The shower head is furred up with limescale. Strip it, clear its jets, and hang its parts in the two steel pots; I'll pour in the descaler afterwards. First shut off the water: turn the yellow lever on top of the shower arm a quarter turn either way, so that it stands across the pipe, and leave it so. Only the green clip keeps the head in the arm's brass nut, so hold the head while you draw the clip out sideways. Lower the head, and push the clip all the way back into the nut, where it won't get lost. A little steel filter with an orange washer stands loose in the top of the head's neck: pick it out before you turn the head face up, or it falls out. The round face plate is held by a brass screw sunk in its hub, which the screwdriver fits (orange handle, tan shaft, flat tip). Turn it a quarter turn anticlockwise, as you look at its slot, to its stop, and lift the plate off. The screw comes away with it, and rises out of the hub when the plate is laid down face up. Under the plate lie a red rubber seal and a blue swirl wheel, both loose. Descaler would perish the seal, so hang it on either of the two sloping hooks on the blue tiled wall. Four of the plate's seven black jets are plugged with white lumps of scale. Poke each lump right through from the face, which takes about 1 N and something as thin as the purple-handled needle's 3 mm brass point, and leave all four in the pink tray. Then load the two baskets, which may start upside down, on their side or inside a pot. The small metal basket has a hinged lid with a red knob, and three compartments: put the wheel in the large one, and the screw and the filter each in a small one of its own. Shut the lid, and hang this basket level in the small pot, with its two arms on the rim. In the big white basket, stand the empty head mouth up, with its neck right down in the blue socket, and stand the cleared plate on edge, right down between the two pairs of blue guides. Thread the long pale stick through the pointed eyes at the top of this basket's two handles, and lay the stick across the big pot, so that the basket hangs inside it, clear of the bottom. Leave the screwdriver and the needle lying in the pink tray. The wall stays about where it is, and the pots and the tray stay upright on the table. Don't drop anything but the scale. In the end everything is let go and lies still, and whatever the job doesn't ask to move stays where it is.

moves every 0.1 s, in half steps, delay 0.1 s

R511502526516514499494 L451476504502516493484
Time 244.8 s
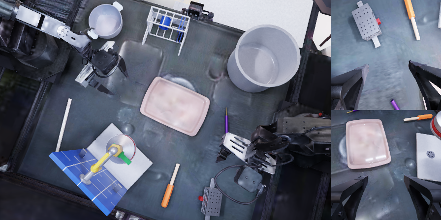C583 R462681289554569451561508579064 L539679226465583457415490552063

R520502553534530499494 L399454506504530486484
R532498572548540499489 L362432504507540489474
R539496580555544501492 L354428504508544493483
R536496577561548505490 L350424505508548499474
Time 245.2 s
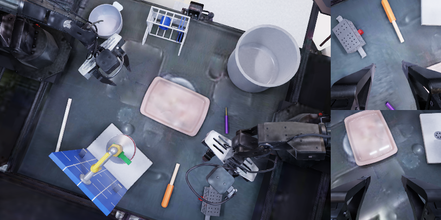C583 R465683299542581459578491562051 L520672228464588468430497572033

R536494577563548506494 L348422506508552504482
R535494575566546508491 L348418506504556511475
R537492572566544510494 L350418505503560514484
R535492566569542511492 L351414507499562522495
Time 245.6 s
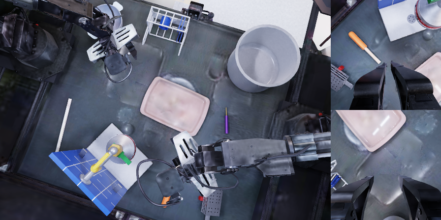C583 R470684312528595484593478531040 L494661229455588485462496593000

R533490561571542510495 L354412504496562525500
R534488558571542510500 L358410505494562532500
R534486558571540510500 L363410505490560535500
R533486556573536510500 L410430502496536527500
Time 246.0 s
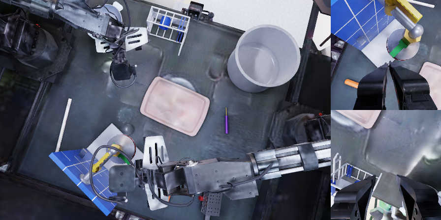C583 R473685322519596520598481497036 L470652230441581503504499600000

R533486556573534510500 L458448499499514517500
R532484553575534509500 L487460500501502510500
R532484553575532509500 L495464497501500508500
R527484531549522503500 L495466497501498508500
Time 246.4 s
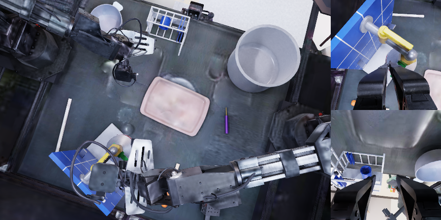C583 R477685332519581556596497472036 L465650231439579506510500599000

R519486513523510499500 L497464497501498508500
R512486504507502496500 L499472496500498506500
R509488501 L499474498
R508490499 L501478497
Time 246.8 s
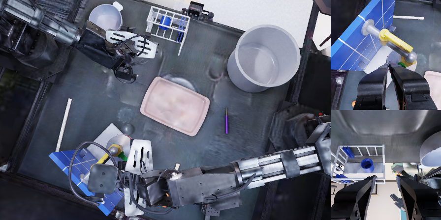C583 R478684334521575563594502467036 L464648230438578506510500599000

R508488497 L500482500
R506490498 L502488499
R506492498 L501494502
R504494499
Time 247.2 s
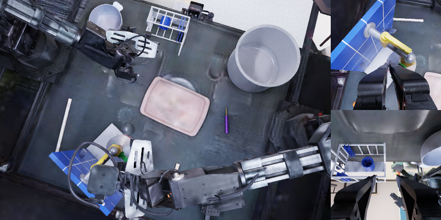C583 R479683334521574563595501468036 L464646230436577506510500600000

R501496497
hold
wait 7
L491508511
L480516523
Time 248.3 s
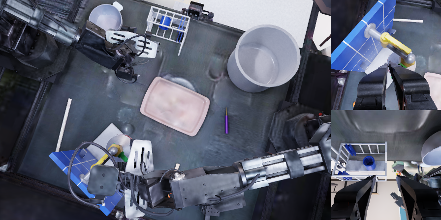C583 R479683334522574563595500468036 L464645230436577506509500600000

L473516534
L469520546
L467520547
L465518545
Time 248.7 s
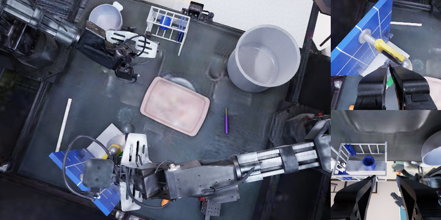C583 R479683334522574563595500468036 L461645235435576505508500600000

L460518539
L457518535
L455520530
L453518524
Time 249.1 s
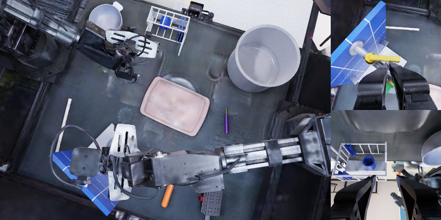C583 R479683334522574563595500468036 L454645239435576505508500600000

L459518518
L466520511
L469520508
L470520506
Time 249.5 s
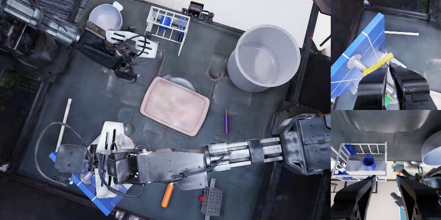C583 R479683334522574563595500468036 L449645240435576506509500600000

L479520507
L487518506
L506502511
L521486514
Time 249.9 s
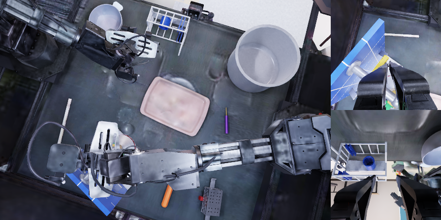C583 R479683334522574563595500468036 L447645240435576506509500600000

L556488496508486493519
L585490476516472492519
L609504453522458489540
L622516430525450485527
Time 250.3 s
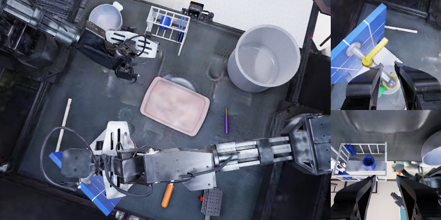C583 R479683334522574563595500468036 L459644238439579504494490599029

L627528420526448483534
L629536419528448482521
L625548427529448480512
L620554431529446480500
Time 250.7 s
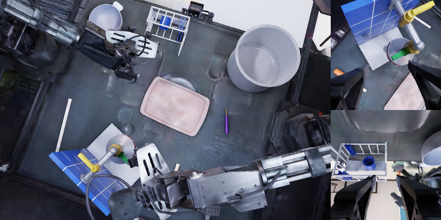C583 R479683334522574563595500468036 L481648224446584499460476589062

L616570436527452480500
L612578438524458484500
L606592439522460484500
L603602443524460484500
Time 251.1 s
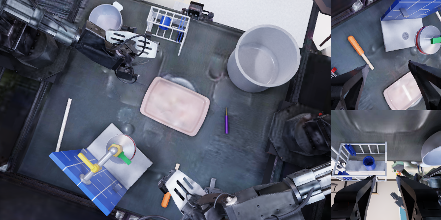C583 R479683334522574563595500468036 L501659212454589498435468569062

L602610445524460484500
L600612446524460484500
L600614446524460484500
L601614450524460484500
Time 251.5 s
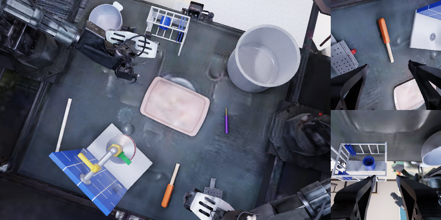C583 R479683334522574563595500468036 L518675202461592499418466546062

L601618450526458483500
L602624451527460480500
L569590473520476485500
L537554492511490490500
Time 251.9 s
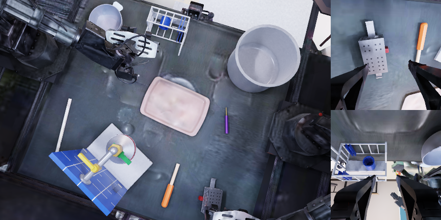C583 R479683334522574563595500468036 L534691192467594502408467520062

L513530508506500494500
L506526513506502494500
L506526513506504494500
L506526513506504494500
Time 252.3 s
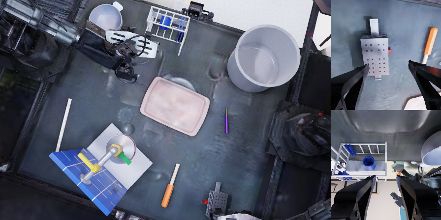C583 R479683334522574563595500468036 L534692192468595503407468519062

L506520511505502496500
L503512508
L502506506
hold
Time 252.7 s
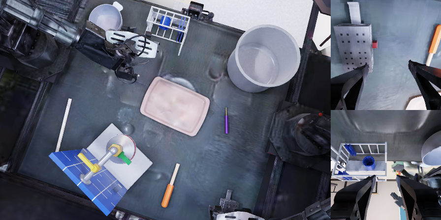C583 R479683334522574563595500468036 L535694193469595505407469519062

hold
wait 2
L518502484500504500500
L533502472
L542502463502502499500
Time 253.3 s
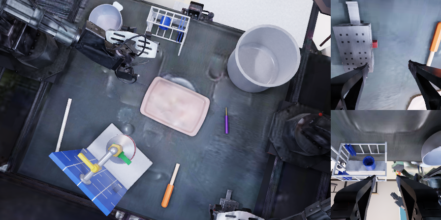C583 R479683334522574563595500468036 L537695192470595506408469523062

L532502470
L523500475
L520498477502500499500
L521496474
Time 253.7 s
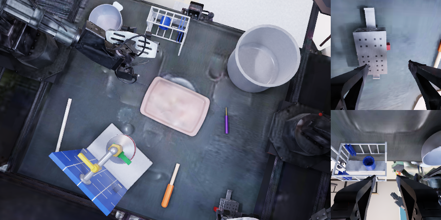C583 R479683334522574563595500468036 L542696189471595508408470524062

L519496475501500502500
L517496475
L513496477
L512494479
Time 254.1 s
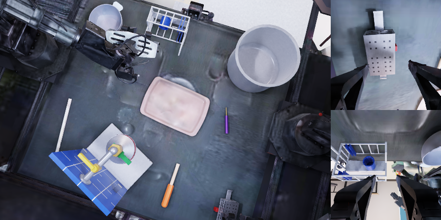C583 R479683334522574563595500468036 L545696187471595509408469525062

L512496479500500500500
L510494480
L507494483
L504494486
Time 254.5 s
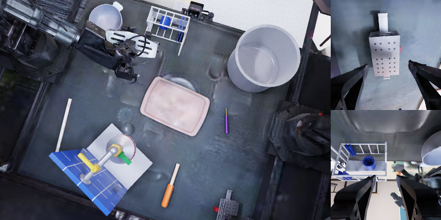C583 R479683334522574563595500468036 L546696185471595510408469525062

L502494487
L503494489
L503494489
L502496493
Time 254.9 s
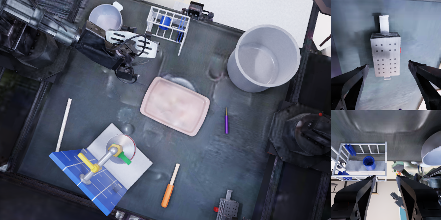C583 R479683334522574563595500468036 L547695184471595509408469524062

hold
hold
hold
R504514513
R511526526498502501500
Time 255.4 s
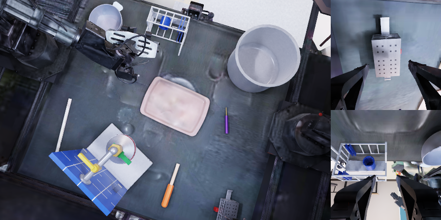C583 R480683333522574563594499467036 L547695184470595509408469524062

R512540536
R506546544
R500536532
R497532528
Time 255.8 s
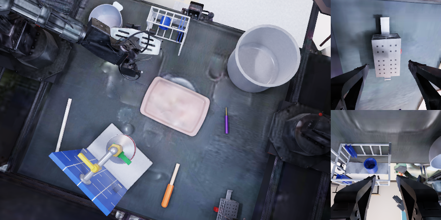C583 R483688338524575562594498466036 L547695184470595509408469524062

R497534528
R497534530
R496526525
R494522521
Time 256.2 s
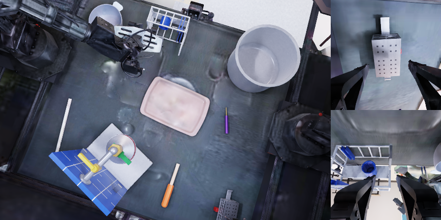C583 R484691341524575562594498466036 L547695184470595509408469524062

R494522519
R494524521
R492526521
R493524523
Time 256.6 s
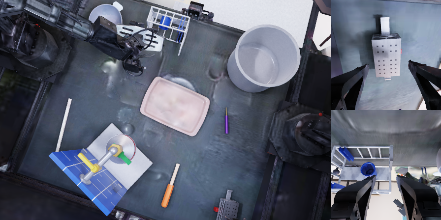C583 R484693342524575562594498466036 L547695184470595509408469524062

R492522520
R490518516
R490516514
R491512511
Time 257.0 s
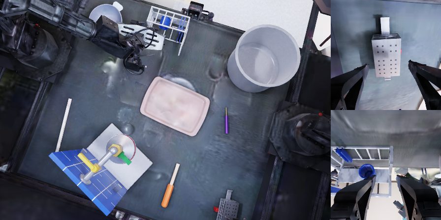C583 R485695344524575562594498466036 L547695184470595509408469524062

R489512512
R489510512
R490510509
R492508509
R496506506
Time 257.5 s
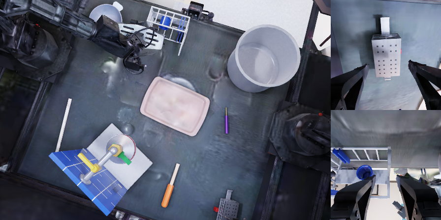C583 R484696345523575562594499466036 L547695184470595509408469524062

R497504503
hold
hold
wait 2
R500500500499500498465
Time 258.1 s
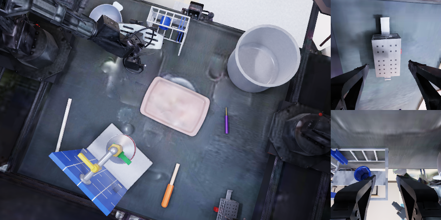C583 R484696345522575562594500467036 L547695184470595509408469524062

R500500500500500500465
R500498500500500500480
hold
hold
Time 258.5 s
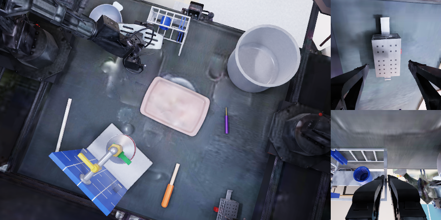C583 R484696345522575562594499467004 L547695184470595509408469524062

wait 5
R502478499
R502458499
R505446496494500500497
R506442492487498500497
R506454487468498504497
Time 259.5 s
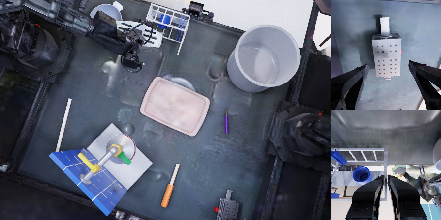C583 R483690345520577560594502466004 L547695184470595509408469524062

R506464485453496509497
R507470483444494510497
R508470479442494511498
R508472474441494511498
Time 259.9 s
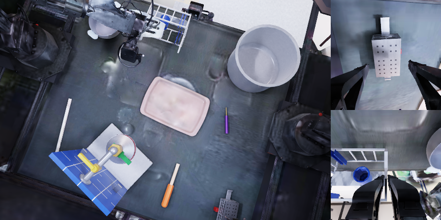C583 R483686342511593535594502465004 L547695184470595509408469524062

R508474474441494511498
R508480474441494513498
R508490474440494516498
R508498472440496516498
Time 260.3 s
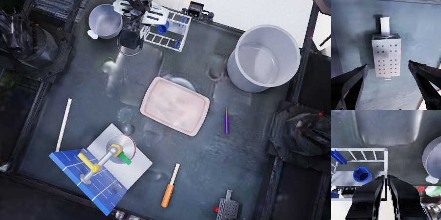C583 R483683339501600502594500467004 L547695184470595509408469524062

R508502472440496516498
R508508474440496516498
R508510472441496518498
R506514475441496518498
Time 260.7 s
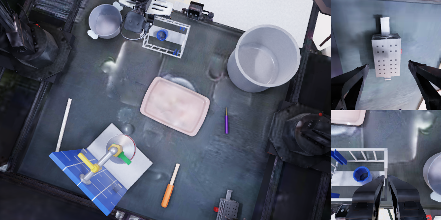C583 R483686336490594467595499468004 L547695184470595509408469524062

R506516475441498518498
R506518475441498518498
R507514477441498518498
R506522481457498510498
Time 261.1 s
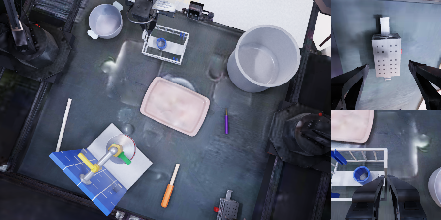C583 R483690332479575437595500469004 L547695184470595509408469524062

R508530485474498504498
R506520487487498500498
R506506492494500500498
R507496496
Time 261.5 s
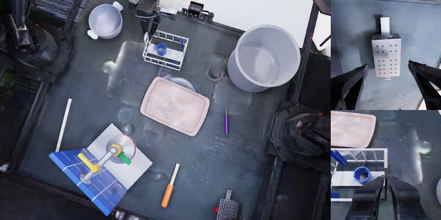C583 R483695331478568430595500470004 L547695184470595509408469524062

R505494496
R505494496
R504494494
R505494496
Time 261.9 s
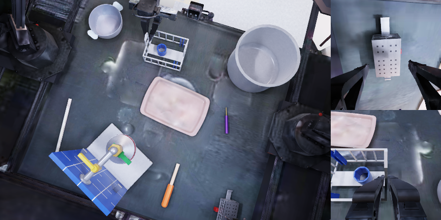C583 R483695331478567429595499470004 L547695184470595509408469524062

R503496497
R501498497
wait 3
R501506497
R500512500
R500516500
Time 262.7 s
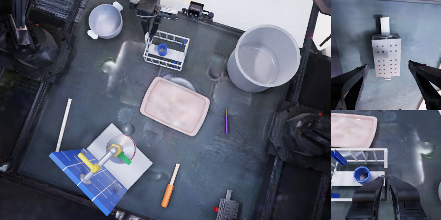C583 R484695331478567429595499470004 L547695184470595509408469524062

R499518498
R497518499
R499518498
R497518499
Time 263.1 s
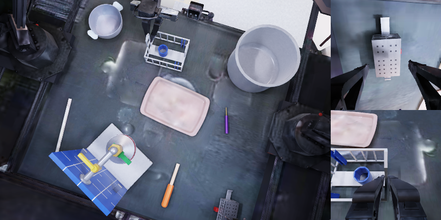C583 R484697331479567429595498470004 L547695184470595509408469524062

R497520497
R495514497
R500500500500500500497
hold
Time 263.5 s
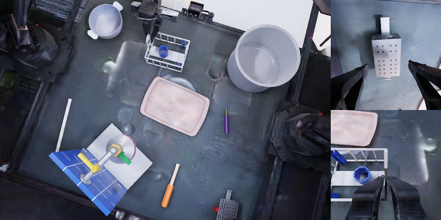C583 R484698331479567429595498470004 L547695184470595509408469524062

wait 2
R500502500500500500527
R500502500500500500527
R500502500500500500520
hold
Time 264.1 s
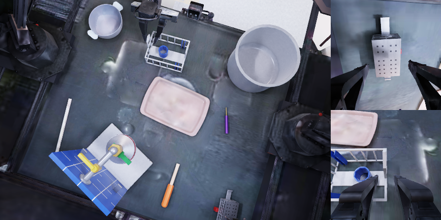C583 R484698331479567429595498470030 L547695184470595509408469524062

hold
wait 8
L496514501
L492528503501500497500
L492526503
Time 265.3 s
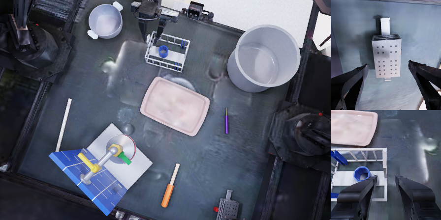C583 R484698331479567429595498470031 L547697183471595508408470524062

L492526507
L488526508
L489526510
L491520511
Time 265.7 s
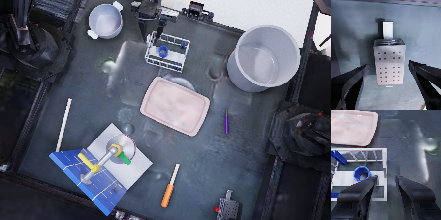C583 R484698331479567429595498470031 L545701183471595508408470523062

L493516511
L495518510
L493520511
L491520511
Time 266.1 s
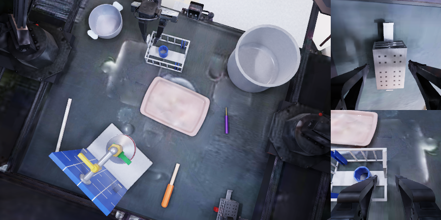C583 R484698331479567429595498470031 L545703183471595508407470523062

L491520511
L495514510
L497510511
L497506511
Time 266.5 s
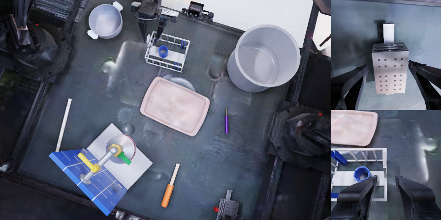C583 R484698331479567429595498470031 L544705183471595508407470523062

L497506509
L497506509
L497506509
L497504509
L499502504
hold
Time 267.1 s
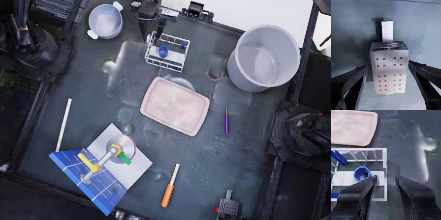C583 R484698331479567429595498470031 L544705185472595509408470524062

hold
hold
L499500498501500502476
L499500498500500500476
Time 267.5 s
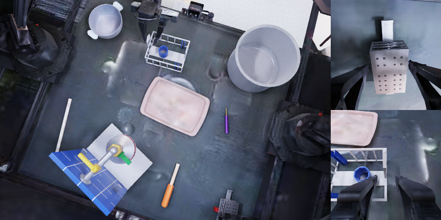C583 R484698331479567429595498470031 L544705185471595509408470525053

L500498500500500500485
L502500499500500500490
L502500499500500500490
L500500500500500500490
L500500500
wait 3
R508478523 L500476500
R514456544 L501454497
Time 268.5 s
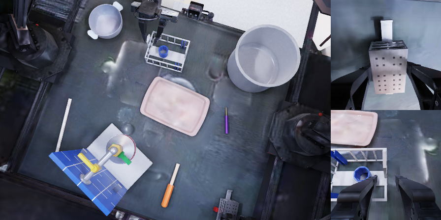C583 R484697331478567429595497469031 L544705185471595510408470525049

R519444563 L499432496
R518440572 L494416489
R514440542513480502511 L491418492
R510440511525462504511 L491422497
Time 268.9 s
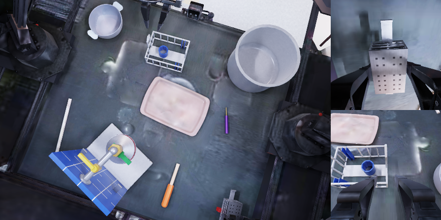C583 R487688341480567429596500472035 L545696186473596512408471524049

R510432478534444501521 L484436509478520505490
R507428458537436498516 L480446521460540507490
R505434439534432493516 L473462539448556509490
R504438429528432489509 L471474547444560508490
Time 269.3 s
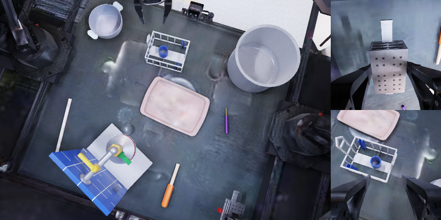C583 R489677336504581442599503511059 L542689190472596500415475546049

R503452425519430487500 L472480549444562510490
R503462427513428487500 L474482549445562512490
R504476435503424489500 L474484549445562512490
R505482446496422487500 L472484549447562513490
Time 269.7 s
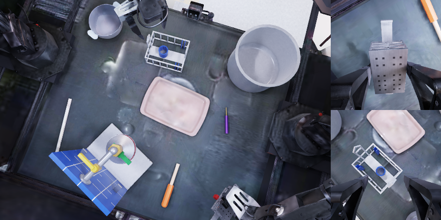C583 R489670323532584457584496554063 L538687199463591482441492580049

R505488452487420485500 L470484550448564515490
R505490452482422483500 L471482552448564515490
R506492448473426482500 L471484552449564517490
R505494446468430479500 L470484556451564516490
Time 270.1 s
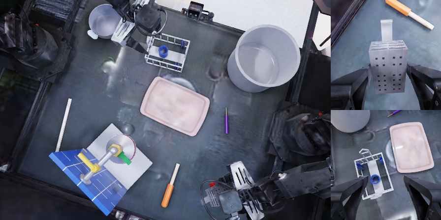C583 R490668314557576469547500588063 L534686209448581473477517596049

R505496444461434479500 L469484559451562518490
R506498441457438478500 L467484559451562518490
R503500440451442478500 L466482564452564520490
R504500442448446477500 L467482566453564522490
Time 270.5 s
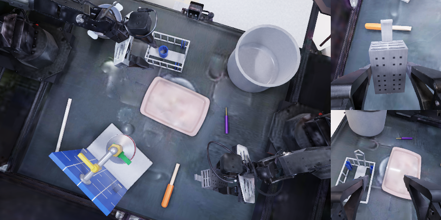C583 R490667303576561477510524596063 L529684219430567475512545589049

R503500444444450478500 L466482570453566524490
R503504446442454479500 L465484573455566523490
R503510451442462479500 L464488577458564525490
R503510451442464477500 L466490581458564526490
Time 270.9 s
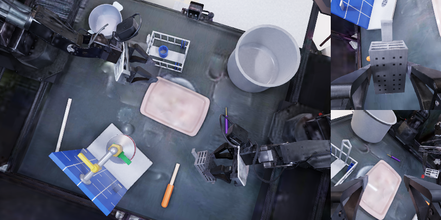C583 R490666294589543482487561578063 L523681231415551490535571561049

R503512438439470476500 L465490585461564530490
R501518426437476475500 L464490588464564531490
R499528414434484473500 L463490592470564535490
R498536410432488472500 L464490596473564539490
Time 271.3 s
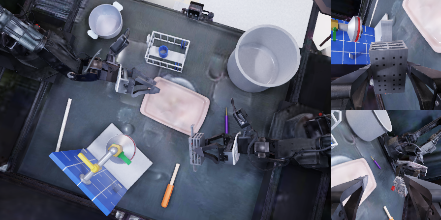C583 R491669282596523485485590541063 L517680246408536514538589525049

R499538414431492470500 L461484597479564545490
R501536420432496468500 L459480598485564549490
R500522449458500476500 L460480595492562553490
R498508475485502486500 L463480592497560556490
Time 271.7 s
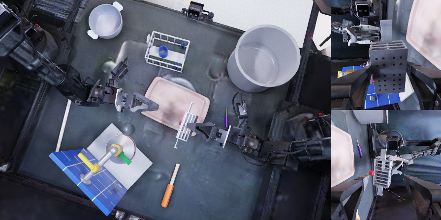C583 R491676269599502484498600501063 L511678262413514547516599501049

R499498490498502494500 L476486561502538537490
R500498494 L490490528504518518490
R500498494 L497494509504504505490
R500498494 L496494501
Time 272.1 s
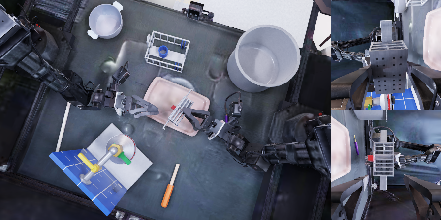C583 R491676269599500484500600500063 L508677270420501560501600499049

R498498494 L496494501
R499498496 L498494501
hold
hold
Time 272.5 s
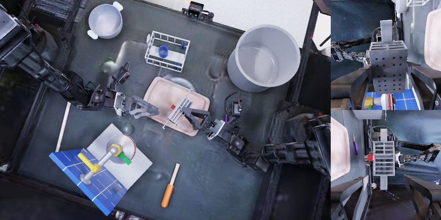C583 R491676268599499484501600500063 L508677270420500560500600499049

hold
hold
hold
R514500497
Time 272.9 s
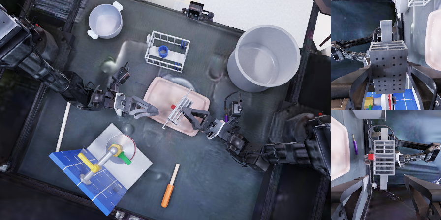C583 R491676268599499484501600500063 L508677270420500560500600500049

R528500495
R539500496
R545500502
R532500506
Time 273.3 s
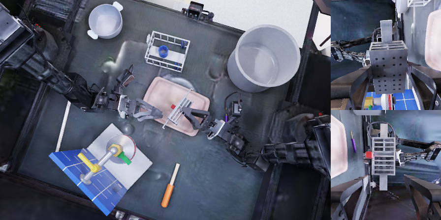C583 R495676266598499482501600500063 L508677270420500560500600500049

R529500505
R527500504
R529500505
R521500506
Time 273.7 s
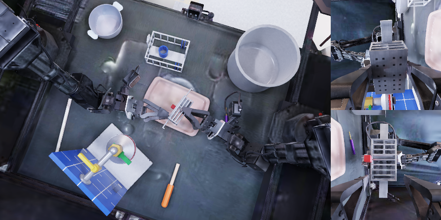C583 R499676265598499482501600500063 L508677270420500560500600500049

R519500506
R519498506
R521500506
R523500507
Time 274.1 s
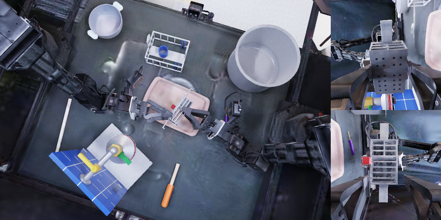C583 R501676265598499482501600500063 L508677270420500560500600500049

R521496506
R515498506
R509498510
R507498508
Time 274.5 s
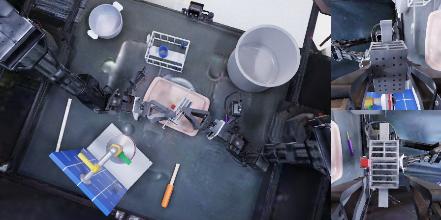C583 R503676264598499482501600500063 L508677270420500560500600500049

R507498508
R507498508
R504498507
R504496505
hold
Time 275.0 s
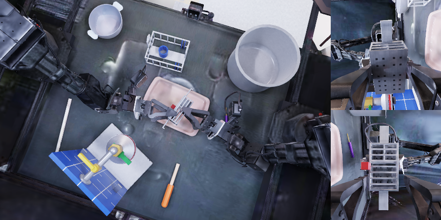C583 R504676265599500483501600500063 L508677270420500560500600500049

hold
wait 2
R500498500500498500476
R500498500500498500476
R499496498499500498485
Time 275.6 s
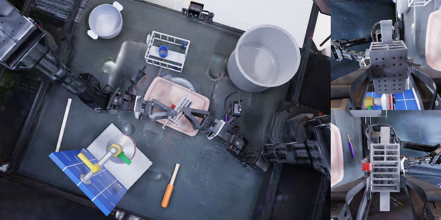C583 R504677266599500484500600501050 L508676270420500560500600500049

R499496498499500498489
R499496498499500498489
R499496498499500498489
R500496500
hold
R501496497
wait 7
L500502500500500500515
L500502500500500500515
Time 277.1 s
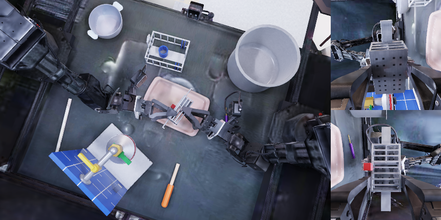C583 R504676266599499484501600501050 L508676270420500560500600500052

L500502500500500500511
R497506499
R497506499
R497506499
R497506499
R497506499
R497506499
R497506499
R497506499
R498506501
R497506499
R498506501
R498506501
R498506501 L518500485
R498506501 L539502470
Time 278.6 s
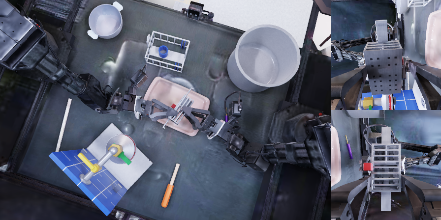C583 R504675266599498484502600500050 L508676270421500561500600500063

R498506501 L547502463506496485500
L546502466510494472500
L541506476517488454489
L534506482520482445489
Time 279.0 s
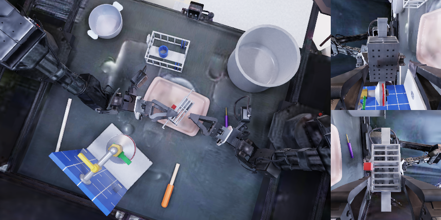C583 R504676265599499484501600501050 L515678264419509558516599507059

L531508486523476442486
L531510486523472442492
L532510487524470446488
L532510489523466448492
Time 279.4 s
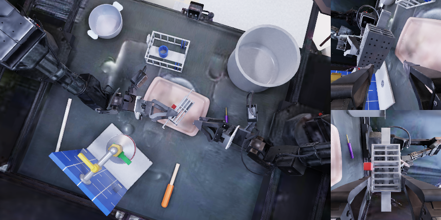C583 R504676265599499484501600501050 L520679261418531548547584528043

R494500506 L532510489524462452488
R487500511 L532512489525460456492
R497506497514508510490 L532512487527456460488
R509510482529514518490 L532512487527454461491
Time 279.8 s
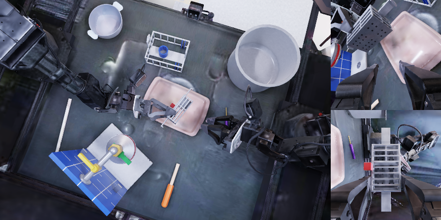C583 R503677266599501483499600504050 L526681259419548533558560555029

R522516470546524525490 L530512488529450465488
R532516462553530527490 L530512488527450468492
R539514458555534526490 L530512488529448472489
R537512454556538523490 L529512486527446474492
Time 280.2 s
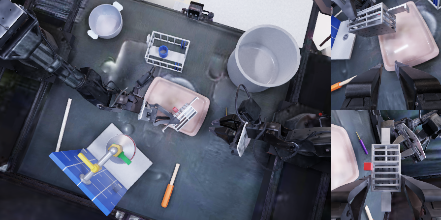C583 R507682260592525471487592537050 L531683257422559518545535582014

R537510454555542520490 L528512484526444477492
R536508456554544516490 L529512486527442479500
R537506458553546514490 L529512486526440483494
R535512459552548512490 L527510487523440486500
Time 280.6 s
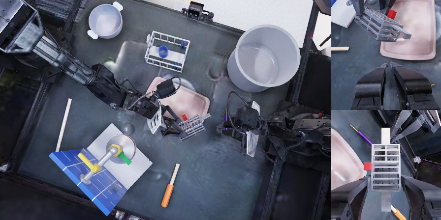C583 R512684253579547461492571570050 L537685254427569501513512598000

R534520461552550512490 L527508485516442492500
R534522463552552510490 L528506482513440496500
R537520465551554508490 L528506482508438499500
R536516463547552508490 L530506482505438503500
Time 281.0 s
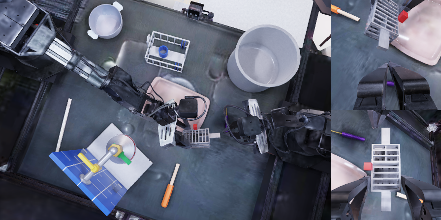C583 R517689246562565457516543589050 L542687251434573482473499596000

R534514463546552506490 L528506482494442508500
R532516464546556506490 L527504480485444513500
R533514466546556504490 L511498490485468511500
R533512466543556503490 L501492496489490506500
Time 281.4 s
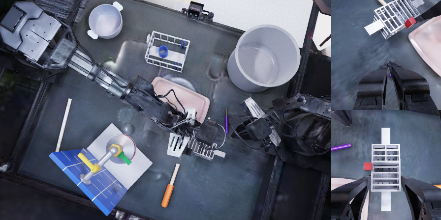C583 R522693240545580460546517587050 L548690248440569459442498581000

R529512467538552500490 L493492498494500502500
R525516468534550499490 L492494503
R515526474521530499490 L494496502
R508532479508512497490 L492494503
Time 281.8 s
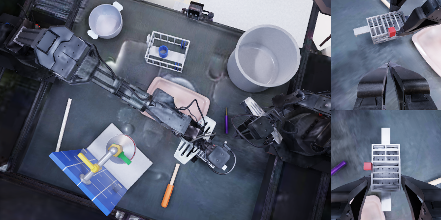C583 R526698237534588467569499572050 L548689248441568457441499581000

R503518482 L494496502
R504500486 L496498501
R501492489
R501490489
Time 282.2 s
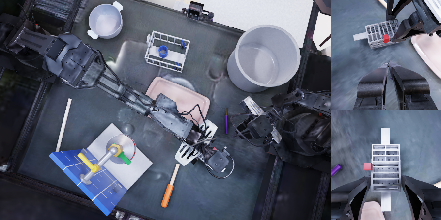C583 R527702236535588468570498571050 L548689248440568457442500581000

R499492490
R499492490
R499492490
R499492492
R500494494
R501494497
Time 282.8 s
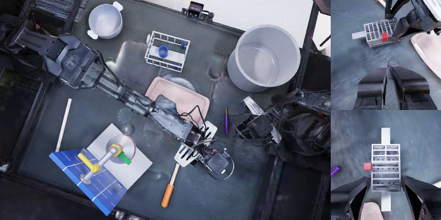C583 R526701235535588467571498571050 L548689248440568457442500581000

R502496499
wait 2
R501504502
R501510502499500503490
R501510502
R501516504
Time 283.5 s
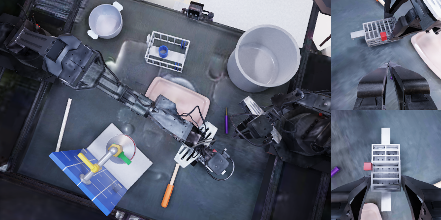C583 R526702234534588466570500571050 L548689248440568457442500581000

R502516506
R504518507
R504520505
R502522506
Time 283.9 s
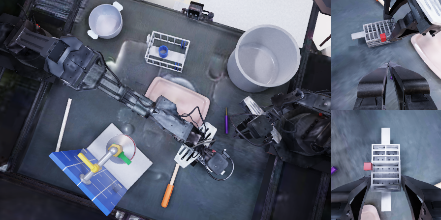C583 R526703234534588466570500571050 L548689248440568457442500581000

R502522506
R501518508
R499518509
R499514509
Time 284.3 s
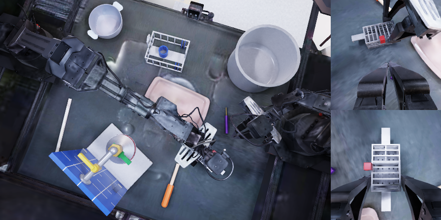C583 R527705234535587466570500571050 L548689248440568457442500581000

R497514509
R499512509
R498510507
R498508507
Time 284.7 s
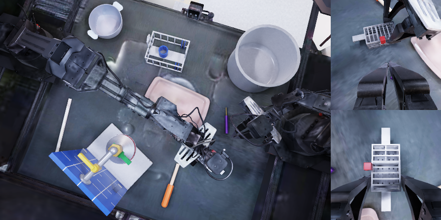C583 R527705234535587466571499571050 L548689248440568457442500581000

R499504504
R500500500
R500500500500500500490
hold
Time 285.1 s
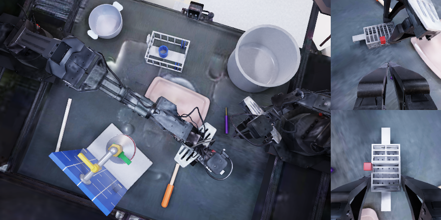C583 R527706234534587466571500571050 L548689248440568457442500581000

hold
hold
R503500501500500500515
R503500501500500500515
R502498499500500500511
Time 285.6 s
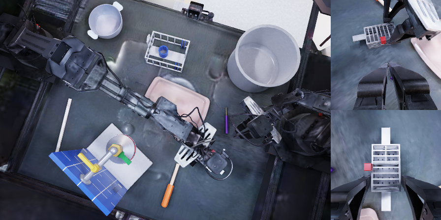C583 R527706234535587466571500571062 L548689248440568457442500581000

hold
hold
hold
R502496499
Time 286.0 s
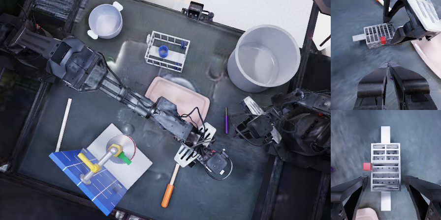C583 R526706234534588466571500571063 L548689248440568457442500581000

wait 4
R494476506
R486454515
R482432521
R480416521
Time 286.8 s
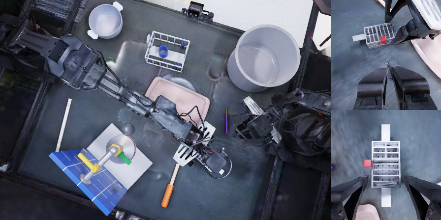C583 R525702236534588467571500571063 L548689248440568457442500581000

R461398528497498491500 L475530477
R437388533497498484500 L449560456
R423374536494500475492 L462554456
R413372537492500471492 L485530475
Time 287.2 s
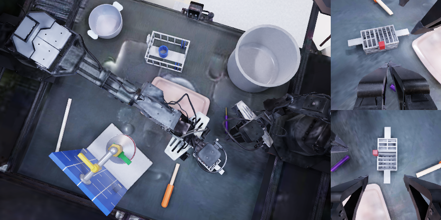C583 R518685243541585466569495572060 L541695243440567457441499580000

R403382532492504469493 L499510496
R399392531490506470500 L503504497
R396412530487508466500 L504504494
R394430529486508463500 L504502494
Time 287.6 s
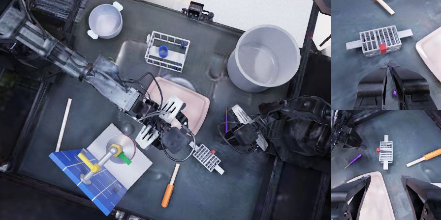C583 R502665250556573460568487572054 L541696243439567458443500582000

R390452524479514454500 L504502494
R389468520474520447500 L503502495
R388486518469524451500
R385498517467528456500
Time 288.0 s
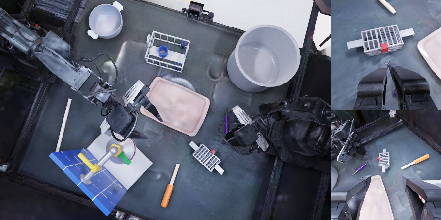C583 R485656255571545446568478570054 L541696243440568457442500581000

R386510511465534465500
R393516508463534472500
R403528505460536486500
R407538499458538495500
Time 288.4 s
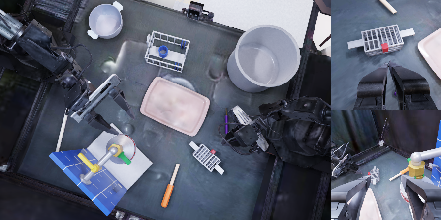C583 R467654256564515424577478560054 L541696243440568457442500581000

R435566475458542512500
R460586454458546525500
R479570467473530521500
R489538485489514512500
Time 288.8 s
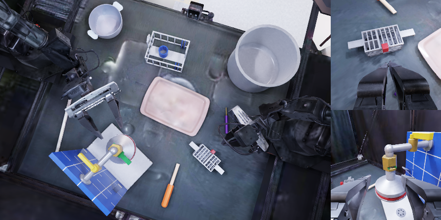C583 R459664251543498410590497543054 L541696242440568457442500581000

R492520496498504507500
R496516499
R496516501
R496516501
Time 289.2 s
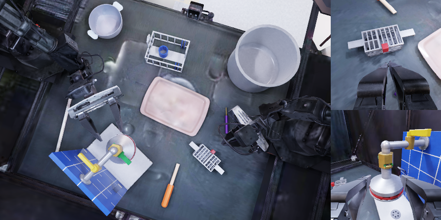C583 R459664250542498409591498542054 L541696242440568457442500581000

R496512501
R496510501
R496508501
R496504501
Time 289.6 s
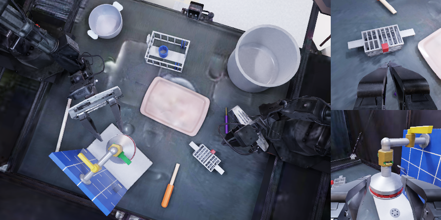C583 R459666250542498409591499542054 L541696242440568457442500581000

R496504501
hold
hold
hold
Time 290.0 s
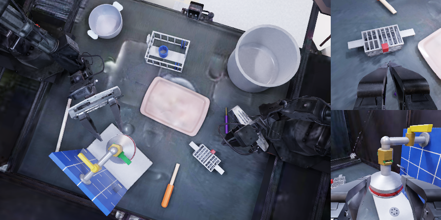C583 R458666251542499409591500542054 L541696242440568457442500581000

hold
L495516497
L491534492497500499500
L485544488
L485548486
L482536483
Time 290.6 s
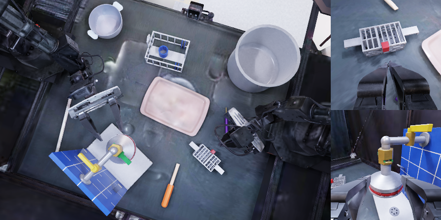C583 R458666251542499409591500542054 L539703241441567456441500581000

L479524480
L476510478
L472504478
L479500486
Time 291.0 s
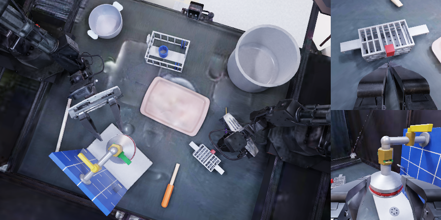C583 R458666251542499409591500542054 L536707237441568456442502581000

L487498494
L492478501
L492458501
L486444496
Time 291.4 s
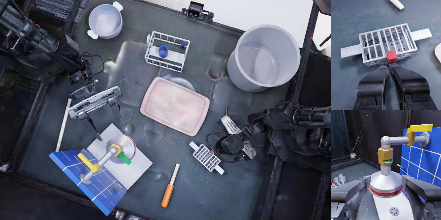C583 R458666251542499409591500542054 L536705236442568456443503582000

L480442492504498505500
L475444483504496505500
L473448477504496505500
L468456473504496505500
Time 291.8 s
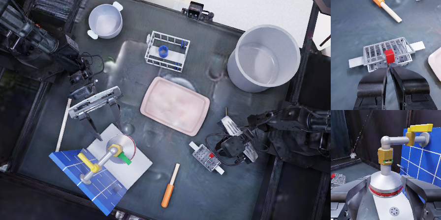C583 R458666251542499409591500542054 L533697234442569457443503582000

L463462470504496505500
L458472468502498506500
L455478466502498506500
L460488469
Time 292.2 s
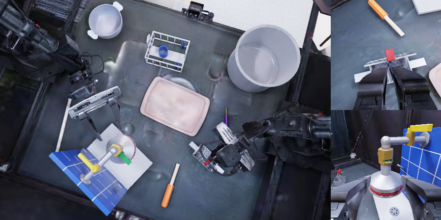C583 R458666251542499409591500542054 L528693228441569457441501581000

L463494470
L473494482
L482492491
L500462513
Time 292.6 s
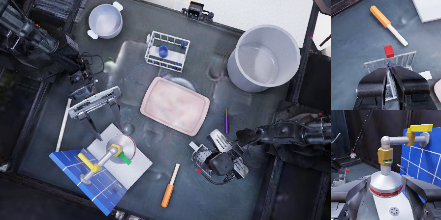C583 R458666251542499409591500542054 L524694225442569457442502581000

L515430525
L508438525502500506500
L500462519504498507500
L494482506502498506500
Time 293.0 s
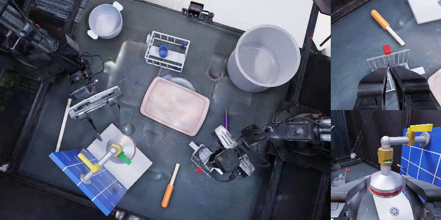C583 R458666251542499409591500542054 L527687227442569456441502581000

L489484506500502506500
L489484506500502506500
L490486508502502506500
L491488505
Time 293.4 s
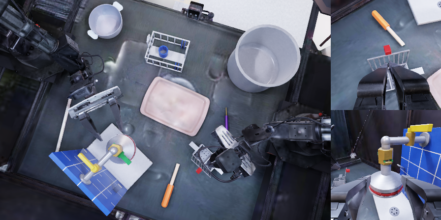C583 R458666251542499409591500542054 L527686228441568456441501581000

L495492504
L496496501
hold
hold
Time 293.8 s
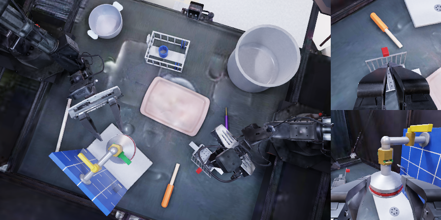C583 R458666251542499409591500542054 L526685228440568457442500581000

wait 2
L461480502506520506514
L420460506515542514509
L399450500516556516514
L396448497513560515508
L402452503510564511513
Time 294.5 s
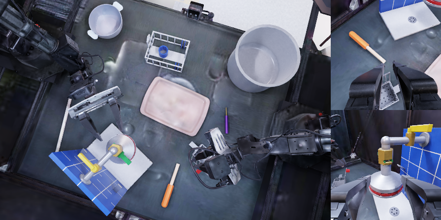C583 R458666251542499409591500542054 L510677229425564483469488594016

L405456506505566509509
L413458506503566508511
L417460504501566508508
L423460502498566507505
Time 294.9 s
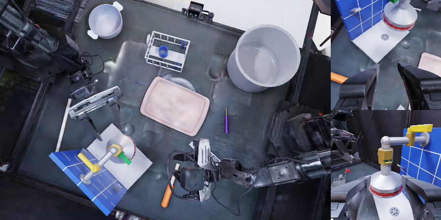C583 R458666251542499409591500542054 L494670231422560517510485598031

L426460499494566508500
L430460500492564509500
L434460499491564511500
L436460498487564513500
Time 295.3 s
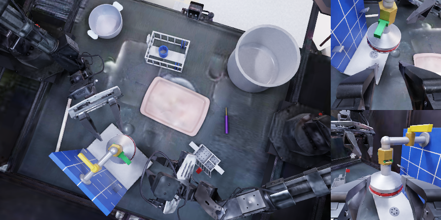C583 R458666251542499409591500542054 L481664232432558544549491587031

L438460497485562513500
L461470498490540509500
L484480497496518508500
L496484495499504504500
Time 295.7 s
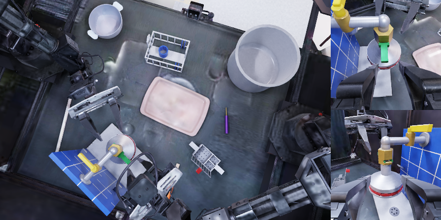C583 R458666251542499409591500542054 L473661232443559558571499570031

L499486496
L499486496
L499486496
L499486496
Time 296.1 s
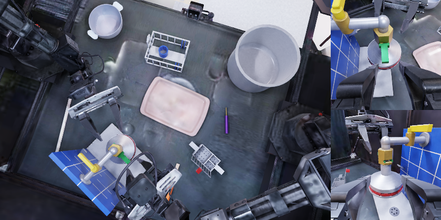C583 R458666251542499409591500542054 L473660232444558558571499570031

L499490496
L499492498
L500494500
L500494500
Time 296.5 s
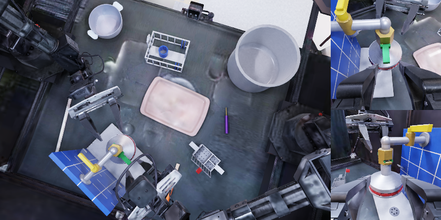C583 R458666251542499409591500542054 L473660232443558558571499570031

L500494500
L500496500
L500496500
L500496500
L500496500
hold
L500494500
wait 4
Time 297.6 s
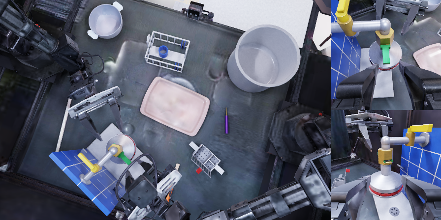C583 R458666251542499409591500542054 L473659232443558558571500570031

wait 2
R506500485 L492508507
R510500473502500499500 L482516515
R515500461 L477522518
R516500459 L477530525
R515502463 L479534526
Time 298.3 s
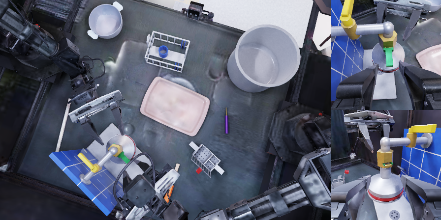C583 R460666246542499409591500542054 L470659233441557557570502571031

R511502475 L485528520
R510500480 L492524513
R510500480 L495522510
R510500478 L497522509504500494500
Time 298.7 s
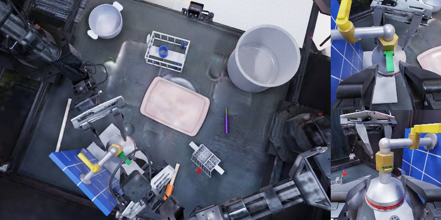C583 R461666243542499409591500542054 L469660234441557557571502571031

R508502479 L497522509504500494500
R508502480 L497522509
R510500480 L497516509
R509500482 L498510507
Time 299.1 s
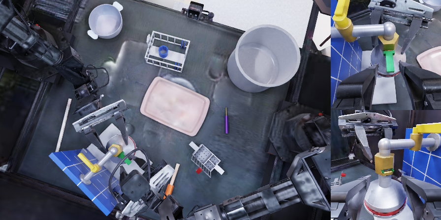C583 R463666240542499409591500542054 L469662235442557558571500571031

R506500485 L499508504
R503500491
R502500493
R502500493
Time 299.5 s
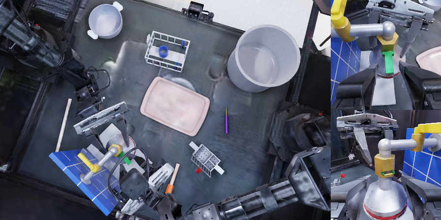C583 R463666239542500409591500542054 L469662235442557558571499571031

R502500493
R500498494
hold
hold
hold
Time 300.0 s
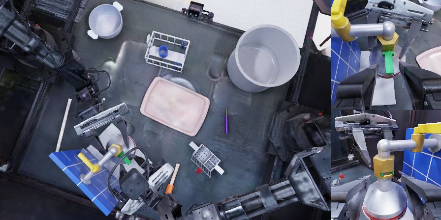C583 R463666239542499409591500542054 L469662235442557558571499571031

hold
R500500500499500498460
R501500502499500498460
R501500502499500498461
R497500499500502500479
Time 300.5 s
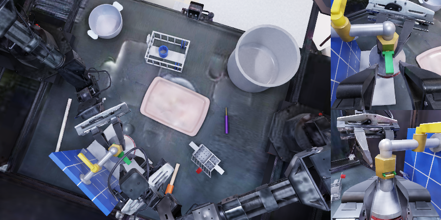C583 R464666239543499410590499543023 L468662235442557558571499571031

R497500499500502500479
R497498499500502500479
hold
hold
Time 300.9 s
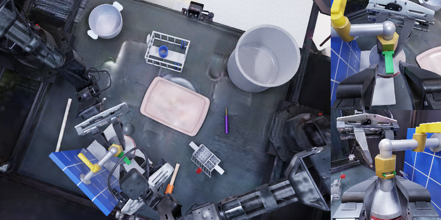C583 R464666239542499409591499542023 L469663235442557558571499571031

hold
hold
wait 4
L500498500499502503476
L500500500500502500476
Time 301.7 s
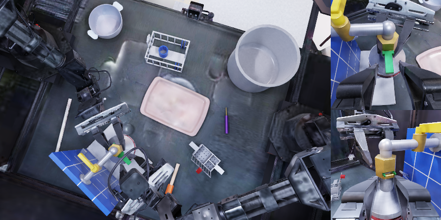C583 R464666239542499409591499542023 L469663235442557558571499571021

L500500500500500500487
hold
hold
hold
hold
L500500500500500500504
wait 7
L506498494
L514496485
L519498481
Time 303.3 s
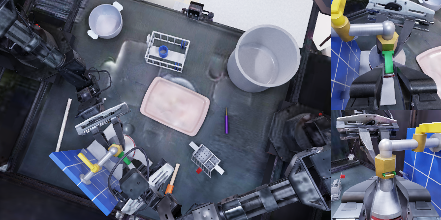C583 R464666239542499409591499542023 L469663235442557558571499571011

L522498478
L523496475
L522496476
L522498476
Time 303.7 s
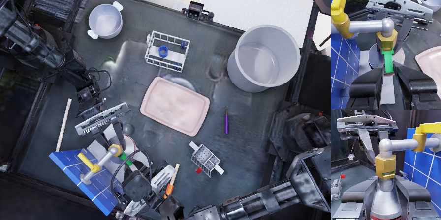C583 R464666239542499409591500542023 L470663234442556559571499571011

L522498476
L525496475
L523498473
L520498479
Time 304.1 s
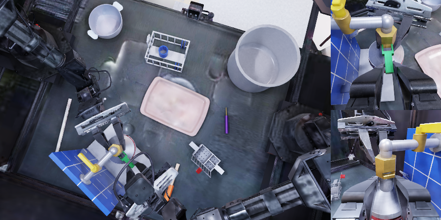C583 R464666239542499409591500542023 L471663232442556559571499571011

L517498482
L514496485
L514496485
L512498485
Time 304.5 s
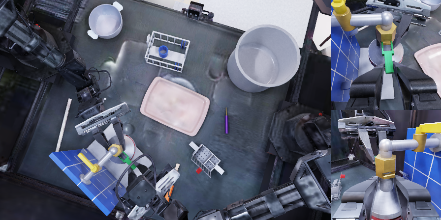C583 R464666239542499409591500542023 L472663232442556559571498571011

L510498486
L509498489
L503496497
L501496502
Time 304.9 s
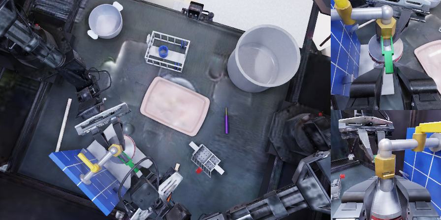C583 R464666239542500409591499542023 L474663230443558558571499571011

L497494503
L497496503
L497496503
L497496503
L497496503
L497496503
L497496503
L499496503
L499496503
L499496503
hold
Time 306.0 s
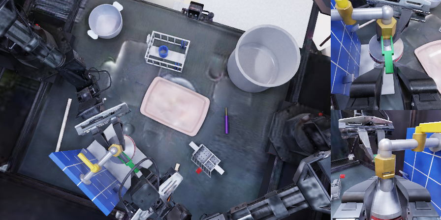C583 R464666239542500409591499542023 L474663230443557558571499571011

hold
R500512500
R500526500
R500524500
R500530500
R501534502
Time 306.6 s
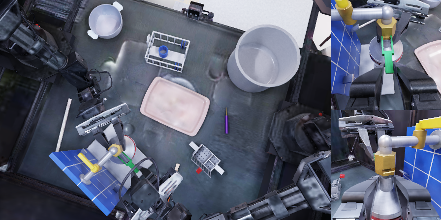C583 R464668239542498409591499542023 L474663230443557558571499571011

R501536502
R501526502
R503524503
R503524503
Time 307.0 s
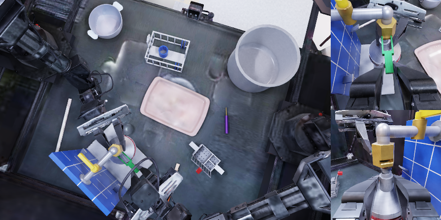C583 R463671238541498409591499541023 L474663230443557558571499571011

R506526504
R509526508
R511522509
R514516510
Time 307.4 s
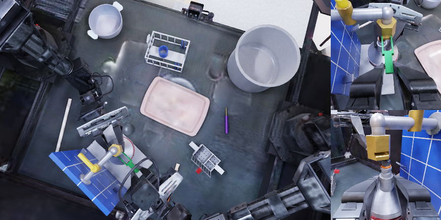C583 R461674237539498408592499539023 L474663230442557558571499571011

R516510511503494501490
R516508511503494501490
R516508511502494499490
R516510511503494501490
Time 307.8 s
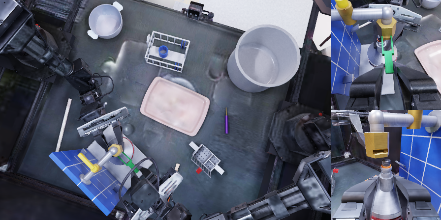C583 R461675237540498408592499540023 L474663230442557558571499571011

R516508511501494502490
R511504509
R511502507
R506500504
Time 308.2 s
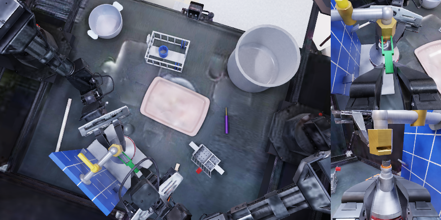C583 R463675238541499409591499541023 L474663230442557558571499571011

hold
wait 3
L496500501
L493498504
L490498509
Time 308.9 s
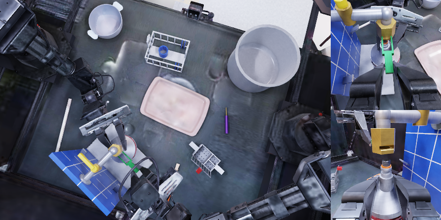C583 R463676239542499409591499542023 L474662230442557558571499571011

L489500510
L492504507
L492506507
L490508508
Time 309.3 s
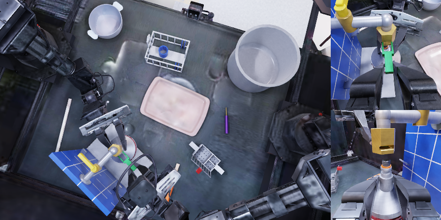C583 R463676239542499409591499542023 L472661232442557558571500571011

L492510507
L490512509
L485512513
L485512513
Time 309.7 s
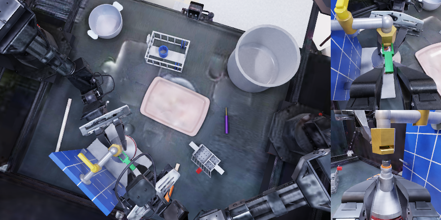C583 R463676239542499409591499542023 L472661232442558558571500571011

L500500500500500500500
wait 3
L499504503
L497506505
L493506511
L490506514
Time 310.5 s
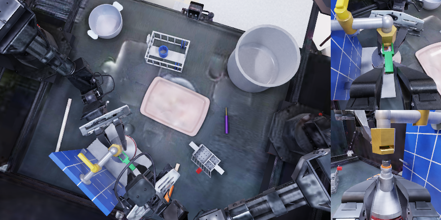C583 R463676239542499409591499542023 L472661232442558557571501571011

L490506514
L487506519
L484506522
L500500500
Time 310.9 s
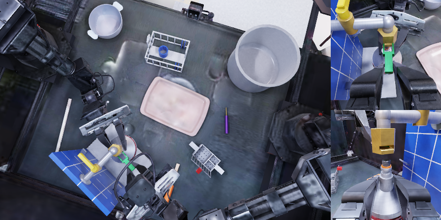C583 R463676239542499409591499542023 L471661231442558557570501571011

L500500500500500500500
hold
hold
L497502503
L496504506
L493506511
L489504512
L488504515
L500500500
L500500500
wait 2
L499502498
L501506502
L502510499504500499500
L504514501
L503514501
L503514501
L504514499
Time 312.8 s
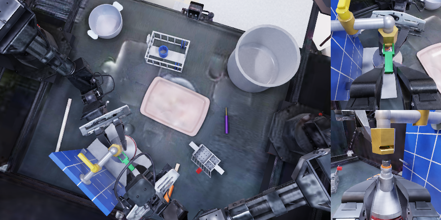C583 R463676239542499409591499542023 L471661231441558557570502571011

L503514501
L503514501
L503514501
L503514501
L502514499
L503512501
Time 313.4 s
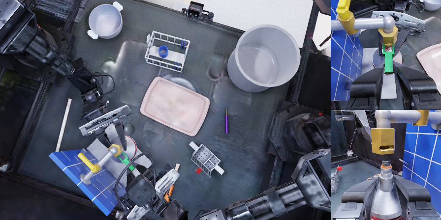C583 R463676239542499409591499542023 L471661231441557557570501571011

L502512499
L502512499
L502512499
L502510499
L502508499
L501506497
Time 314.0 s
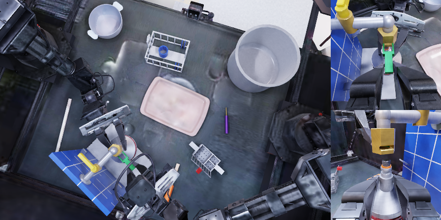C583 R463676239542499409591499542023 L471662232441557558570500571011

L501504497
L501504497
hold
hold
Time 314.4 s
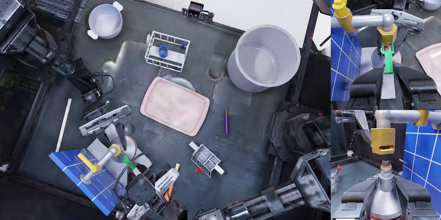C583 R463676239542499409591499542023 L472663232442557558570500571011

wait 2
L498500501502502499500
L494498502
L491496505
L488496508
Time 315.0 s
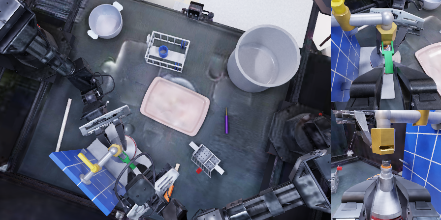C583 R463676239542499409591499542023 L472663232443557559571499570011

L490494508
L487494513
L485496513
L485494513
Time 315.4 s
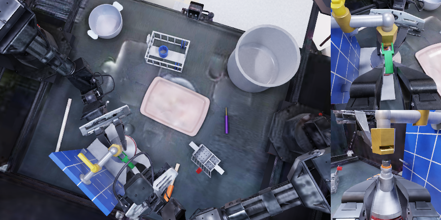C583 R463676239542499409591499542023 L470663233443557559571499570011

L485494513
L500500500
L500500500
hold
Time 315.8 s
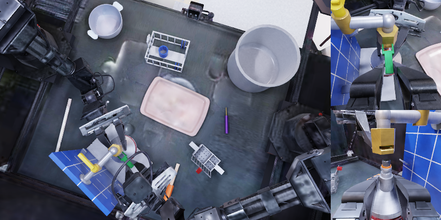C583 R463676239542499409591499542023 L470663233443557559571499570011

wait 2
L499498504
L499492504
L498494507
L497492509
L492492513
L489492516
L485492520
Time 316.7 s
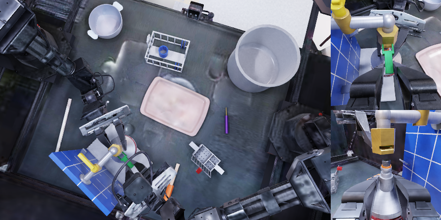C583 R463676239542499409591499542023 L470663233443557559571499570011

L484492522
L484490522
L500500500500500500500
L500500500
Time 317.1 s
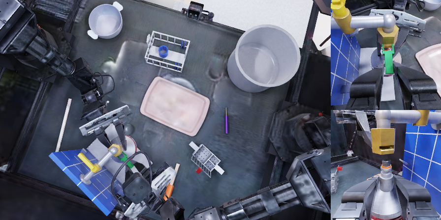C583 R463676239542499409591499542023 L470663233443558558571499571011

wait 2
L499498504
L501494504498500501500
L501494504
L501494504
L499494504
L499494504
L499494504
L499494504
L501492502
L501492502
L501488502
L501486502
L500486500
L500486500
L501486502
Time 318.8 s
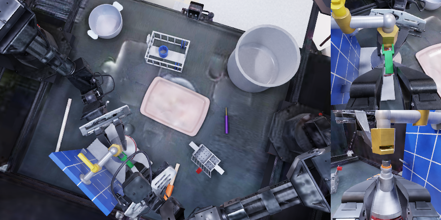C583 R463676239542499409591499542023 L470663233443558558570499571011

L501488502
L501488502
L501488502
L500488500
L500488500
L498488501
L498490501
L497492499
L498492501
L498494501
L498494501
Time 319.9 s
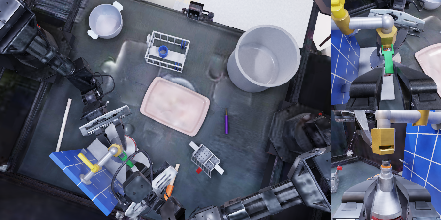C583 R463676239542499409591499542023 L471662233443558558571499571011

L498496501
L498496501
L498496501
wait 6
L500504500
L500508500497500499500
L495506504
L493506504497498499500
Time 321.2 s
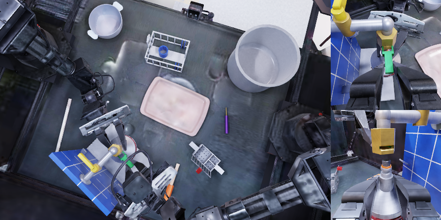C583 R463676239542499409591499542023 L470662233443558558571499571011

L490506509
L489506510498496501500
L489506512
L500500500500500500500
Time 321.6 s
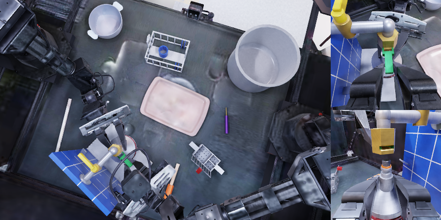C583 R463676239542499409591499542023 L469662234442559556570501571011

L500500500
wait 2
L499502498497500499500
L499506498
L496506501496498499500
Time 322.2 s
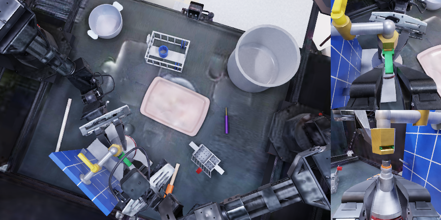C583 R463676239542499409591499542023 L469662234442559556570501571011

L495506504
L494506506
L494506506
L495506504
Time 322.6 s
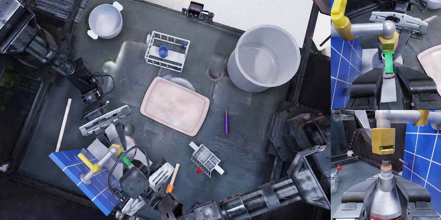C583 R463676239542499409591499542023 L469662235442560555570501572011

L495506504
L496506501
L496506501
L497506503
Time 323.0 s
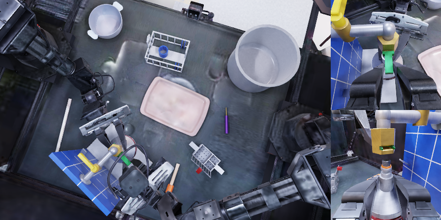C583 R463676239542499409591499542023 L468662235442560555570502572011

L498504501
L498504501
L498508501
L498504501
L498506501
L498504501
L498504501
L498504501
L498504501
L498504501
L498504501
L498504501500498500520
L498504501500498500520
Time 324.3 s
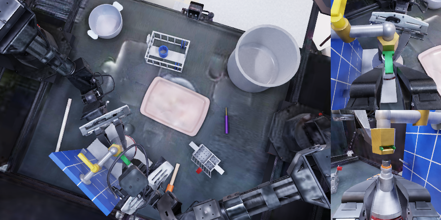C583 R463676239542499409591499542023 L468662235441560555569502572017

L502508499499500498513
L504508494
L506506492
L504506494
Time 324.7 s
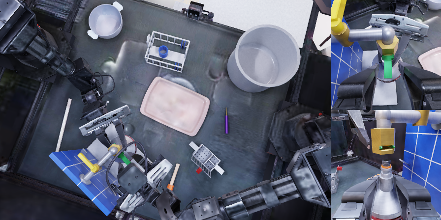C583 R463676239542499409591499542023 L468662236442560555570503572030

L502504493
L502504493
L502504493
L501504496
L501504497
hold
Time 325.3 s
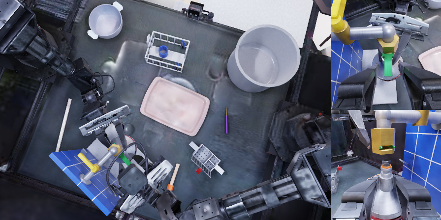C583 R463676239542499409591499542023 L468662235442560555570503572030

L501504497
L501504497
hold
L501504502
L501504502
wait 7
R519504519 L516488491
R539508540 L532474481
R558512561500480500490 L534466493505480515500
R565512569500462500490 L529466511507462534500
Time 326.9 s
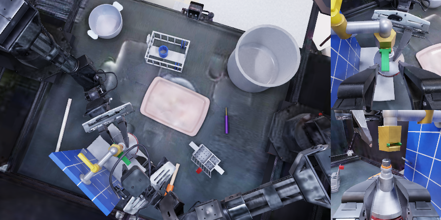C583 R468677244544499410590499544023 L472661234440559554568501574030

R557518570500454500490 L525474542499448540500
R554522575501452502490 L526482565493444536500
R556524579501450502490 L524488572482446523500
R557524582501448502490 L523494562478446509500
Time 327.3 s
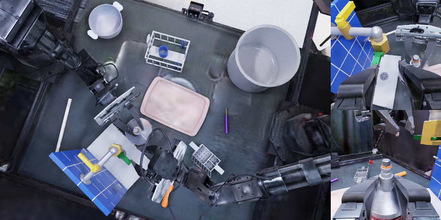C583 R479679256567498426574499567023 L475658242415544528539519590030

R557524584503446501490 L525498555475450494500
R555524583503448501490 L526502553478456484500
R533518554503466501490 L519500538485474486500
R512510523501484502490 L518502534491478473500
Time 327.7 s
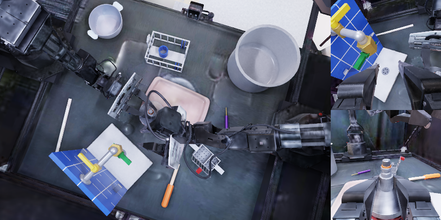C583 R489682269586499449551499586023 L479659252414550499518534592030

L511502520501482477500
R496502495 L514498542502480468500
R496502495 L514500554506484454500
R497502497 L517508564510488440500
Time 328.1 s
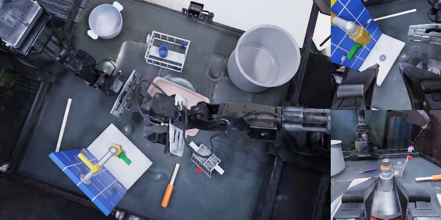C583 R489682270587499451549500587023 L483659255427567487513532594030

R497502497 L518526566516498434500
R497502497 L520534567522506434500
L517542564527514436500
L514542554530516439500
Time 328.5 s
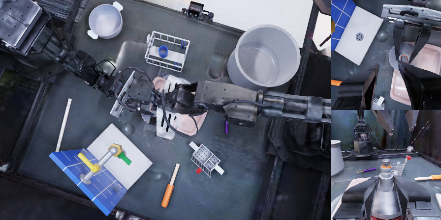C583 R489682269587499451549500587023 L487665268460592498525513596030

L504526526521508461500
L496510506510502484500
L491498499
L491498497
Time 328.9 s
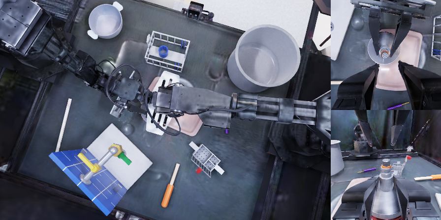C583 R489682269587499451549500587023 L489668271477597508530499595030

L490498495
L490498495
L492500494
L494500496
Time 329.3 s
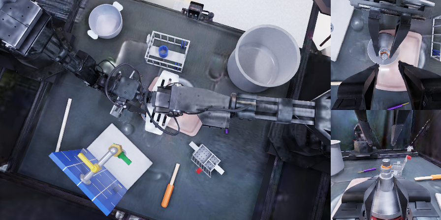C583 R489682269587499451549500587023 L488668271476597508530499595030

L496500495
hold
hold
hold
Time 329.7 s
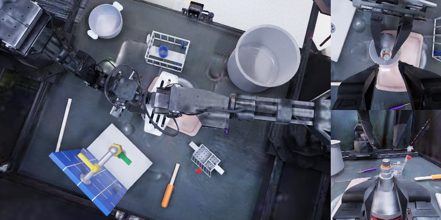C583 R489682269587499451549500587023 L488668271476597508530500595030

hold
L497508503
L496520501
L496524501
L500526500
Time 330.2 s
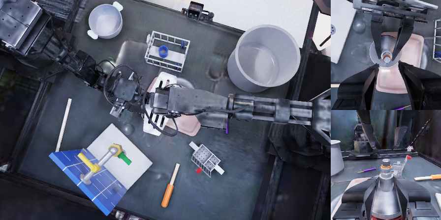C583 R489682269587499451549500587023 L486669271475596508530500595030

L503526501
L504520501
L506518500
L506522500
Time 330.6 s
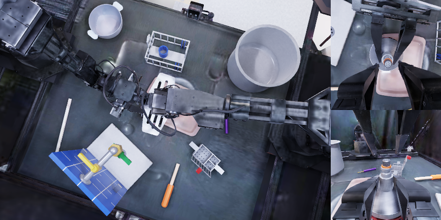C583 R489682269587499451549500587023 L486672271474596508530500595030

L504524501
L504522501
L506516500
L508512499
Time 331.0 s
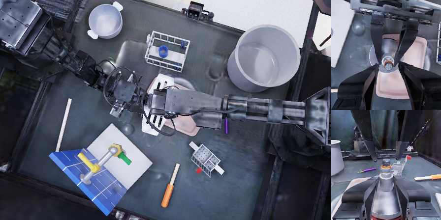C583 R489682269587499451549500587023 L485674271474596508530500595030

L506510500
L506508500
L506506500
L504506501
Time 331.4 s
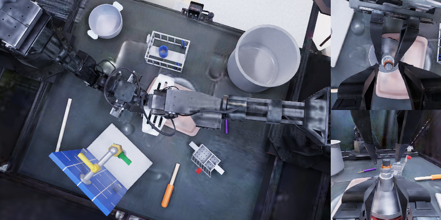C583 R489682269587499451549500587023 L486675271475597508530500595030

L504504501
L502500499
L500498500
hold
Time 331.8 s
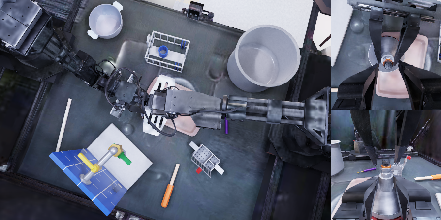C583 R489682269587499451549500587023 L486675271476597508530500595030

hold
L499498498501498502477
L500498500500500500477
L498496501501500502488
L500496500502500499494
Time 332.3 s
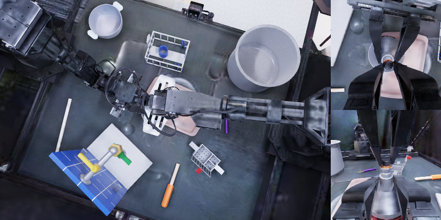C583 R489682269587499451549500587023 L487676271476597508530500595013

L500496500500500500494
L497496499501500502494
L497496499
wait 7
L502486499
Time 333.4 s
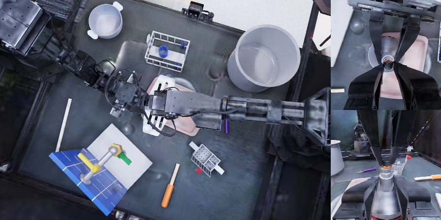C583 R489682269587499451549500587023 L486675271476597508530499595013

L502470499
L500458500
L499452498
L497452499
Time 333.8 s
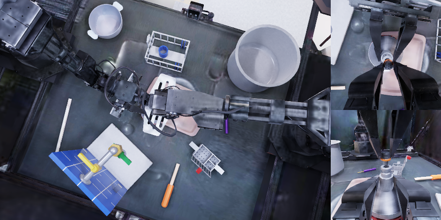C583 R489682269587499451549500587023 L487671271476597508530499595013

L496450499
L530488465501474502490
L565526428501448502490
L589554401498432501490
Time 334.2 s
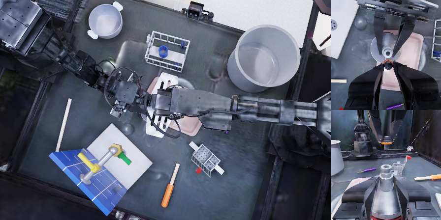C583 R489682269587499451549500587023 L492668266475597506516499599013

L598568394497430499490
L601570397497432499490
L601574399499434498490
L601576399499434498490
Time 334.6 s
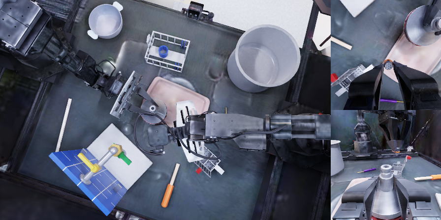C583 R489682269587499451549500587023 L509679247474597494472499596013

L601576399499432496490
L601576399499432496490
L603578398499432496490
L570554432499458496490
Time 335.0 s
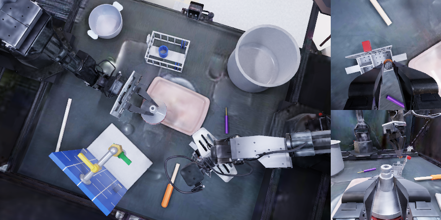C583 R489682269587499451549500587023 L526691229479596484434498575013

L535530472499482496490
L512516498
L508514504
L506514504
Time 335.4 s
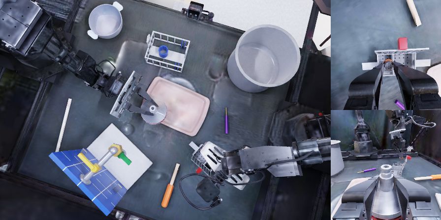C583 R489682269587499451549500587023 L530693225480596482428498569013

L504512505
L504512505
L503510503
L503508503
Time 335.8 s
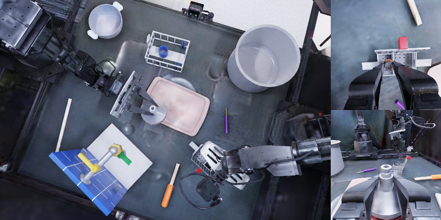C583 R489682269587499451549500587023 L530694225481596482428499569013

L503504501
L503504501
hold
hold
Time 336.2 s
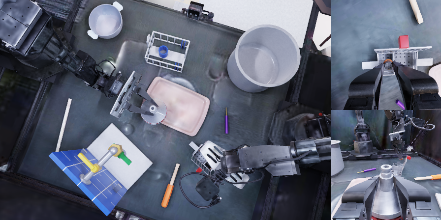C583 R489682269587499451549500587023 L531694225482597482428499569013

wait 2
L500506500
L499510498
L501514497
L500514500
L499516498
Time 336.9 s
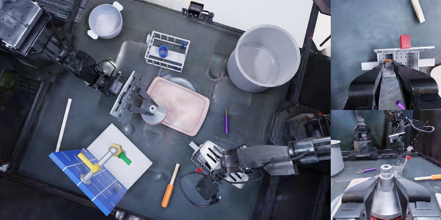C583 R489682269587499451549500587023 L531696226482597482428500570013

L499514498
L502516499
L499514498
L499514498
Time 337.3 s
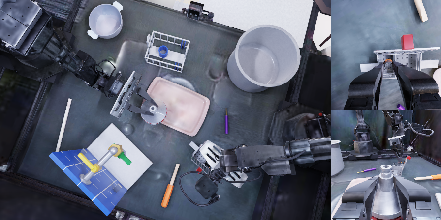C583 R489682269587499451549500587023 L531699226482597482428500570013

L499514498
L501516497
L502516499
L500510500
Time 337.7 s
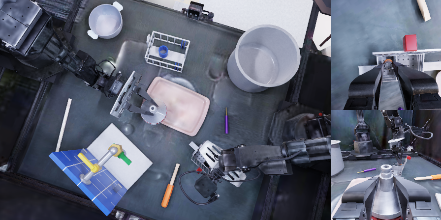C583 R489682269587499451549500587023 L531702226482597482428500570013

L499504498
hold
hold
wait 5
L500500500500502500514
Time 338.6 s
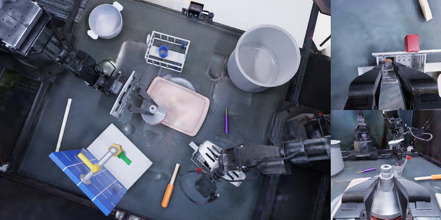C583 R489682269587499451549500587023 L531702226482597482428500570013

L502500499500502500510
L500500500500502500507
hold
hold
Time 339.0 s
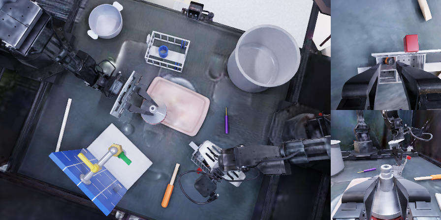C583 R489682269587499451549500587023 L531702226482597482429500570023

hold
hold
hold
hold
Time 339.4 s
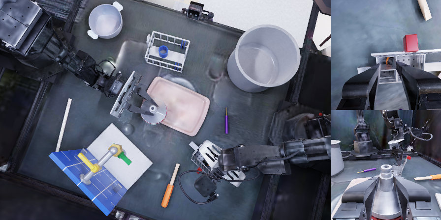C583 R489682269587499451549500587023 L531702226482597482429500570023

hold
hold
R501498502472494518490 L507470502
R499500504447488537490 L510440505
R496494501428486545490 L523424507499524492514
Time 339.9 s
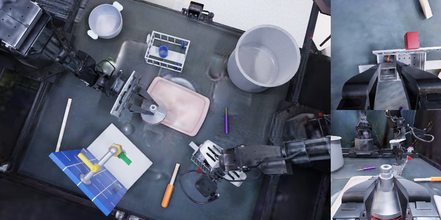C583 R489684270589502454545518587023 L533699226484597482429501570023

R495486497424484544490 L531422511499548485514
R496482499422482543490 L525432504504562480514
R496484501421480541490 L513438494508566479507
R496486501422480538490 L494454489517568475500
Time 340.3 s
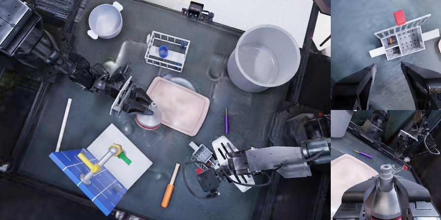C583 R488683270592508461523568569023 L539689227491599489461507592041

R496486501422478538490 L484470489522570472500
R496486499420478537490 L475484487531572473500
R496486499419478535490 L470488487536572475500
R496486499418476533490 L465488484541570484500
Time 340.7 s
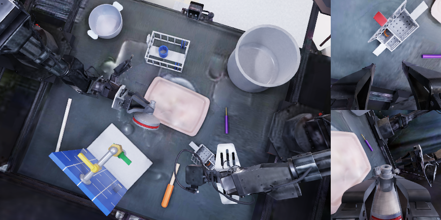C583 R487683271594514468495596528023 L536685224508599506508493599041

R497484499418476533490 L461490483543570490500
R497484497418476531490 L458492482548568499500
R499482496417474530490 L456492483552568504500
R501482496416472528490 L456494483552566510500
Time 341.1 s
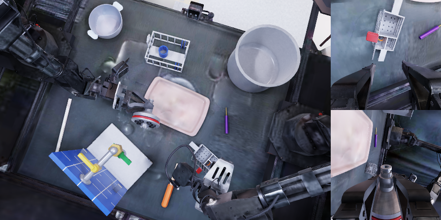C583 R486683272595521475473593475023 L530685221520594528550466579041

R502480493416472526490 L456494483553566514500
R501480491416472526490 L455496485555564520500
R501480491415470524490 L454498483557562525500
R501480491415468524490 L439508476553562533500
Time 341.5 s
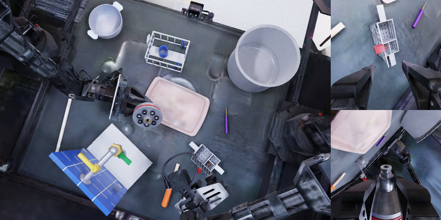C583 R485683273594527481468562428023 L524687218527583548580453537041

R501480491415468522490 L425518470551560538500
R503478491415468522490 L410532464546560544500
R503480491415468522490 L403540463544560549500
R503480491445480512490 L401546463535558556500
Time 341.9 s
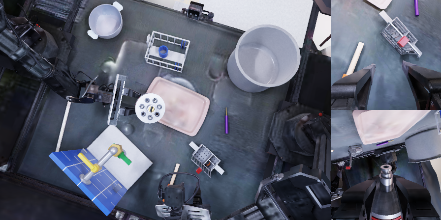C583 R484683273593534485480512403023 L510695212529574561595471490041

R504482488474492504490 L404544464531558561500
R506482487491498499490 L438520478518536542500
R506482487492500496490 L470496493509514520500
R506482487494500496490 L487480498503502508500
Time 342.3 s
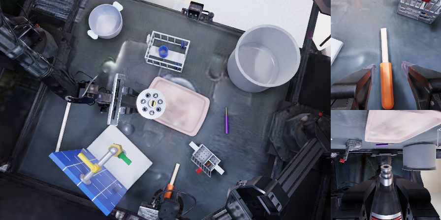C583 R484683273592536486484503401023 L499703207526573564593498465041

R506480487494502496490 L492480501
R505484490 L494478500
R504490494 L494480500
R503498497 L496482499
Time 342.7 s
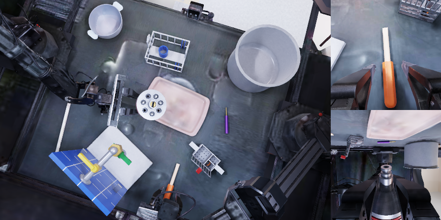C583 R484680272593534485483501401023 L498702207525572564593499464041

L496484499
L497488499
L497490499
L497492499
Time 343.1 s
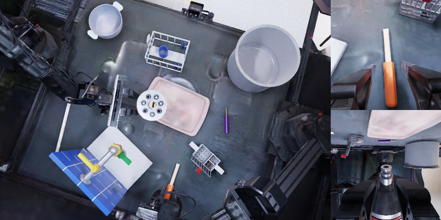C583 R485680272593533484483501401023 L498702208525572565593500464041

L497492499
L499492498
L499494498
L499496498
hold
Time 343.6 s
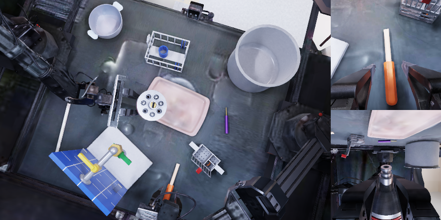C583 R485680272593533484483501401023 L498701207525573564593500464041

hold
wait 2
L501512502
L503526501
L503522501
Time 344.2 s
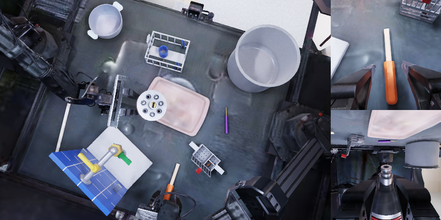C583 R485680272593533484483501401023 L497701207524573564594501465041

L506526500
L506530500
L506534500503500497500
L509530501
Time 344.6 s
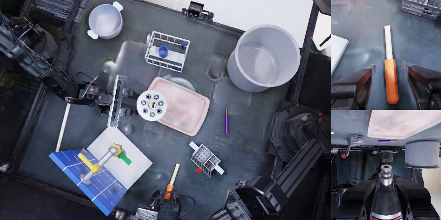C583 R485680272593533484483501401023 L497702207523574563594501465041

L509534501505500496500
L509536503505500496500
L509540503504500494500
L509542503504500494500
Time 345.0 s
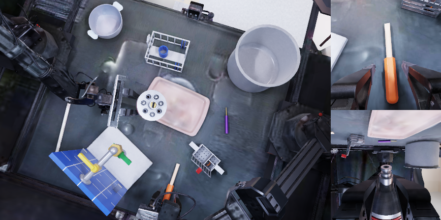C583 R485680272593533484483501401023 L497704206522574564594502465041

L510536505504502494500
L508530504504502494500
L508526504503502495500
L507522502
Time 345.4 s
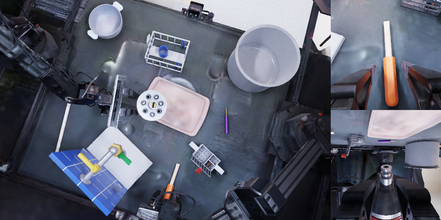C583 R485680272593533484483501401023 L497706206523573564594501465041

L507522502
L506520504
L506518504
L503512503
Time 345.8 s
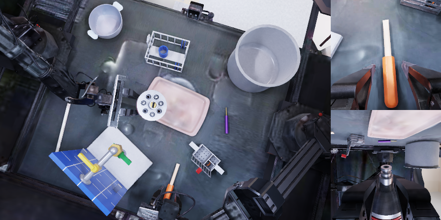C583 R485680272593533484483501401023 L498708206524572565594500465041

L503508503
L503502501
hold
hold
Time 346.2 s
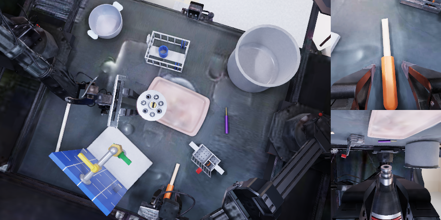C583 R485680272593533484483501401023 L498709207525572565594500465041

hold
L500500500502500499466
L500500500502500499466
L498500501501500502478
L497500499499498503488
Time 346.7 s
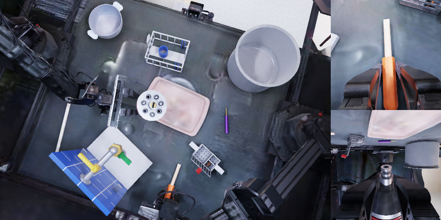C583 R485680272593533484483501401023 L499709207525571565593500464020

L497498499501498502488
L498498501498500501488
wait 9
R511490501499494498490 L498466501
R522482501501488497490 L498436501500500500490
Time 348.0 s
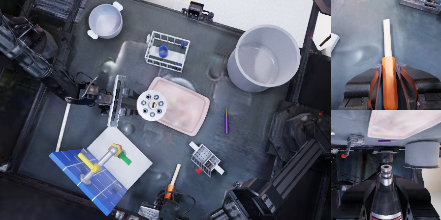C583 R485680272593533485484500401023 L499709207525571566594500465020

R530476501501484496490 L499386511490500509490
R532476500499482496490 L496346518479502520490
R531476498498482494490 L496326527470504529490
R530472496498484494490 L497328537468506532490
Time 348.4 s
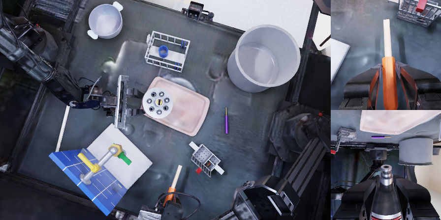C583 R490676273595532495495500400023 L499689208519579559594503465020

R530474496501484496490 L498332539466508537490
R530472496500484494490 L499334536465508539490
R520482498499490496490 L502338537464508544490
R509490495 L502342539465508545490
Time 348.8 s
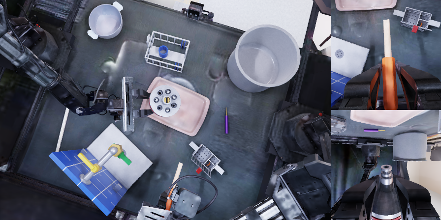C583 R495673273596529504504500400023 L498661213501592540590516460020

R502494493 L506362555468512542490
R502496493 L506380568470514537490
R501496496 L506410582456524546490
R500494494 L507434590439530556490
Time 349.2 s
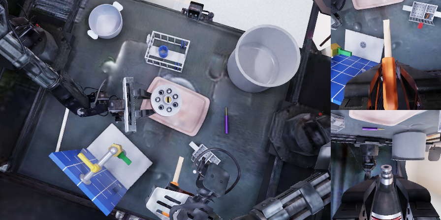C583 R496672273596529505505500400023 L500640223480596521581528448020

R501496496 L507456605434542562490
R501496496 L509472615435550559490
R501496496 L509488609442554555490
L505496604446558554490
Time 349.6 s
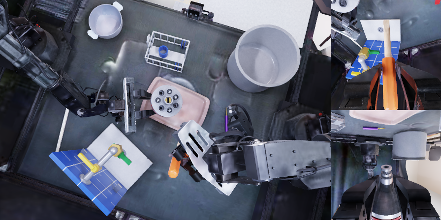C583 R496672272596529504504500400023 L502632243447585495550527418020

L504502608450562552490
L506502614452566554490
L506502627455570555490
L507502628457572554490
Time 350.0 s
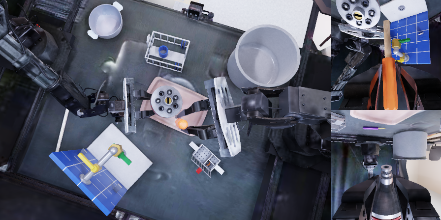C583 R496672272596529504504500400023 L504632262421561500508510401020

L504504587471550535490
L500506544486524515490
L495508510494506502490
L494510506
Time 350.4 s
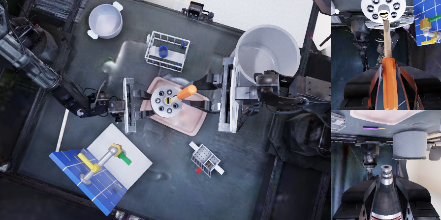C583 R496672272596529504504500400023 L505631272413549511487498401020

L494510506
L494510506
L494510506
L496508506
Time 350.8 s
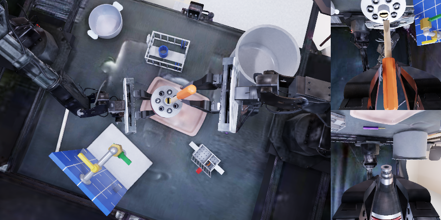C583 R496672272596529504504500400023 L505632272414549511487498401020

L496504506
hold
hold
L498496501
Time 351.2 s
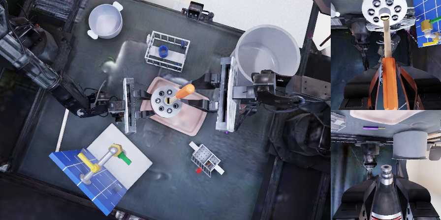C583 R496672272596529504504500400023 L504633273414550511486497401020

L498494501
L500496500
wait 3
L501502502501502502490
L503508503499504504490
L503510501
L504510499
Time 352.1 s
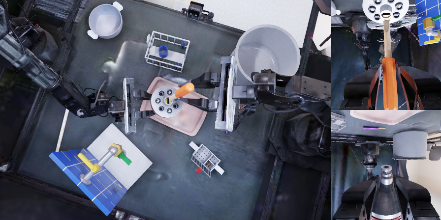C583 R496672272596529504504500400023 L504632273413548512484497401020

L505508496
L505508496
L505508496
L505506496
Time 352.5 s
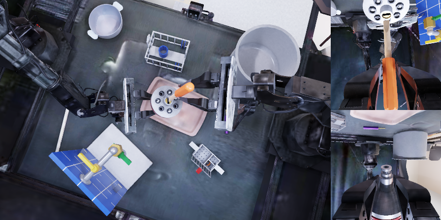C583 R496672272596529504504500400023 L504633273413548512484497401020

L503504497
hold
hold
hold
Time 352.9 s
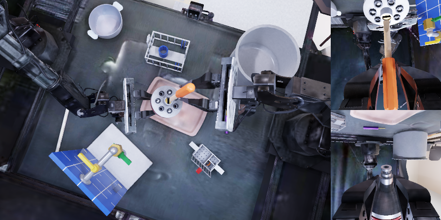C583 R496672272596529504504500400023 L504633273413548512484497401020

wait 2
L499504498
L499508498499498498490
L497510499
L496512499
L494514500
L492516503499500496490
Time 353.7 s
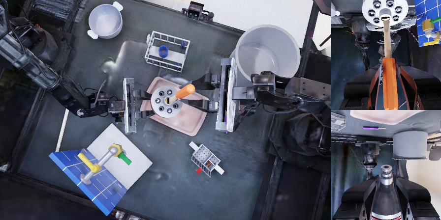C583 R496672272596529504504500400023 L504634273413548511485497401020

L492516503
L492516503
L492514501499500496490
L494516500
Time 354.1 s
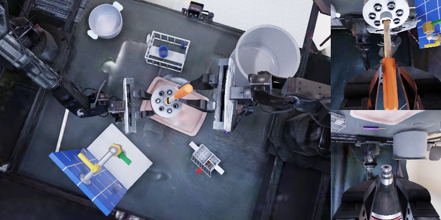C583 R496672272596529504504500400023 L503636273414549511485497401020

L494514500
L493516498499500496490
L493512498
L494512496
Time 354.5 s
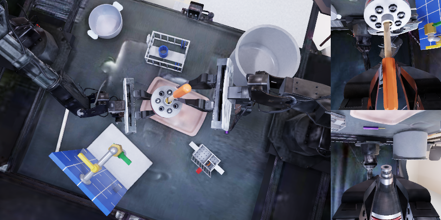C583 R496672272596529504504500400023 L503637274414550512485497401020

L494510496
L495510497
L496510495
L496510495
L500500500500500500490
L500500500
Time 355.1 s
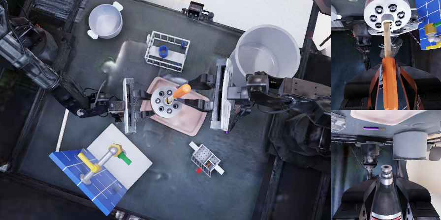C583 R496672272596529504504500400023 L503637274414550512484497401020

L500498500
hold
L499500498502488499490
L499500498506478500490
L500500500506468500490
L501500502506462500490
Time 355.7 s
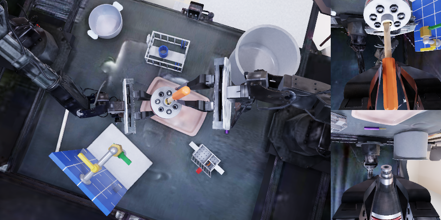C583 R495672272596529503504500400023 L502637272413549504497503400020

L503500501509454501490
L503500501511452501490
L503500501511450501490
L503500501513448500490
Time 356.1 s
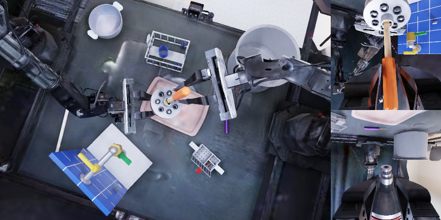C583 R495672272596529504504500400023 L502637272415550482527511404020

L504502501513448500490
L504502501513448500490
L504504499515448499490
L506504498516448499490
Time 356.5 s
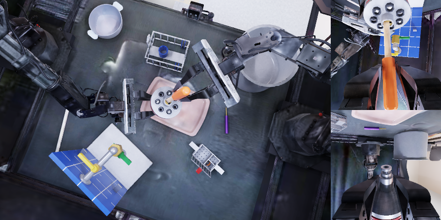C583 R495672272596529504504500400023 L502637272424552460555519419020

L506504500516446499490
L506502500516446499490
L507502502516446499490
L506504500516446499490
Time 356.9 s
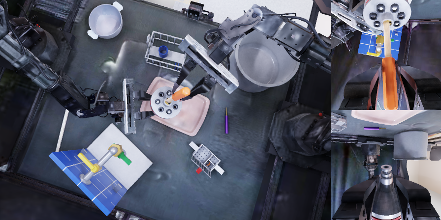C583 R495672272596529504504500400023 L502637272440556443578525443020

L508504499519446500490
L508502499519446500490
L506502498519450500490
L506502500516454499490
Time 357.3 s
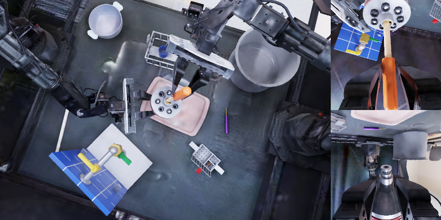C583 R496672272596529504504500400023 L503637272460562432591530473020

L506502498513464500490
L504502499511472501490
L506502498510476499490
L504502501510476499490
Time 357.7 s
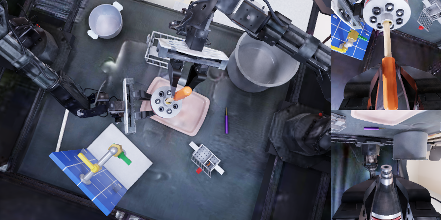C583 R496672272596529504504500400023 L503637272472565429595531492020

L504500499510476499490
L506502498510478499490
L506502498511478501490
L504502499509478501490
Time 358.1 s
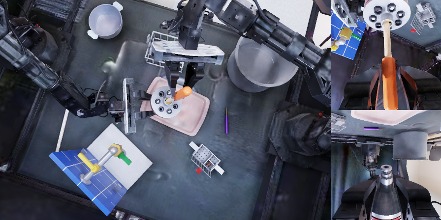C583 R496672272596529504504500400023 L503637272481568429595532505020

L504502499508476499490
L500500500500500500490
L500500500500500500490
L500496500
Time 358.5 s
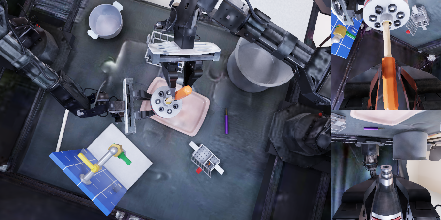C583 R495672272596529504504501400023 L503637272485569429595531510020

L502494499
L502494499
L504494499
L504494499
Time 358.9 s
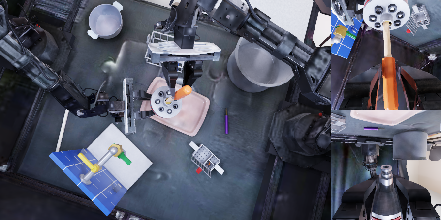C583 R495672272596529504504501400023 L503637272486568428595531511020

L506484498501508502490
L508474499496518501490
L515458499494526502490
L520440502495528504490
L520444502497518505490
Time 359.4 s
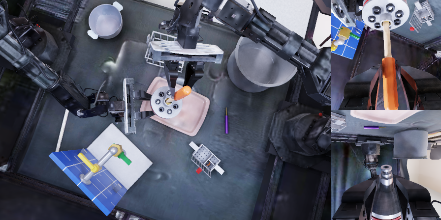C583 R496671272596528504504501400023 L504635272480566428596528498020

R496506501 L516454499501510508490
R496506499 L511466496501504508490
R497504499 L511468496503502508490
R497506499 L509468497503502508490
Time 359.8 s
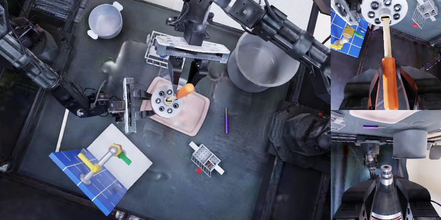C583 R496672272596528504504501400023 L504633273477566428596528495020

L510470499503502508490
L508476497502500506490
L506488498
L503496501
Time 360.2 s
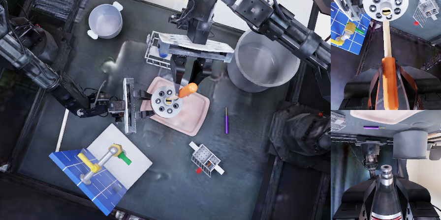C583 R496672272596529504504500400023 L505630272475566429595531495020

L503496501
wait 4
R483512499503508501490 L530502496518516509490
R468524498503518501490 L563504492537530517490
R457528497501524502490 L576504494553534527490
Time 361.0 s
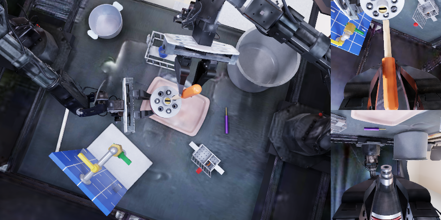C583 R493674272596529500500500400023 L510629271466571438593536490020

R455528498501526502490 L575510498558532529490
R453528497503528501490 L552514504560522529490
R453530499503528501490 L533516510560514529490
R471518501503518501490 L516516511563506530490
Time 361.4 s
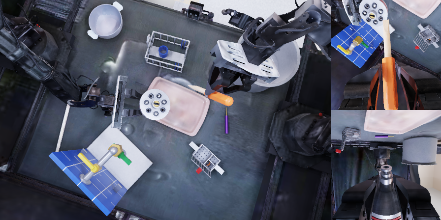C583 R485679271594530484483500401023 L522628272443578473582557493020

R489508504502508499490 L507516508564500529490
R497502505 L501516510566496529490
R499500504 L500516513566494527490
R502500506 L499516515567492524490
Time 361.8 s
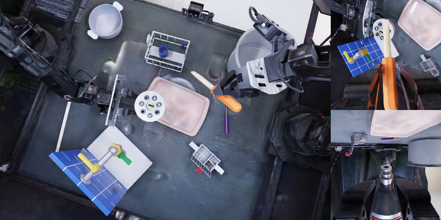C583 R483680271593530480479500402023 L524628273428569503568571519020

R502500506 L497518516567490524490
R501500504 L492522515566488522490
R501500504 L490526516568486520490
L488532515566486516490
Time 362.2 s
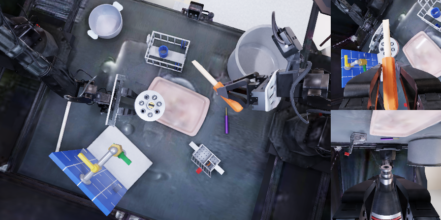C583 R484680271593530480479500402023 L525628275417550522554567551020

L487536511566486514490
L485550511559486508490
L482560510556486503490
L475592513538488487490
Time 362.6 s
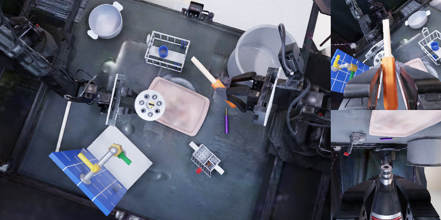C583 R484680272593530481480500402023 L525633277411532532544548576020

L468618511526488477490
L463650510515488463490
L462664513510488461490
L460672513507488458490
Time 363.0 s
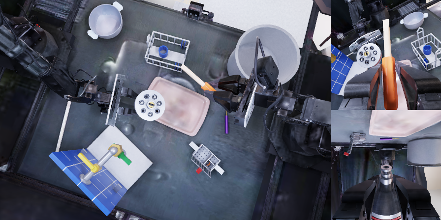C583 R484680272593530481480500402023 L520653279414541531545532583020

L462674513505486458490
L466676513503486459490
L467674515502486461490
L465670514501484466490
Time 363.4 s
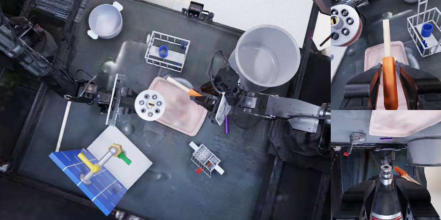C583 R484680272593530481480500402023 L514681282424559526545520587020

L463666514501484470490
L475612508500488481490
L488558502501492489490
L496524499
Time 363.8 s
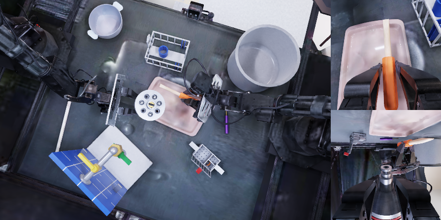C583 R484680272593530481480500402023 L510699284430568522542515590020

L497518497
L499516498
L499516498
L499512498
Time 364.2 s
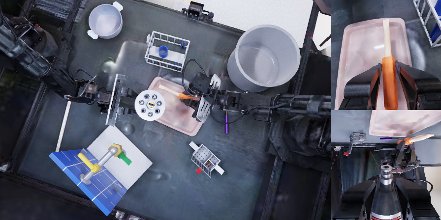C583 R484680272593530481480500402023 L510700283431569521541514590020

L499508498
hold
hold
hold
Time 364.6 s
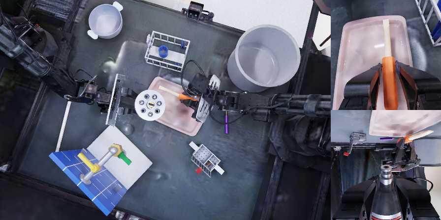C583 R484680272593530481480500402023 L510701283431569521541514590020

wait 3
L501504502
L501510502
L503512501
L503512503
L505516503
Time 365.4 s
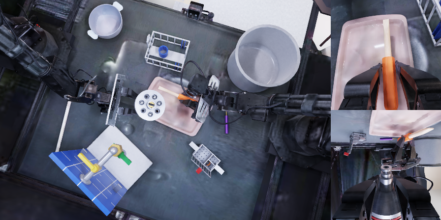C583 R484680272593530481480500402023 L509703283430569521540514591020

L505516503
L505516503
L504516505
L506516504
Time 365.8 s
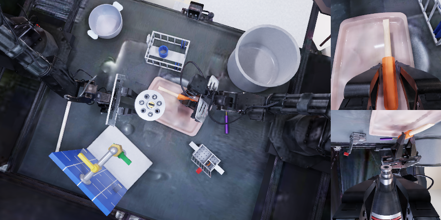C583 R484680272593530481480500402023 L509705284430569521540514591020

L504514505
L505514503
L504514501
L504512501
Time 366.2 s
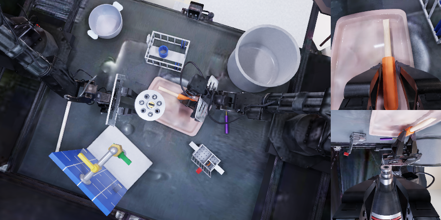C583 R484680272593530481480500402023 L509707284430569521540514591020

L504512501
L506514500
L500500500
L500500500500500500490
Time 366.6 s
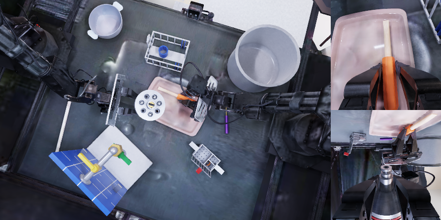C583 R484680272593530481480500402023 L509708284430568521540514591020

L502500499
L503500497
hold
L504500499500500500514
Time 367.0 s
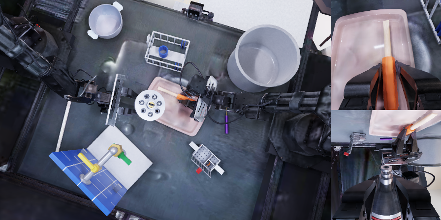C583 R484680272593530481480500402023 L509708284430568521540514591020

L504500499500500500512
L504500499500500500509
L504502499
L504502499
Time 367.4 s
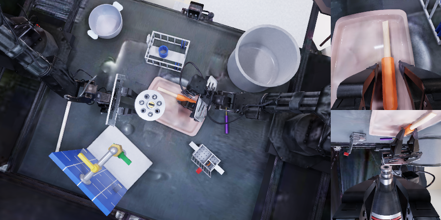C583 R484680272593530481480500402023 L509708284430568521540514591031

hold
hold
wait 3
L502474499
L500444500
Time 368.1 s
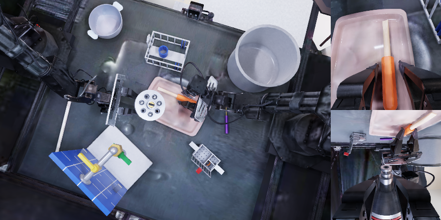C583 R484680272593530481480500402023 L509707284430568521540514591031

L504400488508496497505
L506372475513492496505
L504356461516488497508
L500354456516486497506
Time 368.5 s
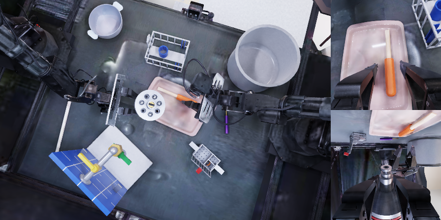C583 R484680272593530481480500402023 L512689281432570523538507592037

L485362461511484494500
L471370463506486492500
L436388464498486482500
L407398468495482472500
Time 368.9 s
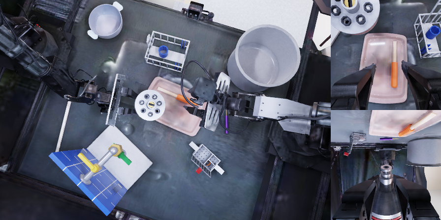C583 R484680272593530481480500402023 L509668275436574521530499595040

L383420471493480466500
L374436476489480466500
L412460483491488478500
L456476489495494491500
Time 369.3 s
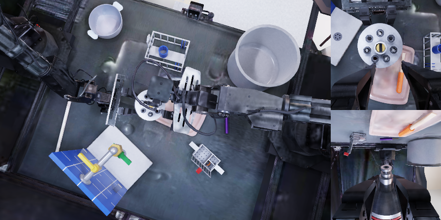C583 R484680272593530481480500402023 L491658272450586511520499598040

L480484492
L485486494
L487488494
L487488494
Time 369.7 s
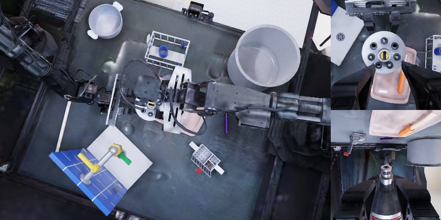C583 R484680272593530481480500402023 L490658272451587510520499598040

L492490494
L494494496
L497498499
hold
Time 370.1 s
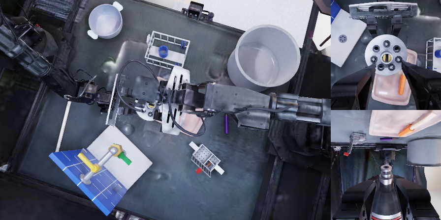C583 R484680272593530481480500402023 L489657271451586510519499598040

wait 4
L496508501
L492518501
L490524501
L494526500
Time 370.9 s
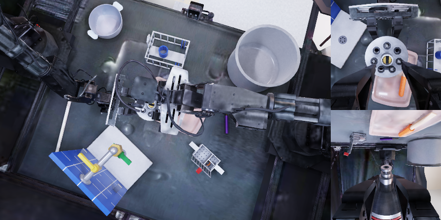C583 R484680272593530481480500402023 L487658272450586510519499598040

L498526501
L502522499
L502522499
L502524499501500496500
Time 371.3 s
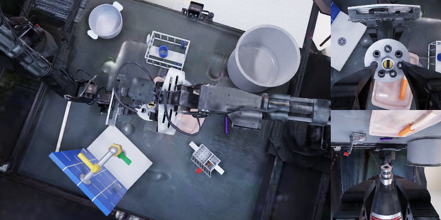C583 R484680272593530481480500402023 L486660272449586510519499598040

L502526499
L502526499
L504520501
L504516501
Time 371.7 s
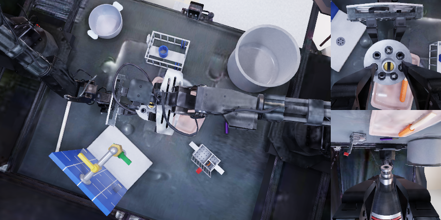C583 R484680272593530481480500402023 L485662272450586510518499598040

L506512500
L506512500
L506512500
L506512500
L506508500
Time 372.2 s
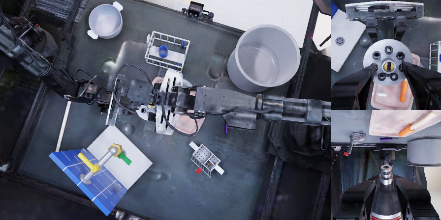C583 R484680272593530481480500402023 L485663272450586510518499598040

L504504501
hold
hold
hold
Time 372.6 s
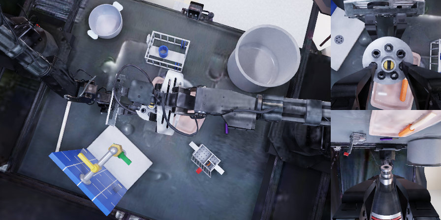C583 R484680272593530481480500402023 L486664272451587510519499598040

hold
L501498502499500498470
L501498502499500498470
L498498501500500500482
L496496501501500502487
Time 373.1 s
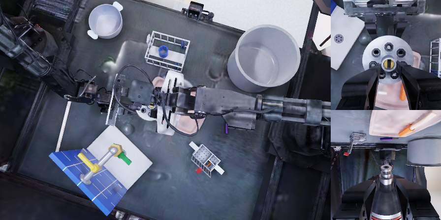C583 R484680272593530481480500402023 L486664272452587510519499598024

L498496501500500500487
L498496501500500500488
hold
hold
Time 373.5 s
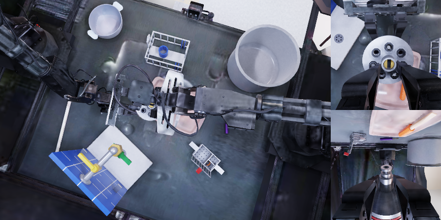C583 R484680272593530481480500402023 L486664272452587510519499598024

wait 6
L504486501
L508470499
L512458498
L515446499
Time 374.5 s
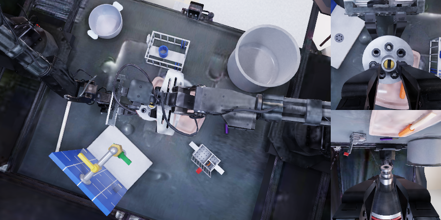C583 R484680272593530481480500402023 L487662271454588510519499598024

L516438499
L516438497
L522462451499496496490
L528488400498490488490
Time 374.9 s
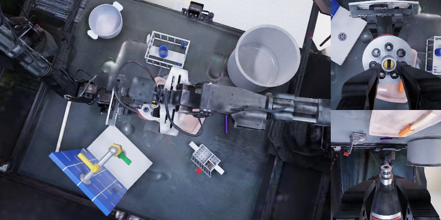C583 R484680272593530481480500402023 L490656270454589510519499598024

L529522360498484480490
L532544348499482477490
L533568377499486479490
L529588404499490479490
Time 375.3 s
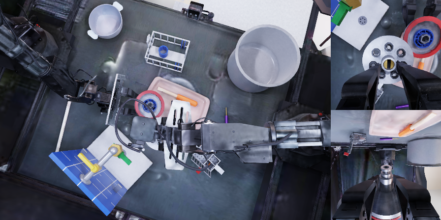C583 R484680272593530481480500402023 L494661245464593504510500600024

L525604422500492481490
L524616427501492483490
L525626422501492483490
L527630422501492483490
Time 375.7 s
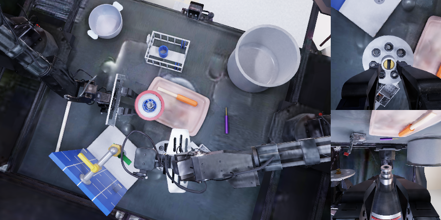C583 R484680272593530481480500402023 L497679232473596502506500600024

L526624432499492485490
L523614444500492487490
L517594469499496492490
L515582487
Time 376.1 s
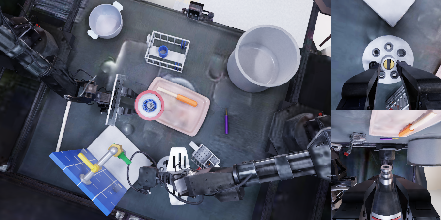C583 R484680272593530481480500402023 L499698222479598500502500600024

L512550498
L511526501
L511512503
L513508502
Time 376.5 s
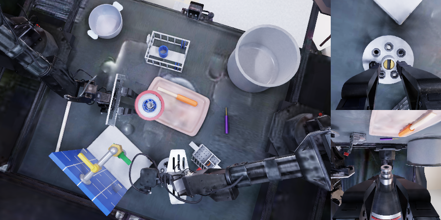C583 R484680272593530481480500402023 L499703221479598500502500600024

L513508500
L511508503
L509506501
L506502500
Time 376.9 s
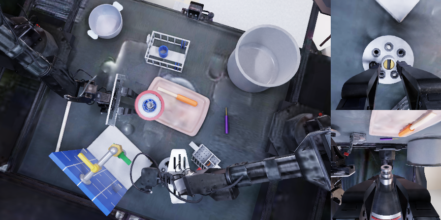C583 R484680272593530481480500402023 L500704222480598500502500600024

hold
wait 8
L498502501
L496506501
L498512501
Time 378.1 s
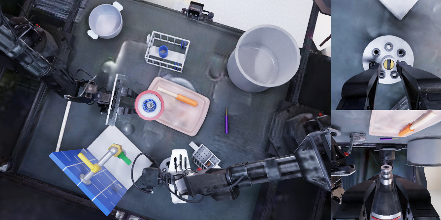C583 R484680272593530481480500402023 L500704221480598500502500600024

L500516500
L501520502
L501522502
L503526503
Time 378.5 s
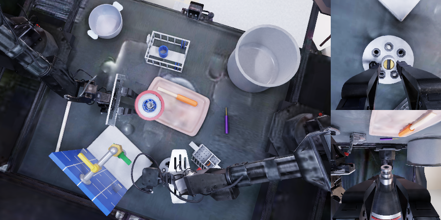C583 R484680272593530481480500402023 L500705221479598500502501600024

L503526503
L503520503
L503516501
L503512501
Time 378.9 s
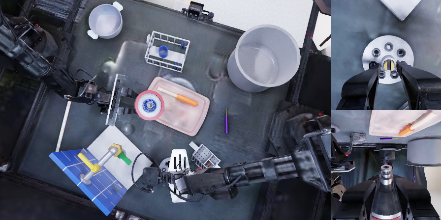C583 R484680272593530481480500402023 L500707221479598500502501600024

L503512501
L501510502
L501510502
L501508502
L500500500
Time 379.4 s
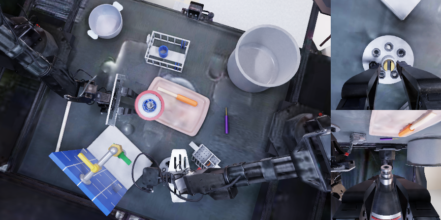C583 R484680272593530481480500402023 L500708221479598500502500600024

L500500500
hold
hold
hold
L500500500500500500514
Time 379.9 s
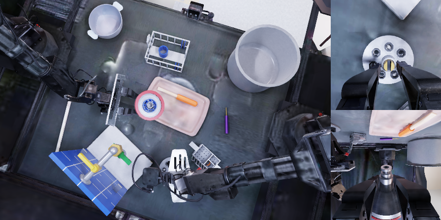C583 R484680272593530481480500402023 L500708221480598500501500600024

L498500501500500500512
L498500501500500500508
hold
hold
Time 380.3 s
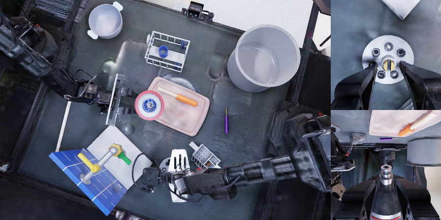C583 R484680272593530481480500402023 L500708221480598500502500600034

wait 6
L498492501
L498484501
L498486501
L498488501
L496488499
L498488501
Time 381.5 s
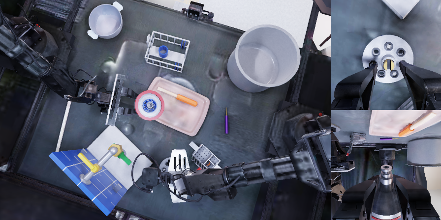C583 R484680272593530481480500402023 L500707221481598501502500600034

L498490501
L498490501
L498492501
L498494501
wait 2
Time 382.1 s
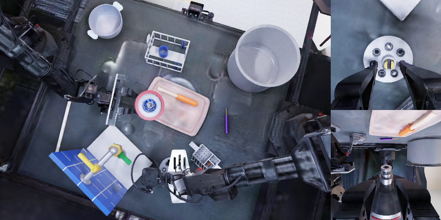C583 R484680272593530481480500402023 L500706221480598500502500600034

hold
L500498500499500503476
L502500499501500502476
L503502501500500500486
L505504503499500498495
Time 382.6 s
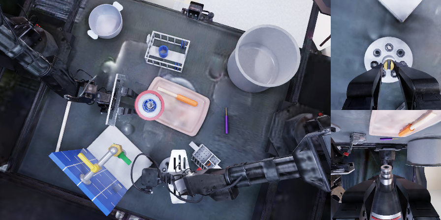C583 R484680272593530481480500402023 L500705221479598500502500600016

L505504503499500498495
L503502501500500500495
L503504501500500500504
hold
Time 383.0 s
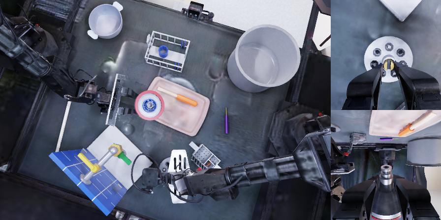C583 R484680272593530481480500402023 L500706221479598500501500600016

hold
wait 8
L500486500
L502468499
L500452500
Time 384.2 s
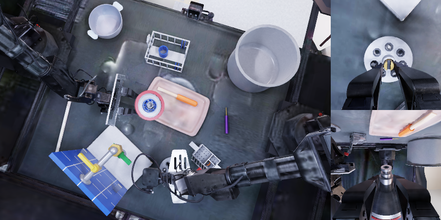C583 R484680272593530481480500402023 L501705221481598500501500600016

L493440498
L489434497
L486434496
L490450552499508504500
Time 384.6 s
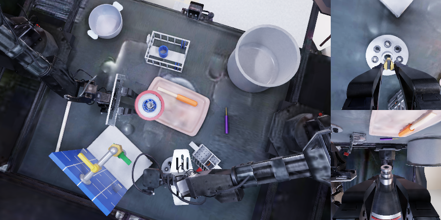C583 R484680272593530481480500402023 L502697222481598501501500600016

L495468607499514504500
L517480635499526504500
L541490630499532504500
L578492582499540504500
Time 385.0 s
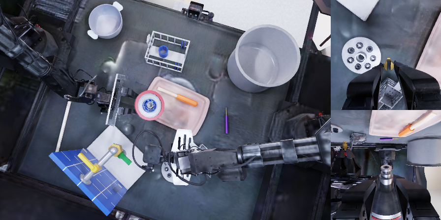C583 R484680272593530481480500402023 L505694242480598503514500599016

L608494546501550502500
L616496493501546502500
L609500455501534502500
L598504407501522502500
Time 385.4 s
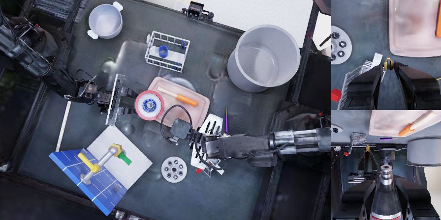C583 R484680272593530481480500402023 L524694245481598508544501590016

L587506381503514501500
L555506417
L525504460
L503502497
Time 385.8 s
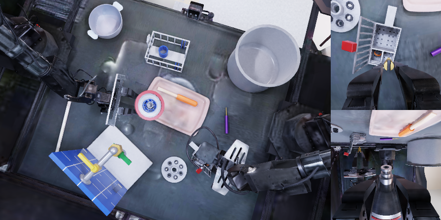C583 R484680272593530481480500402023 L535694229481598510549501587016

hold
hold
hold
hold
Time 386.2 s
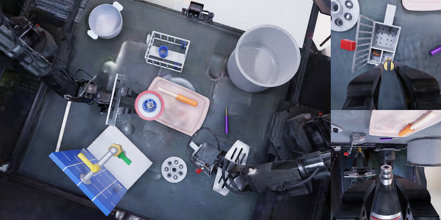C583 R484680272593530481480500402023 L535694230481598511549500587016

hold
L499506496
L499512496
L499516496
L503518497
L506522498
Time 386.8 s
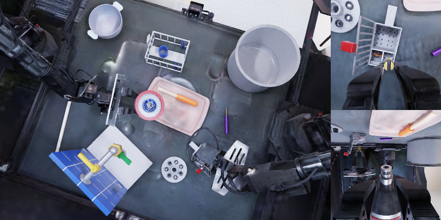C583 R484680272593530481480500402023 L535696230480597511550501587016

L506520498
L504520499
L506522498
L506522498
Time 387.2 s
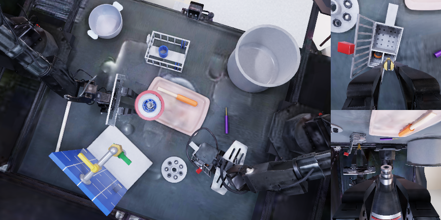C583 R484680272593530481480500402023 L535698230480597511550501587016

L506522498
L506522500
L506520500
L506516500
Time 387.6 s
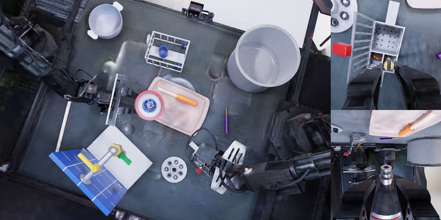C583 R484680272593530481480500402023 L535701229480597511549501587016

L504510499
L504508499
L506506500
L504506499
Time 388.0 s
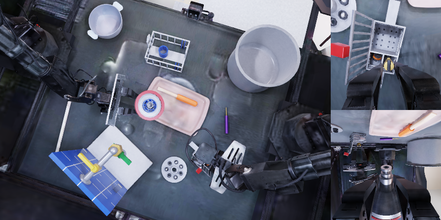C583 R484680272593530481480500402023 L535701229480598511549500587016

L504506499
L504504499
L504502499
hold
hold
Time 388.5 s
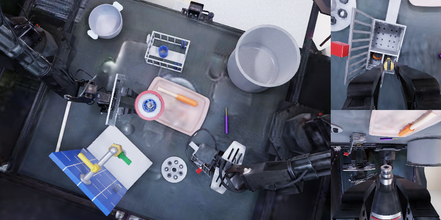C583 R484680272593530481480500402023 L535702229481598511549500587016

hold
hold
L501500502499502498514
L498500501499502498511
L498500501499500498507
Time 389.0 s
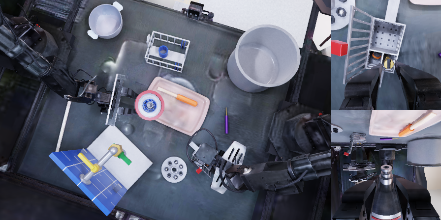C583 R484680272593530481480500402023 L536702229482598511549499587026

L496498501
L494498502
L496498499
L496498499
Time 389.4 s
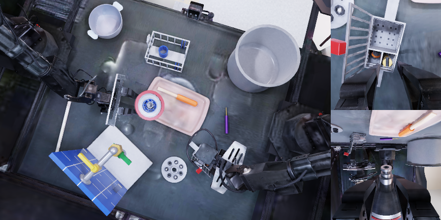C583 R484680272593530481480500402023 L536702229482598511549499587026

L496498501
hold
hold
hold
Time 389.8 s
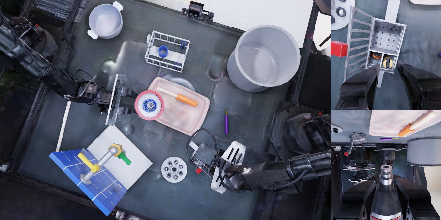C583 R484680272593530481480500402023 L535702229482598510549500587026

hold
L504472499
L505442496
L478416524494500515500
L451406550487500525500
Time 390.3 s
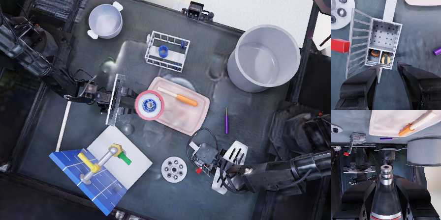C583 R484680272593530481480500402023 L535695230481598510548500588026

L429404578488500534494
L418404588492498539494
L411408588499494540495
L411412588502492539500
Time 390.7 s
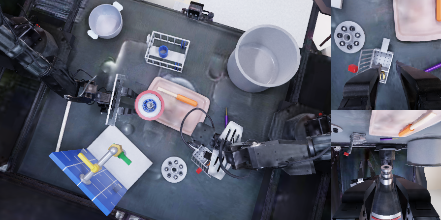C583 R484680272593530481480500402023 L522680245463593505544513589021

L407418594508490535500
L404422599513486534500
L398436605518484530500
L397448608523482526500
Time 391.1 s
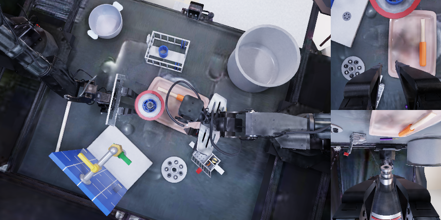C583 R484680272593530481480500402023 L506668262445583507531512594020

L395454609527482525500
L395456611529480524500
L431470571518488517500
L467482534506498511500
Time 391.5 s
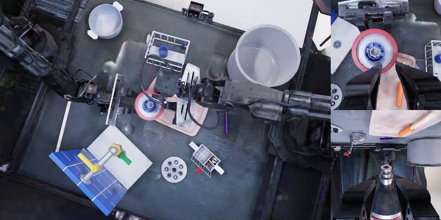C583 R484680272593530481480500402023 L490662280435575513518499598020

L487488504
L492490496
L495490497
L495490497
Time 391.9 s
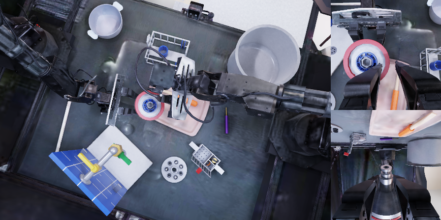C583 R484680272593530481480500402023 L489662281434574513519499598020

L495490497
L497492497
L499496496
hold
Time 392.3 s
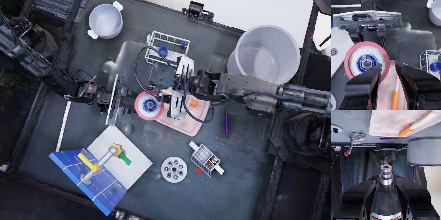C583 R484680272593530481480500402023 L488661281433573513519500598020

L499498496
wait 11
L499506503
L495514504503500501500
L493522504
L496532501
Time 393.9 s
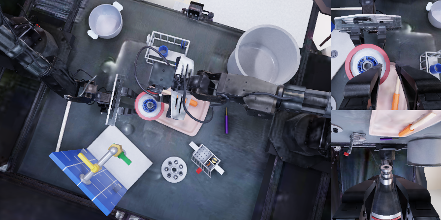C583 R484680272593530481480500402023 L487660281431571514519499598020

L497538499
L499542498
L499540498
L501540497
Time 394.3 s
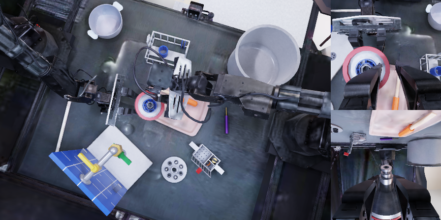C583 R484680272593530481480500402023 L486663282431571514519499598020

L503538497
L503532497
L505528496
L505526496498500494500
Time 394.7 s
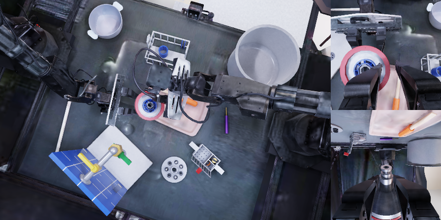C583 R484680272593530481480500402023 L485664282431571514519499598020

L505524496
L505526496498498494500
L504518499
L504512499
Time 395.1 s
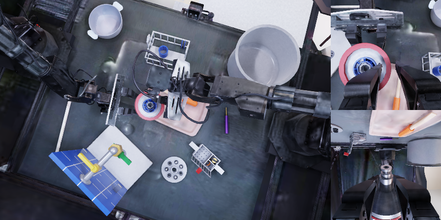C583 R484680272593530481480500402023 L486667281432572513518499598020

L503506501
L503504501
hold
hold
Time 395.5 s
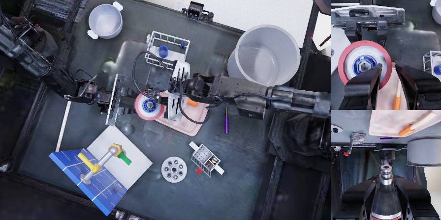C583 R484680272593530481480500402023 L486668281432573513518499598020

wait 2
L499498503500500500486
L501500502500500500486
L501500502500502500494
hold
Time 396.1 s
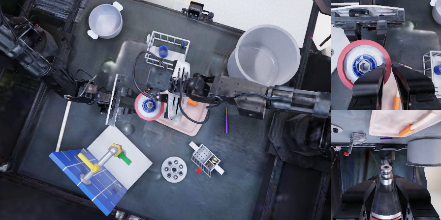C583 R484680272593530481480501402023 L486668281433573513518499598008

hold
hold
hold
hold
hold
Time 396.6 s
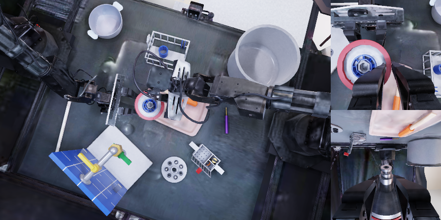C583 R484680272593530481480500402023 L486668282433573514519499598008

hold
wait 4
L503484497
L507470496
L511456494
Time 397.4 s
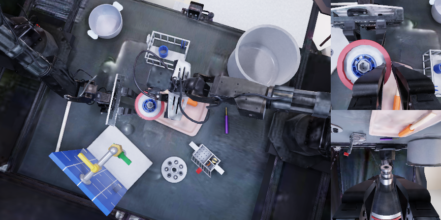C583 R484680272593530481480501402023 L487668281433573514520500598008

L511442494
L499452446497494511500
L486462395492490520500
L479476353487484523500
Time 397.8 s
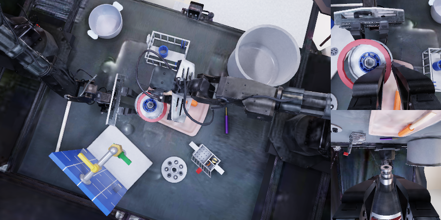C583 R484680272594530481480501402023 L488663274431571511518503598008

L477484343484484522500
L477484354477492525500
L477484360473496526500
L474482372463506533500
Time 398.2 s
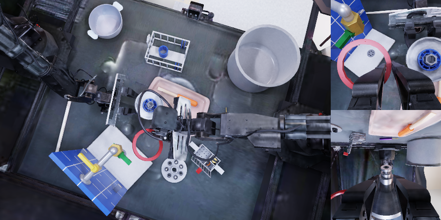C583 R484680272594530481480501402023 L484662248422562497511518598008

L472486379453512537500
L469494388447516537500
L468504397446516533500
L470518417447516526500
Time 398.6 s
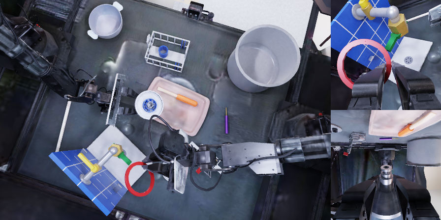C583 R484680272594530481480501402023 L478660227410541489513551585008

L474530435451518523500
L478564472462518513500
L480588498473518502500
L485614532481522494500
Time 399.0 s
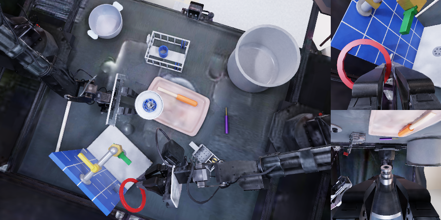C583 R484680272594530481480501402023 L474669220405530490516573566008

L489626550482526491500
L493584542490518495500
L496538527497510499500
L498508513
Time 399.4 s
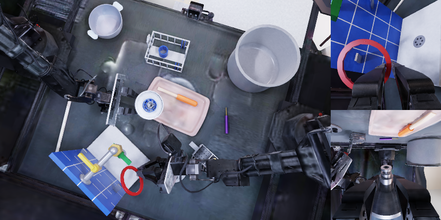C583 R484680272594530481480501402023 L473685225406534497526578557008

L500502506
L500500506
hold
hold
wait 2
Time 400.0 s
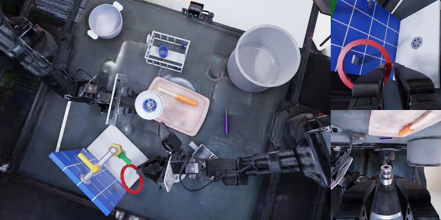C583 R484680272594530481480501402023 L473685226406533498526577558008

hold
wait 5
L487500494500494500500
L478502490500488500500
L470504487500486500500
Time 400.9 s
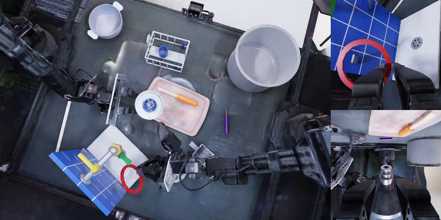C583 R484680272593530481480501402023 L472686225406534495524577559008

L468504485500488500500
L471504482498490501500
L475504483498492501500
L479502488
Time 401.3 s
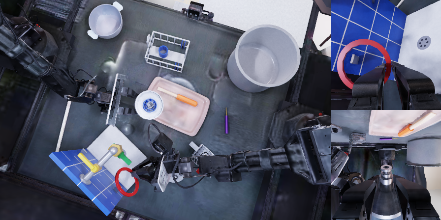C583 R484680272593530481480501402023 L468687223407534489521577560008

L485504492
L488506496
L491504497
L492504496
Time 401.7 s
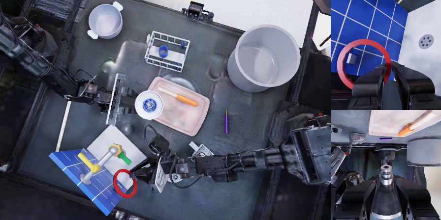C583 R484680272593530481480501402023 L467689222407535488521576561008

L492508496
L492506496
L492502496
L494500496
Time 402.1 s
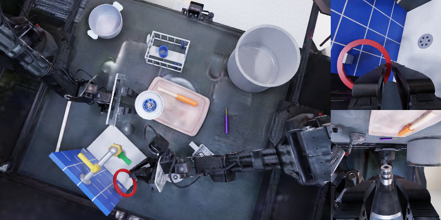C583 R484680272593530481480501402023 L466690222407534489520577561008

L496500495
L497500497
L496498495
L495498497
L497498499
hold
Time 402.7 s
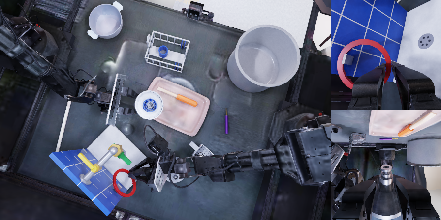C583 R484680272593530481480501402023 L466690222407534489520577560008

hold
hold
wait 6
L499498498500500500517
L499498498500500500517
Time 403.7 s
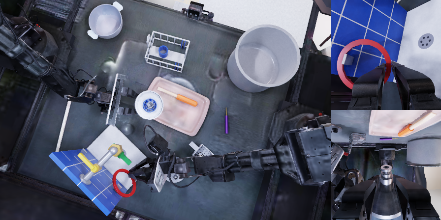C583 R484680272593530481480501402023 L466690222407534489521577560012

L499500498500500500512
hold
hold
hold
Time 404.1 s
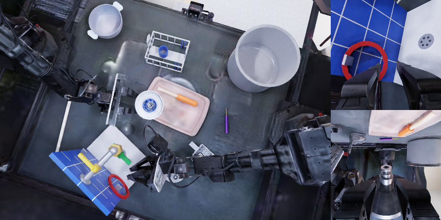C583 R484680272593530481480501402023 L466690222407534489521577560024

hold
hold
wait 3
L518494503
L534488506
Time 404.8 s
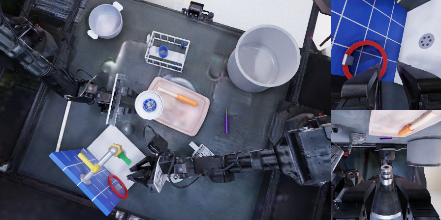C583 R484680272593530481480501402023 L466691222407534489521577560024

L549482507
L552472506
L545438535516496492513
L535402566533494485513
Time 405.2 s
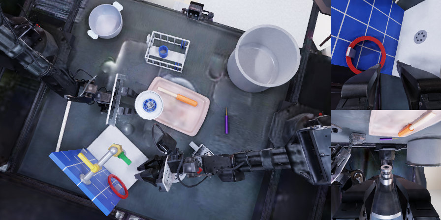C583 R484680272593530481480501402023 L474686223407536488521575563029

L530382596543494477519
L530384610544494475513
L527396607543492471507
L526408605544490468500
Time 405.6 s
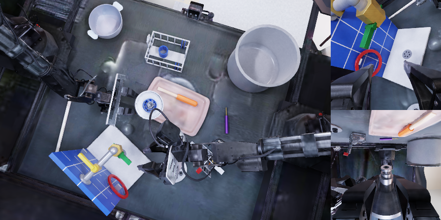C583 R484680272593530481480501402023 L478667239414551495526551582047

L527436601542488461500
L526452599538488456500
L526476599534486449500
L529490600530484444500
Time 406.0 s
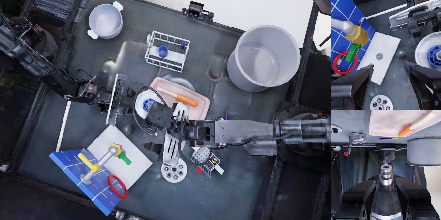C583 R484680272593530481480501402023 L483658254431572503525521594047

L529510600524482437500
L530518602520482434500
L520514567511492456500
L510508537504500480500
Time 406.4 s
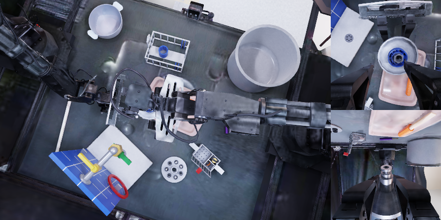C583 R484680272593530481480501402023 L487660270459591508518499598047

L502502512500502494500
L500502506
L501504508
L500504506
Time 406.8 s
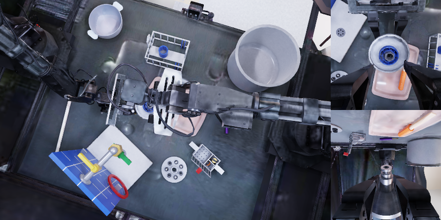C583 R484680272593530481480501402023 L487660271461592508518499598047

L500502506
L501502504
L499500504
L499502504
hold
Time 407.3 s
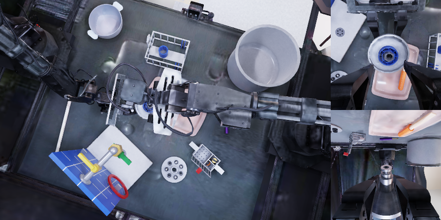C583 R484680272593530481480501402023 L487660271461592508518499598047

hold
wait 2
L498512501507500502500
L496522499514500504500
L497524497513500502500
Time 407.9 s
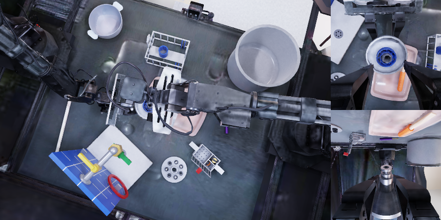C583 R484680272593530481480501402023 L487661273460591512520496598047

L496524489509496501500
L498526488506496500500
L499530492
L501524491
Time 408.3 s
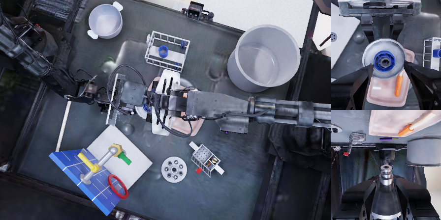C583 R484680272593530481480501402023 L485664273458589516519492598047

L499522490
L499522490
L499524490
L499522492
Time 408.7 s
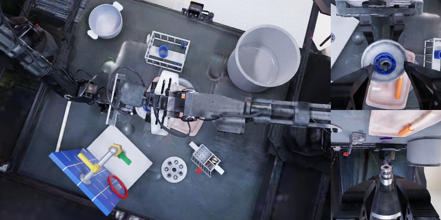C583 R484680272593530481480501402023 L485666273458589516519491598047

L501520491
L503516491
L503512491
L503510491
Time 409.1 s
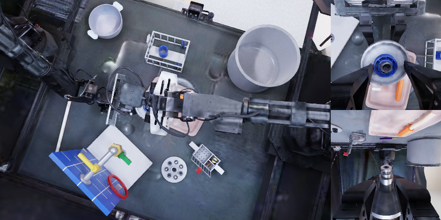C583 R484680272593530481480501402023 L484667273458589516519491598047

L505512490
L505510490
L502506493
hold
hold
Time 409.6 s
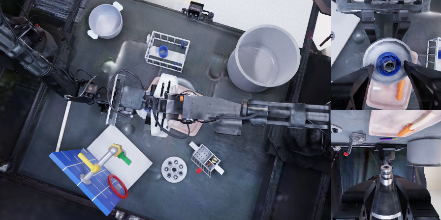C583 R484680272593530481480500402023 L485668272459590516518491598047

hold
hold
L500500500500500500484
L500500500500500500484
L500500500500500500490
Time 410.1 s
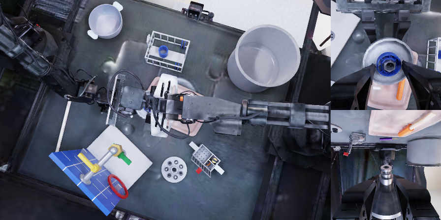C583 R484680272593530481480501402023 L485668272459590516518491598039

L500500500500500500493
L500500500500500500493
L500500500500500500493
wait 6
L506486498
L511470496
L515458493
L516446492
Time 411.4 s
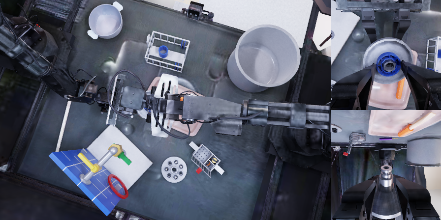C583 R484680272594530481480501402023 L486667272460590516518491598039

L515440493
L513436494
L535478467501478496490
L560520440501456489490
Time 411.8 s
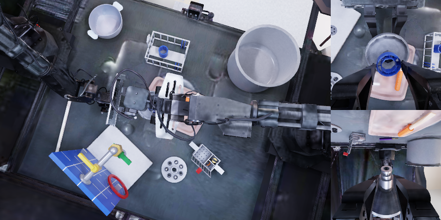C583 R484680272594530481480501402023 L490662270462591515515490598039

L579556419500442481490
L583564413500440481490
L586568415499442479490
L584568415499442479490
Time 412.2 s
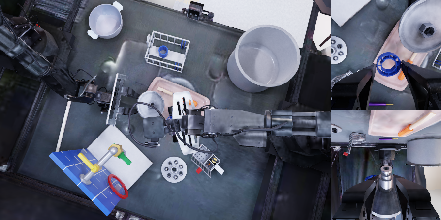C583 R484680272594530481480501402023 L504675255472596503477490597039

L584572417501440478490
L584572417501440478490
L586574417501440478490
L587574419499440477490
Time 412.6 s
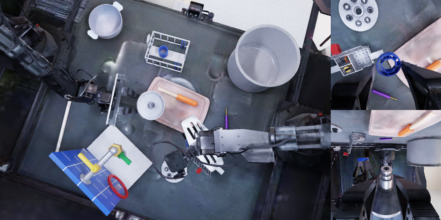C583 R484680272593530481480501402023 L519688241487599496441495581039

L556548448499462485490
L528526478499484492490
L509510497
L504506501
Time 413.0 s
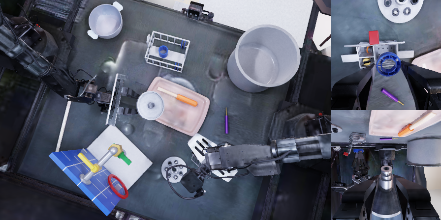C583 R484680272593530481480501402023 L526693234493600495429499570039

L504506501
L504506501
L503504501
hold
hold
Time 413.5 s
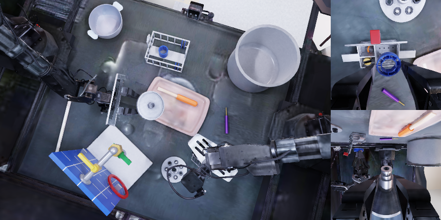C583 R484680272593530481480501402023 L526694234494600494428499570039

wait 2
L500506500
L500512500
L500514500
L499510503
L498510501
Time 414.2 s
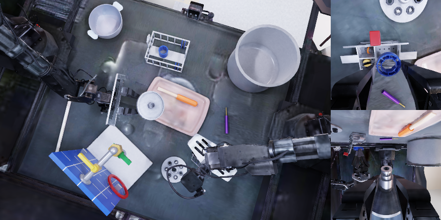C583 R484680272593530481480501402023 L526696234494600494428500570039

L501512502
L501514502
L501516502
L501516502
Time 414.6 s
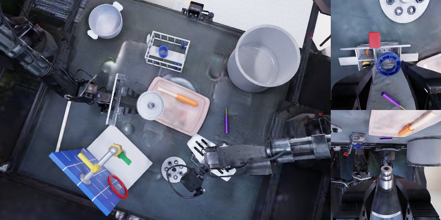C583 R484680272593530481480501402023 L526698234494600494428500570039

L501516502
L501516502
L501516502
L501516502
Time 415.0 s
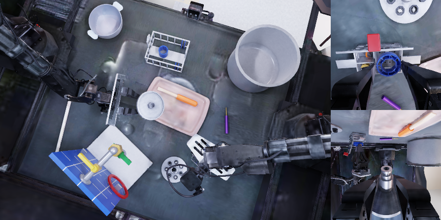C583 R484680272593530481480501402023 L526701234494600494428500570039

L501510502
L501506502
hold
hold
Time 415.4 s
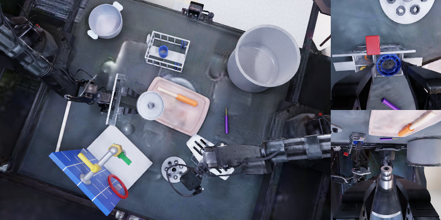C583 R484680272593530481480501402022 L526702234494600494428500570039

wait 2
L501500502500500500514
L501500502500502500510
L501500502500500500507
hold
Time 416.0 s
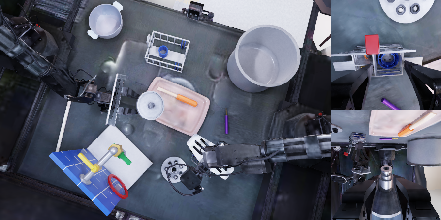C583 R484680272593530481480501402022 L526702234494600494428500570049

hold
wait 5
L502470499
L502440499
L491416492501524502460
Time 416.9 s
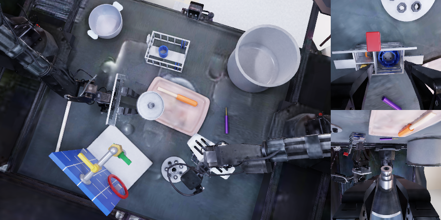C583 R484680272593530481480501402022 L528700234496600494428501569049

L480410484501548504460
L477428474501562504465
L473444465501564504485
L474462466501566504500
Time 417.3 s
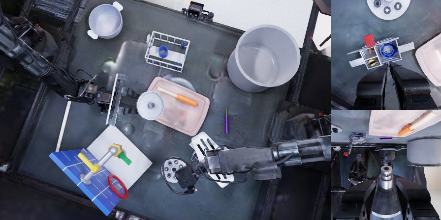C583 R484680272593530481480501402022 L525689232495600497459500591000

L475472468499566504500
L477484470501568502500
L475490468501568502500
L477494468501566502500
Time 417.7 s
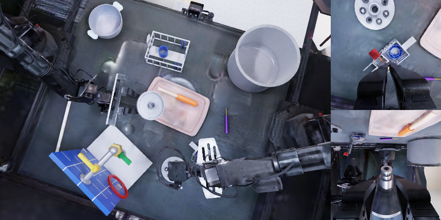C583 R484680272593530481480501402022 L522686227493600500503500600000

L477494470501566502500
L477494468503566501500
L475494468503568501500
L473492465501566502500
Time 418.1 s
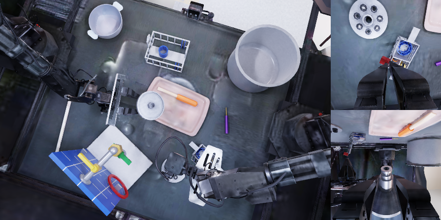C583 R484680272593530481480501402022 L519686223495600503547500588000

L473494465501566502500
L480494477503542501500
L487492485503516501500
L493492492
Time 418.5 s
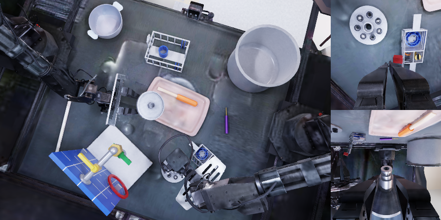C583 R484680272593530481480501402022 L517686220497600505571499571000

L494492494
L493492492
L493492492
L496496493
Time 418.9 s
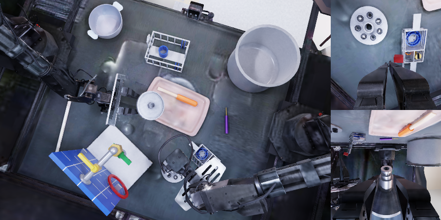C583 R484680272593530481480501402022 L517685219496600505571499571000

L496498499
hold
hold
hold
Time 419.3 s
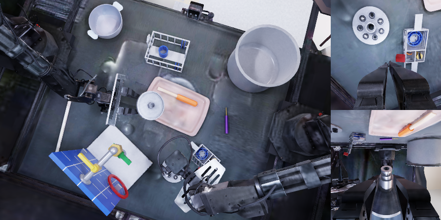C583 R484680272593530481480501402022 L516685219496600506570499571000

hold
L500522500
L504544499
L506564500500498500500
L511568501
L521534514
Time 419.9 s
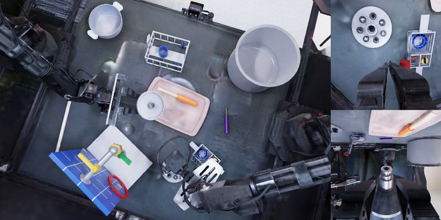C583 R484680272593530481480501402022 L516693218494600505570500571000

L533500525
L539478535
L540470544
L544480549
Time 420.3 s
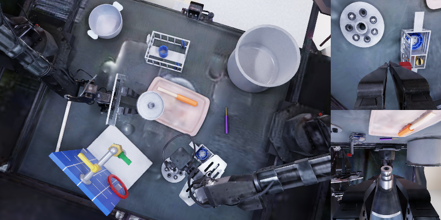C583 R484680272593530481480501402022 L521692222495600506569499572000

L546488550
L545502548
L545512546
L538520538
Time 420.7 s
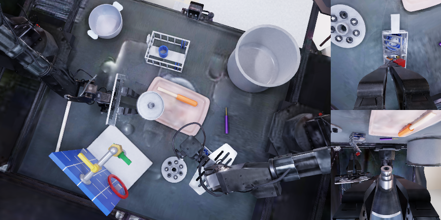C583 R484680272593530481480501402022 L528692230495600506569499572000

L530522534
L523524526
L522526522
L519526519
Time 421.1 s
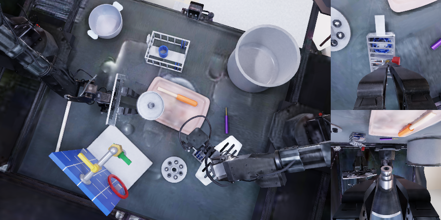C583 R484680272593530481480501402022 L532696234495600506570499572000

L518526517
L515518514
L512510511
L507492508499500498514
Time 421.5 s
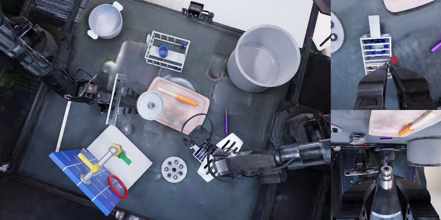C583 R484680272593530481480501402022 L533699235494600505570500572000

L505478509499500498507
L497476511499502498531
L485478511500502500526
L485484511500502500517
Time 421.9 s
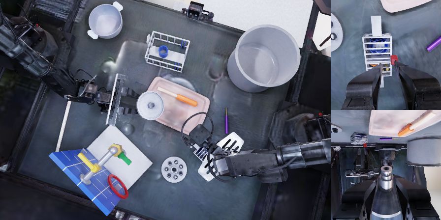C583 R484680272593530481480501402022 L532696236496600505570499572032

L487488511
L487492513
L489494512
L489496510
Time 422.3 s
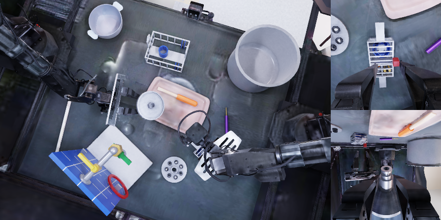C583 R484680272593530481480501402022 L530693237495600506570499572033

L492498509
L496500508
L500504506
L499504504
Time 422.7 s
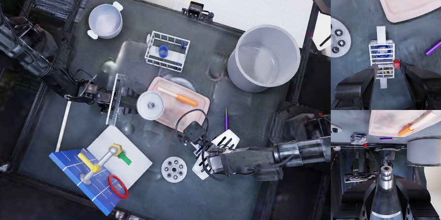C583 R484680272593530481480501402022 L529693237495600506570499572033

L499504504
hold
hold
hold
hold
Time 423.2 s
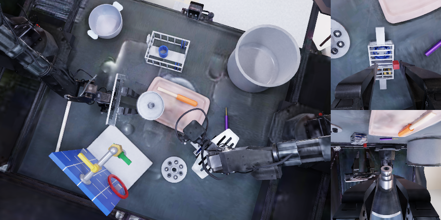C583 R484680272593530481480501402022 L529693238496600505570499571033

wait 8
L468472525502494512500
L437446552503488522500
L413424573508486529500
L404414578511484532500
L403412576513482532500
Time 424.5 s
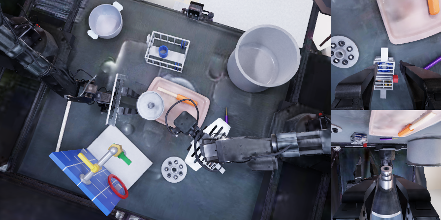C583 R484680272593530481480501402022 L516685248483598508563505578033

L402412574514482531500
L403412576518482528500
L403416576519480525500
L403418576523478524500
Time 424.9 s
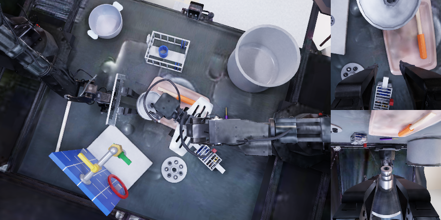C583 R484680272593530481480501402022 L500670261466593514551506586033

L404418578525480523500
L436444549516488516500
L470470523507496508500
L489486506
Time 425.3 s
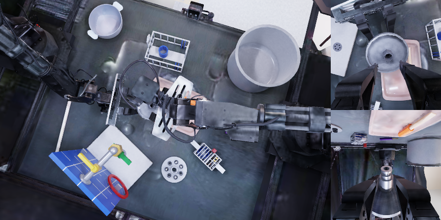C583 R484680272593530481480501402022 L488662271457588519544502590033

L494488500
L496490499
L496490499
L497492499
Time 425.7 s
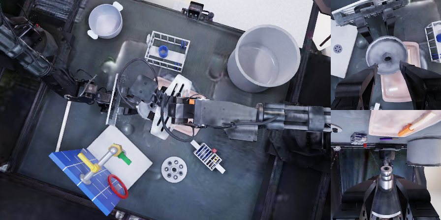C583 R484680272593530481480501402022 L488661271456588520543502590033

L497494499
L499496498
L499496498
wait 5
L500504500494510506500
L500510500485520513500
L503520501482528516500
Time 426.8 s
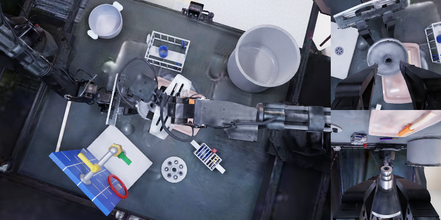C583 R484680272593530481480501402022 L487661271454587519547506588033

L506524506480532517500
L505526509487522511500
L504524511493512504500
L501522510496506501500
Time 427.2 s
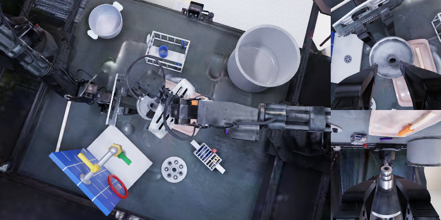C583 R484680272593530481480501402022 L486664270449584518557517581033

L501524510498506501500
L501528510
L501532510
L501536508
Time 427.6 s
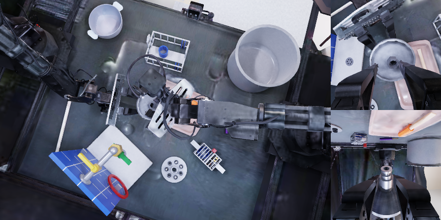C583 R484680272593530481480501402022 L485665271448583518557519580033

L503530509
L505526509
L507524508
L507524508
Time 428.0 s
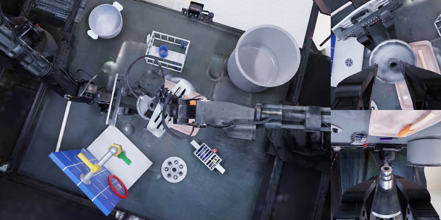C583 R484680272593530481480500402022 L485666271448583518557519580033

L507524508498502494500
L507524508498502494500
L506522506498502494500
L506518506
R502496499 L506516506
R502496499 L506516506
R500496500 L506516506499502496473
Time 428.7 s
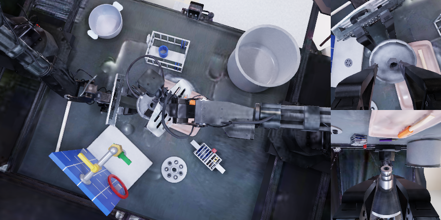C583 R484681272593531481480501402022 L485666271448583518558519579033

R500496500 L506516506499502496473
R503494501 L505514503499500496485
R506494504 L503514495
R506494504 L503514495
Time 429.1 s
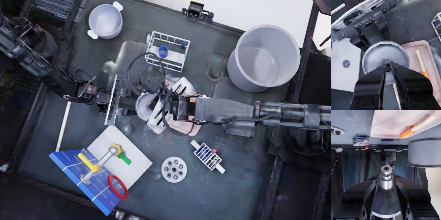C583 R483681271593531480478501402022 L485667273449584519559519579005

R506494504 L503514495
R506496504 L503514495
R505496503 L502514493
R505494503 L502514493
R505498503 L502514493
R505498503 L502514493
R505496503 L502514493
R505498503 L502514493
R505498503 L502514493
R505496503 L502514493
R505496503 L506504492499500498500
R505498503 L509494489
R503498501 L511492488499500498528
L508494487499500498528
R496502493 L506494487499500498527
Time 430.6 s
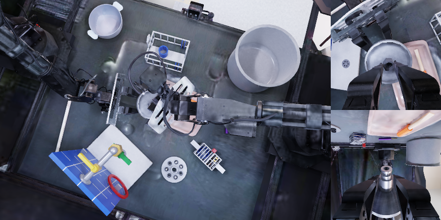C583 R484680273594529482481501402022 L486666272449584519559518578030

R492502490 L508492491500500500513
R491508492 L505490490500498500506
R492510494 L503490491
R492508494 L501488491
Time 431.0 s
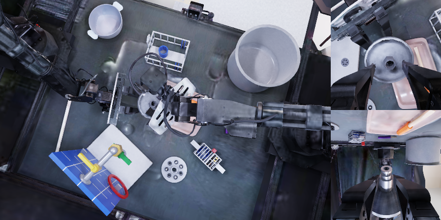C583 R485679272594529482481500402022 L487667272451585519560517578042

R492508496 L499488492
R496506499 L499488492
R497506503 L500488494
R499504503 L498490494
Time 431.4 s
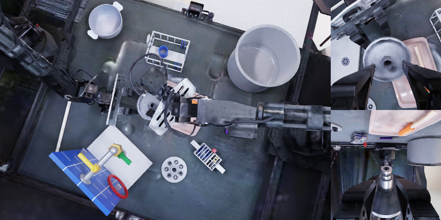C583 R484679272594529481480500402022 L487666271450585519560518578042

R499504503 L499494498
R499504503
R499502503
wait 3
L501500502508484499500
L501500502516464499500
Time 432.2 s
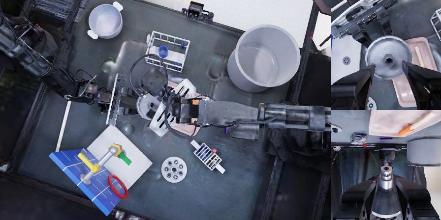C583 R484680272593530481480501402022 L487665271449584518557516581042

L501502504520454498500
L504506507520454496500
L505508509518458496500
L505508509518460496500
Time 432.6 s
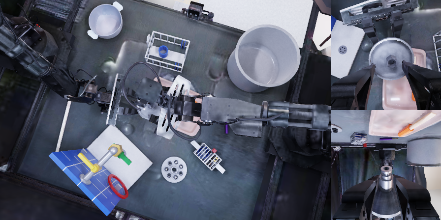C583 R484680272593530481480501402022 L487665270446583513528503596042

L503514509509478497500
L499520509501494497500
L497526509
L496532508
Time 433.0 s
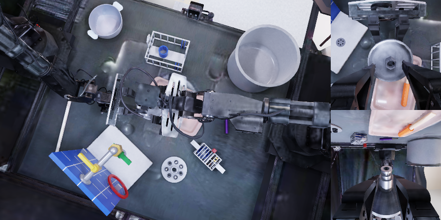C583 R484680272593530481480501402022 L486664271444582511517498598042

L499532509
L503528508
L504526507
L504526507
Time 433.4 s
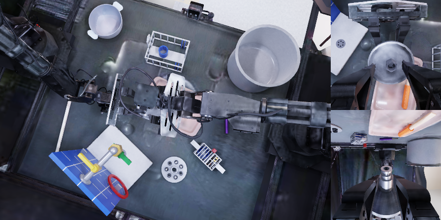C583 R484680272593530481480501402022 L485665271444582511517498598042

L504526507
L504524507
L504518507
L502512506
L501504502
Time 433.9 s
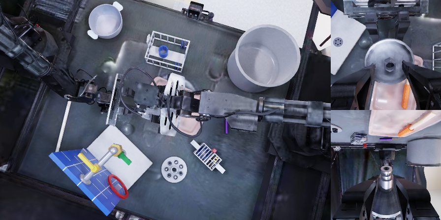C583 R484680272593530481480501402022 L486668272446583511518499598042

hold
hold
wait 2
L499500498500500500465
L500500500501500502465
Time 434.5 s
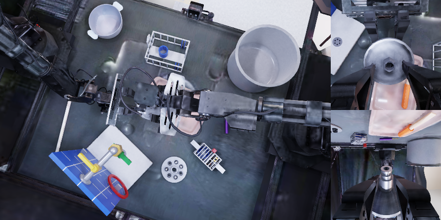C583 R484680272593530481480501402022 L486668272446583511519499598029

L500500500500500500478
L500500500500500500489
L499498498500500500489
L499500498500500500489
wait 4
R500498500500500500521
R500498500500500500521
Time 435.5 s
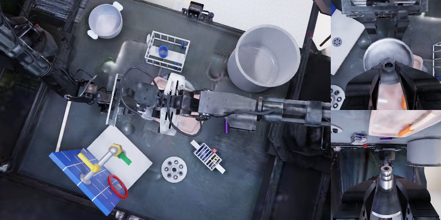C583 R484680272593530481480501402025 L486669272446583511519499598018

R501502502500500500518
hold
hold
hold
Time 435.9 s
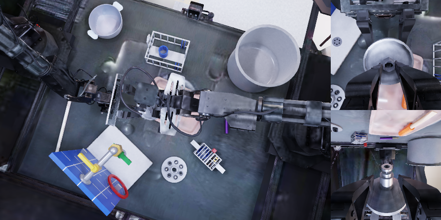C583 R484679272594529480479501402043 L486669272446583511519499598018

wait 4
R498504501
hold
hold
hold
R476494504 L504488501
R453486509 L511476501
R435476509 L516468497
R431470508 L516458497503498501490
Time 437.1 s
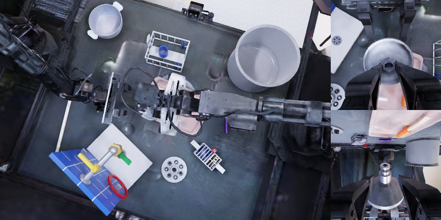C583 R478679273593531481480501402043 L487668272447584511519499598018

R470486497522512501500 L516474541498506494490
R510500484546524504500 L518494585493514485490
R537510477556532505505 L518508623491522478490
R548504474556534503505 L519524635489526472490
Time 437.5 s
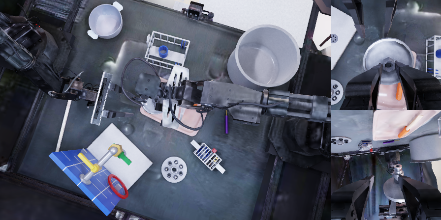C583 R475679271590538477467523408045 L490666282454588512524500597018

R547504470555538501505 L519526628487524473490
R547508470555542501500 L518526625487522475490
R547508470554544499500 L520524624487522475490
R546508472554544497500 L518522625487522475490
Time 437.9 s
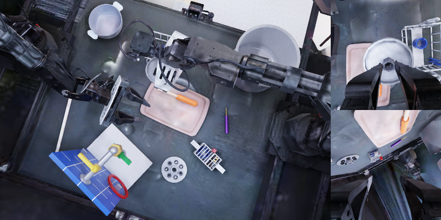C583 R483681266583548471447552433049 L493672304471595511538501592018

R545506470553546495505 L520524624487522473490
R545506470551548494505 L523522625489522472490
R543506471550548492505 L517512583492514484490
R544506473550550492500 L511500540497508492490
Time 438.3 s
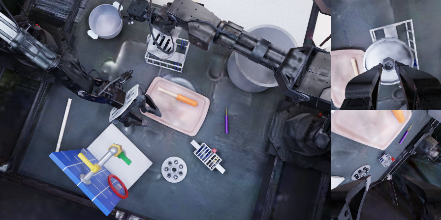C583 R489684262575556465434570471055 L497677324488599506550501587018

R544504473547552491500 L501490508
R544502475547552489500 L496488499
R545502477546552487500 L497490499
R544500475544554487500 L497490499
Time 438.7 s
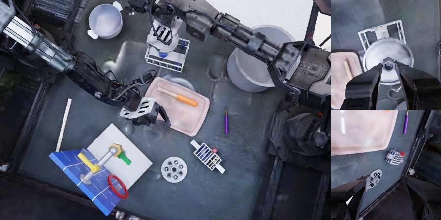C583 R496687257566564460436575515056 L497677325488599507551500586018

R544500475544554486506 L497492497
R544498475543556484506 L499494496
R543498477543558484505 L499496498
R543496477541556484500
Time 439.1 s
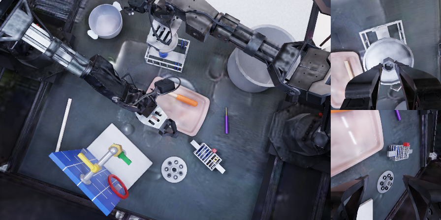C583 R501689253556571458454569556062 L496676325488599506550500586018

R544496479539556483500
R546494479538558481500
R546494479536558482500
R545492477536558482500
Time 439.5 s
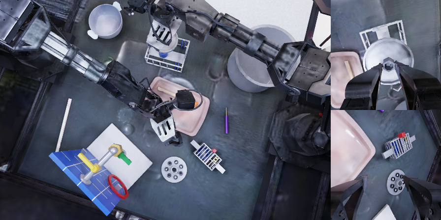C583 R507692249547577458485554583063 L496676325488599506550500586018

R544490479536560482500
R543490477535560480500
R546488479534560480500
R546488479534560480500
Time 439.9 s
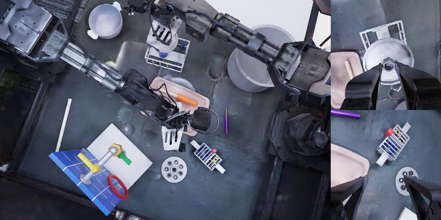C583 R513695245539583460523533592063 L496676325488599507550500586018

R545486477531560479500
R545484477531560479500
R542484474531560479500
R542482474530562477500
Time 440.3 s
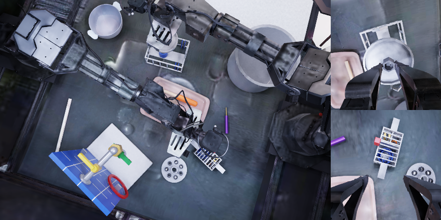C583 R520697242533588466558510581063 L496676325488599507550500586018

R528478478518540484500
R515472482505518490500
R508468485498506494500
R506466487496502495500
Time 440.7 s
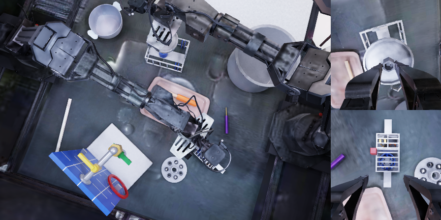C583 R523698241531590468571500570063 L496676325488599506550500586018

R506468487498502494500
R506466487496502493500
R503474489496502495500
R503476491
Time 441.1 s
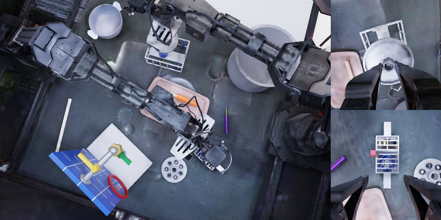C583 R523697240532589468571500570063 L497676325488599507550500586018

R505480496
R503480497
R503484497
R501490497
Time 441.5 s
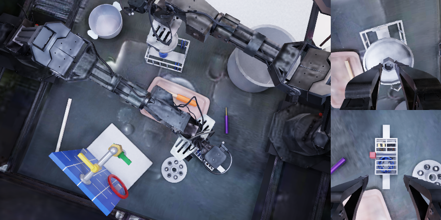C583 R523695240533588467572500570063 L497676325488599507550500586018

R502496499
R503496501
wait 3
L501510502499500503490
L501520502
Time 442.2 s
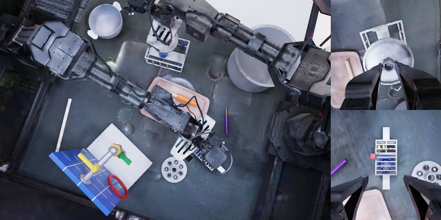C583 R523695239533588466572500570063 L496676325488599507550501586018

L501518504
L502518506
L501520504
L501522504
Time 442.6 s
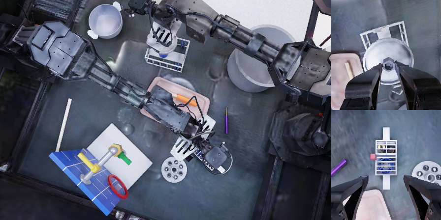C583 R523695239533588466572500570063 L496678324486599507551501586018

L501520504
L500522506
L499526504
L497532505
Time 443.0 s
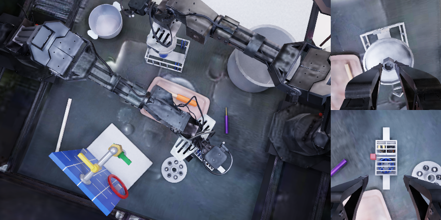C583 R523695239533588466572500570063 L495679325486599507551501586018

L499532504
L501532504
L503530501
L503528501
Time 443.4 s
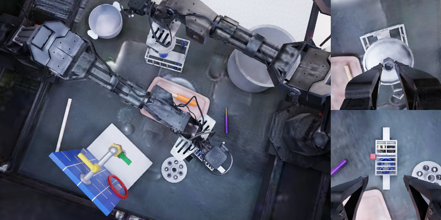C583 R523695239533588466572500570063 L495679325485599508551501586018

L503528501
L503528501
L503520503
L501512504
L500506500
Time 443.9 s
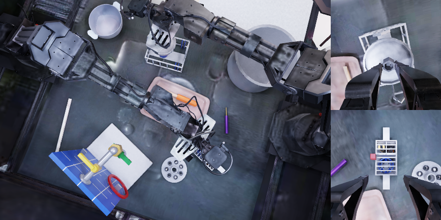C583 R523695239533588466572500570063 L495683325487599506550501586018

hold
hold
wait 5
L501504502
L501510502501500502490
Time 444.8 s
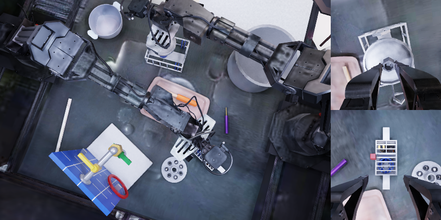C583 R523695239533588466572500570063 L495683325487599506550501586018

L501510502
L504516499
L503518497
L503516497
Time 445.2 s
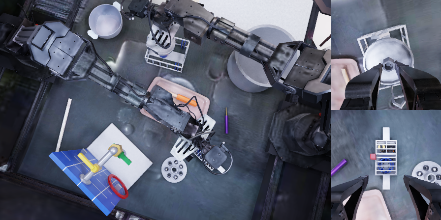C583 R523695239533588466572500570063 L495685326486599507550501586018

L501516496
L503520497
L503520497
L505524496
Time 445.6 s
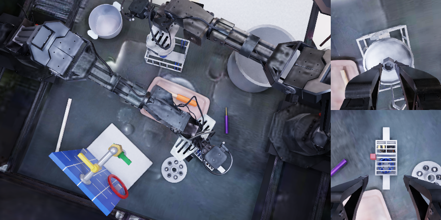C583 R523695239533588466572500570063 L494686326485599507550501586018

L504526494
L504522494
L505522496
L503522497
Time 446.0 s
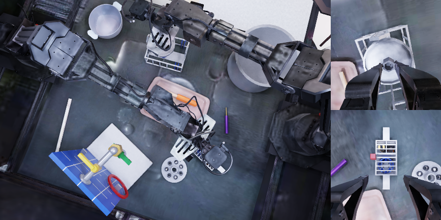C583 R523695239533588466572500570063 L495688326485599507550501586018

L505520496
L500500500500500500490
L500500500
hold
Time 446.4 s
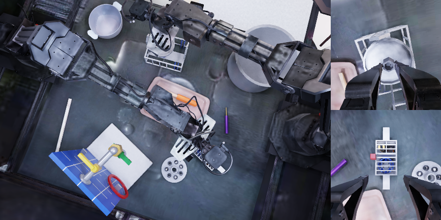C583 R523695239533588466572500570063 L494688326485599507550501587018

hold
L501500497
L503498497
L505498496497500497490
L506498492
L503498495
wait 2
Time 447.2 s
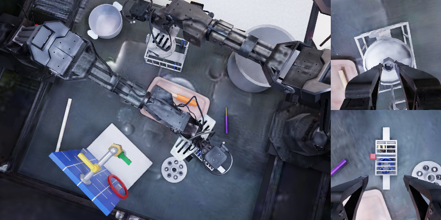C583 R523695239533588466572500570063 L495688325486599506550502587018

hold
L499504498
L499508496
L499510496
L501514496
L503520497
L503522495
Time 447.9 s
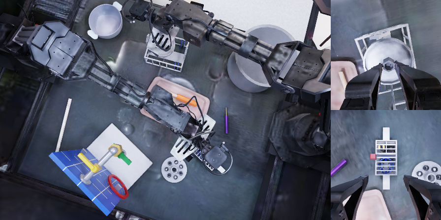C583 R523695239533588466572500570063 L495689326485599507550502586018

L503522495
L504524494
L504522494
L504522494
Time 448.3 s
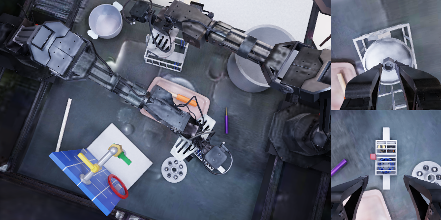C583 R523695239533588466572500570063 L495691326485599507550502586018

L503524495
L503522495
L504518494
L504514492
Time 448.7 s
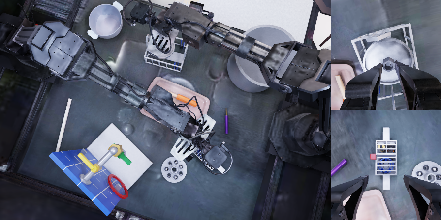C583 R523695239533588466572500570063 L495693326485599507550502586018

L504510494
L503508495
L503508495
L503508495
L500500500500500500490
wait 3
L500502500500500500515
L500500500500500500515
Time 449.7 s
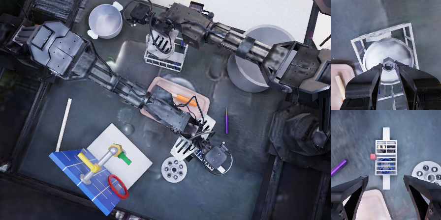C583 R523695239533588466572500570063 L495693326485599507550502586020

L500500500500500500512
hold
hold
hold
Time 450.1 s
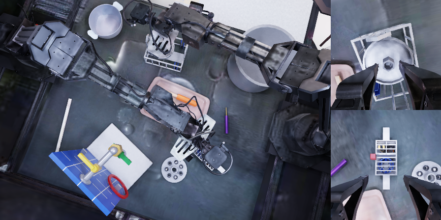C583 R524694239533588466572500570063 L495693326485599507550502586032

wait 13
R503510497
R509522495
R512532492
R511548490
R510552491
R507548489
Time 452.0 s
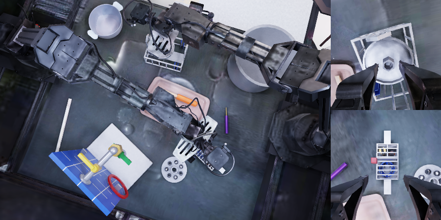C583 R526697238534587466572499570063 L495693326485599507550502586032

R505544490
R501534491
R499532492
R499534492
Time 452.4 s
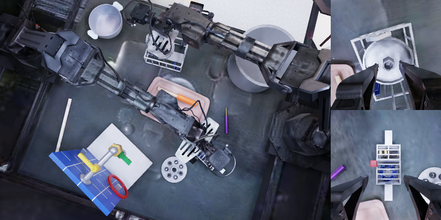C583 R527700237534587466572499570063 L495693326485599507550502586032

R499538492
R501538489
R499532492
R496528495
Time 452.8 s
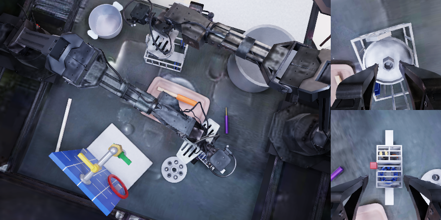C583 R529702236535587466572499570063 L495693326485599507550502586032

R492526496
R492526496
R492526496
R492526496
R494518496
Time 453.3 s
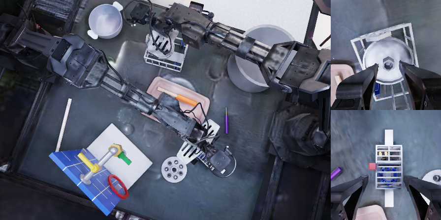C583 R528704236534588466572499570063 L495693326485599507550502586032

R496510495
R499504498
hold
hold
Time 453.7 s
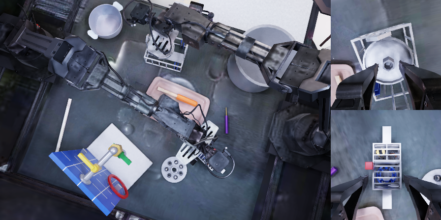C583 R528705236533588466572499570063 L495693326485599507550502586032

hold
R500500500500500500476
R500500500500500500476
R500500500500500500486
R500500500500500500490
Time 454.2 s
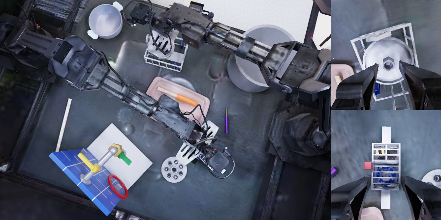C583 R528705235533588466572499570050 L495693326485599507550502586032

R500500500500500500490
R500500500500500500490
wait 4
R500478500
R500454500
R489428512
R480408521
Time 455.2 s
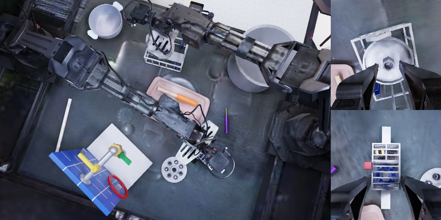C583 R526704236531589468572500569050 L495693326485599507550502586032

R455388542498496494490
R436386561498494494490
R425390571498494494490
R422396576497492497490
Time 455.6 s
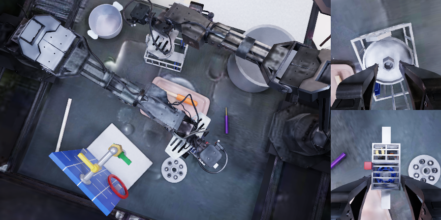C583 R516689244533589468571499570050 L495693326485599507550502586032

R422404583497492497490
R423408587499490496490
R422420589499490498490
R420430590499492498490
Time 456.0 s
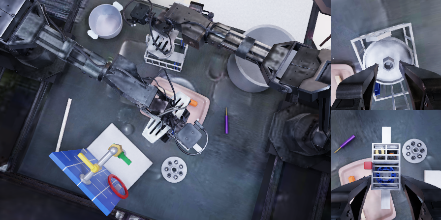C583 R502674257535588469568499573050 L495693326485599507550502586032

R420446596499490498490
R418458601500488500490
R420472607500488500490
R421484611500488500490
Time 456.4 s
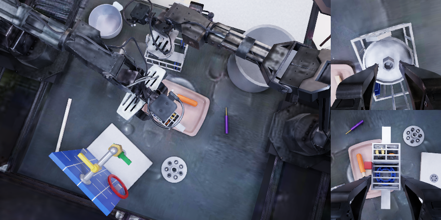C583 R488665272537588470564499577050 L495693326485599507550502586032

R419496613501488502490
R420502615501486502490
R420506615501486502490
R418510614501486502490
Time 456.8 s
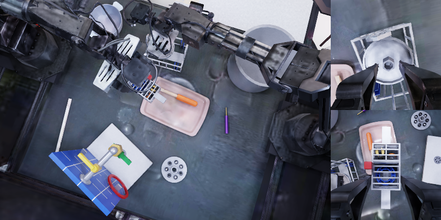C583 R475663292540587473558498581050 L495693326485599507550502586032

R418512614501486504490 L500470500
R417512612499486504490 L500442500
R417516612499486504490 L501426489
R417516612499486504490 L500418481503500501500
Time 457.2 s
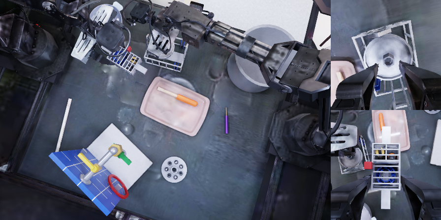C583 R461662312543587476553497585050 L496689325488599505550502587032

R423522604498486507490 L512442435502500499510
R429528597496484508490 L520472388501498496510
R437542595496484508490 L526494355500494494513
R443552595494484506490 L529506347499492492509
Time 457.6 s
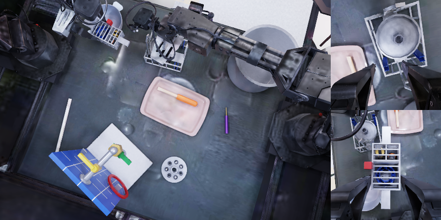C583 R449664330545587482546495588050 L500685310492600504550501586044

R457574594494484506490 L532510350502490493510
R469592590492484507490 L536512355504488494506
R481610582492484507490 L528512356506486498500
R488616578491484505490 L524516355504482501500
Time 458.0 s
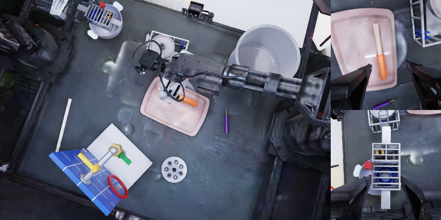C583 R444677348545588486540494591050 L506689284496600504545498589053

R490582547491488505490 L510518353505480503500
R490546516491492503490 L504520353506480504500
R494524494491498503490 L491522353505478509500
R494518489491498503490 L485522353506478511500
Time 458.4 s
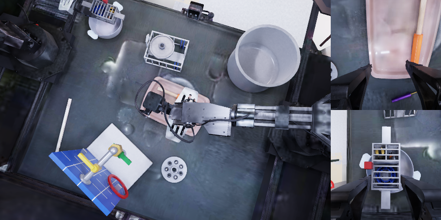C583 R444685355546588487536495593050 L507693259493600506535497594053

R492516490493498504490 L477522354504480513500
R493516492493498504490 L474524353503480514500
R494512494495498504490 L476532352500480513500
R496506495 L473536355498482513500
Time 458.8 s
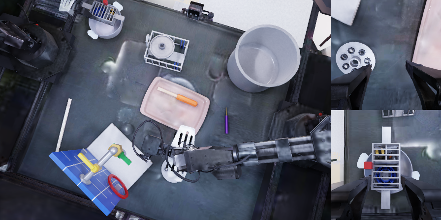C583 R443686354544588485536497593050 L503696233484599506524498597053

R497504497 L479524404499488509500
L487512454500494506500
L491504492
L494504500
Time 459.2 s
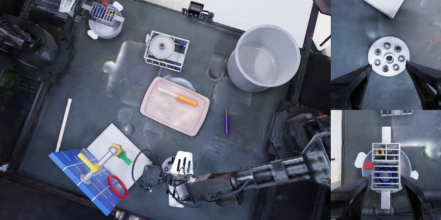C583 R443687354544589485536498593050 L501699221480598504518500598053

L496504501
L496504501
L496502501
hold
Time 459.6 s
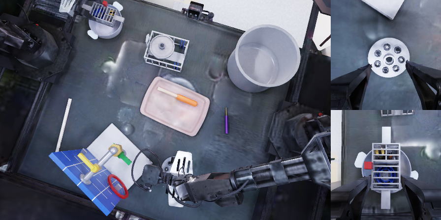C583 R443687354544589485536498593050 L500699221480598504519500598053

hold
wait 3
R498508501
R495518504
R495526504
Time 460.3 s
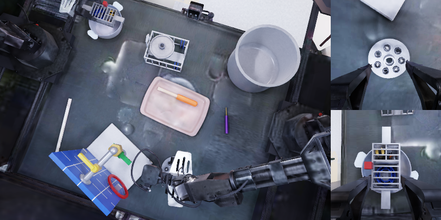C583 R442688354544589485536498593050 L500699221479598504519500598053

R495526504
R496522501
R498520501
R498518501
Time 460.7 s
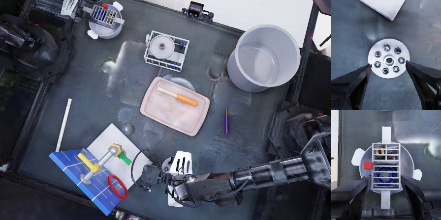C583 R442692354544589485535498594050 L500699221479598504519500598053

R500518500
R500518500
R498516501
R497510499
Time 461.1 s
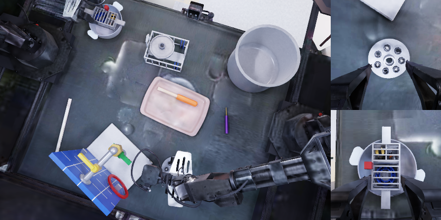C583 R442695354544589485535498594050 L500699221479598504519500598053

R497506499
hold
hold
hold
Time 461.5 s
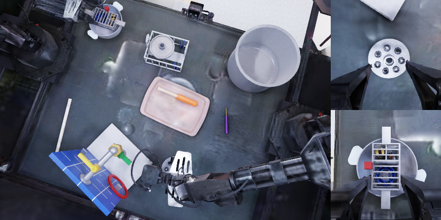C583 R442696354544589485535498594050 L500699221480598504519500598053

hold
hold
hold
R500504500499502498490
R499510498
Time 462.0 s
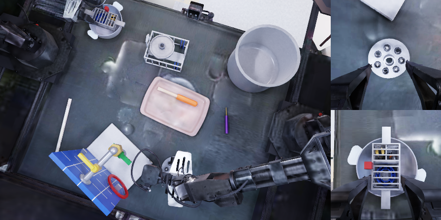C583 R442696354544588485536498593050 L500699221480598504519500598053

R500510500
R500512500
R500510500
R501510502
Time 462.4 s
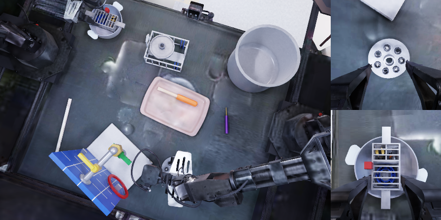C583 R442698354545588484536498593050 L500699221480598504519500598053

R501510502
R501512502
R500500500
R500500500500500500490
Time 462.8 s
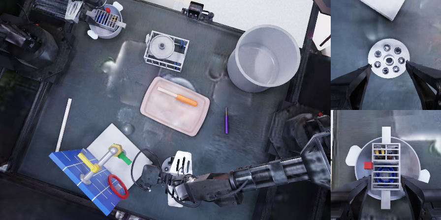C583 R442699355546588485536498593050 L500699221480598504519500598053

R500498500
hold
R500500500500502500514
R500500500500500500510
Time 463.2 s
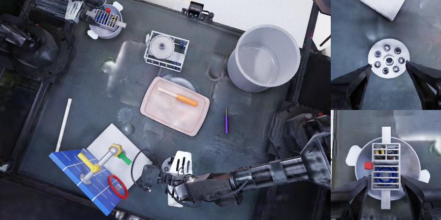C583 R442699355546588485536498593053 L500699221480598504519500598053

R500500500500500500506
hold
hold
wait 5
L507512502499498498481
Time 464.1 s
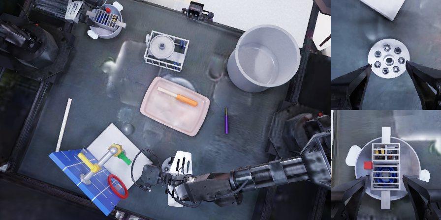C583 R442699355546588484536498593059 L500699221480598504519500598053

L512522504499496498481
L514520504499498498488
L512522504
L508522504
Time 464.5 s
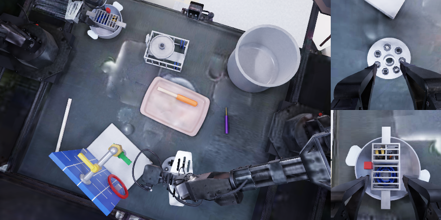C583 R442699355546588484536498593059 L501701221479598504517500598035

L506524504
L508518504
L508516506
L506516504
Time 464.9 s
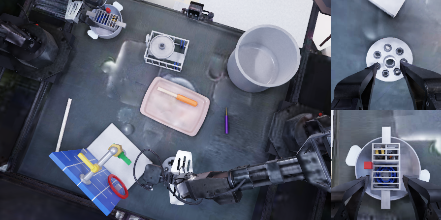C583 R442699355546588485536498593059 L501704221479598503517500599035

L506518504
L506520504
L506514504
L506510504
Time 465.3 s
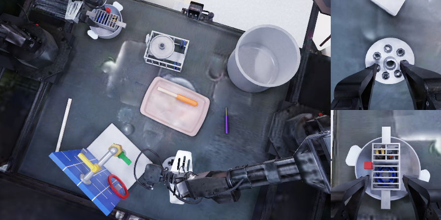C583 R442699355546588484536498593059 L501707221479598503517500599035

L506504504
L506506504
L506506504
L506504504
L506502504
hold
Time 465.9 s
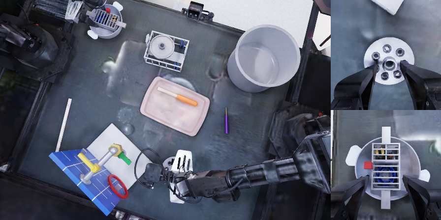C583 R442699355546588484536498593059 L502707222480598503518500598035

hold
hold
hold
L499498498500498500476
L499500498500498500476
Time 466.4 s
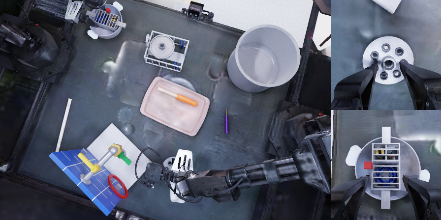C583 R442699355546588484536498593059 L502707222480598504518500598025

L499498498500498500486
L499498498500500500487
L499498498500500500487
L500500500500500500487
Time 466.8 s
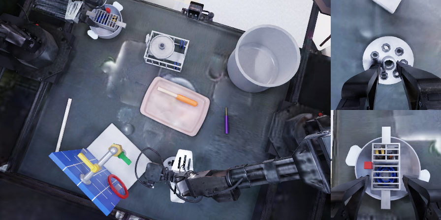C583 R442699355546588484536498593059 L502707222480598504518500598024

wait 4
R494486502 L498474507501498502490
R489472506 L497450516501498504490
R486460509 L489446556506500513490
R489454512 L480454593509500522490
R489452512 L479470621513502525490
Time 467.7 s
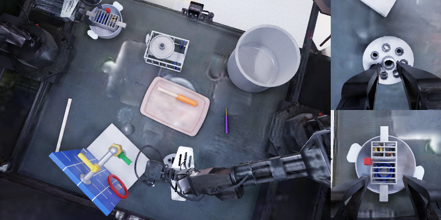C583 R439694355545588483536499593059 L501702229476597507516497599024

R489452512 L480476629513502527490
R505468490520518498500 L481476626513500527490
R522482470539534496500 L484478623513498527490
R536494450548548492493 L482478624513498527490
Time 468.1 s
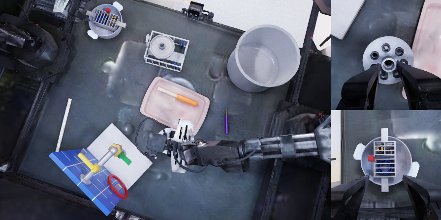C583 R439688354545589489543489590059 L498699251462592514518492598024

R537500441547552489493 L482478624513498527490
R537502439544552486493 L484480623513500527490
R539500439543552484500 L482478624513500527490
R539500434540554480494 L488482580510500518490
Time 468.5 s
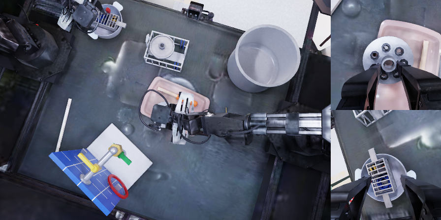C583 R446688343550587499566463565050 L495697273449583521518487597024

R542500431539556477495 L494488538505500509490
R545500426535556473493 L496494501
R548500421533556472495 L499496496
R552500415530556471492 L499496496
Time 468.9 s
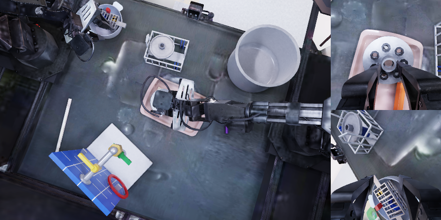C583 R454687331562578498575441530042 L495696278447581523519485597024

R552502409528556470495 L499494496
R559502398523556467492 L497494497
R563500391520556464494 L499496496
R566500381510556461500 L499496496
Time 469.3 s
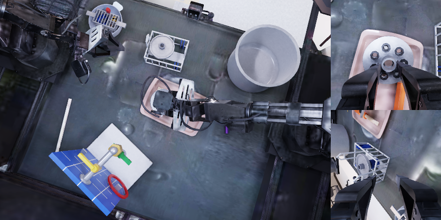C583 R463688314573567487567426494032 L495696278446581523519486597024

R571494371503556457500 L497496497
R577490365492554456500
R576488361486552456500
R549488406486534471500
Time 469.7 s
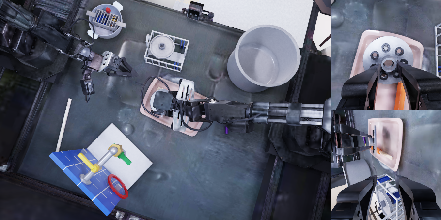C583 R475689293579549463544413477031 L495695278446581523519486597024

R523486450491516484500
R508490479494506494500
R504490486496504495500
R504488486497502497500
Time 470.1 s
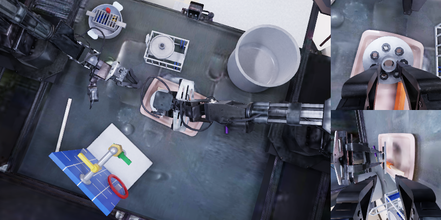C583 R478689288579544456537410477031 L495695278446581523519486597024

R503488489
R501490491
R503490495
R504492499
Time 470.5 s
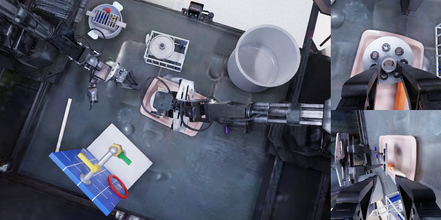C583 R478688287579543456537410478031 L495695278446581523519486597024

R502496499
hold
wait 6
R512506492
R524512484
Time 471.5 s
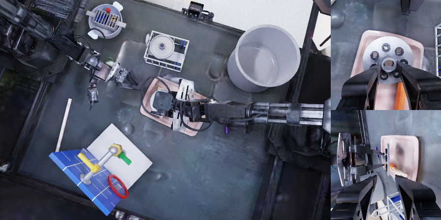C583 R479688287579542455536409478031 L494695278446581523519486597024

R519514487
R516516486
R517516488
R519516487
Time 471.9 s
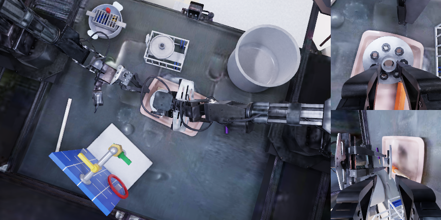C583 R482689284579542455536409479031 L494695278446581523519486597024

R512514492
R508514493
R510514492
R512514492
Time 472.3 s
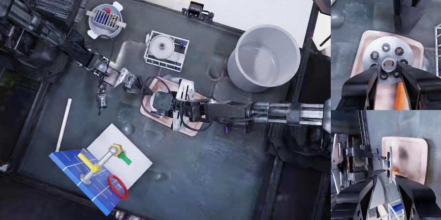C583 R485690283579542455536409479031 L494695278446581523519486597024

R512512492
R511514490
R506512494
R503508497
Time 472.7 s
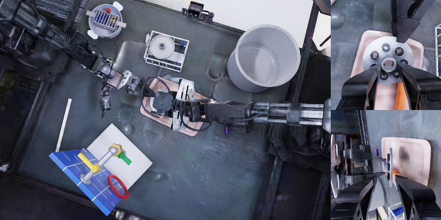C583 R487692281579542455536409479031 L494695278446581523519486597024

R500506500
R498506501
R498506501
R498506501
R498506501
R500504500
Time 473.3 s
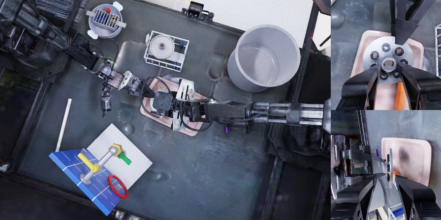C583 R487692281579542455536409478031 L494695278446581523519486597024

hold
hold
hold
hold
R500500500497500499470
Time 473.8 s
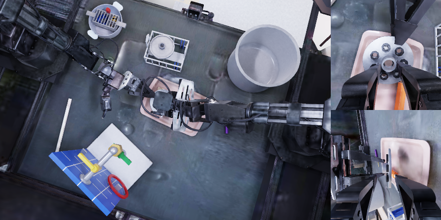C583 R487692281579542455536409478031 L494695278446581523519486597024

R500500500499500498470
R498500501500500500483
R502492499
R503492501
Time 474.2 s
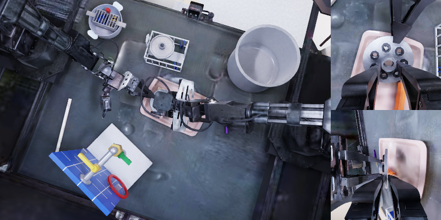C583 R486693281578543455537410478005 L494695278446581523519485597024

R503492501
R502494499
R502494499
R502494499
R502494499
R502494499
R502494499
R502494499
R502494499
R502494499 L502502499500500500515
R502494499 L502502499500500500515
L500500500500500500512
L503502503
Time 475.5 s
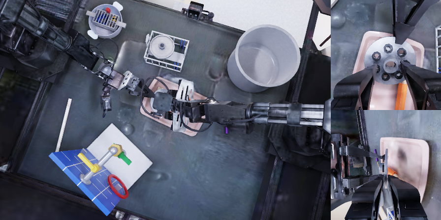C583 R487693282579542456536409478005 L494695277445581522518485597036

L503504503
L503502503
L503502503
L503502503
L503502503
L503502503
L503502503
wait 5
L508488497
L513474496
L516464492
R499506503 L515458487
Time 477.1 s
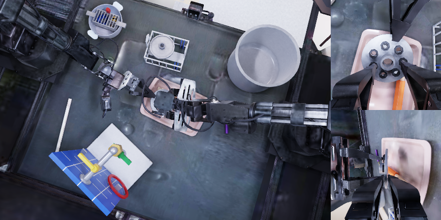C583 R487692281579541455535409478005 L497693278447582523520485597038

R499508504 L530474475489520499500
R499508504 L546494468479542494500
R499508504 L557510462476554491500
R499508504 L560514457480554490500
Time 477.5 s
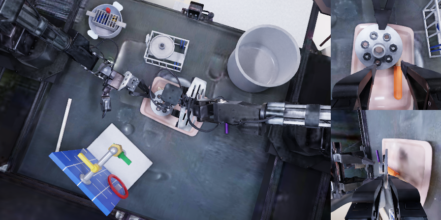C583 R487692281579541455535409478005 L505691277456586527543494590038

R499508504 L561514456486556490500
R499506504 L562514458491558490500
R499504503 L565514460497558492500
L565514462502558493500
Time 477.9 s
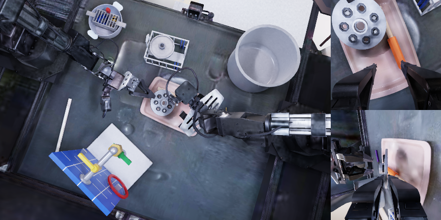C583 R487692281579542455535409478005 L516694273473590534576498565038

L570514462509558495495
R499504503 L570516462515558495495
L572518463524556496500
L575524465530552496500
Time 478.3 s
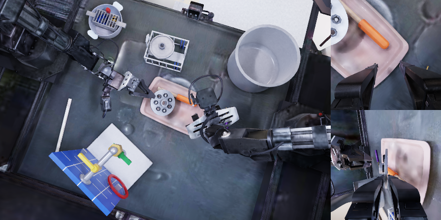C583 R487692281579542455536409478005 L529696268491588547596496527034

L577524466542544499500
L578522468549538503500
L577520470559526506500
L575518473566516508500
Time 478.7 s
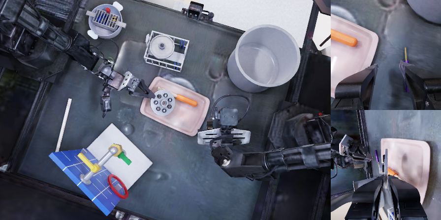C583 R487692281579542455536409478005 L542700264506573569600498494034

L547510482546502504500
L522504491524494496500
L508502497509494495500
L506502498507496496500
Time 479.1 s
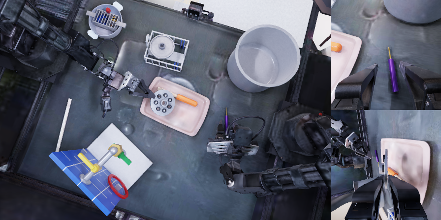C583 R487692281579542455536409478005 L547701262506559580600501491034

L506502498505496496500
L505502496505496496500
L503500497
L503500497
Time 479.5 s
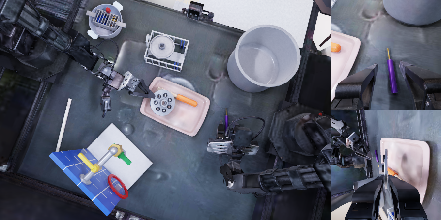C583 R487693281579542455536409478005 L548701262506558581600500492034

hold
hold
hold
hold
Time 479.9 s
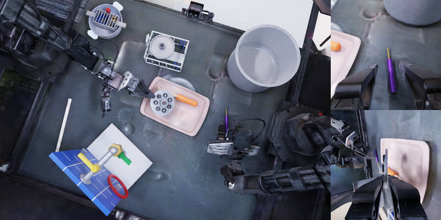C583 R486693281579542455536409478005 L548701261506557582600500493034

L502506499500498500500
L504510501500496500500
L504512501
L504514501498496501500
L504516501
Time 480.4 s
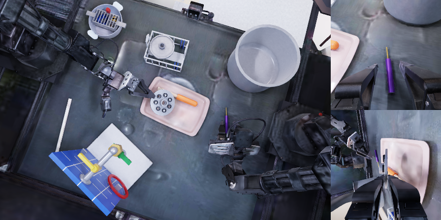C583 R487693281579542455536409478005 L549703262504557582600500495034

L503514501
L500514500
L500514500
L500512500
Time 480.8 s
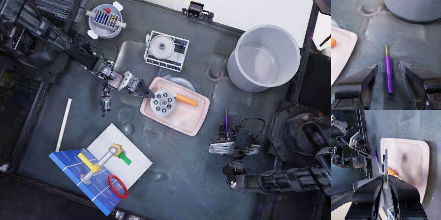C583 R487693281579542455536409478005 L549705262504558582600500495034

L500512500
L499514498
L500512500
L499514498
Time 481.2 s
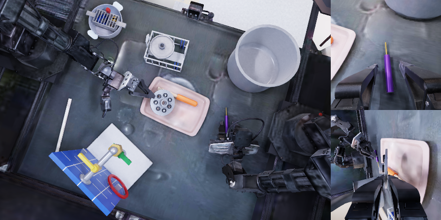C583 R487693281579542455536409478005 L549707262504558582600500495034

L497514499
L497512499
L497512499
L500500500
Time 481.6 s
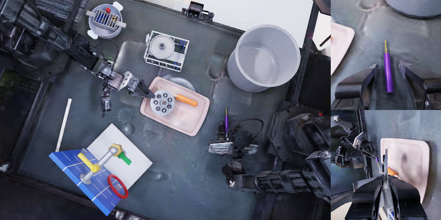C583 R487693281579542455536409478005 L549709262503556582600500496033

L500500500500500500500
L500498500
hold
L499500498500500500468
L498500501500500500468
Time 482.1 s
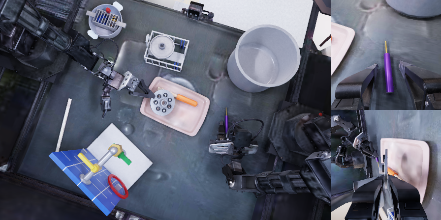C583 R487693281579542455536409478005 L549709262503556583600500496020

L500500500500500500481
L500500500498500501491
L500500500500500500491
L500500500500500500491
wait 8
L494472500496502501491
L487444500494504502491
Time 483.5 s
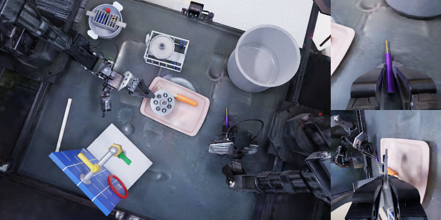C583 R487693281579542455536409478005 L549708262503557582600500496010

L476440504491486484491
L466454507489466466491
L457466510488454458491
L447470511488450458491
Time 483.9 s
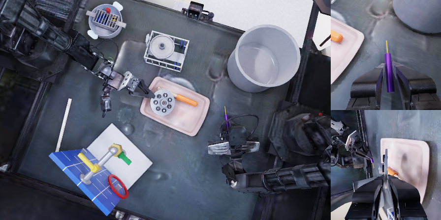C583 R487693281579542455536409478005 L546700263501560580597479515010

L442472511491450459491
L441472511493450460491
L441472511496448461491
L441470511496448463491
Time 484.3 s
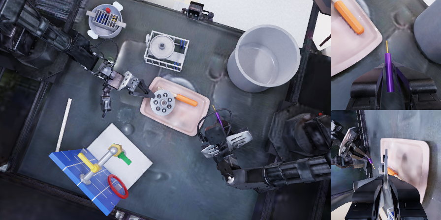C583 R487693281579542455536409478005 L538697264494564576575453546010

L441470511498448463491
L441468511501448464491
L442468511503448465491
L442468511505446465491
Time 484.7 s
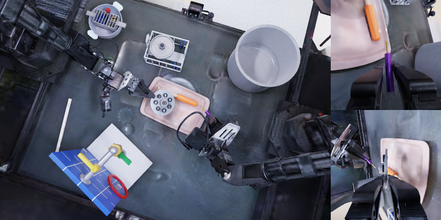C583 R487693281579542455536409478005 L530693266487566574539435565010

L443468513507446464491
L441466511508448466491
L441464511510448467491
L441464511510448467491
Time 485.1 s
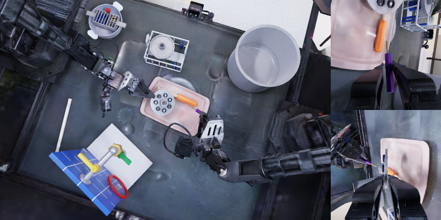C583 R487693281579542455536409478005 L522690268480567572495426567010

L441464513512448466491
L441462513515448468491
L443462513516448467491
L443462513516448467491
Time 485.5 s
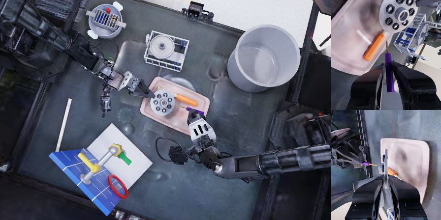C583 R487693281579542455536409478005 L515687270474566571453427550010

L443462513518450467491
L443464513519450468491
L443464513521450468491
L446466514523450467491
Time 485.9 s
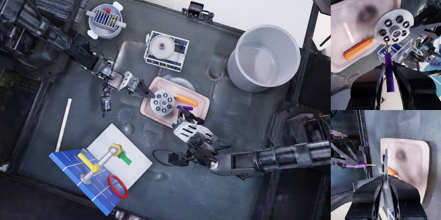C583 R487693281579542455536409478005 L507683271467564569423439520010

L446468514525450467491
L446470514527452466491
L446472514528452463491
L446470514529452465491
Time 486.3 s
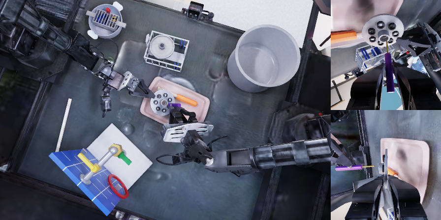C583 R487693281579542455536409478005 L499679273461562568409461484010

L462478513516470480491
L475482508507488496491
L485488505
L489490504
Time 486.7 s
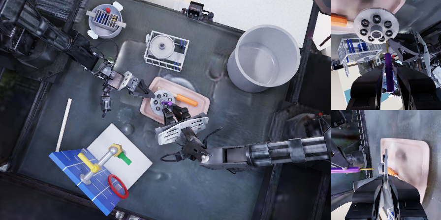C583 R487693281579542455536409478005 L496678274459561568409472469010

L489488504
L489490504
L491492503
L495494504
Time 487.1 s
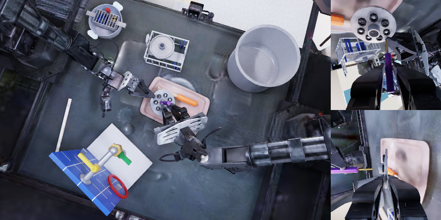C583 R487693281579542455536409478005 L495677274458560568409471469010

L498496501
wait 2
L501504496503500501491
L500510494504502505491
L501514491504502505491
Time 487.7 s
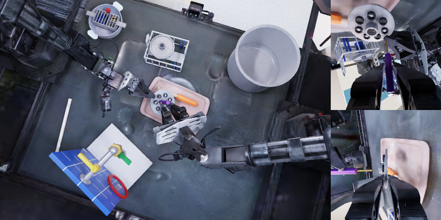C583 R487693281579542455536409478005 L494676275457559569410469470010

L504514488
L503516489
L502520493
L500522494
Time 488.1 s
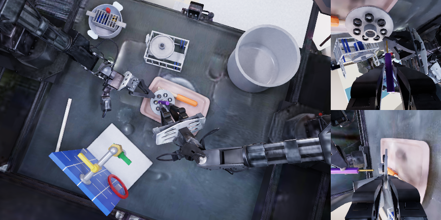C583 R487693281579542455536409478005 L494678274457557570410468470010

L501518496
L503512495
L505508496
L505508496
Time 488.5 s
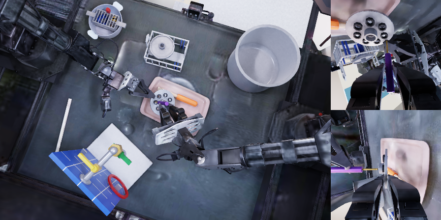C583 R487693281579542455536409478005 L493679274456557569410468470010

L505508496
L505508496
L505508496
L503504495
L501502496
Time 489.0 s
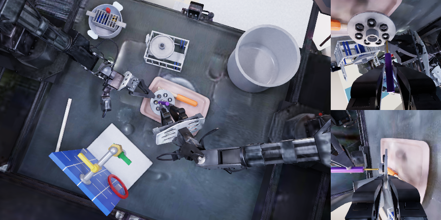C583 R487693281579542455536409478005 L494680274457558569410469470010

L501502496
hold
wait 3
L498504501
L496506499
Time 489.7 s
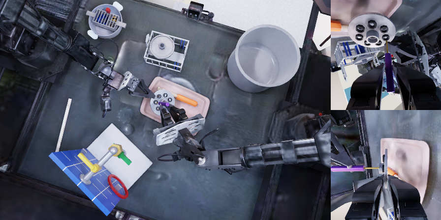C583 R487693281579542455536409478005 L494680274457558569410469470010

L494514502
L491516503
L487520506
L486522509
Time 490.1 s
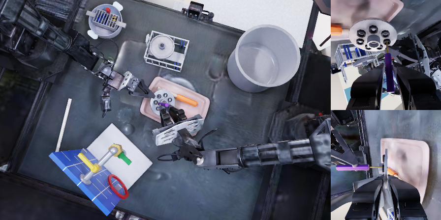C583 R486693281579542455536409478005 L493683274457557569410469469010

L490514508
R501496502 L493506504
L507470496
L522442489
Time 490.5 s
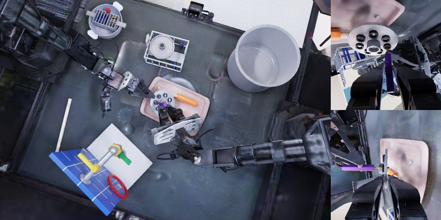C583 R486693281579542455536409478005 L492685274457558569410470469010

L517446488
L510464491
L515492487
L523502482
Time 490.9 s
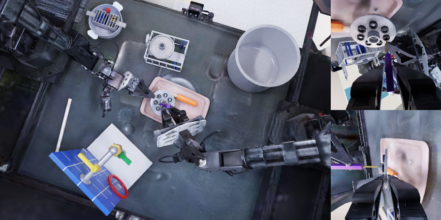C583 R486693281579542455536409478005 L495680273458558569409470470010

L520500479
L516498480
L516496484
L515498487
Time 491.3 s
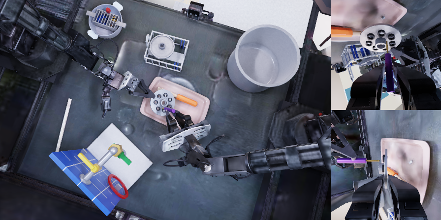C583 R487692281579542455536409478005 L499683269458558569409470470010

L511496490
L510494491
L505492496
L501494497
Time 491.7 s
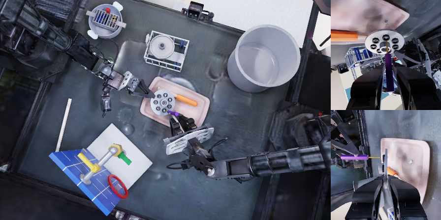C583 R487692281579542455536409478005 L501684267457558569410470470010

L499498503
L496502501
L496502501
L499502503
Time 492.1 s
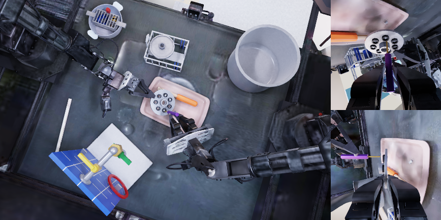C583 R487692281579542455536409478005 L500684267457558569410469470010

hold
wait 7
L499504504502502499491
L497506503
L496514506
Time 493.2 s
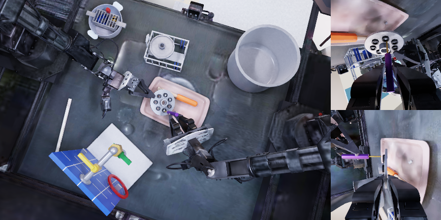C583 R486692281579542455536409478005 L500685267457558570410470469010

L492516507
L488518508
L486520509
L489514506
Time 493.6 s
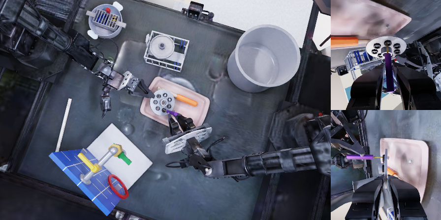C583 R486693281579543455536410478005 L499688268457557570410470469010

L493504504
L508470493
L520442485
L518444485
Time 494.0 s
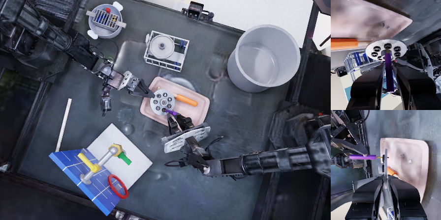C583 R486693281579542455536409478005 L500686268458557570409470470010

L509466489
L511484509
L516486524
L515486527
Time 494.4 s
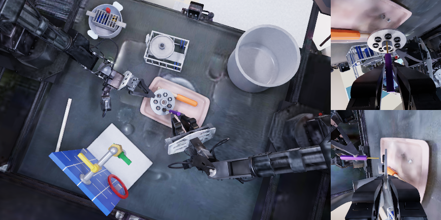C583 R486693281579542455536409478005 L503684268458558570409470469010

L514488531
L513488525
L512490523
L509490520
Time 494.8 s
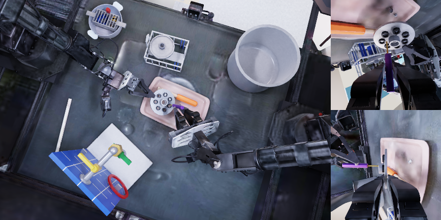C583 R486693281579542455536409478005 L505684273458558570409471469010

L508490518
L504488513
L501492508
L497498505
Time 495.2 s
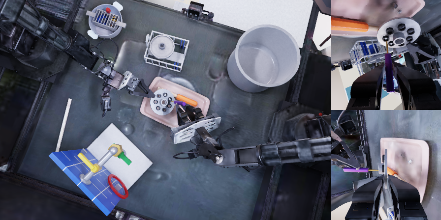C583 R486693281579542455536409478005 L506684275458558570409470469010

L496504508
L498504507
L499504504
L501502504
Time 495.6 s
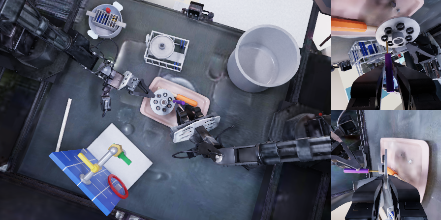C583 R486693281579542455536409478005 L505684275457557570410469469010

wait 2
L499502504499500498491
L500502506
L501504508
L500504506501498496491
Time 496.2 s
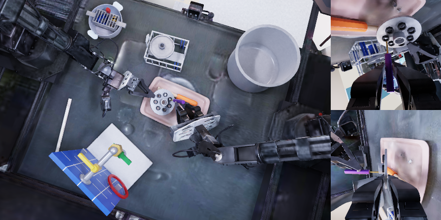C583 R486693281579542455536409478005 L505684276457558569410469470010

L499502504
hold
hold
hold
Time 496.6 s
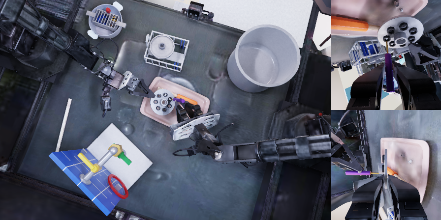C583 R486692281579542455536409478005 L505685277457558569410471469010

hold
hold
L496500499
L492508503
L489516504
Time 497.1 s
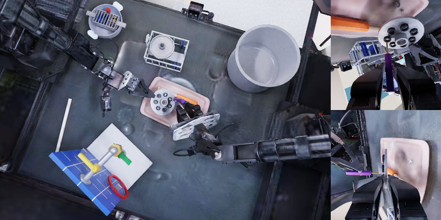C583 R486693281579542455536409478005 L505686277458558569409472469010

L487518504
L485518505
L491512505
L494504502
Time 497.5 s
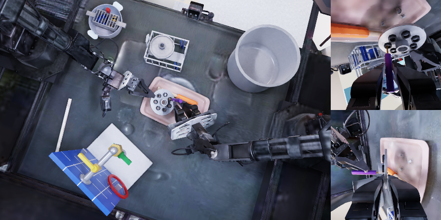C583 R486693281579542455536409478005 L504689278458559569409472468010

L506470494
L519440487
L517444488
L509466489
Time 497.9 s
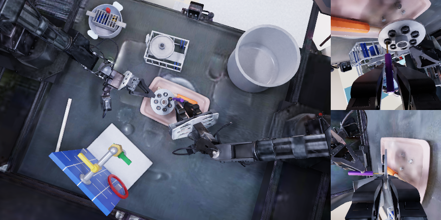C583 R487692281579542455536409478005 L506683278459558570409472469010

L497482497
L489482504
L482478508
L478476511498500507491
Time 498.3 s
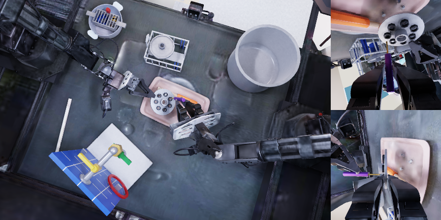C583 R487692281579542455536409478005 L505682278459559570409473469010

L480480511
L485484507
L487490504
L489496504
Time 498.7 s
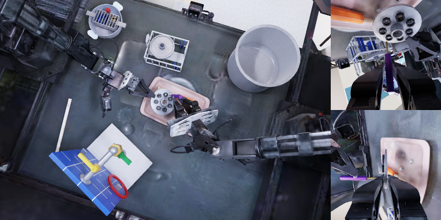C583 R487692281579542455536409478005 L503681280458559569409471469010

L487502504
L489502504
L490498501
L492496501
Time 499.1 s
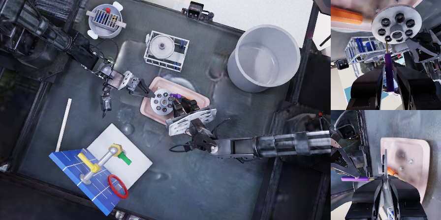C583 R487692281579542455536409478005 L503682280458559569409472469010

L494494500
L494494500
L494494500
L496494499
hold
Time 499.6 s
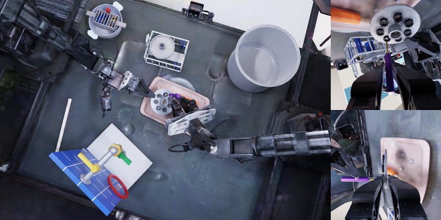C583 R487692281579542455536409478005 L502682280457558569410471469010

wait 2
L498500501
L496502499499498498491
L494512502
L493522504
L492526507
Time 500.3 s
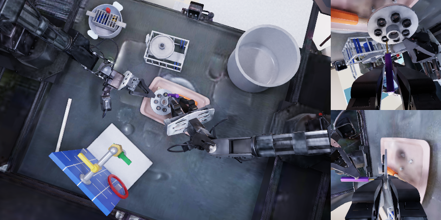C583 R487692281579542455536409478005 L501683281457559569410471468010

L492526507
L495518504
L499510503
L511482494
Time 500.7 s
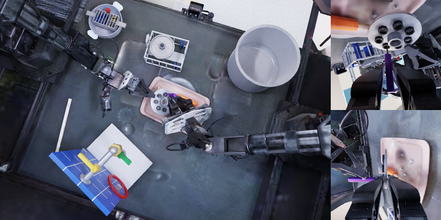C583 R487692281579542455536409478005 L500686281457559568410471468010

L519456487
L525438485
L525438481
L520464483
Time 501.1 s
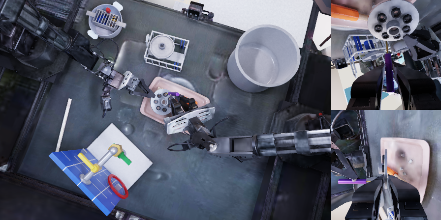C583 R487692281579542455536409478005 L502678281458559569409471469010

L513484487
L508496491
L506498492
L506498492
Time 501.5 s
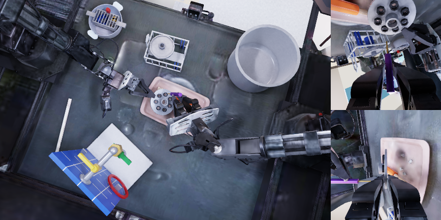C583 R487692281579542455536409478005 L503676280458559569409471469010

L506498492
L504498492
L503498497
hold
hold
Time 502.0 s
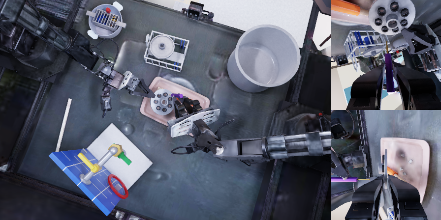C583 R487692281579542455536409478005 L504676279457559569410471469010

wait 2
L510510492475510513491
L521518487449518523491
L527522485434526530491
L531524492431532533492
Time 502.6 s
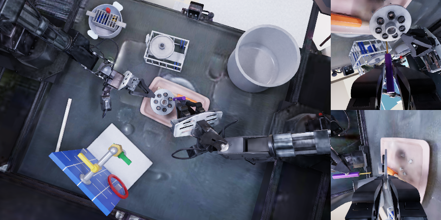C583 R487692281579542455536409478005 L507678276455569557412456483010

L530528490431536533492
L530528488432538535492
R498492494474490504497 L527526487432542535492
R495484491451480510497 L527526487434544535492
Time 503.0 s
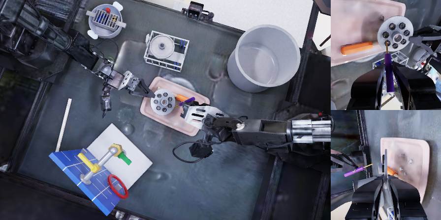C583 R487692281579541455537409483005 L512683273450579536423441522009

R492482490437476514497 L523528488434546537492
R490484489434478516497 L522528489436548536492
R492484490432480516497 L516526491438550535492
R492484490432480516497 L510524492439552537492
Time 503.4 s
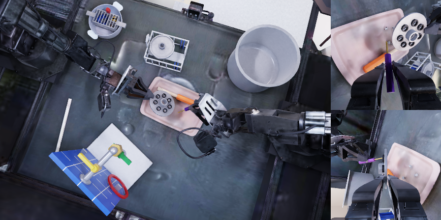C583 R486687279583528452545415527005 L516687270441578521446443563009

R491484490432482518497 L506528494440554537492
R490484489434484518497 L504530494442556534492
R491486490432488518497 L497534497446558533492
R491484492432488516497 L491538499446562533492
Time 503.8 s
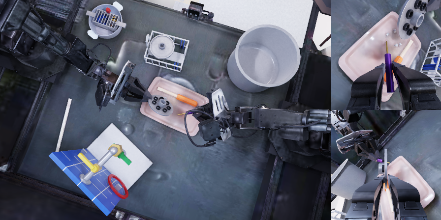C583 R484683278585516450549441564005 L517691268430570515481462591009

R491484492432490516497 L484542501450566533492
R491486490432492516497 L478542499454566534492
R490484489432496516497 L478546499465568535492
R489484491432498516497 L477550501471570535492
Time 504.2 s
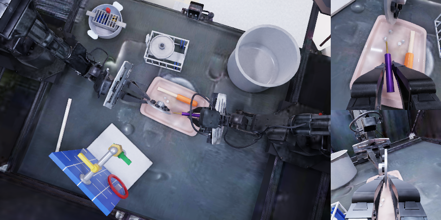C583 R483679276587503450549481585005 L513696267424560525524490597009

R492494494457500510497 L488538502484548522492
R496500499484500503497 L494518506495524510492
R498506501 L497506509499510503492
R497508499 L497506509
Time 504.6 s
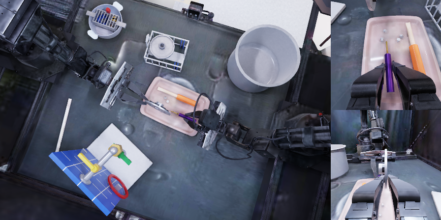C583 R483678275587497450550499587005 L512700267424555536542500591009

R497508499 L496504506
R497508499 L497506505
R497506499 L497504505
L499502504
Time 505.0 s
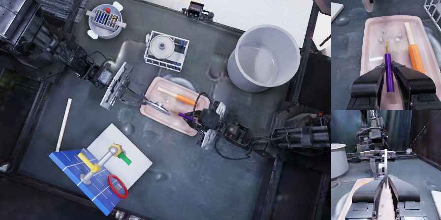C583 R482678275587497450550499587005 L511701267425555536543500590009

hold
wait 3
L499504503
L497510503
L497510503
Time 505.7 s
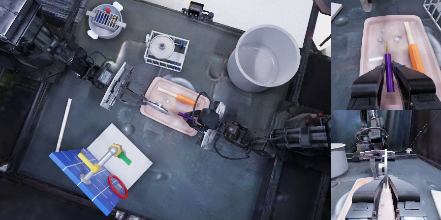C583 R482679275587497450550499587005 L511702267425555537544500590009

L497512503
L497512503
L496512501
L496512501
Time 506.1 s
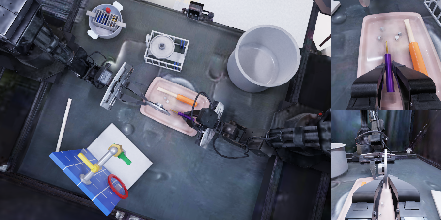C583 R482679275587497450550499587005 L511704268425555537544500590009

L496514501
L494512502501502502492
L496510501
L497510499
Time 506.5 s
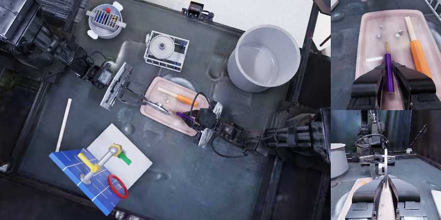C583 R482679275587497450550499587005 L510706268425555537545500589009

L499512498
L499510498
L499510496
L500500500500500500492
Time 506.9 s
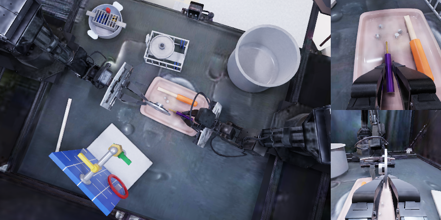C583 R482679275587497450550499587005 L510707269424553538545500589009

L500500500
hold
L501498497
hold
L501498497500498500514
L501498497500498500512
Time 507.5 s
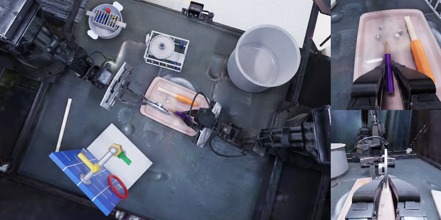C583 R482679275587497450550499587005 L509707269425554538545501589011

L502498499500500500510
hold
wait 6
L497470499
L496440499
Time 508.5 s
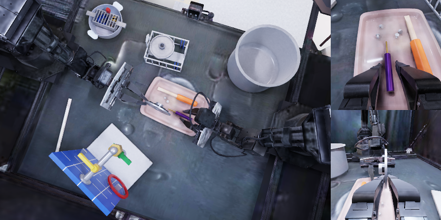C583 R482679275587497450550499587005 L509706269425554538545500589020

L487398492508502506507
L480372484514504510507
L468354473509504516507
L460348469501506516500
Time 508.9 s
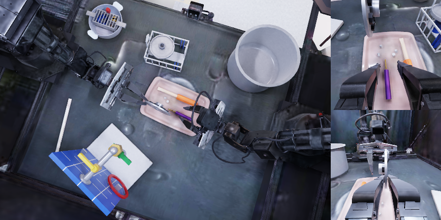C583 R482679275587497450550499587005 L507686268423547544547494588028

L472400480496506512500
L482454485494502508500
L489488491
L489494491
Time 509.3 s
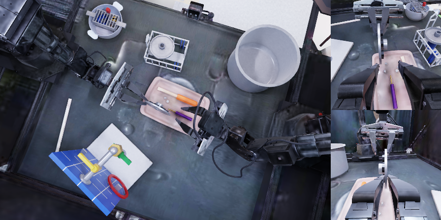C583 R482679275587497450550499587005 L505674266423544546549497587029

L489494491
L489494491
L489496493
L494498494
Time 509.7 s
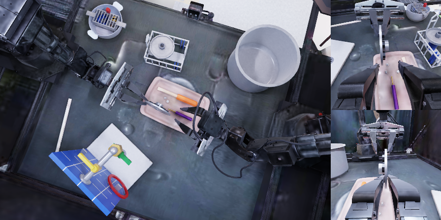C583 R482679275587497450550499587005 L504673266422543545549498587029

hold
L499504498
hold
hold
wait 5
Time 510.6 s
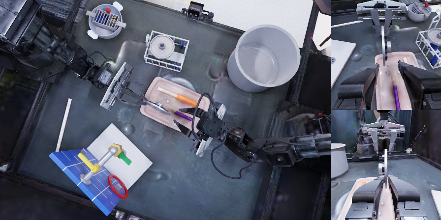C583 R482679275587497450550499587005 L504673265422543545549498587029

L492498501498502501500
L483496499
L479500501496500501500
L480502502
L484504508
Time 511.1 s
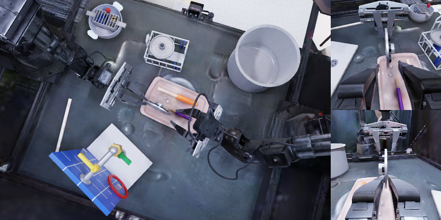C583 R482679275587497450550499587005 L501673264421544543548500588029

L487504513
L489506516
L489506516
L490506516
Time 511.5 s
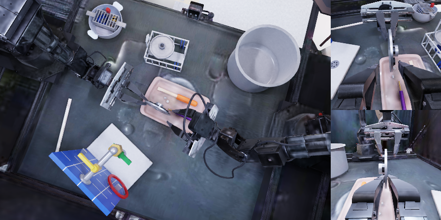C583 R482679275587497450550499587005 L498674265421544543548500588029

L492502515
L496502514
L499500511
L501498508
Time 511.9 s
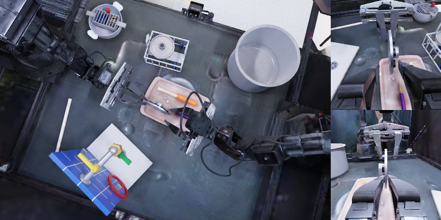C583 R482679275587497450550499587005 L497675265421544543548500588029

L501498510
L501498510
L501498508
L501500504
hold
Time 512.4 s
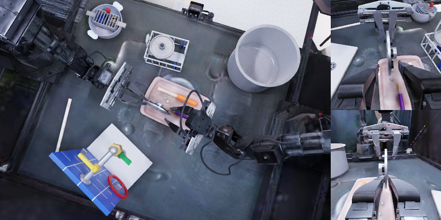C583 R482679275587497450550499587005 L497675266421544544548500587029

hold
L500500500500500500471
L500500500500500500471
L500500500500500500484
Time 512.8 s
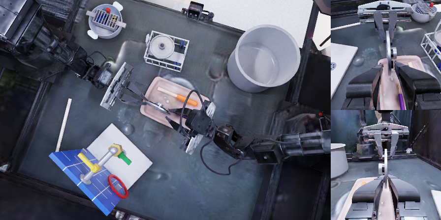C583 R482679275587498450550499587005 L497675267421544544549500587004

hold
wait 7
R500500500500500500521
R498500501500500500521
R500500500500500500515
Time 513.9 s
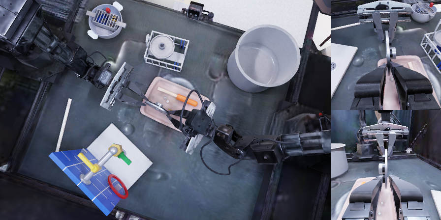C583 R482678275587497450550499587023 L497675267421544544549500587004

hold
hold
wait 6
R481502513 L508496497
R461504523501500502500 L513492494
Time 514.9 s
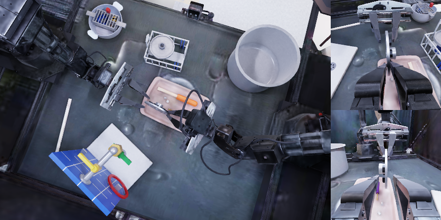C583 R481679276587498450550499587024 L497675267422544544549500587004

R447504524496500512500 L516466505498494501497
R444504523490500520500 L518440515499488503497
R441508511477502539500 L521408550501480502497
R437516500466502557500 L520388580503474501497
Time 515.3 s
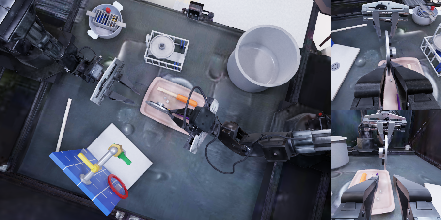C583 R472681280586506450549512586024 L499667269419544538543500590004

R432518493463500567507 L520404592508466493497
R430522494462498570507 L518424593514462485497
R429524494463494571506 L514454580517450475497
R429526494464490571500 L513470571517442469497
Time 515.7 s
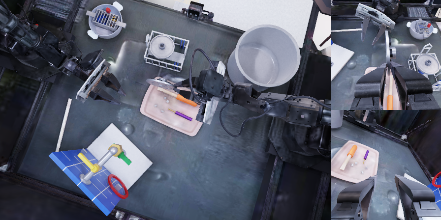C583 R460684279579529447533553578031 L503654286416550522520490597004

R426528493466488570500 L513480571513438468497
R426528493469484571500 L514492573508436468497
R425528495473480572506 L513498571505434471497
R424528494476478573506 L514500567504432473497
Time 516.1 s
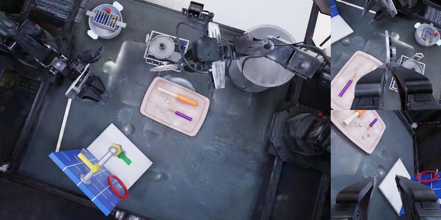C583 R448688278567550445496576565035 L505653299425566495479483596004

R422530494480476574507 L511506559501428477497
R424528494486474572500 L512506555499426479497
R426526493496470571500 L513518557496428482497
R429520488501468571500 L514526563494430483497
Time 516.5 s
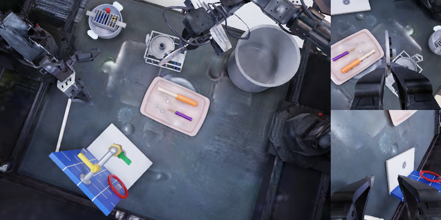C583 R434694278548571449450570551042 L507655310444576466437488577004

R431520489511464570500 L515552565491432484497
R431520489520464567500 L517574564489432485497
R432518493535466560500 L518590559487434487497
R434518492542464556500 L516592556490434489497
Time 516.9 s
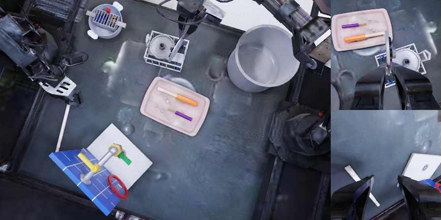C583 R421698278523591465415536538042 L510669323471578445411500545004

R437516494552464548500 L510556530494458496497
R437516494559464544500 L507516508496480499497
R460508494540478527500 L499486498499494504497
R483502493518492511500 L499482496
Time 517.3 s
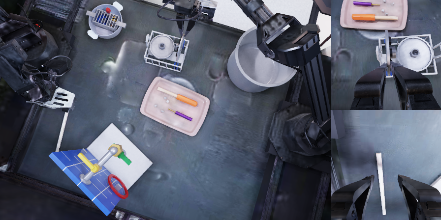C583 R410701278502600497403502524042 L511678327484577438405504530004

R498498494505498503500 L498482494
R502498493 L498482494
R502498493 L498484494
R502498493 L501486496
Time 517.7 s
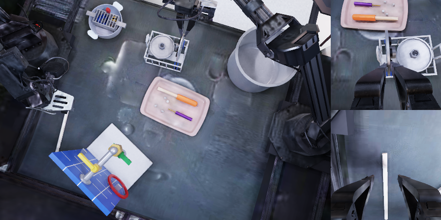C583 R410701277501600499403501523042 L511678327484577438404504529004

R502498493 L499486498
L501488497
L499488498
L500492500
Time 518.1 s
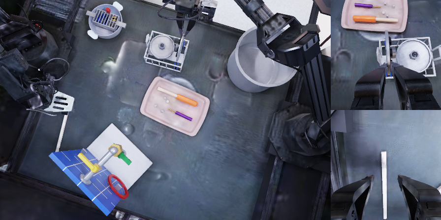C583 R410701277501600499403501523042 L511677327483577438404503529004

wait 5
L499510503
L497516503
L499518503
L501524502
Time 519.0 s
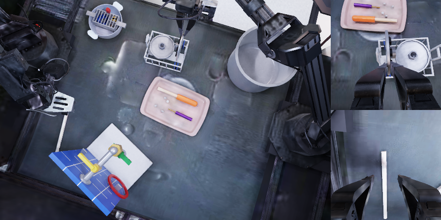C583 R410701277501600499403501523042 L511677327483577439404501529004

L501526502
L501526502
L502530499
L502532499
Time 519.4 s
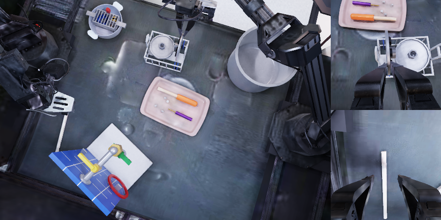C583 R410701277501600499403501523042 L510679327482577439404501529004

L502528499
L502522499
L504518499
L504516499
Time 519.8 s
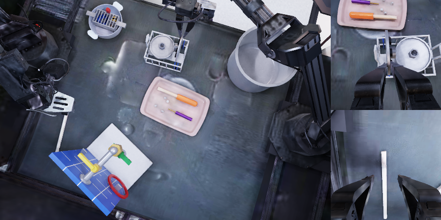C583 R410701277501600499403501523042 L510680327483577439404501529004

L502518499
L502514499
L502512499
L502512499
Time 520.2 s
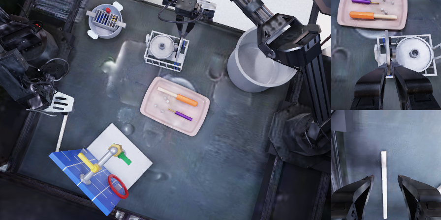C583 R410701277501600499403501523042 L511681327483577439404501529004

L500508500
L500506500
hold
hold
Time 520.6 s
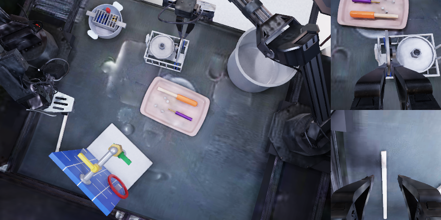C583 R410701277501600499403501523042 L511682327483577438404502529004

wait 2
L501504502
L501510502
L501514502
L499518498
L501520497
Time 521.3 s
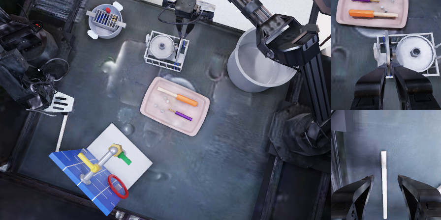C583 R410701277501600499403501523042 L511684327483577439404502529004

L501520497
L501520497
L501520497
L501522497
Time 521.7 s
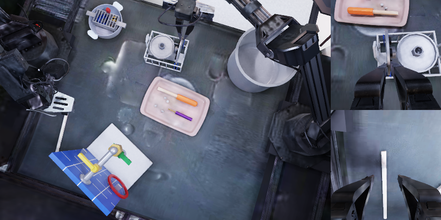C583 R410701277501600499403501523042 L511686327483577439404502529004

L501520497
L501520497
L501520497497502499497
L502520499
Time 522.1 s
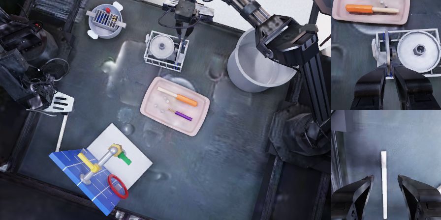C583 R410701277501600499403501523042 L511689327483577439404502529004

L502520499
L504520499
L504520499
L504520499
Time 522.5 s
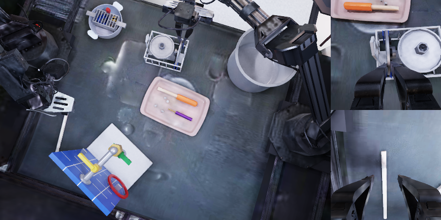C583 R410701277501600499403501523042 L510691327483577438404502529004

L504520499
L500500500500500500497
L500500500
hold
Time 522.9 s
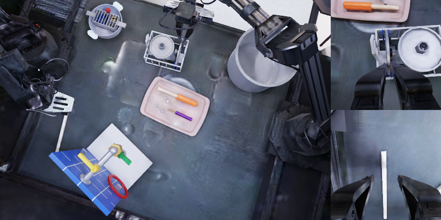C583 R410701277501600499403501523042 L511692328482576438404501529004

hold
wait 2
L500500500500500500514
L497502499500500500513
L497502499500500500510
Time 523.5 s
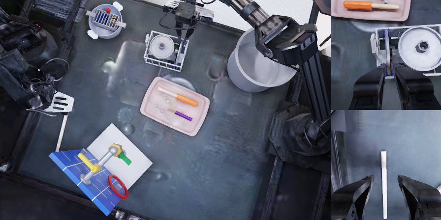C583 R410701277501600499403501523042 L511692328482577438404501529015

L498500501
hold
hold
hold
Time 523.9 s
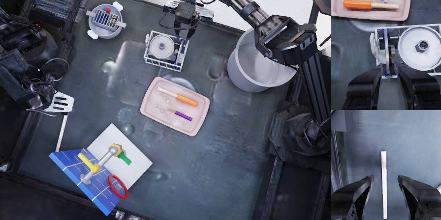C583 R410701277501600499403501523042 L511692328482577438404502529016

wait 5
R501506502
R501512502
R499516504
R498520507
R497522509
R497516509
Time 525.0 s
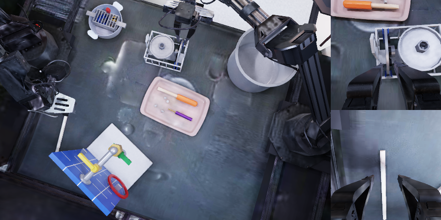C583 R410703276501600498403501523042 L511692328482577438404502529016

R497516509
R497518509
R497522509
R497522509
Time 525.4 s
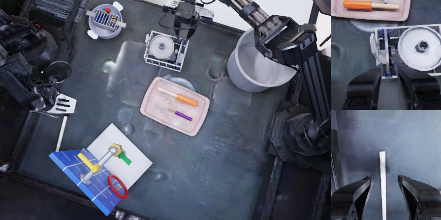C583 R410705276501600498403501523042 L511692328482577438404502529016

R497522511
R496522512
R497522511
R497522511
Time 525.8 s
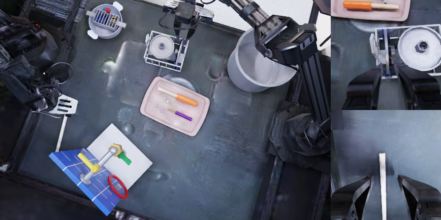C583 R410709276501600498403501523042 L511692328482577438404501529016

R497516511
R497510511
R496506512
R497504511
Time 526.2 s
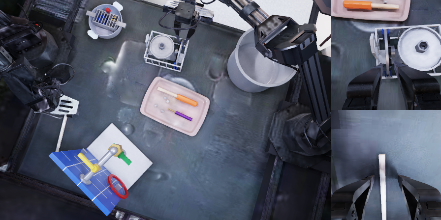C583 R410710275501600498403501523042 L511692328482577438404501529016

R497504511
R497504511
R499504509
R499502504
hold
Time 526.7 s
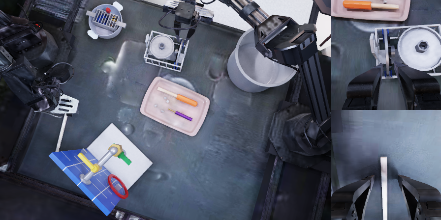C583 R410710277500600499403501523042 L511692328482577438404501529016

hold
hold
R502500499500498500460
R500500500500498500460
R500500500500500500473
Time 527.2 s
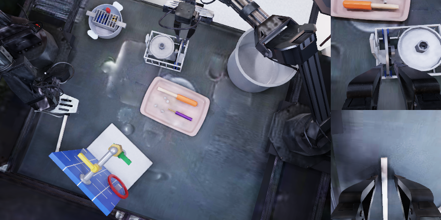C583 R410711277500600499403501523010 L511692328482577438404501529016

R500500500500500500492
R500500500500500500492
R500500500500500500492
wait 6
L504484511
R499500498 L510468524
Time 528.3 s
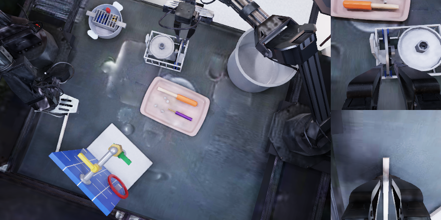C583 R410711277500600499403501523010 L511691328483577438404501529016

L513456534
L515454539
R500470500 L513458515500522487500
R501442502 L508462487501540472500
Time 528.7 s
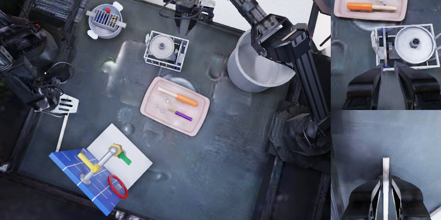C583 R410710278500600500403500523010 L512685333483576438406505532016

R516424518497496499492 L502454468508552466509
R531422536497492499492 L496444455515554468509
R550426563497486499492 L494442449520554472510
R560430579497484499492 L493446447525554475505
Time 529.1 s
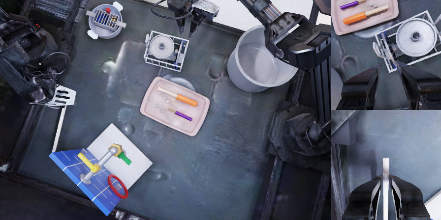C583 R413698285500600500402500519010 L513679327481584449426522563026

R571434582497480499492 L495448447527556480506
R576434576497478499492 L497450446531556486500
R581438555497458499492 L497456446531558492500
R583442542499440498492 L499460448530558496500
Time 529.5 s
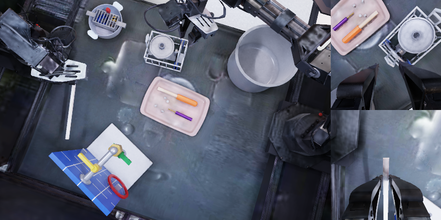C583 R426687299500600500400500503010 L512672318476593471457517589031

R591444527499430498492 L498464444530558503500
R595444521499428498492 L499466439530558509500
R603448512499426498492 L496472436527558518500
R609452506499426496492 L495478434525556523500
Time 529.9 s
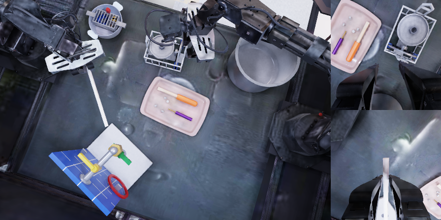C583 R441679304500600500409500458010 L511666308467594498494500600031

R622456500499434496492 L497488434519554532500
R631458495499440496492 L496492432516552537500
R644462488499444498492 L494494432509546546500
R652466483499446496492 L494496430504540549500
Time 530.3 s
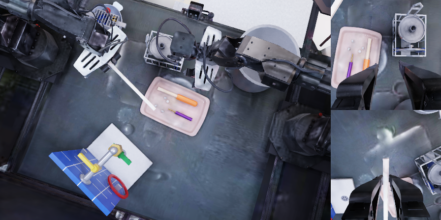C583 R462673303500600501433500426010 L510664295451585519530496595031

R657470477499448496492 L498498456502524533500
R659470477499446496492 L500502481503506516500
R606476484499466496492 L502504499
R553478493498486494492 L501504504
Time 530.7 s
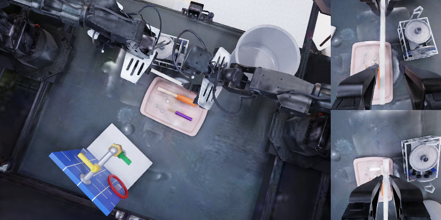C583 R486671300499600501459500409010 L510663290441577525540501592031

R518480496498498494492 L501506504
R511480496 L501504504
R509482497 L501504504
R509482497 L501504504
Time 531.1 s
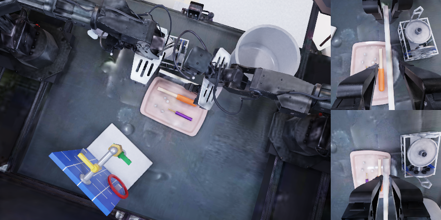C583 R488670299499600501459500409010 L510663290440576525539501592031

R506486498
R504490499
R502492499
R500494500
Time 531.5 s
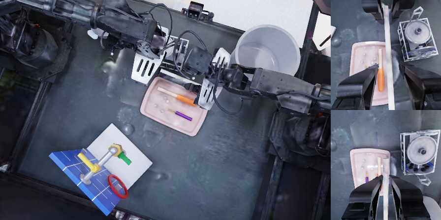C583 R489670299500600500459501409010 L510663290440576525539500592031

R500494500
R500494500
R500496500
hold
hold
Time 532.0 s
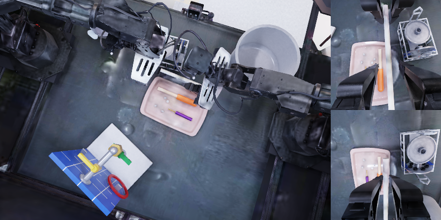C583 R489669299501600500459501409010 L510663290440576525539500592031

hold
L494508502499502498500
L491518505
L493516504
L491514505500502500500
L491516503
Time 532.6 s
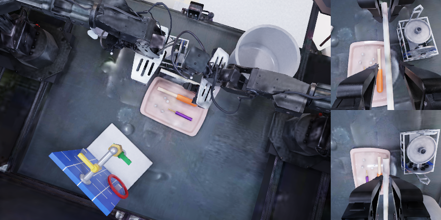C583 R489669299501600500459501409010 L509666291441577526540500592031

L492518503
L494512500
L494512500
L496516501
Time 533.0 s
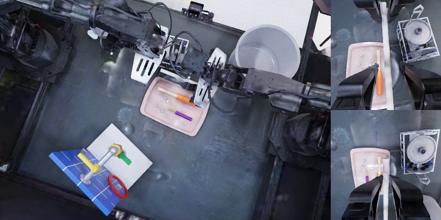C583 R489669299501600500459501409010 L508668292441577526540500592031

L494518502
L494516500
L496512499
L497506499
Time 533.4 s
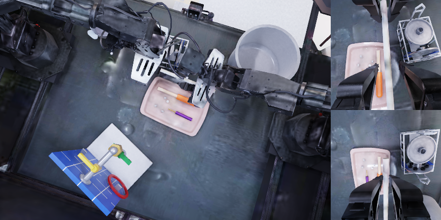C583 R489669299501600500459501409010 L507670292441577526540500592031

L499506498
L499504498
hold
hold
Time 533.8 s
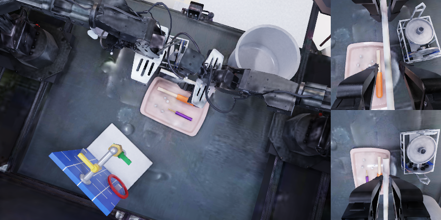C583 R489669299501600500459501409010 L507670292441577526541500591031

hold
L500500500500500500469
L500500500500500500469
L500500500500500500482
L500500500500500500492
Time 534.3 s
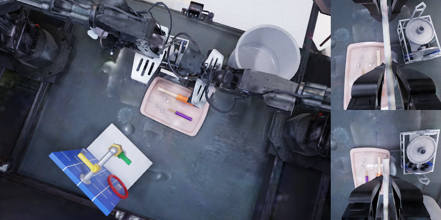C583 R489669299501600500460501408010 L507670292441577526541500591009

L500500500500500500492
L500500500500500500492
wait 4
R500500500500500500522
R500500500500500500522
R500500500500500500517
hold
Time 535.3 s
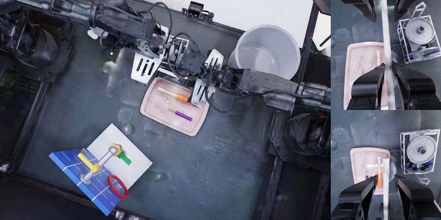C583 R489669299501600500460500408030 L507670292441577526541500591009

hold
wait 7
R500474500 L505500496
R500448500 L511500494
R472448490500508500500 L515498493
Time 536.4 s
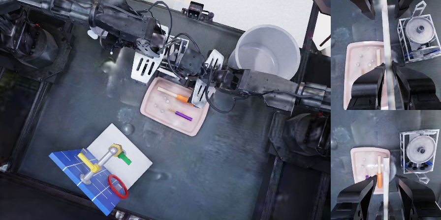C583 R489665299501600500460500408031 L508672291442578526541500591009

R445458480500514500500 L513492496
R453480480501512502500 L508488497
R443500475501514504500 L511488513504498499492
R430512475501516504500 L516488528505494496492
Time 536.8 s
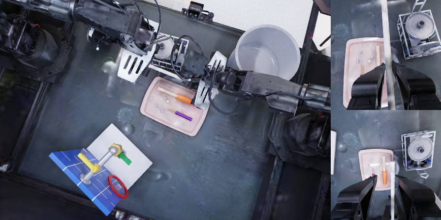C583 R482659297502600500454501411031 L510672291443578525540499592009

R418512468501520502500 L520488542504494494492
R437512475501516502500 L514484535
R436514477501516504500 L511484539502494499492
R429516475501518504500 L511484547501490497492
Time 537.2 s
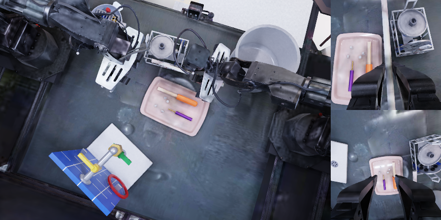C583 R470659293503600499446501416031 L514673296446580524535496593009

R418514470501520504500 L514484556501490497492
R435514475501516504500 L511490545499494498492
R436516477501516504500 L508490542498492501492
R429518475501516504500 L508492542498486501492
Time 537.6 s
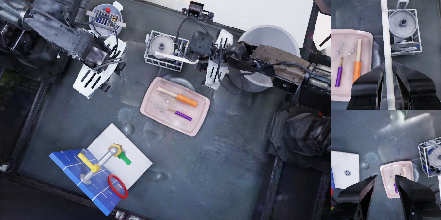C583 R459660288503600499438501422031 L517672304447582521529494596009

R416520469502520506500 L513492551498486501492
R436518477504516505500 L509490541499492503492
R463516489504508505500 L511494547499486504492
R485516499 L515496558499476509492
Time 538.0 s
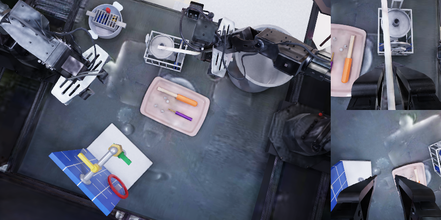C583 R449660284503600498430500428031 L520672311445582516519494598009

R492516503 L522506573497478511492
R494516502 L521512571496486512492
R494516502 L514512554496490512492
R494516502 L506514538495492510492
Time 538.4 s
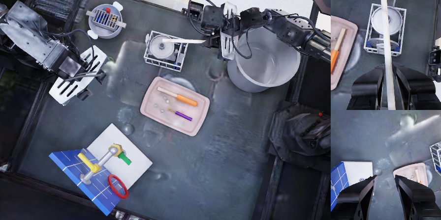C583 R448660284502600498430500428031 L525676322441580507507496600009

R496512501 L502514531496494508492
R498510501 L501512523496494508492
R498506501 L498508520498496507492
L499506517497498505492
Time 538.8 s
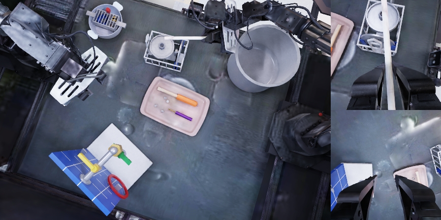C583 R448662284501600499430500428031 L526680326438579503503499600009

L499502515499498504492
L499500515499496504492
L499498515500498506492
L499500515500498506492
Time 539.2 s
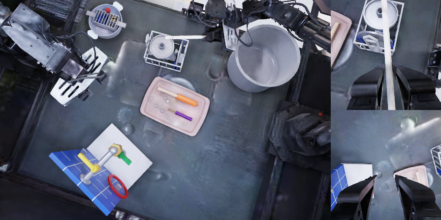C583 R448662284501600500431500428031 L526682327438578501501500600009

L498498513
L497494509
L496490508
L496488506
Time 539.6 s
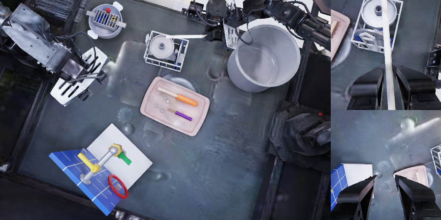C583 R448662284501600500431500428031 L527683328437578500501500600009

L496488506
L497492503
L499494503
L498496501
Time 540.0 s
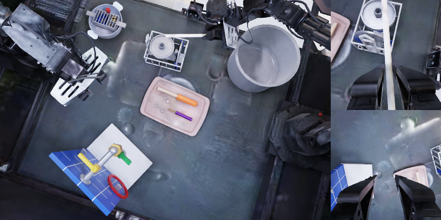C583 R448662284501600500431500428031 L526682329436577500501500600009

L499496503
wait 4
L485508501500498500492
L472518503500496500492
L463526502
L459526497498494501492
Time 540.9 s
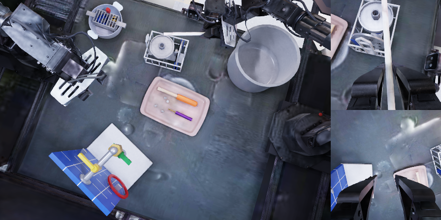C583 R448662284501600500431500428031 L523684331436577500501500600009

L465522497
L469514496
L473508494
L475506494
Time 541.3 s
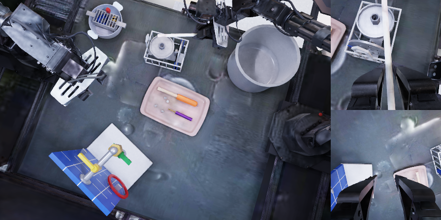C583 R448662284501600500431500428031 L519686331436576499499500600009

L477504493
L479506492
L479504492
L480506492
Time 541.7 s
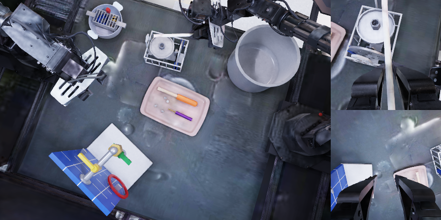C583 R448662284501600500431500428031 L516686331435576499499500600009

L485504494
L491504492
L494504494
L493504492
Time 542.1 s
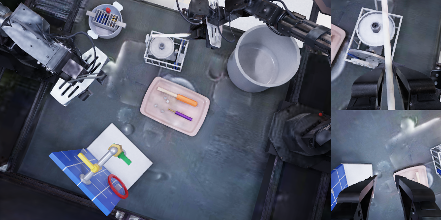C583 R448662284501600500431500428031 L515686331435576499499500600009

L493504492
L494502494
L497502497
hold
hold
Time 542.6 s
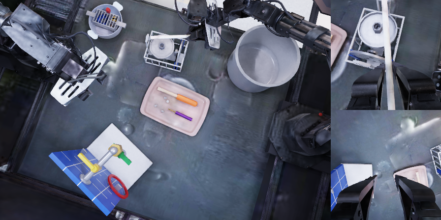C583 R448662284501600500431500428031 L514687330436577499498501600009

hold
L497500499
L497502499
L496502499499498498492
L496502499
L489502499
L487502498
L485500499
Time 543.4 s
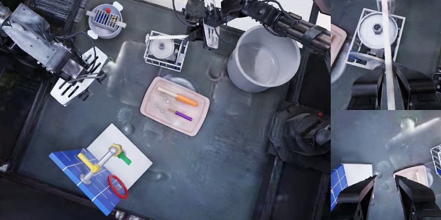C583 R448662284501600500431500428031 L512687330436577498498501600009

L485500499
L485500501
L487500500
L490500501
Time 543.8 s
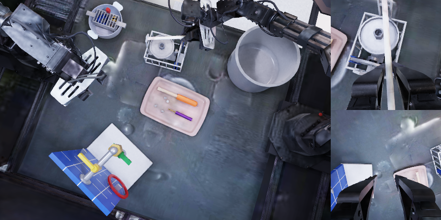C583 R448662284501600500431500428031 L510687330436577498498501600009

L494500502
hold
hold
hold
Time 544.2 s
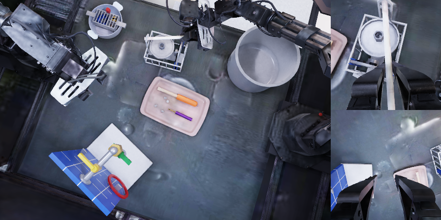C583 R448662284501600500431500428031 L509687330436577498497501600009

L481500500502504499492
L461498498
L441498494502504499492
L432498493500504500492
L434498499503506501492
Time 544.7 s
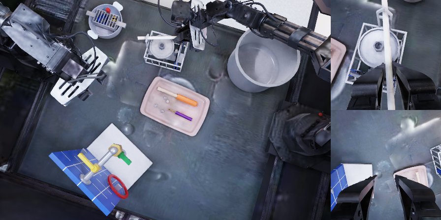C583 R448662284501600500431500428031 L501687329437577500501501600009

L442498498503506501492
L454496501
L463494502502504499492
L470496504
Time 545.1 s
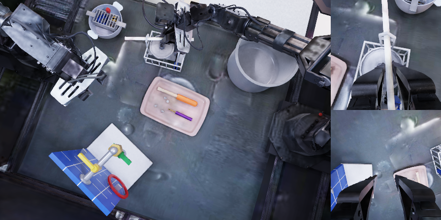C583 R448662284501600500431500428031 L492687329437577502505501600009

L473498502503502501492
L477496501
L482496502501502502492
L482494502
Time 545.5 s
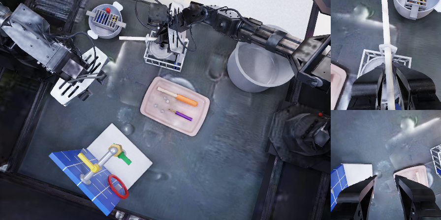C583 R448662284501600500431500428031 L488688329437577503506501600009

L486496503
L489496499502510499492
L493494498502518499492
L495494497503522501492
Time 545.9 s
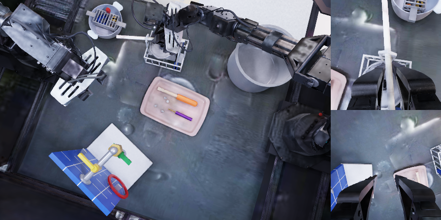C583 R448662284501600500431500428031 L486688330437578507512501599009

L500492494503522501492
L502490493503522501492
L504492492504522499492
L504490494504514499492
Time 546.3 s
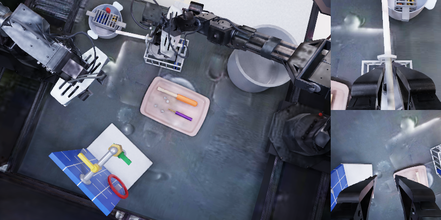C583 R448662284501600500431500428031 L485688329439577516527501596009

L504490494
L505490496
L504490494
L505490496
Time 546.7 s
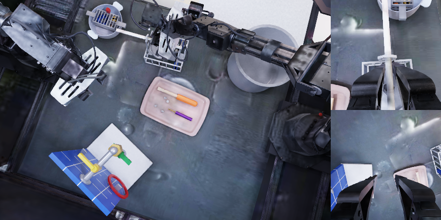C583 R448662284501600500431500428031 L485688329439577518529500596009

L503492497
L499490498
L499490503
L498494501
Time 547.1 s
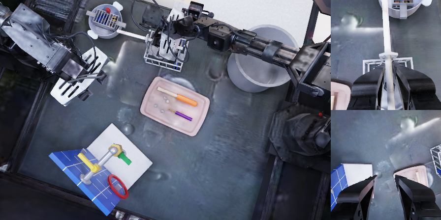C583 R448662284501600500431500428031 L485688328440578518529500596009

L498496501
L498496501
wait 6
L502498499
L504496499
L507498502
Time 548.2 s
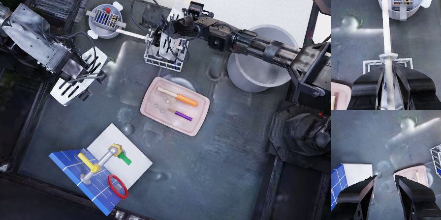C583 R448662284501600500431500428031 L485687328439577519529500596009

L509502501
L514506497
L518506498
L521506499
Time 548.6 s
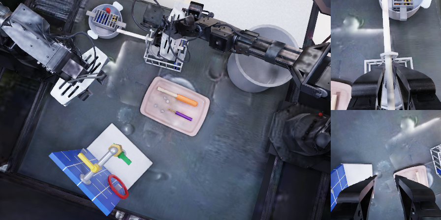C583 R448662284501600500431500428031 L486686327439577519529500596009

L523504501
L520506502
L520504504
L522508503
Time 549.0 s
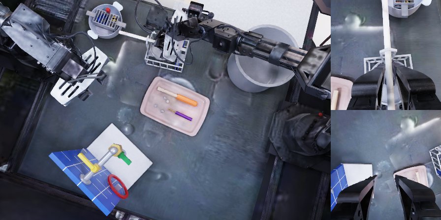C583 R448662284501600500431500428031 L488686326438577518528500596009

L521508506
L517510507
L513508508
L513510506
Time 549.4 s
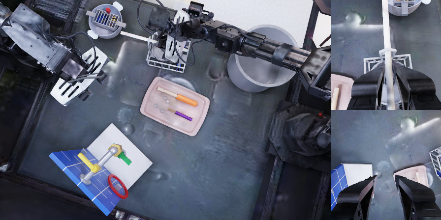C583 R448662284501600500431500428031 L489686326438577518528500596009

L511508507
L509506508
L506506506
L504506505
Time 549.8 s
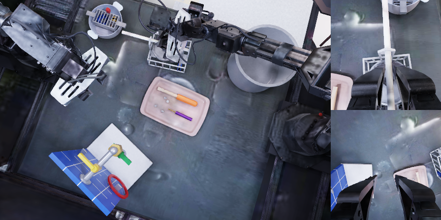C583 R448662284501600500431500428031 L490686327439577519529500596009

L503504501
hold
hold
hold
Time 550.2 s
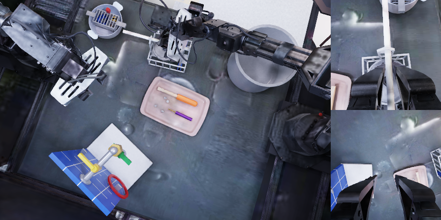C583 R448662284501600500431500428031 L491687327439577519529500596009

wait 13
L497502499500498500492
L496504499500496500492
L493506498498494501492
L492504501500494500492
L492500503
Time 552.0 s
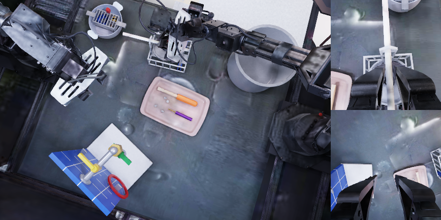C583 R448662284501600500431500428031 L490688326439578516526500597009

L495494504
L497494503
L499494503
L501494504
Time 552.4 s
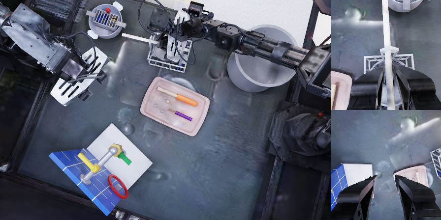C583 R448662284501600500431500428031 L490688326439577516526500597009

L503494503
L509496501
L515496499
L515496499
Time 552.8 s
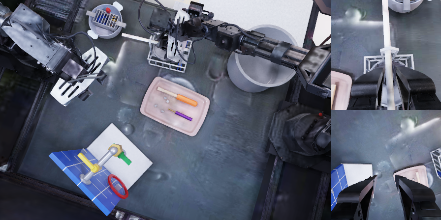C583 R448662284501600500431500428031 L490688326438577516525500597009

L516494499
L520494498
L518494496
L513494500
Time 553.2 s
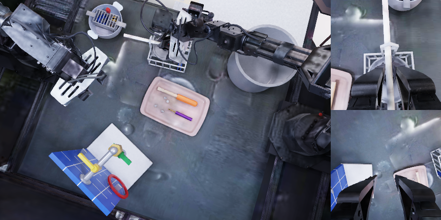C583 R448662284501600500431500428031 L492688326438577516525500597009

L511496501
L508494499
L506494500
L506494500
L507494502
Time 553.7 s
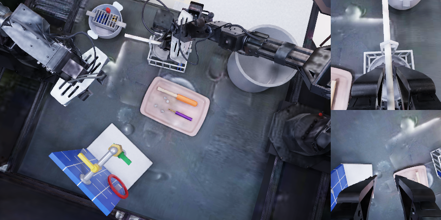C583 R448662284501600500431500428031 L492688325439577516525500597009

L504496501
L503496501
L500496500
L497494499
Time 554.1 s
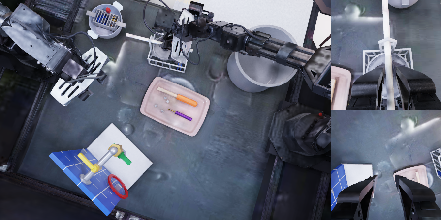C583 R448662284501600500431500428031 L493688326439577516526500597009

L497496499
hold
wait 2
L514498497
L529498492
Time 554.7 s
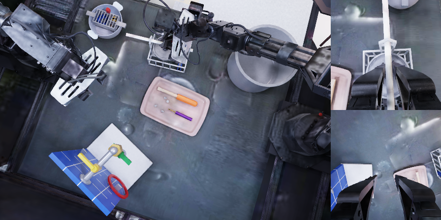C583 R448662284501600500431500428031 L494688325439577516525500597009

L535496492
L538500494
L534500495
L529500492
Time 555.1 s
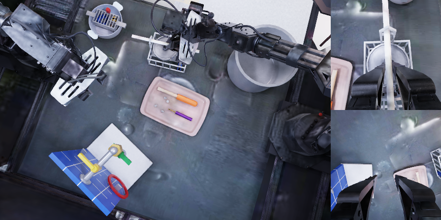C583 R448662284501600500431500428031 L500687324438577516525499597009

L520502496
L510502499
L504500501
L502496499
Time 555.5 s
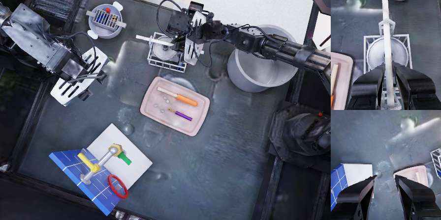C583 R448662284501600500431500428031 L502686323438577517525499597009

L503494501
L502492499
L500484500
L499474503
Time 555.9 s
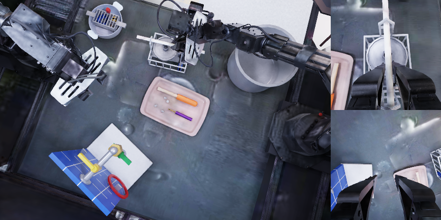C583 R448662284501600500431500428031 L503686323439578516525500597009

L497464503
L494456506
L492464509
L492474509
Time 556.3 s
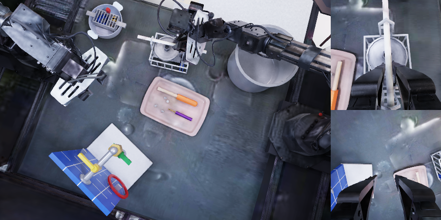C583 R448662284501600500431500428031 L503682322440578515525500597009

L492482509
L492484509
L492484509
L492482509
L494488506
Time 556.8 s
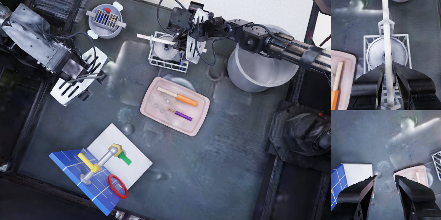C583 R448662284501600500431500428031 L503681323439578516525500597009

L497490505
L499494503
hold
hold
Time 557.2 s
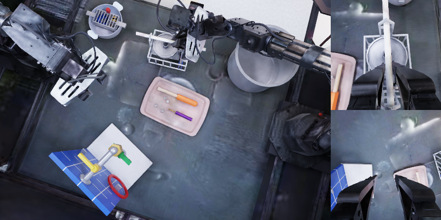C583 R448662284501600500431500428031 L502680323439577516525500597009

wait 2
L506482498
L509462497
L520434496
L527420498
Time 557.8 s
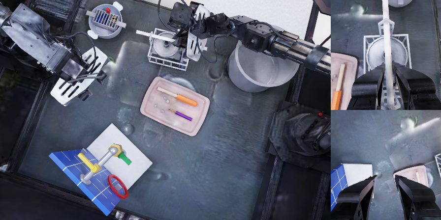C583 R448662284501600500431500428031 L504674323439577516526501597009

L534410495
L536408494
L537408492
L538408494
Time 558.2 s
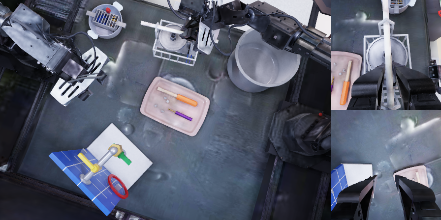C583 R448662284501600500431500428031 L509658322438577516526500597009

L544420494
L550428492
L562450490499500504492
L571466487501502508492
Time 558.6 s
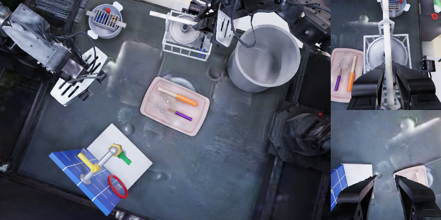C583 R448662284501600500431500428031 L518643320437576517526500597009

L551492489500502506492
L553510487497502505492
L561520482497500505492
L558520485497500505492
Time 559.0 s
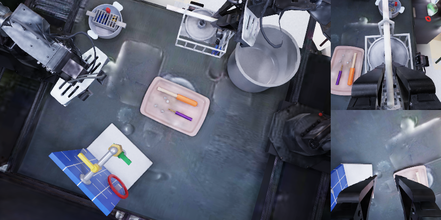C583 R448662284501600500431500428031 L529639318433572520527498596009

L563522487496502508492
L568524482496502508492
L560522484496502506492
L562524484493502504492
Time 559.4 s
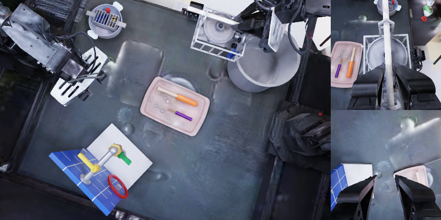C583 R448662284501600500431500428031 L541639316430568523529497596009

L566526482493500504492
L550526486493500504492
L553526487492500503492
L558528483490498501492
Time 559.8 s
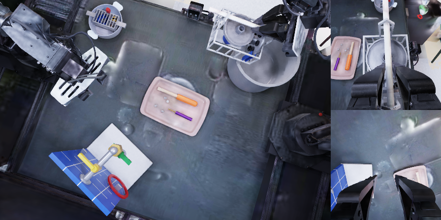C583 R448662284501600500431500428031 L551639314428566524529497596009

L570528483489500499492
L575530484489500499492
L546526487490498501492
L538526487488498502492
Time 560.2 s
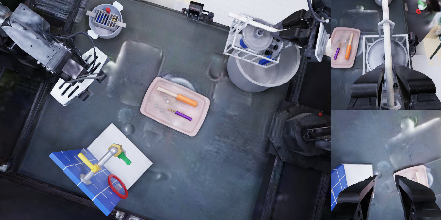C583 R448662284501600500431500428031 L565640312430567525530496595009

L537526486489498504492
L540524489491498503492
L528524495491500503492
L520522496489498504492
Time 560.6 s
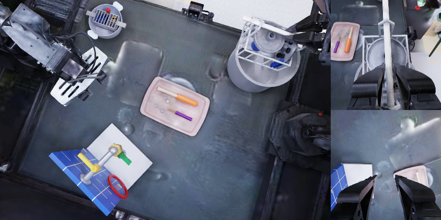C583 R448662284501600500431500428031 L572641310430567525530496595009

L517522494489498504492
L519522494489498504492
L516522497489498506492
L511522496489498506492
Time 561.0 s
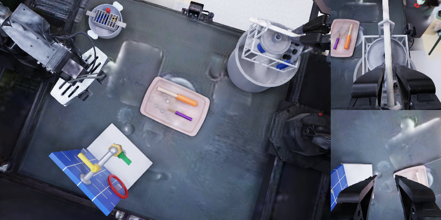C583 R448662284501600500431500428031 L575641309430567524529496596009

L509520497489498506492
L509520497489498506492
L511520496489498506492
L508520497489498506492
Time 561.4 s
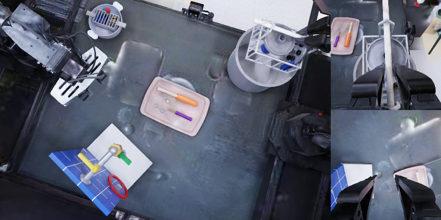C583 R448662284501600500431500428031 L578641308430567524529496595009

L501520497489498506492
L496520499489498506492
L496518499491498505492
L496518499491498505492
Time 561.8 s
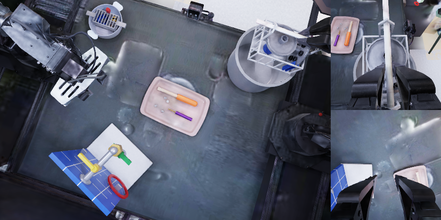C583 R448662284501600500431500428031 L578641308430567524530496595009

L496520499489498506492
L496516501491498505492
L496510501495498504492
L499506503
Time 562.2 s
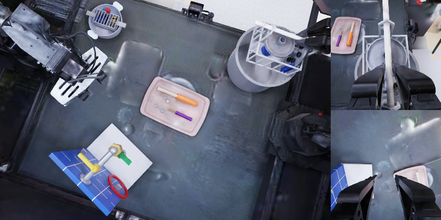C583 R448662284501600500431500428031 L578643308429566522529500596009

hold
hold
hold
hold
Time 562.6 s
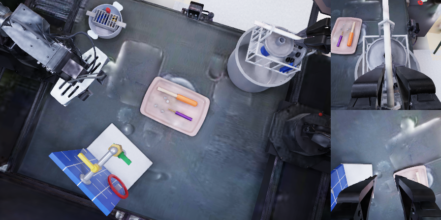C583 R448662284501600500431500428031 L578644308428566521528501596009

hold
L501504502
L499508504499502498492
L501510508
L501512508
L499520504
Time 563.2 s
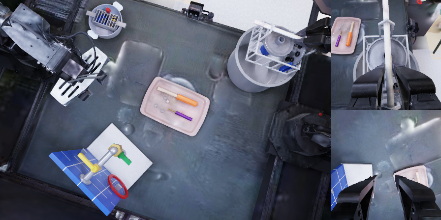C583 R448662284501600500431500428031 L578645309428566522530501595009

L496526501
L498528501
L496528499
L503518497
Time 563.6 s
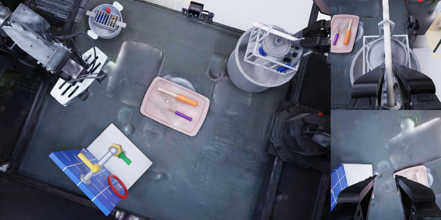C583 R448662284501600500431500428031 L578650310429567522530501595009

L508510493
L516504492
L519502494
L513502496
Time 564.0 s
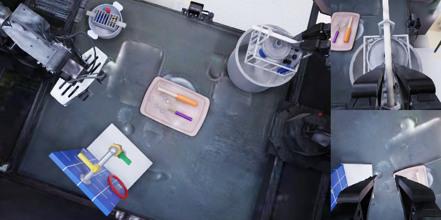C583 R448662284501600500431500428031 L580651309428567521529501596009

L508502497
L504508499
L503516501
L503518501
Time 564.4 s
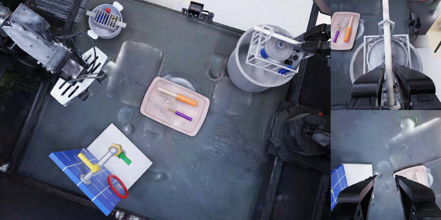C583 R448662284501600500431500428031 L581652308428566521529501596009

L501520502
L500516500
L500516500
L497516499
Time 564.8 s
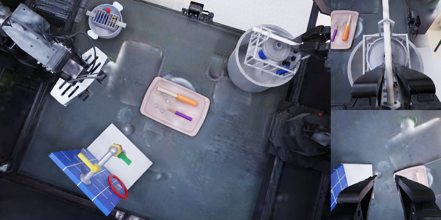C583 R448662284501600500431500428031 L581654309428566522530501596009

L497514499
L497510499
L497506499
L499504498
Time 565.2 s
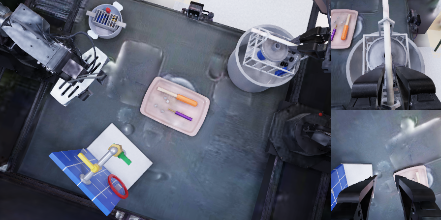C583 R448662284501600500431500428031 L581656309429566522530501595009

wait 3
L493510498498498494492
L487520500497498491492
L483528499496498487492
L483530499496500487492
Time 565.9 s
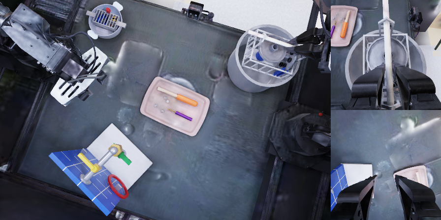C583 R448662284501600500431500428031 L579659309432570520528500596009

L485530501496500487492
L486532503494500487492
L490538501495500491492
L494542502
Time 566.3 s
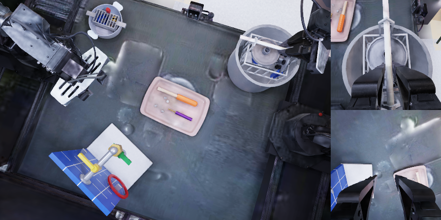C583 R448662284501600500431500428031 L576664309437575518528501596009

L500538500
L500524500
L498518501
L498516501
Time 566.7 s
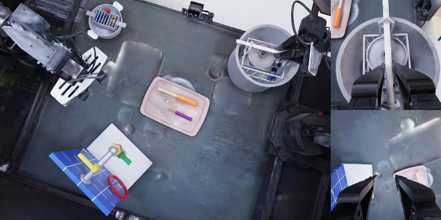C583 R448662284501600500431500428031 L576670309438576517528501596009

L498518501
L498516501
L498514501499500498492
L498514501
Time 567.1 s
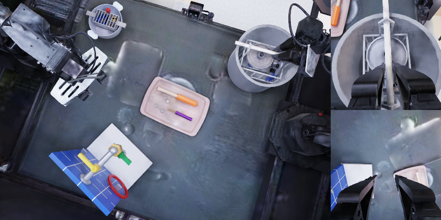C583 R448662284501600500431500428031 L576673309438576518529501596009

L497514499
L497510499
L497504499
hold
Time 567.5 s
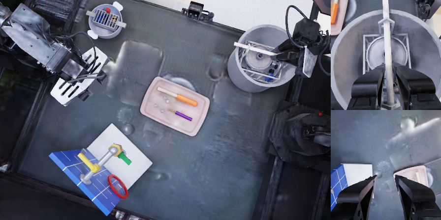C583 R448662284501600500431500428031 L576675309438577517529501596009

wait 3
L498504501
L498510501503500501492
L498512501
L500512500
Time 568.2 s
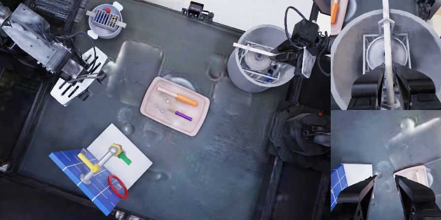C583 R448662284501600500431500428031 L576676309438576518528500596009

L502512499
L502514499
L502516499
L500500500500500500492
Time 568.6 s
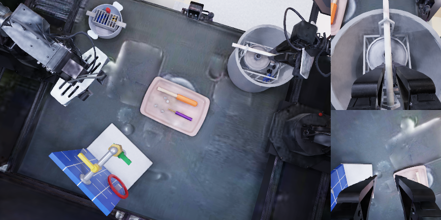C583 R448662284501600500431500428031 L575677310437575519528499596009

L500500500
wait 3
L501502497500500500518
L501502497500500500518
L502502499500500500515
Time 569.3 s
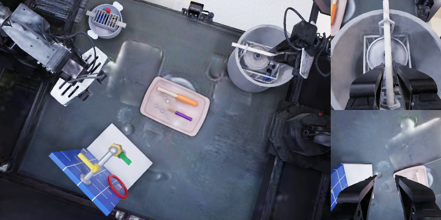C583 R448662284501600500431500428031 L575677310437575519528499596024

hold
hold
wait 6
L510472499
L520444498
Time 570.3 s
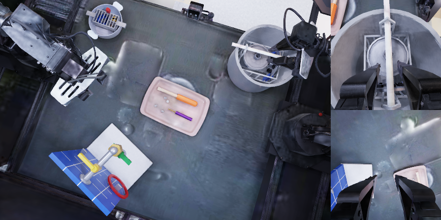C583 R448662284501600500431500428031 L575676309437575518528500596026

L533420498
L540412495
L561396488
L578382482
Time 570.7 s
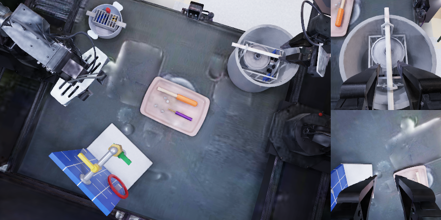C583 R448662284501600500431500428031 L582663307436575518527501596026

L559418487
L528458495
L504484499
L501490502
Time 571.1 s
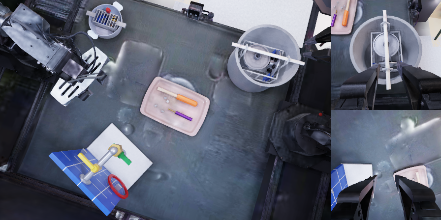C583 R448662284501600500431500428031 L589653305436575518529501596026

L501492504
L501492504
L501494504
L501496502
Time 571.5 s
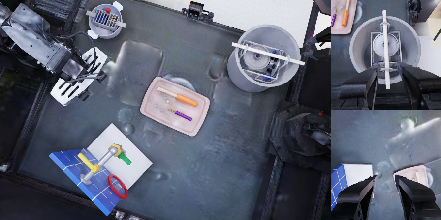C583 R448662284501600500431500428031 L590653306437575519529500596026

hold
hold
hold
hold
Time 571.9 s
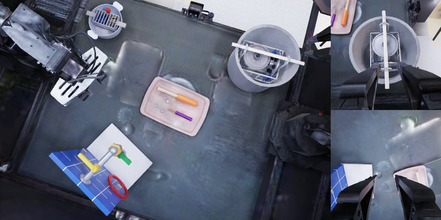C583 R448662284501600500431500428031 L590652306437575519529500596026

hold
hold
hold
hold
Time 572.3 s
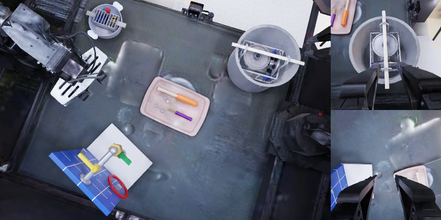C583 R448662284501600500431500428031 L590652306437575519529500596026

hold
hold
hold
hold
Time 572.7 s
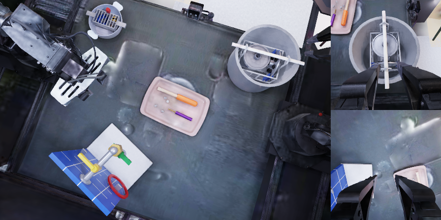C583 R448662284501600500431500428031 L590652306437575519529500596026

done
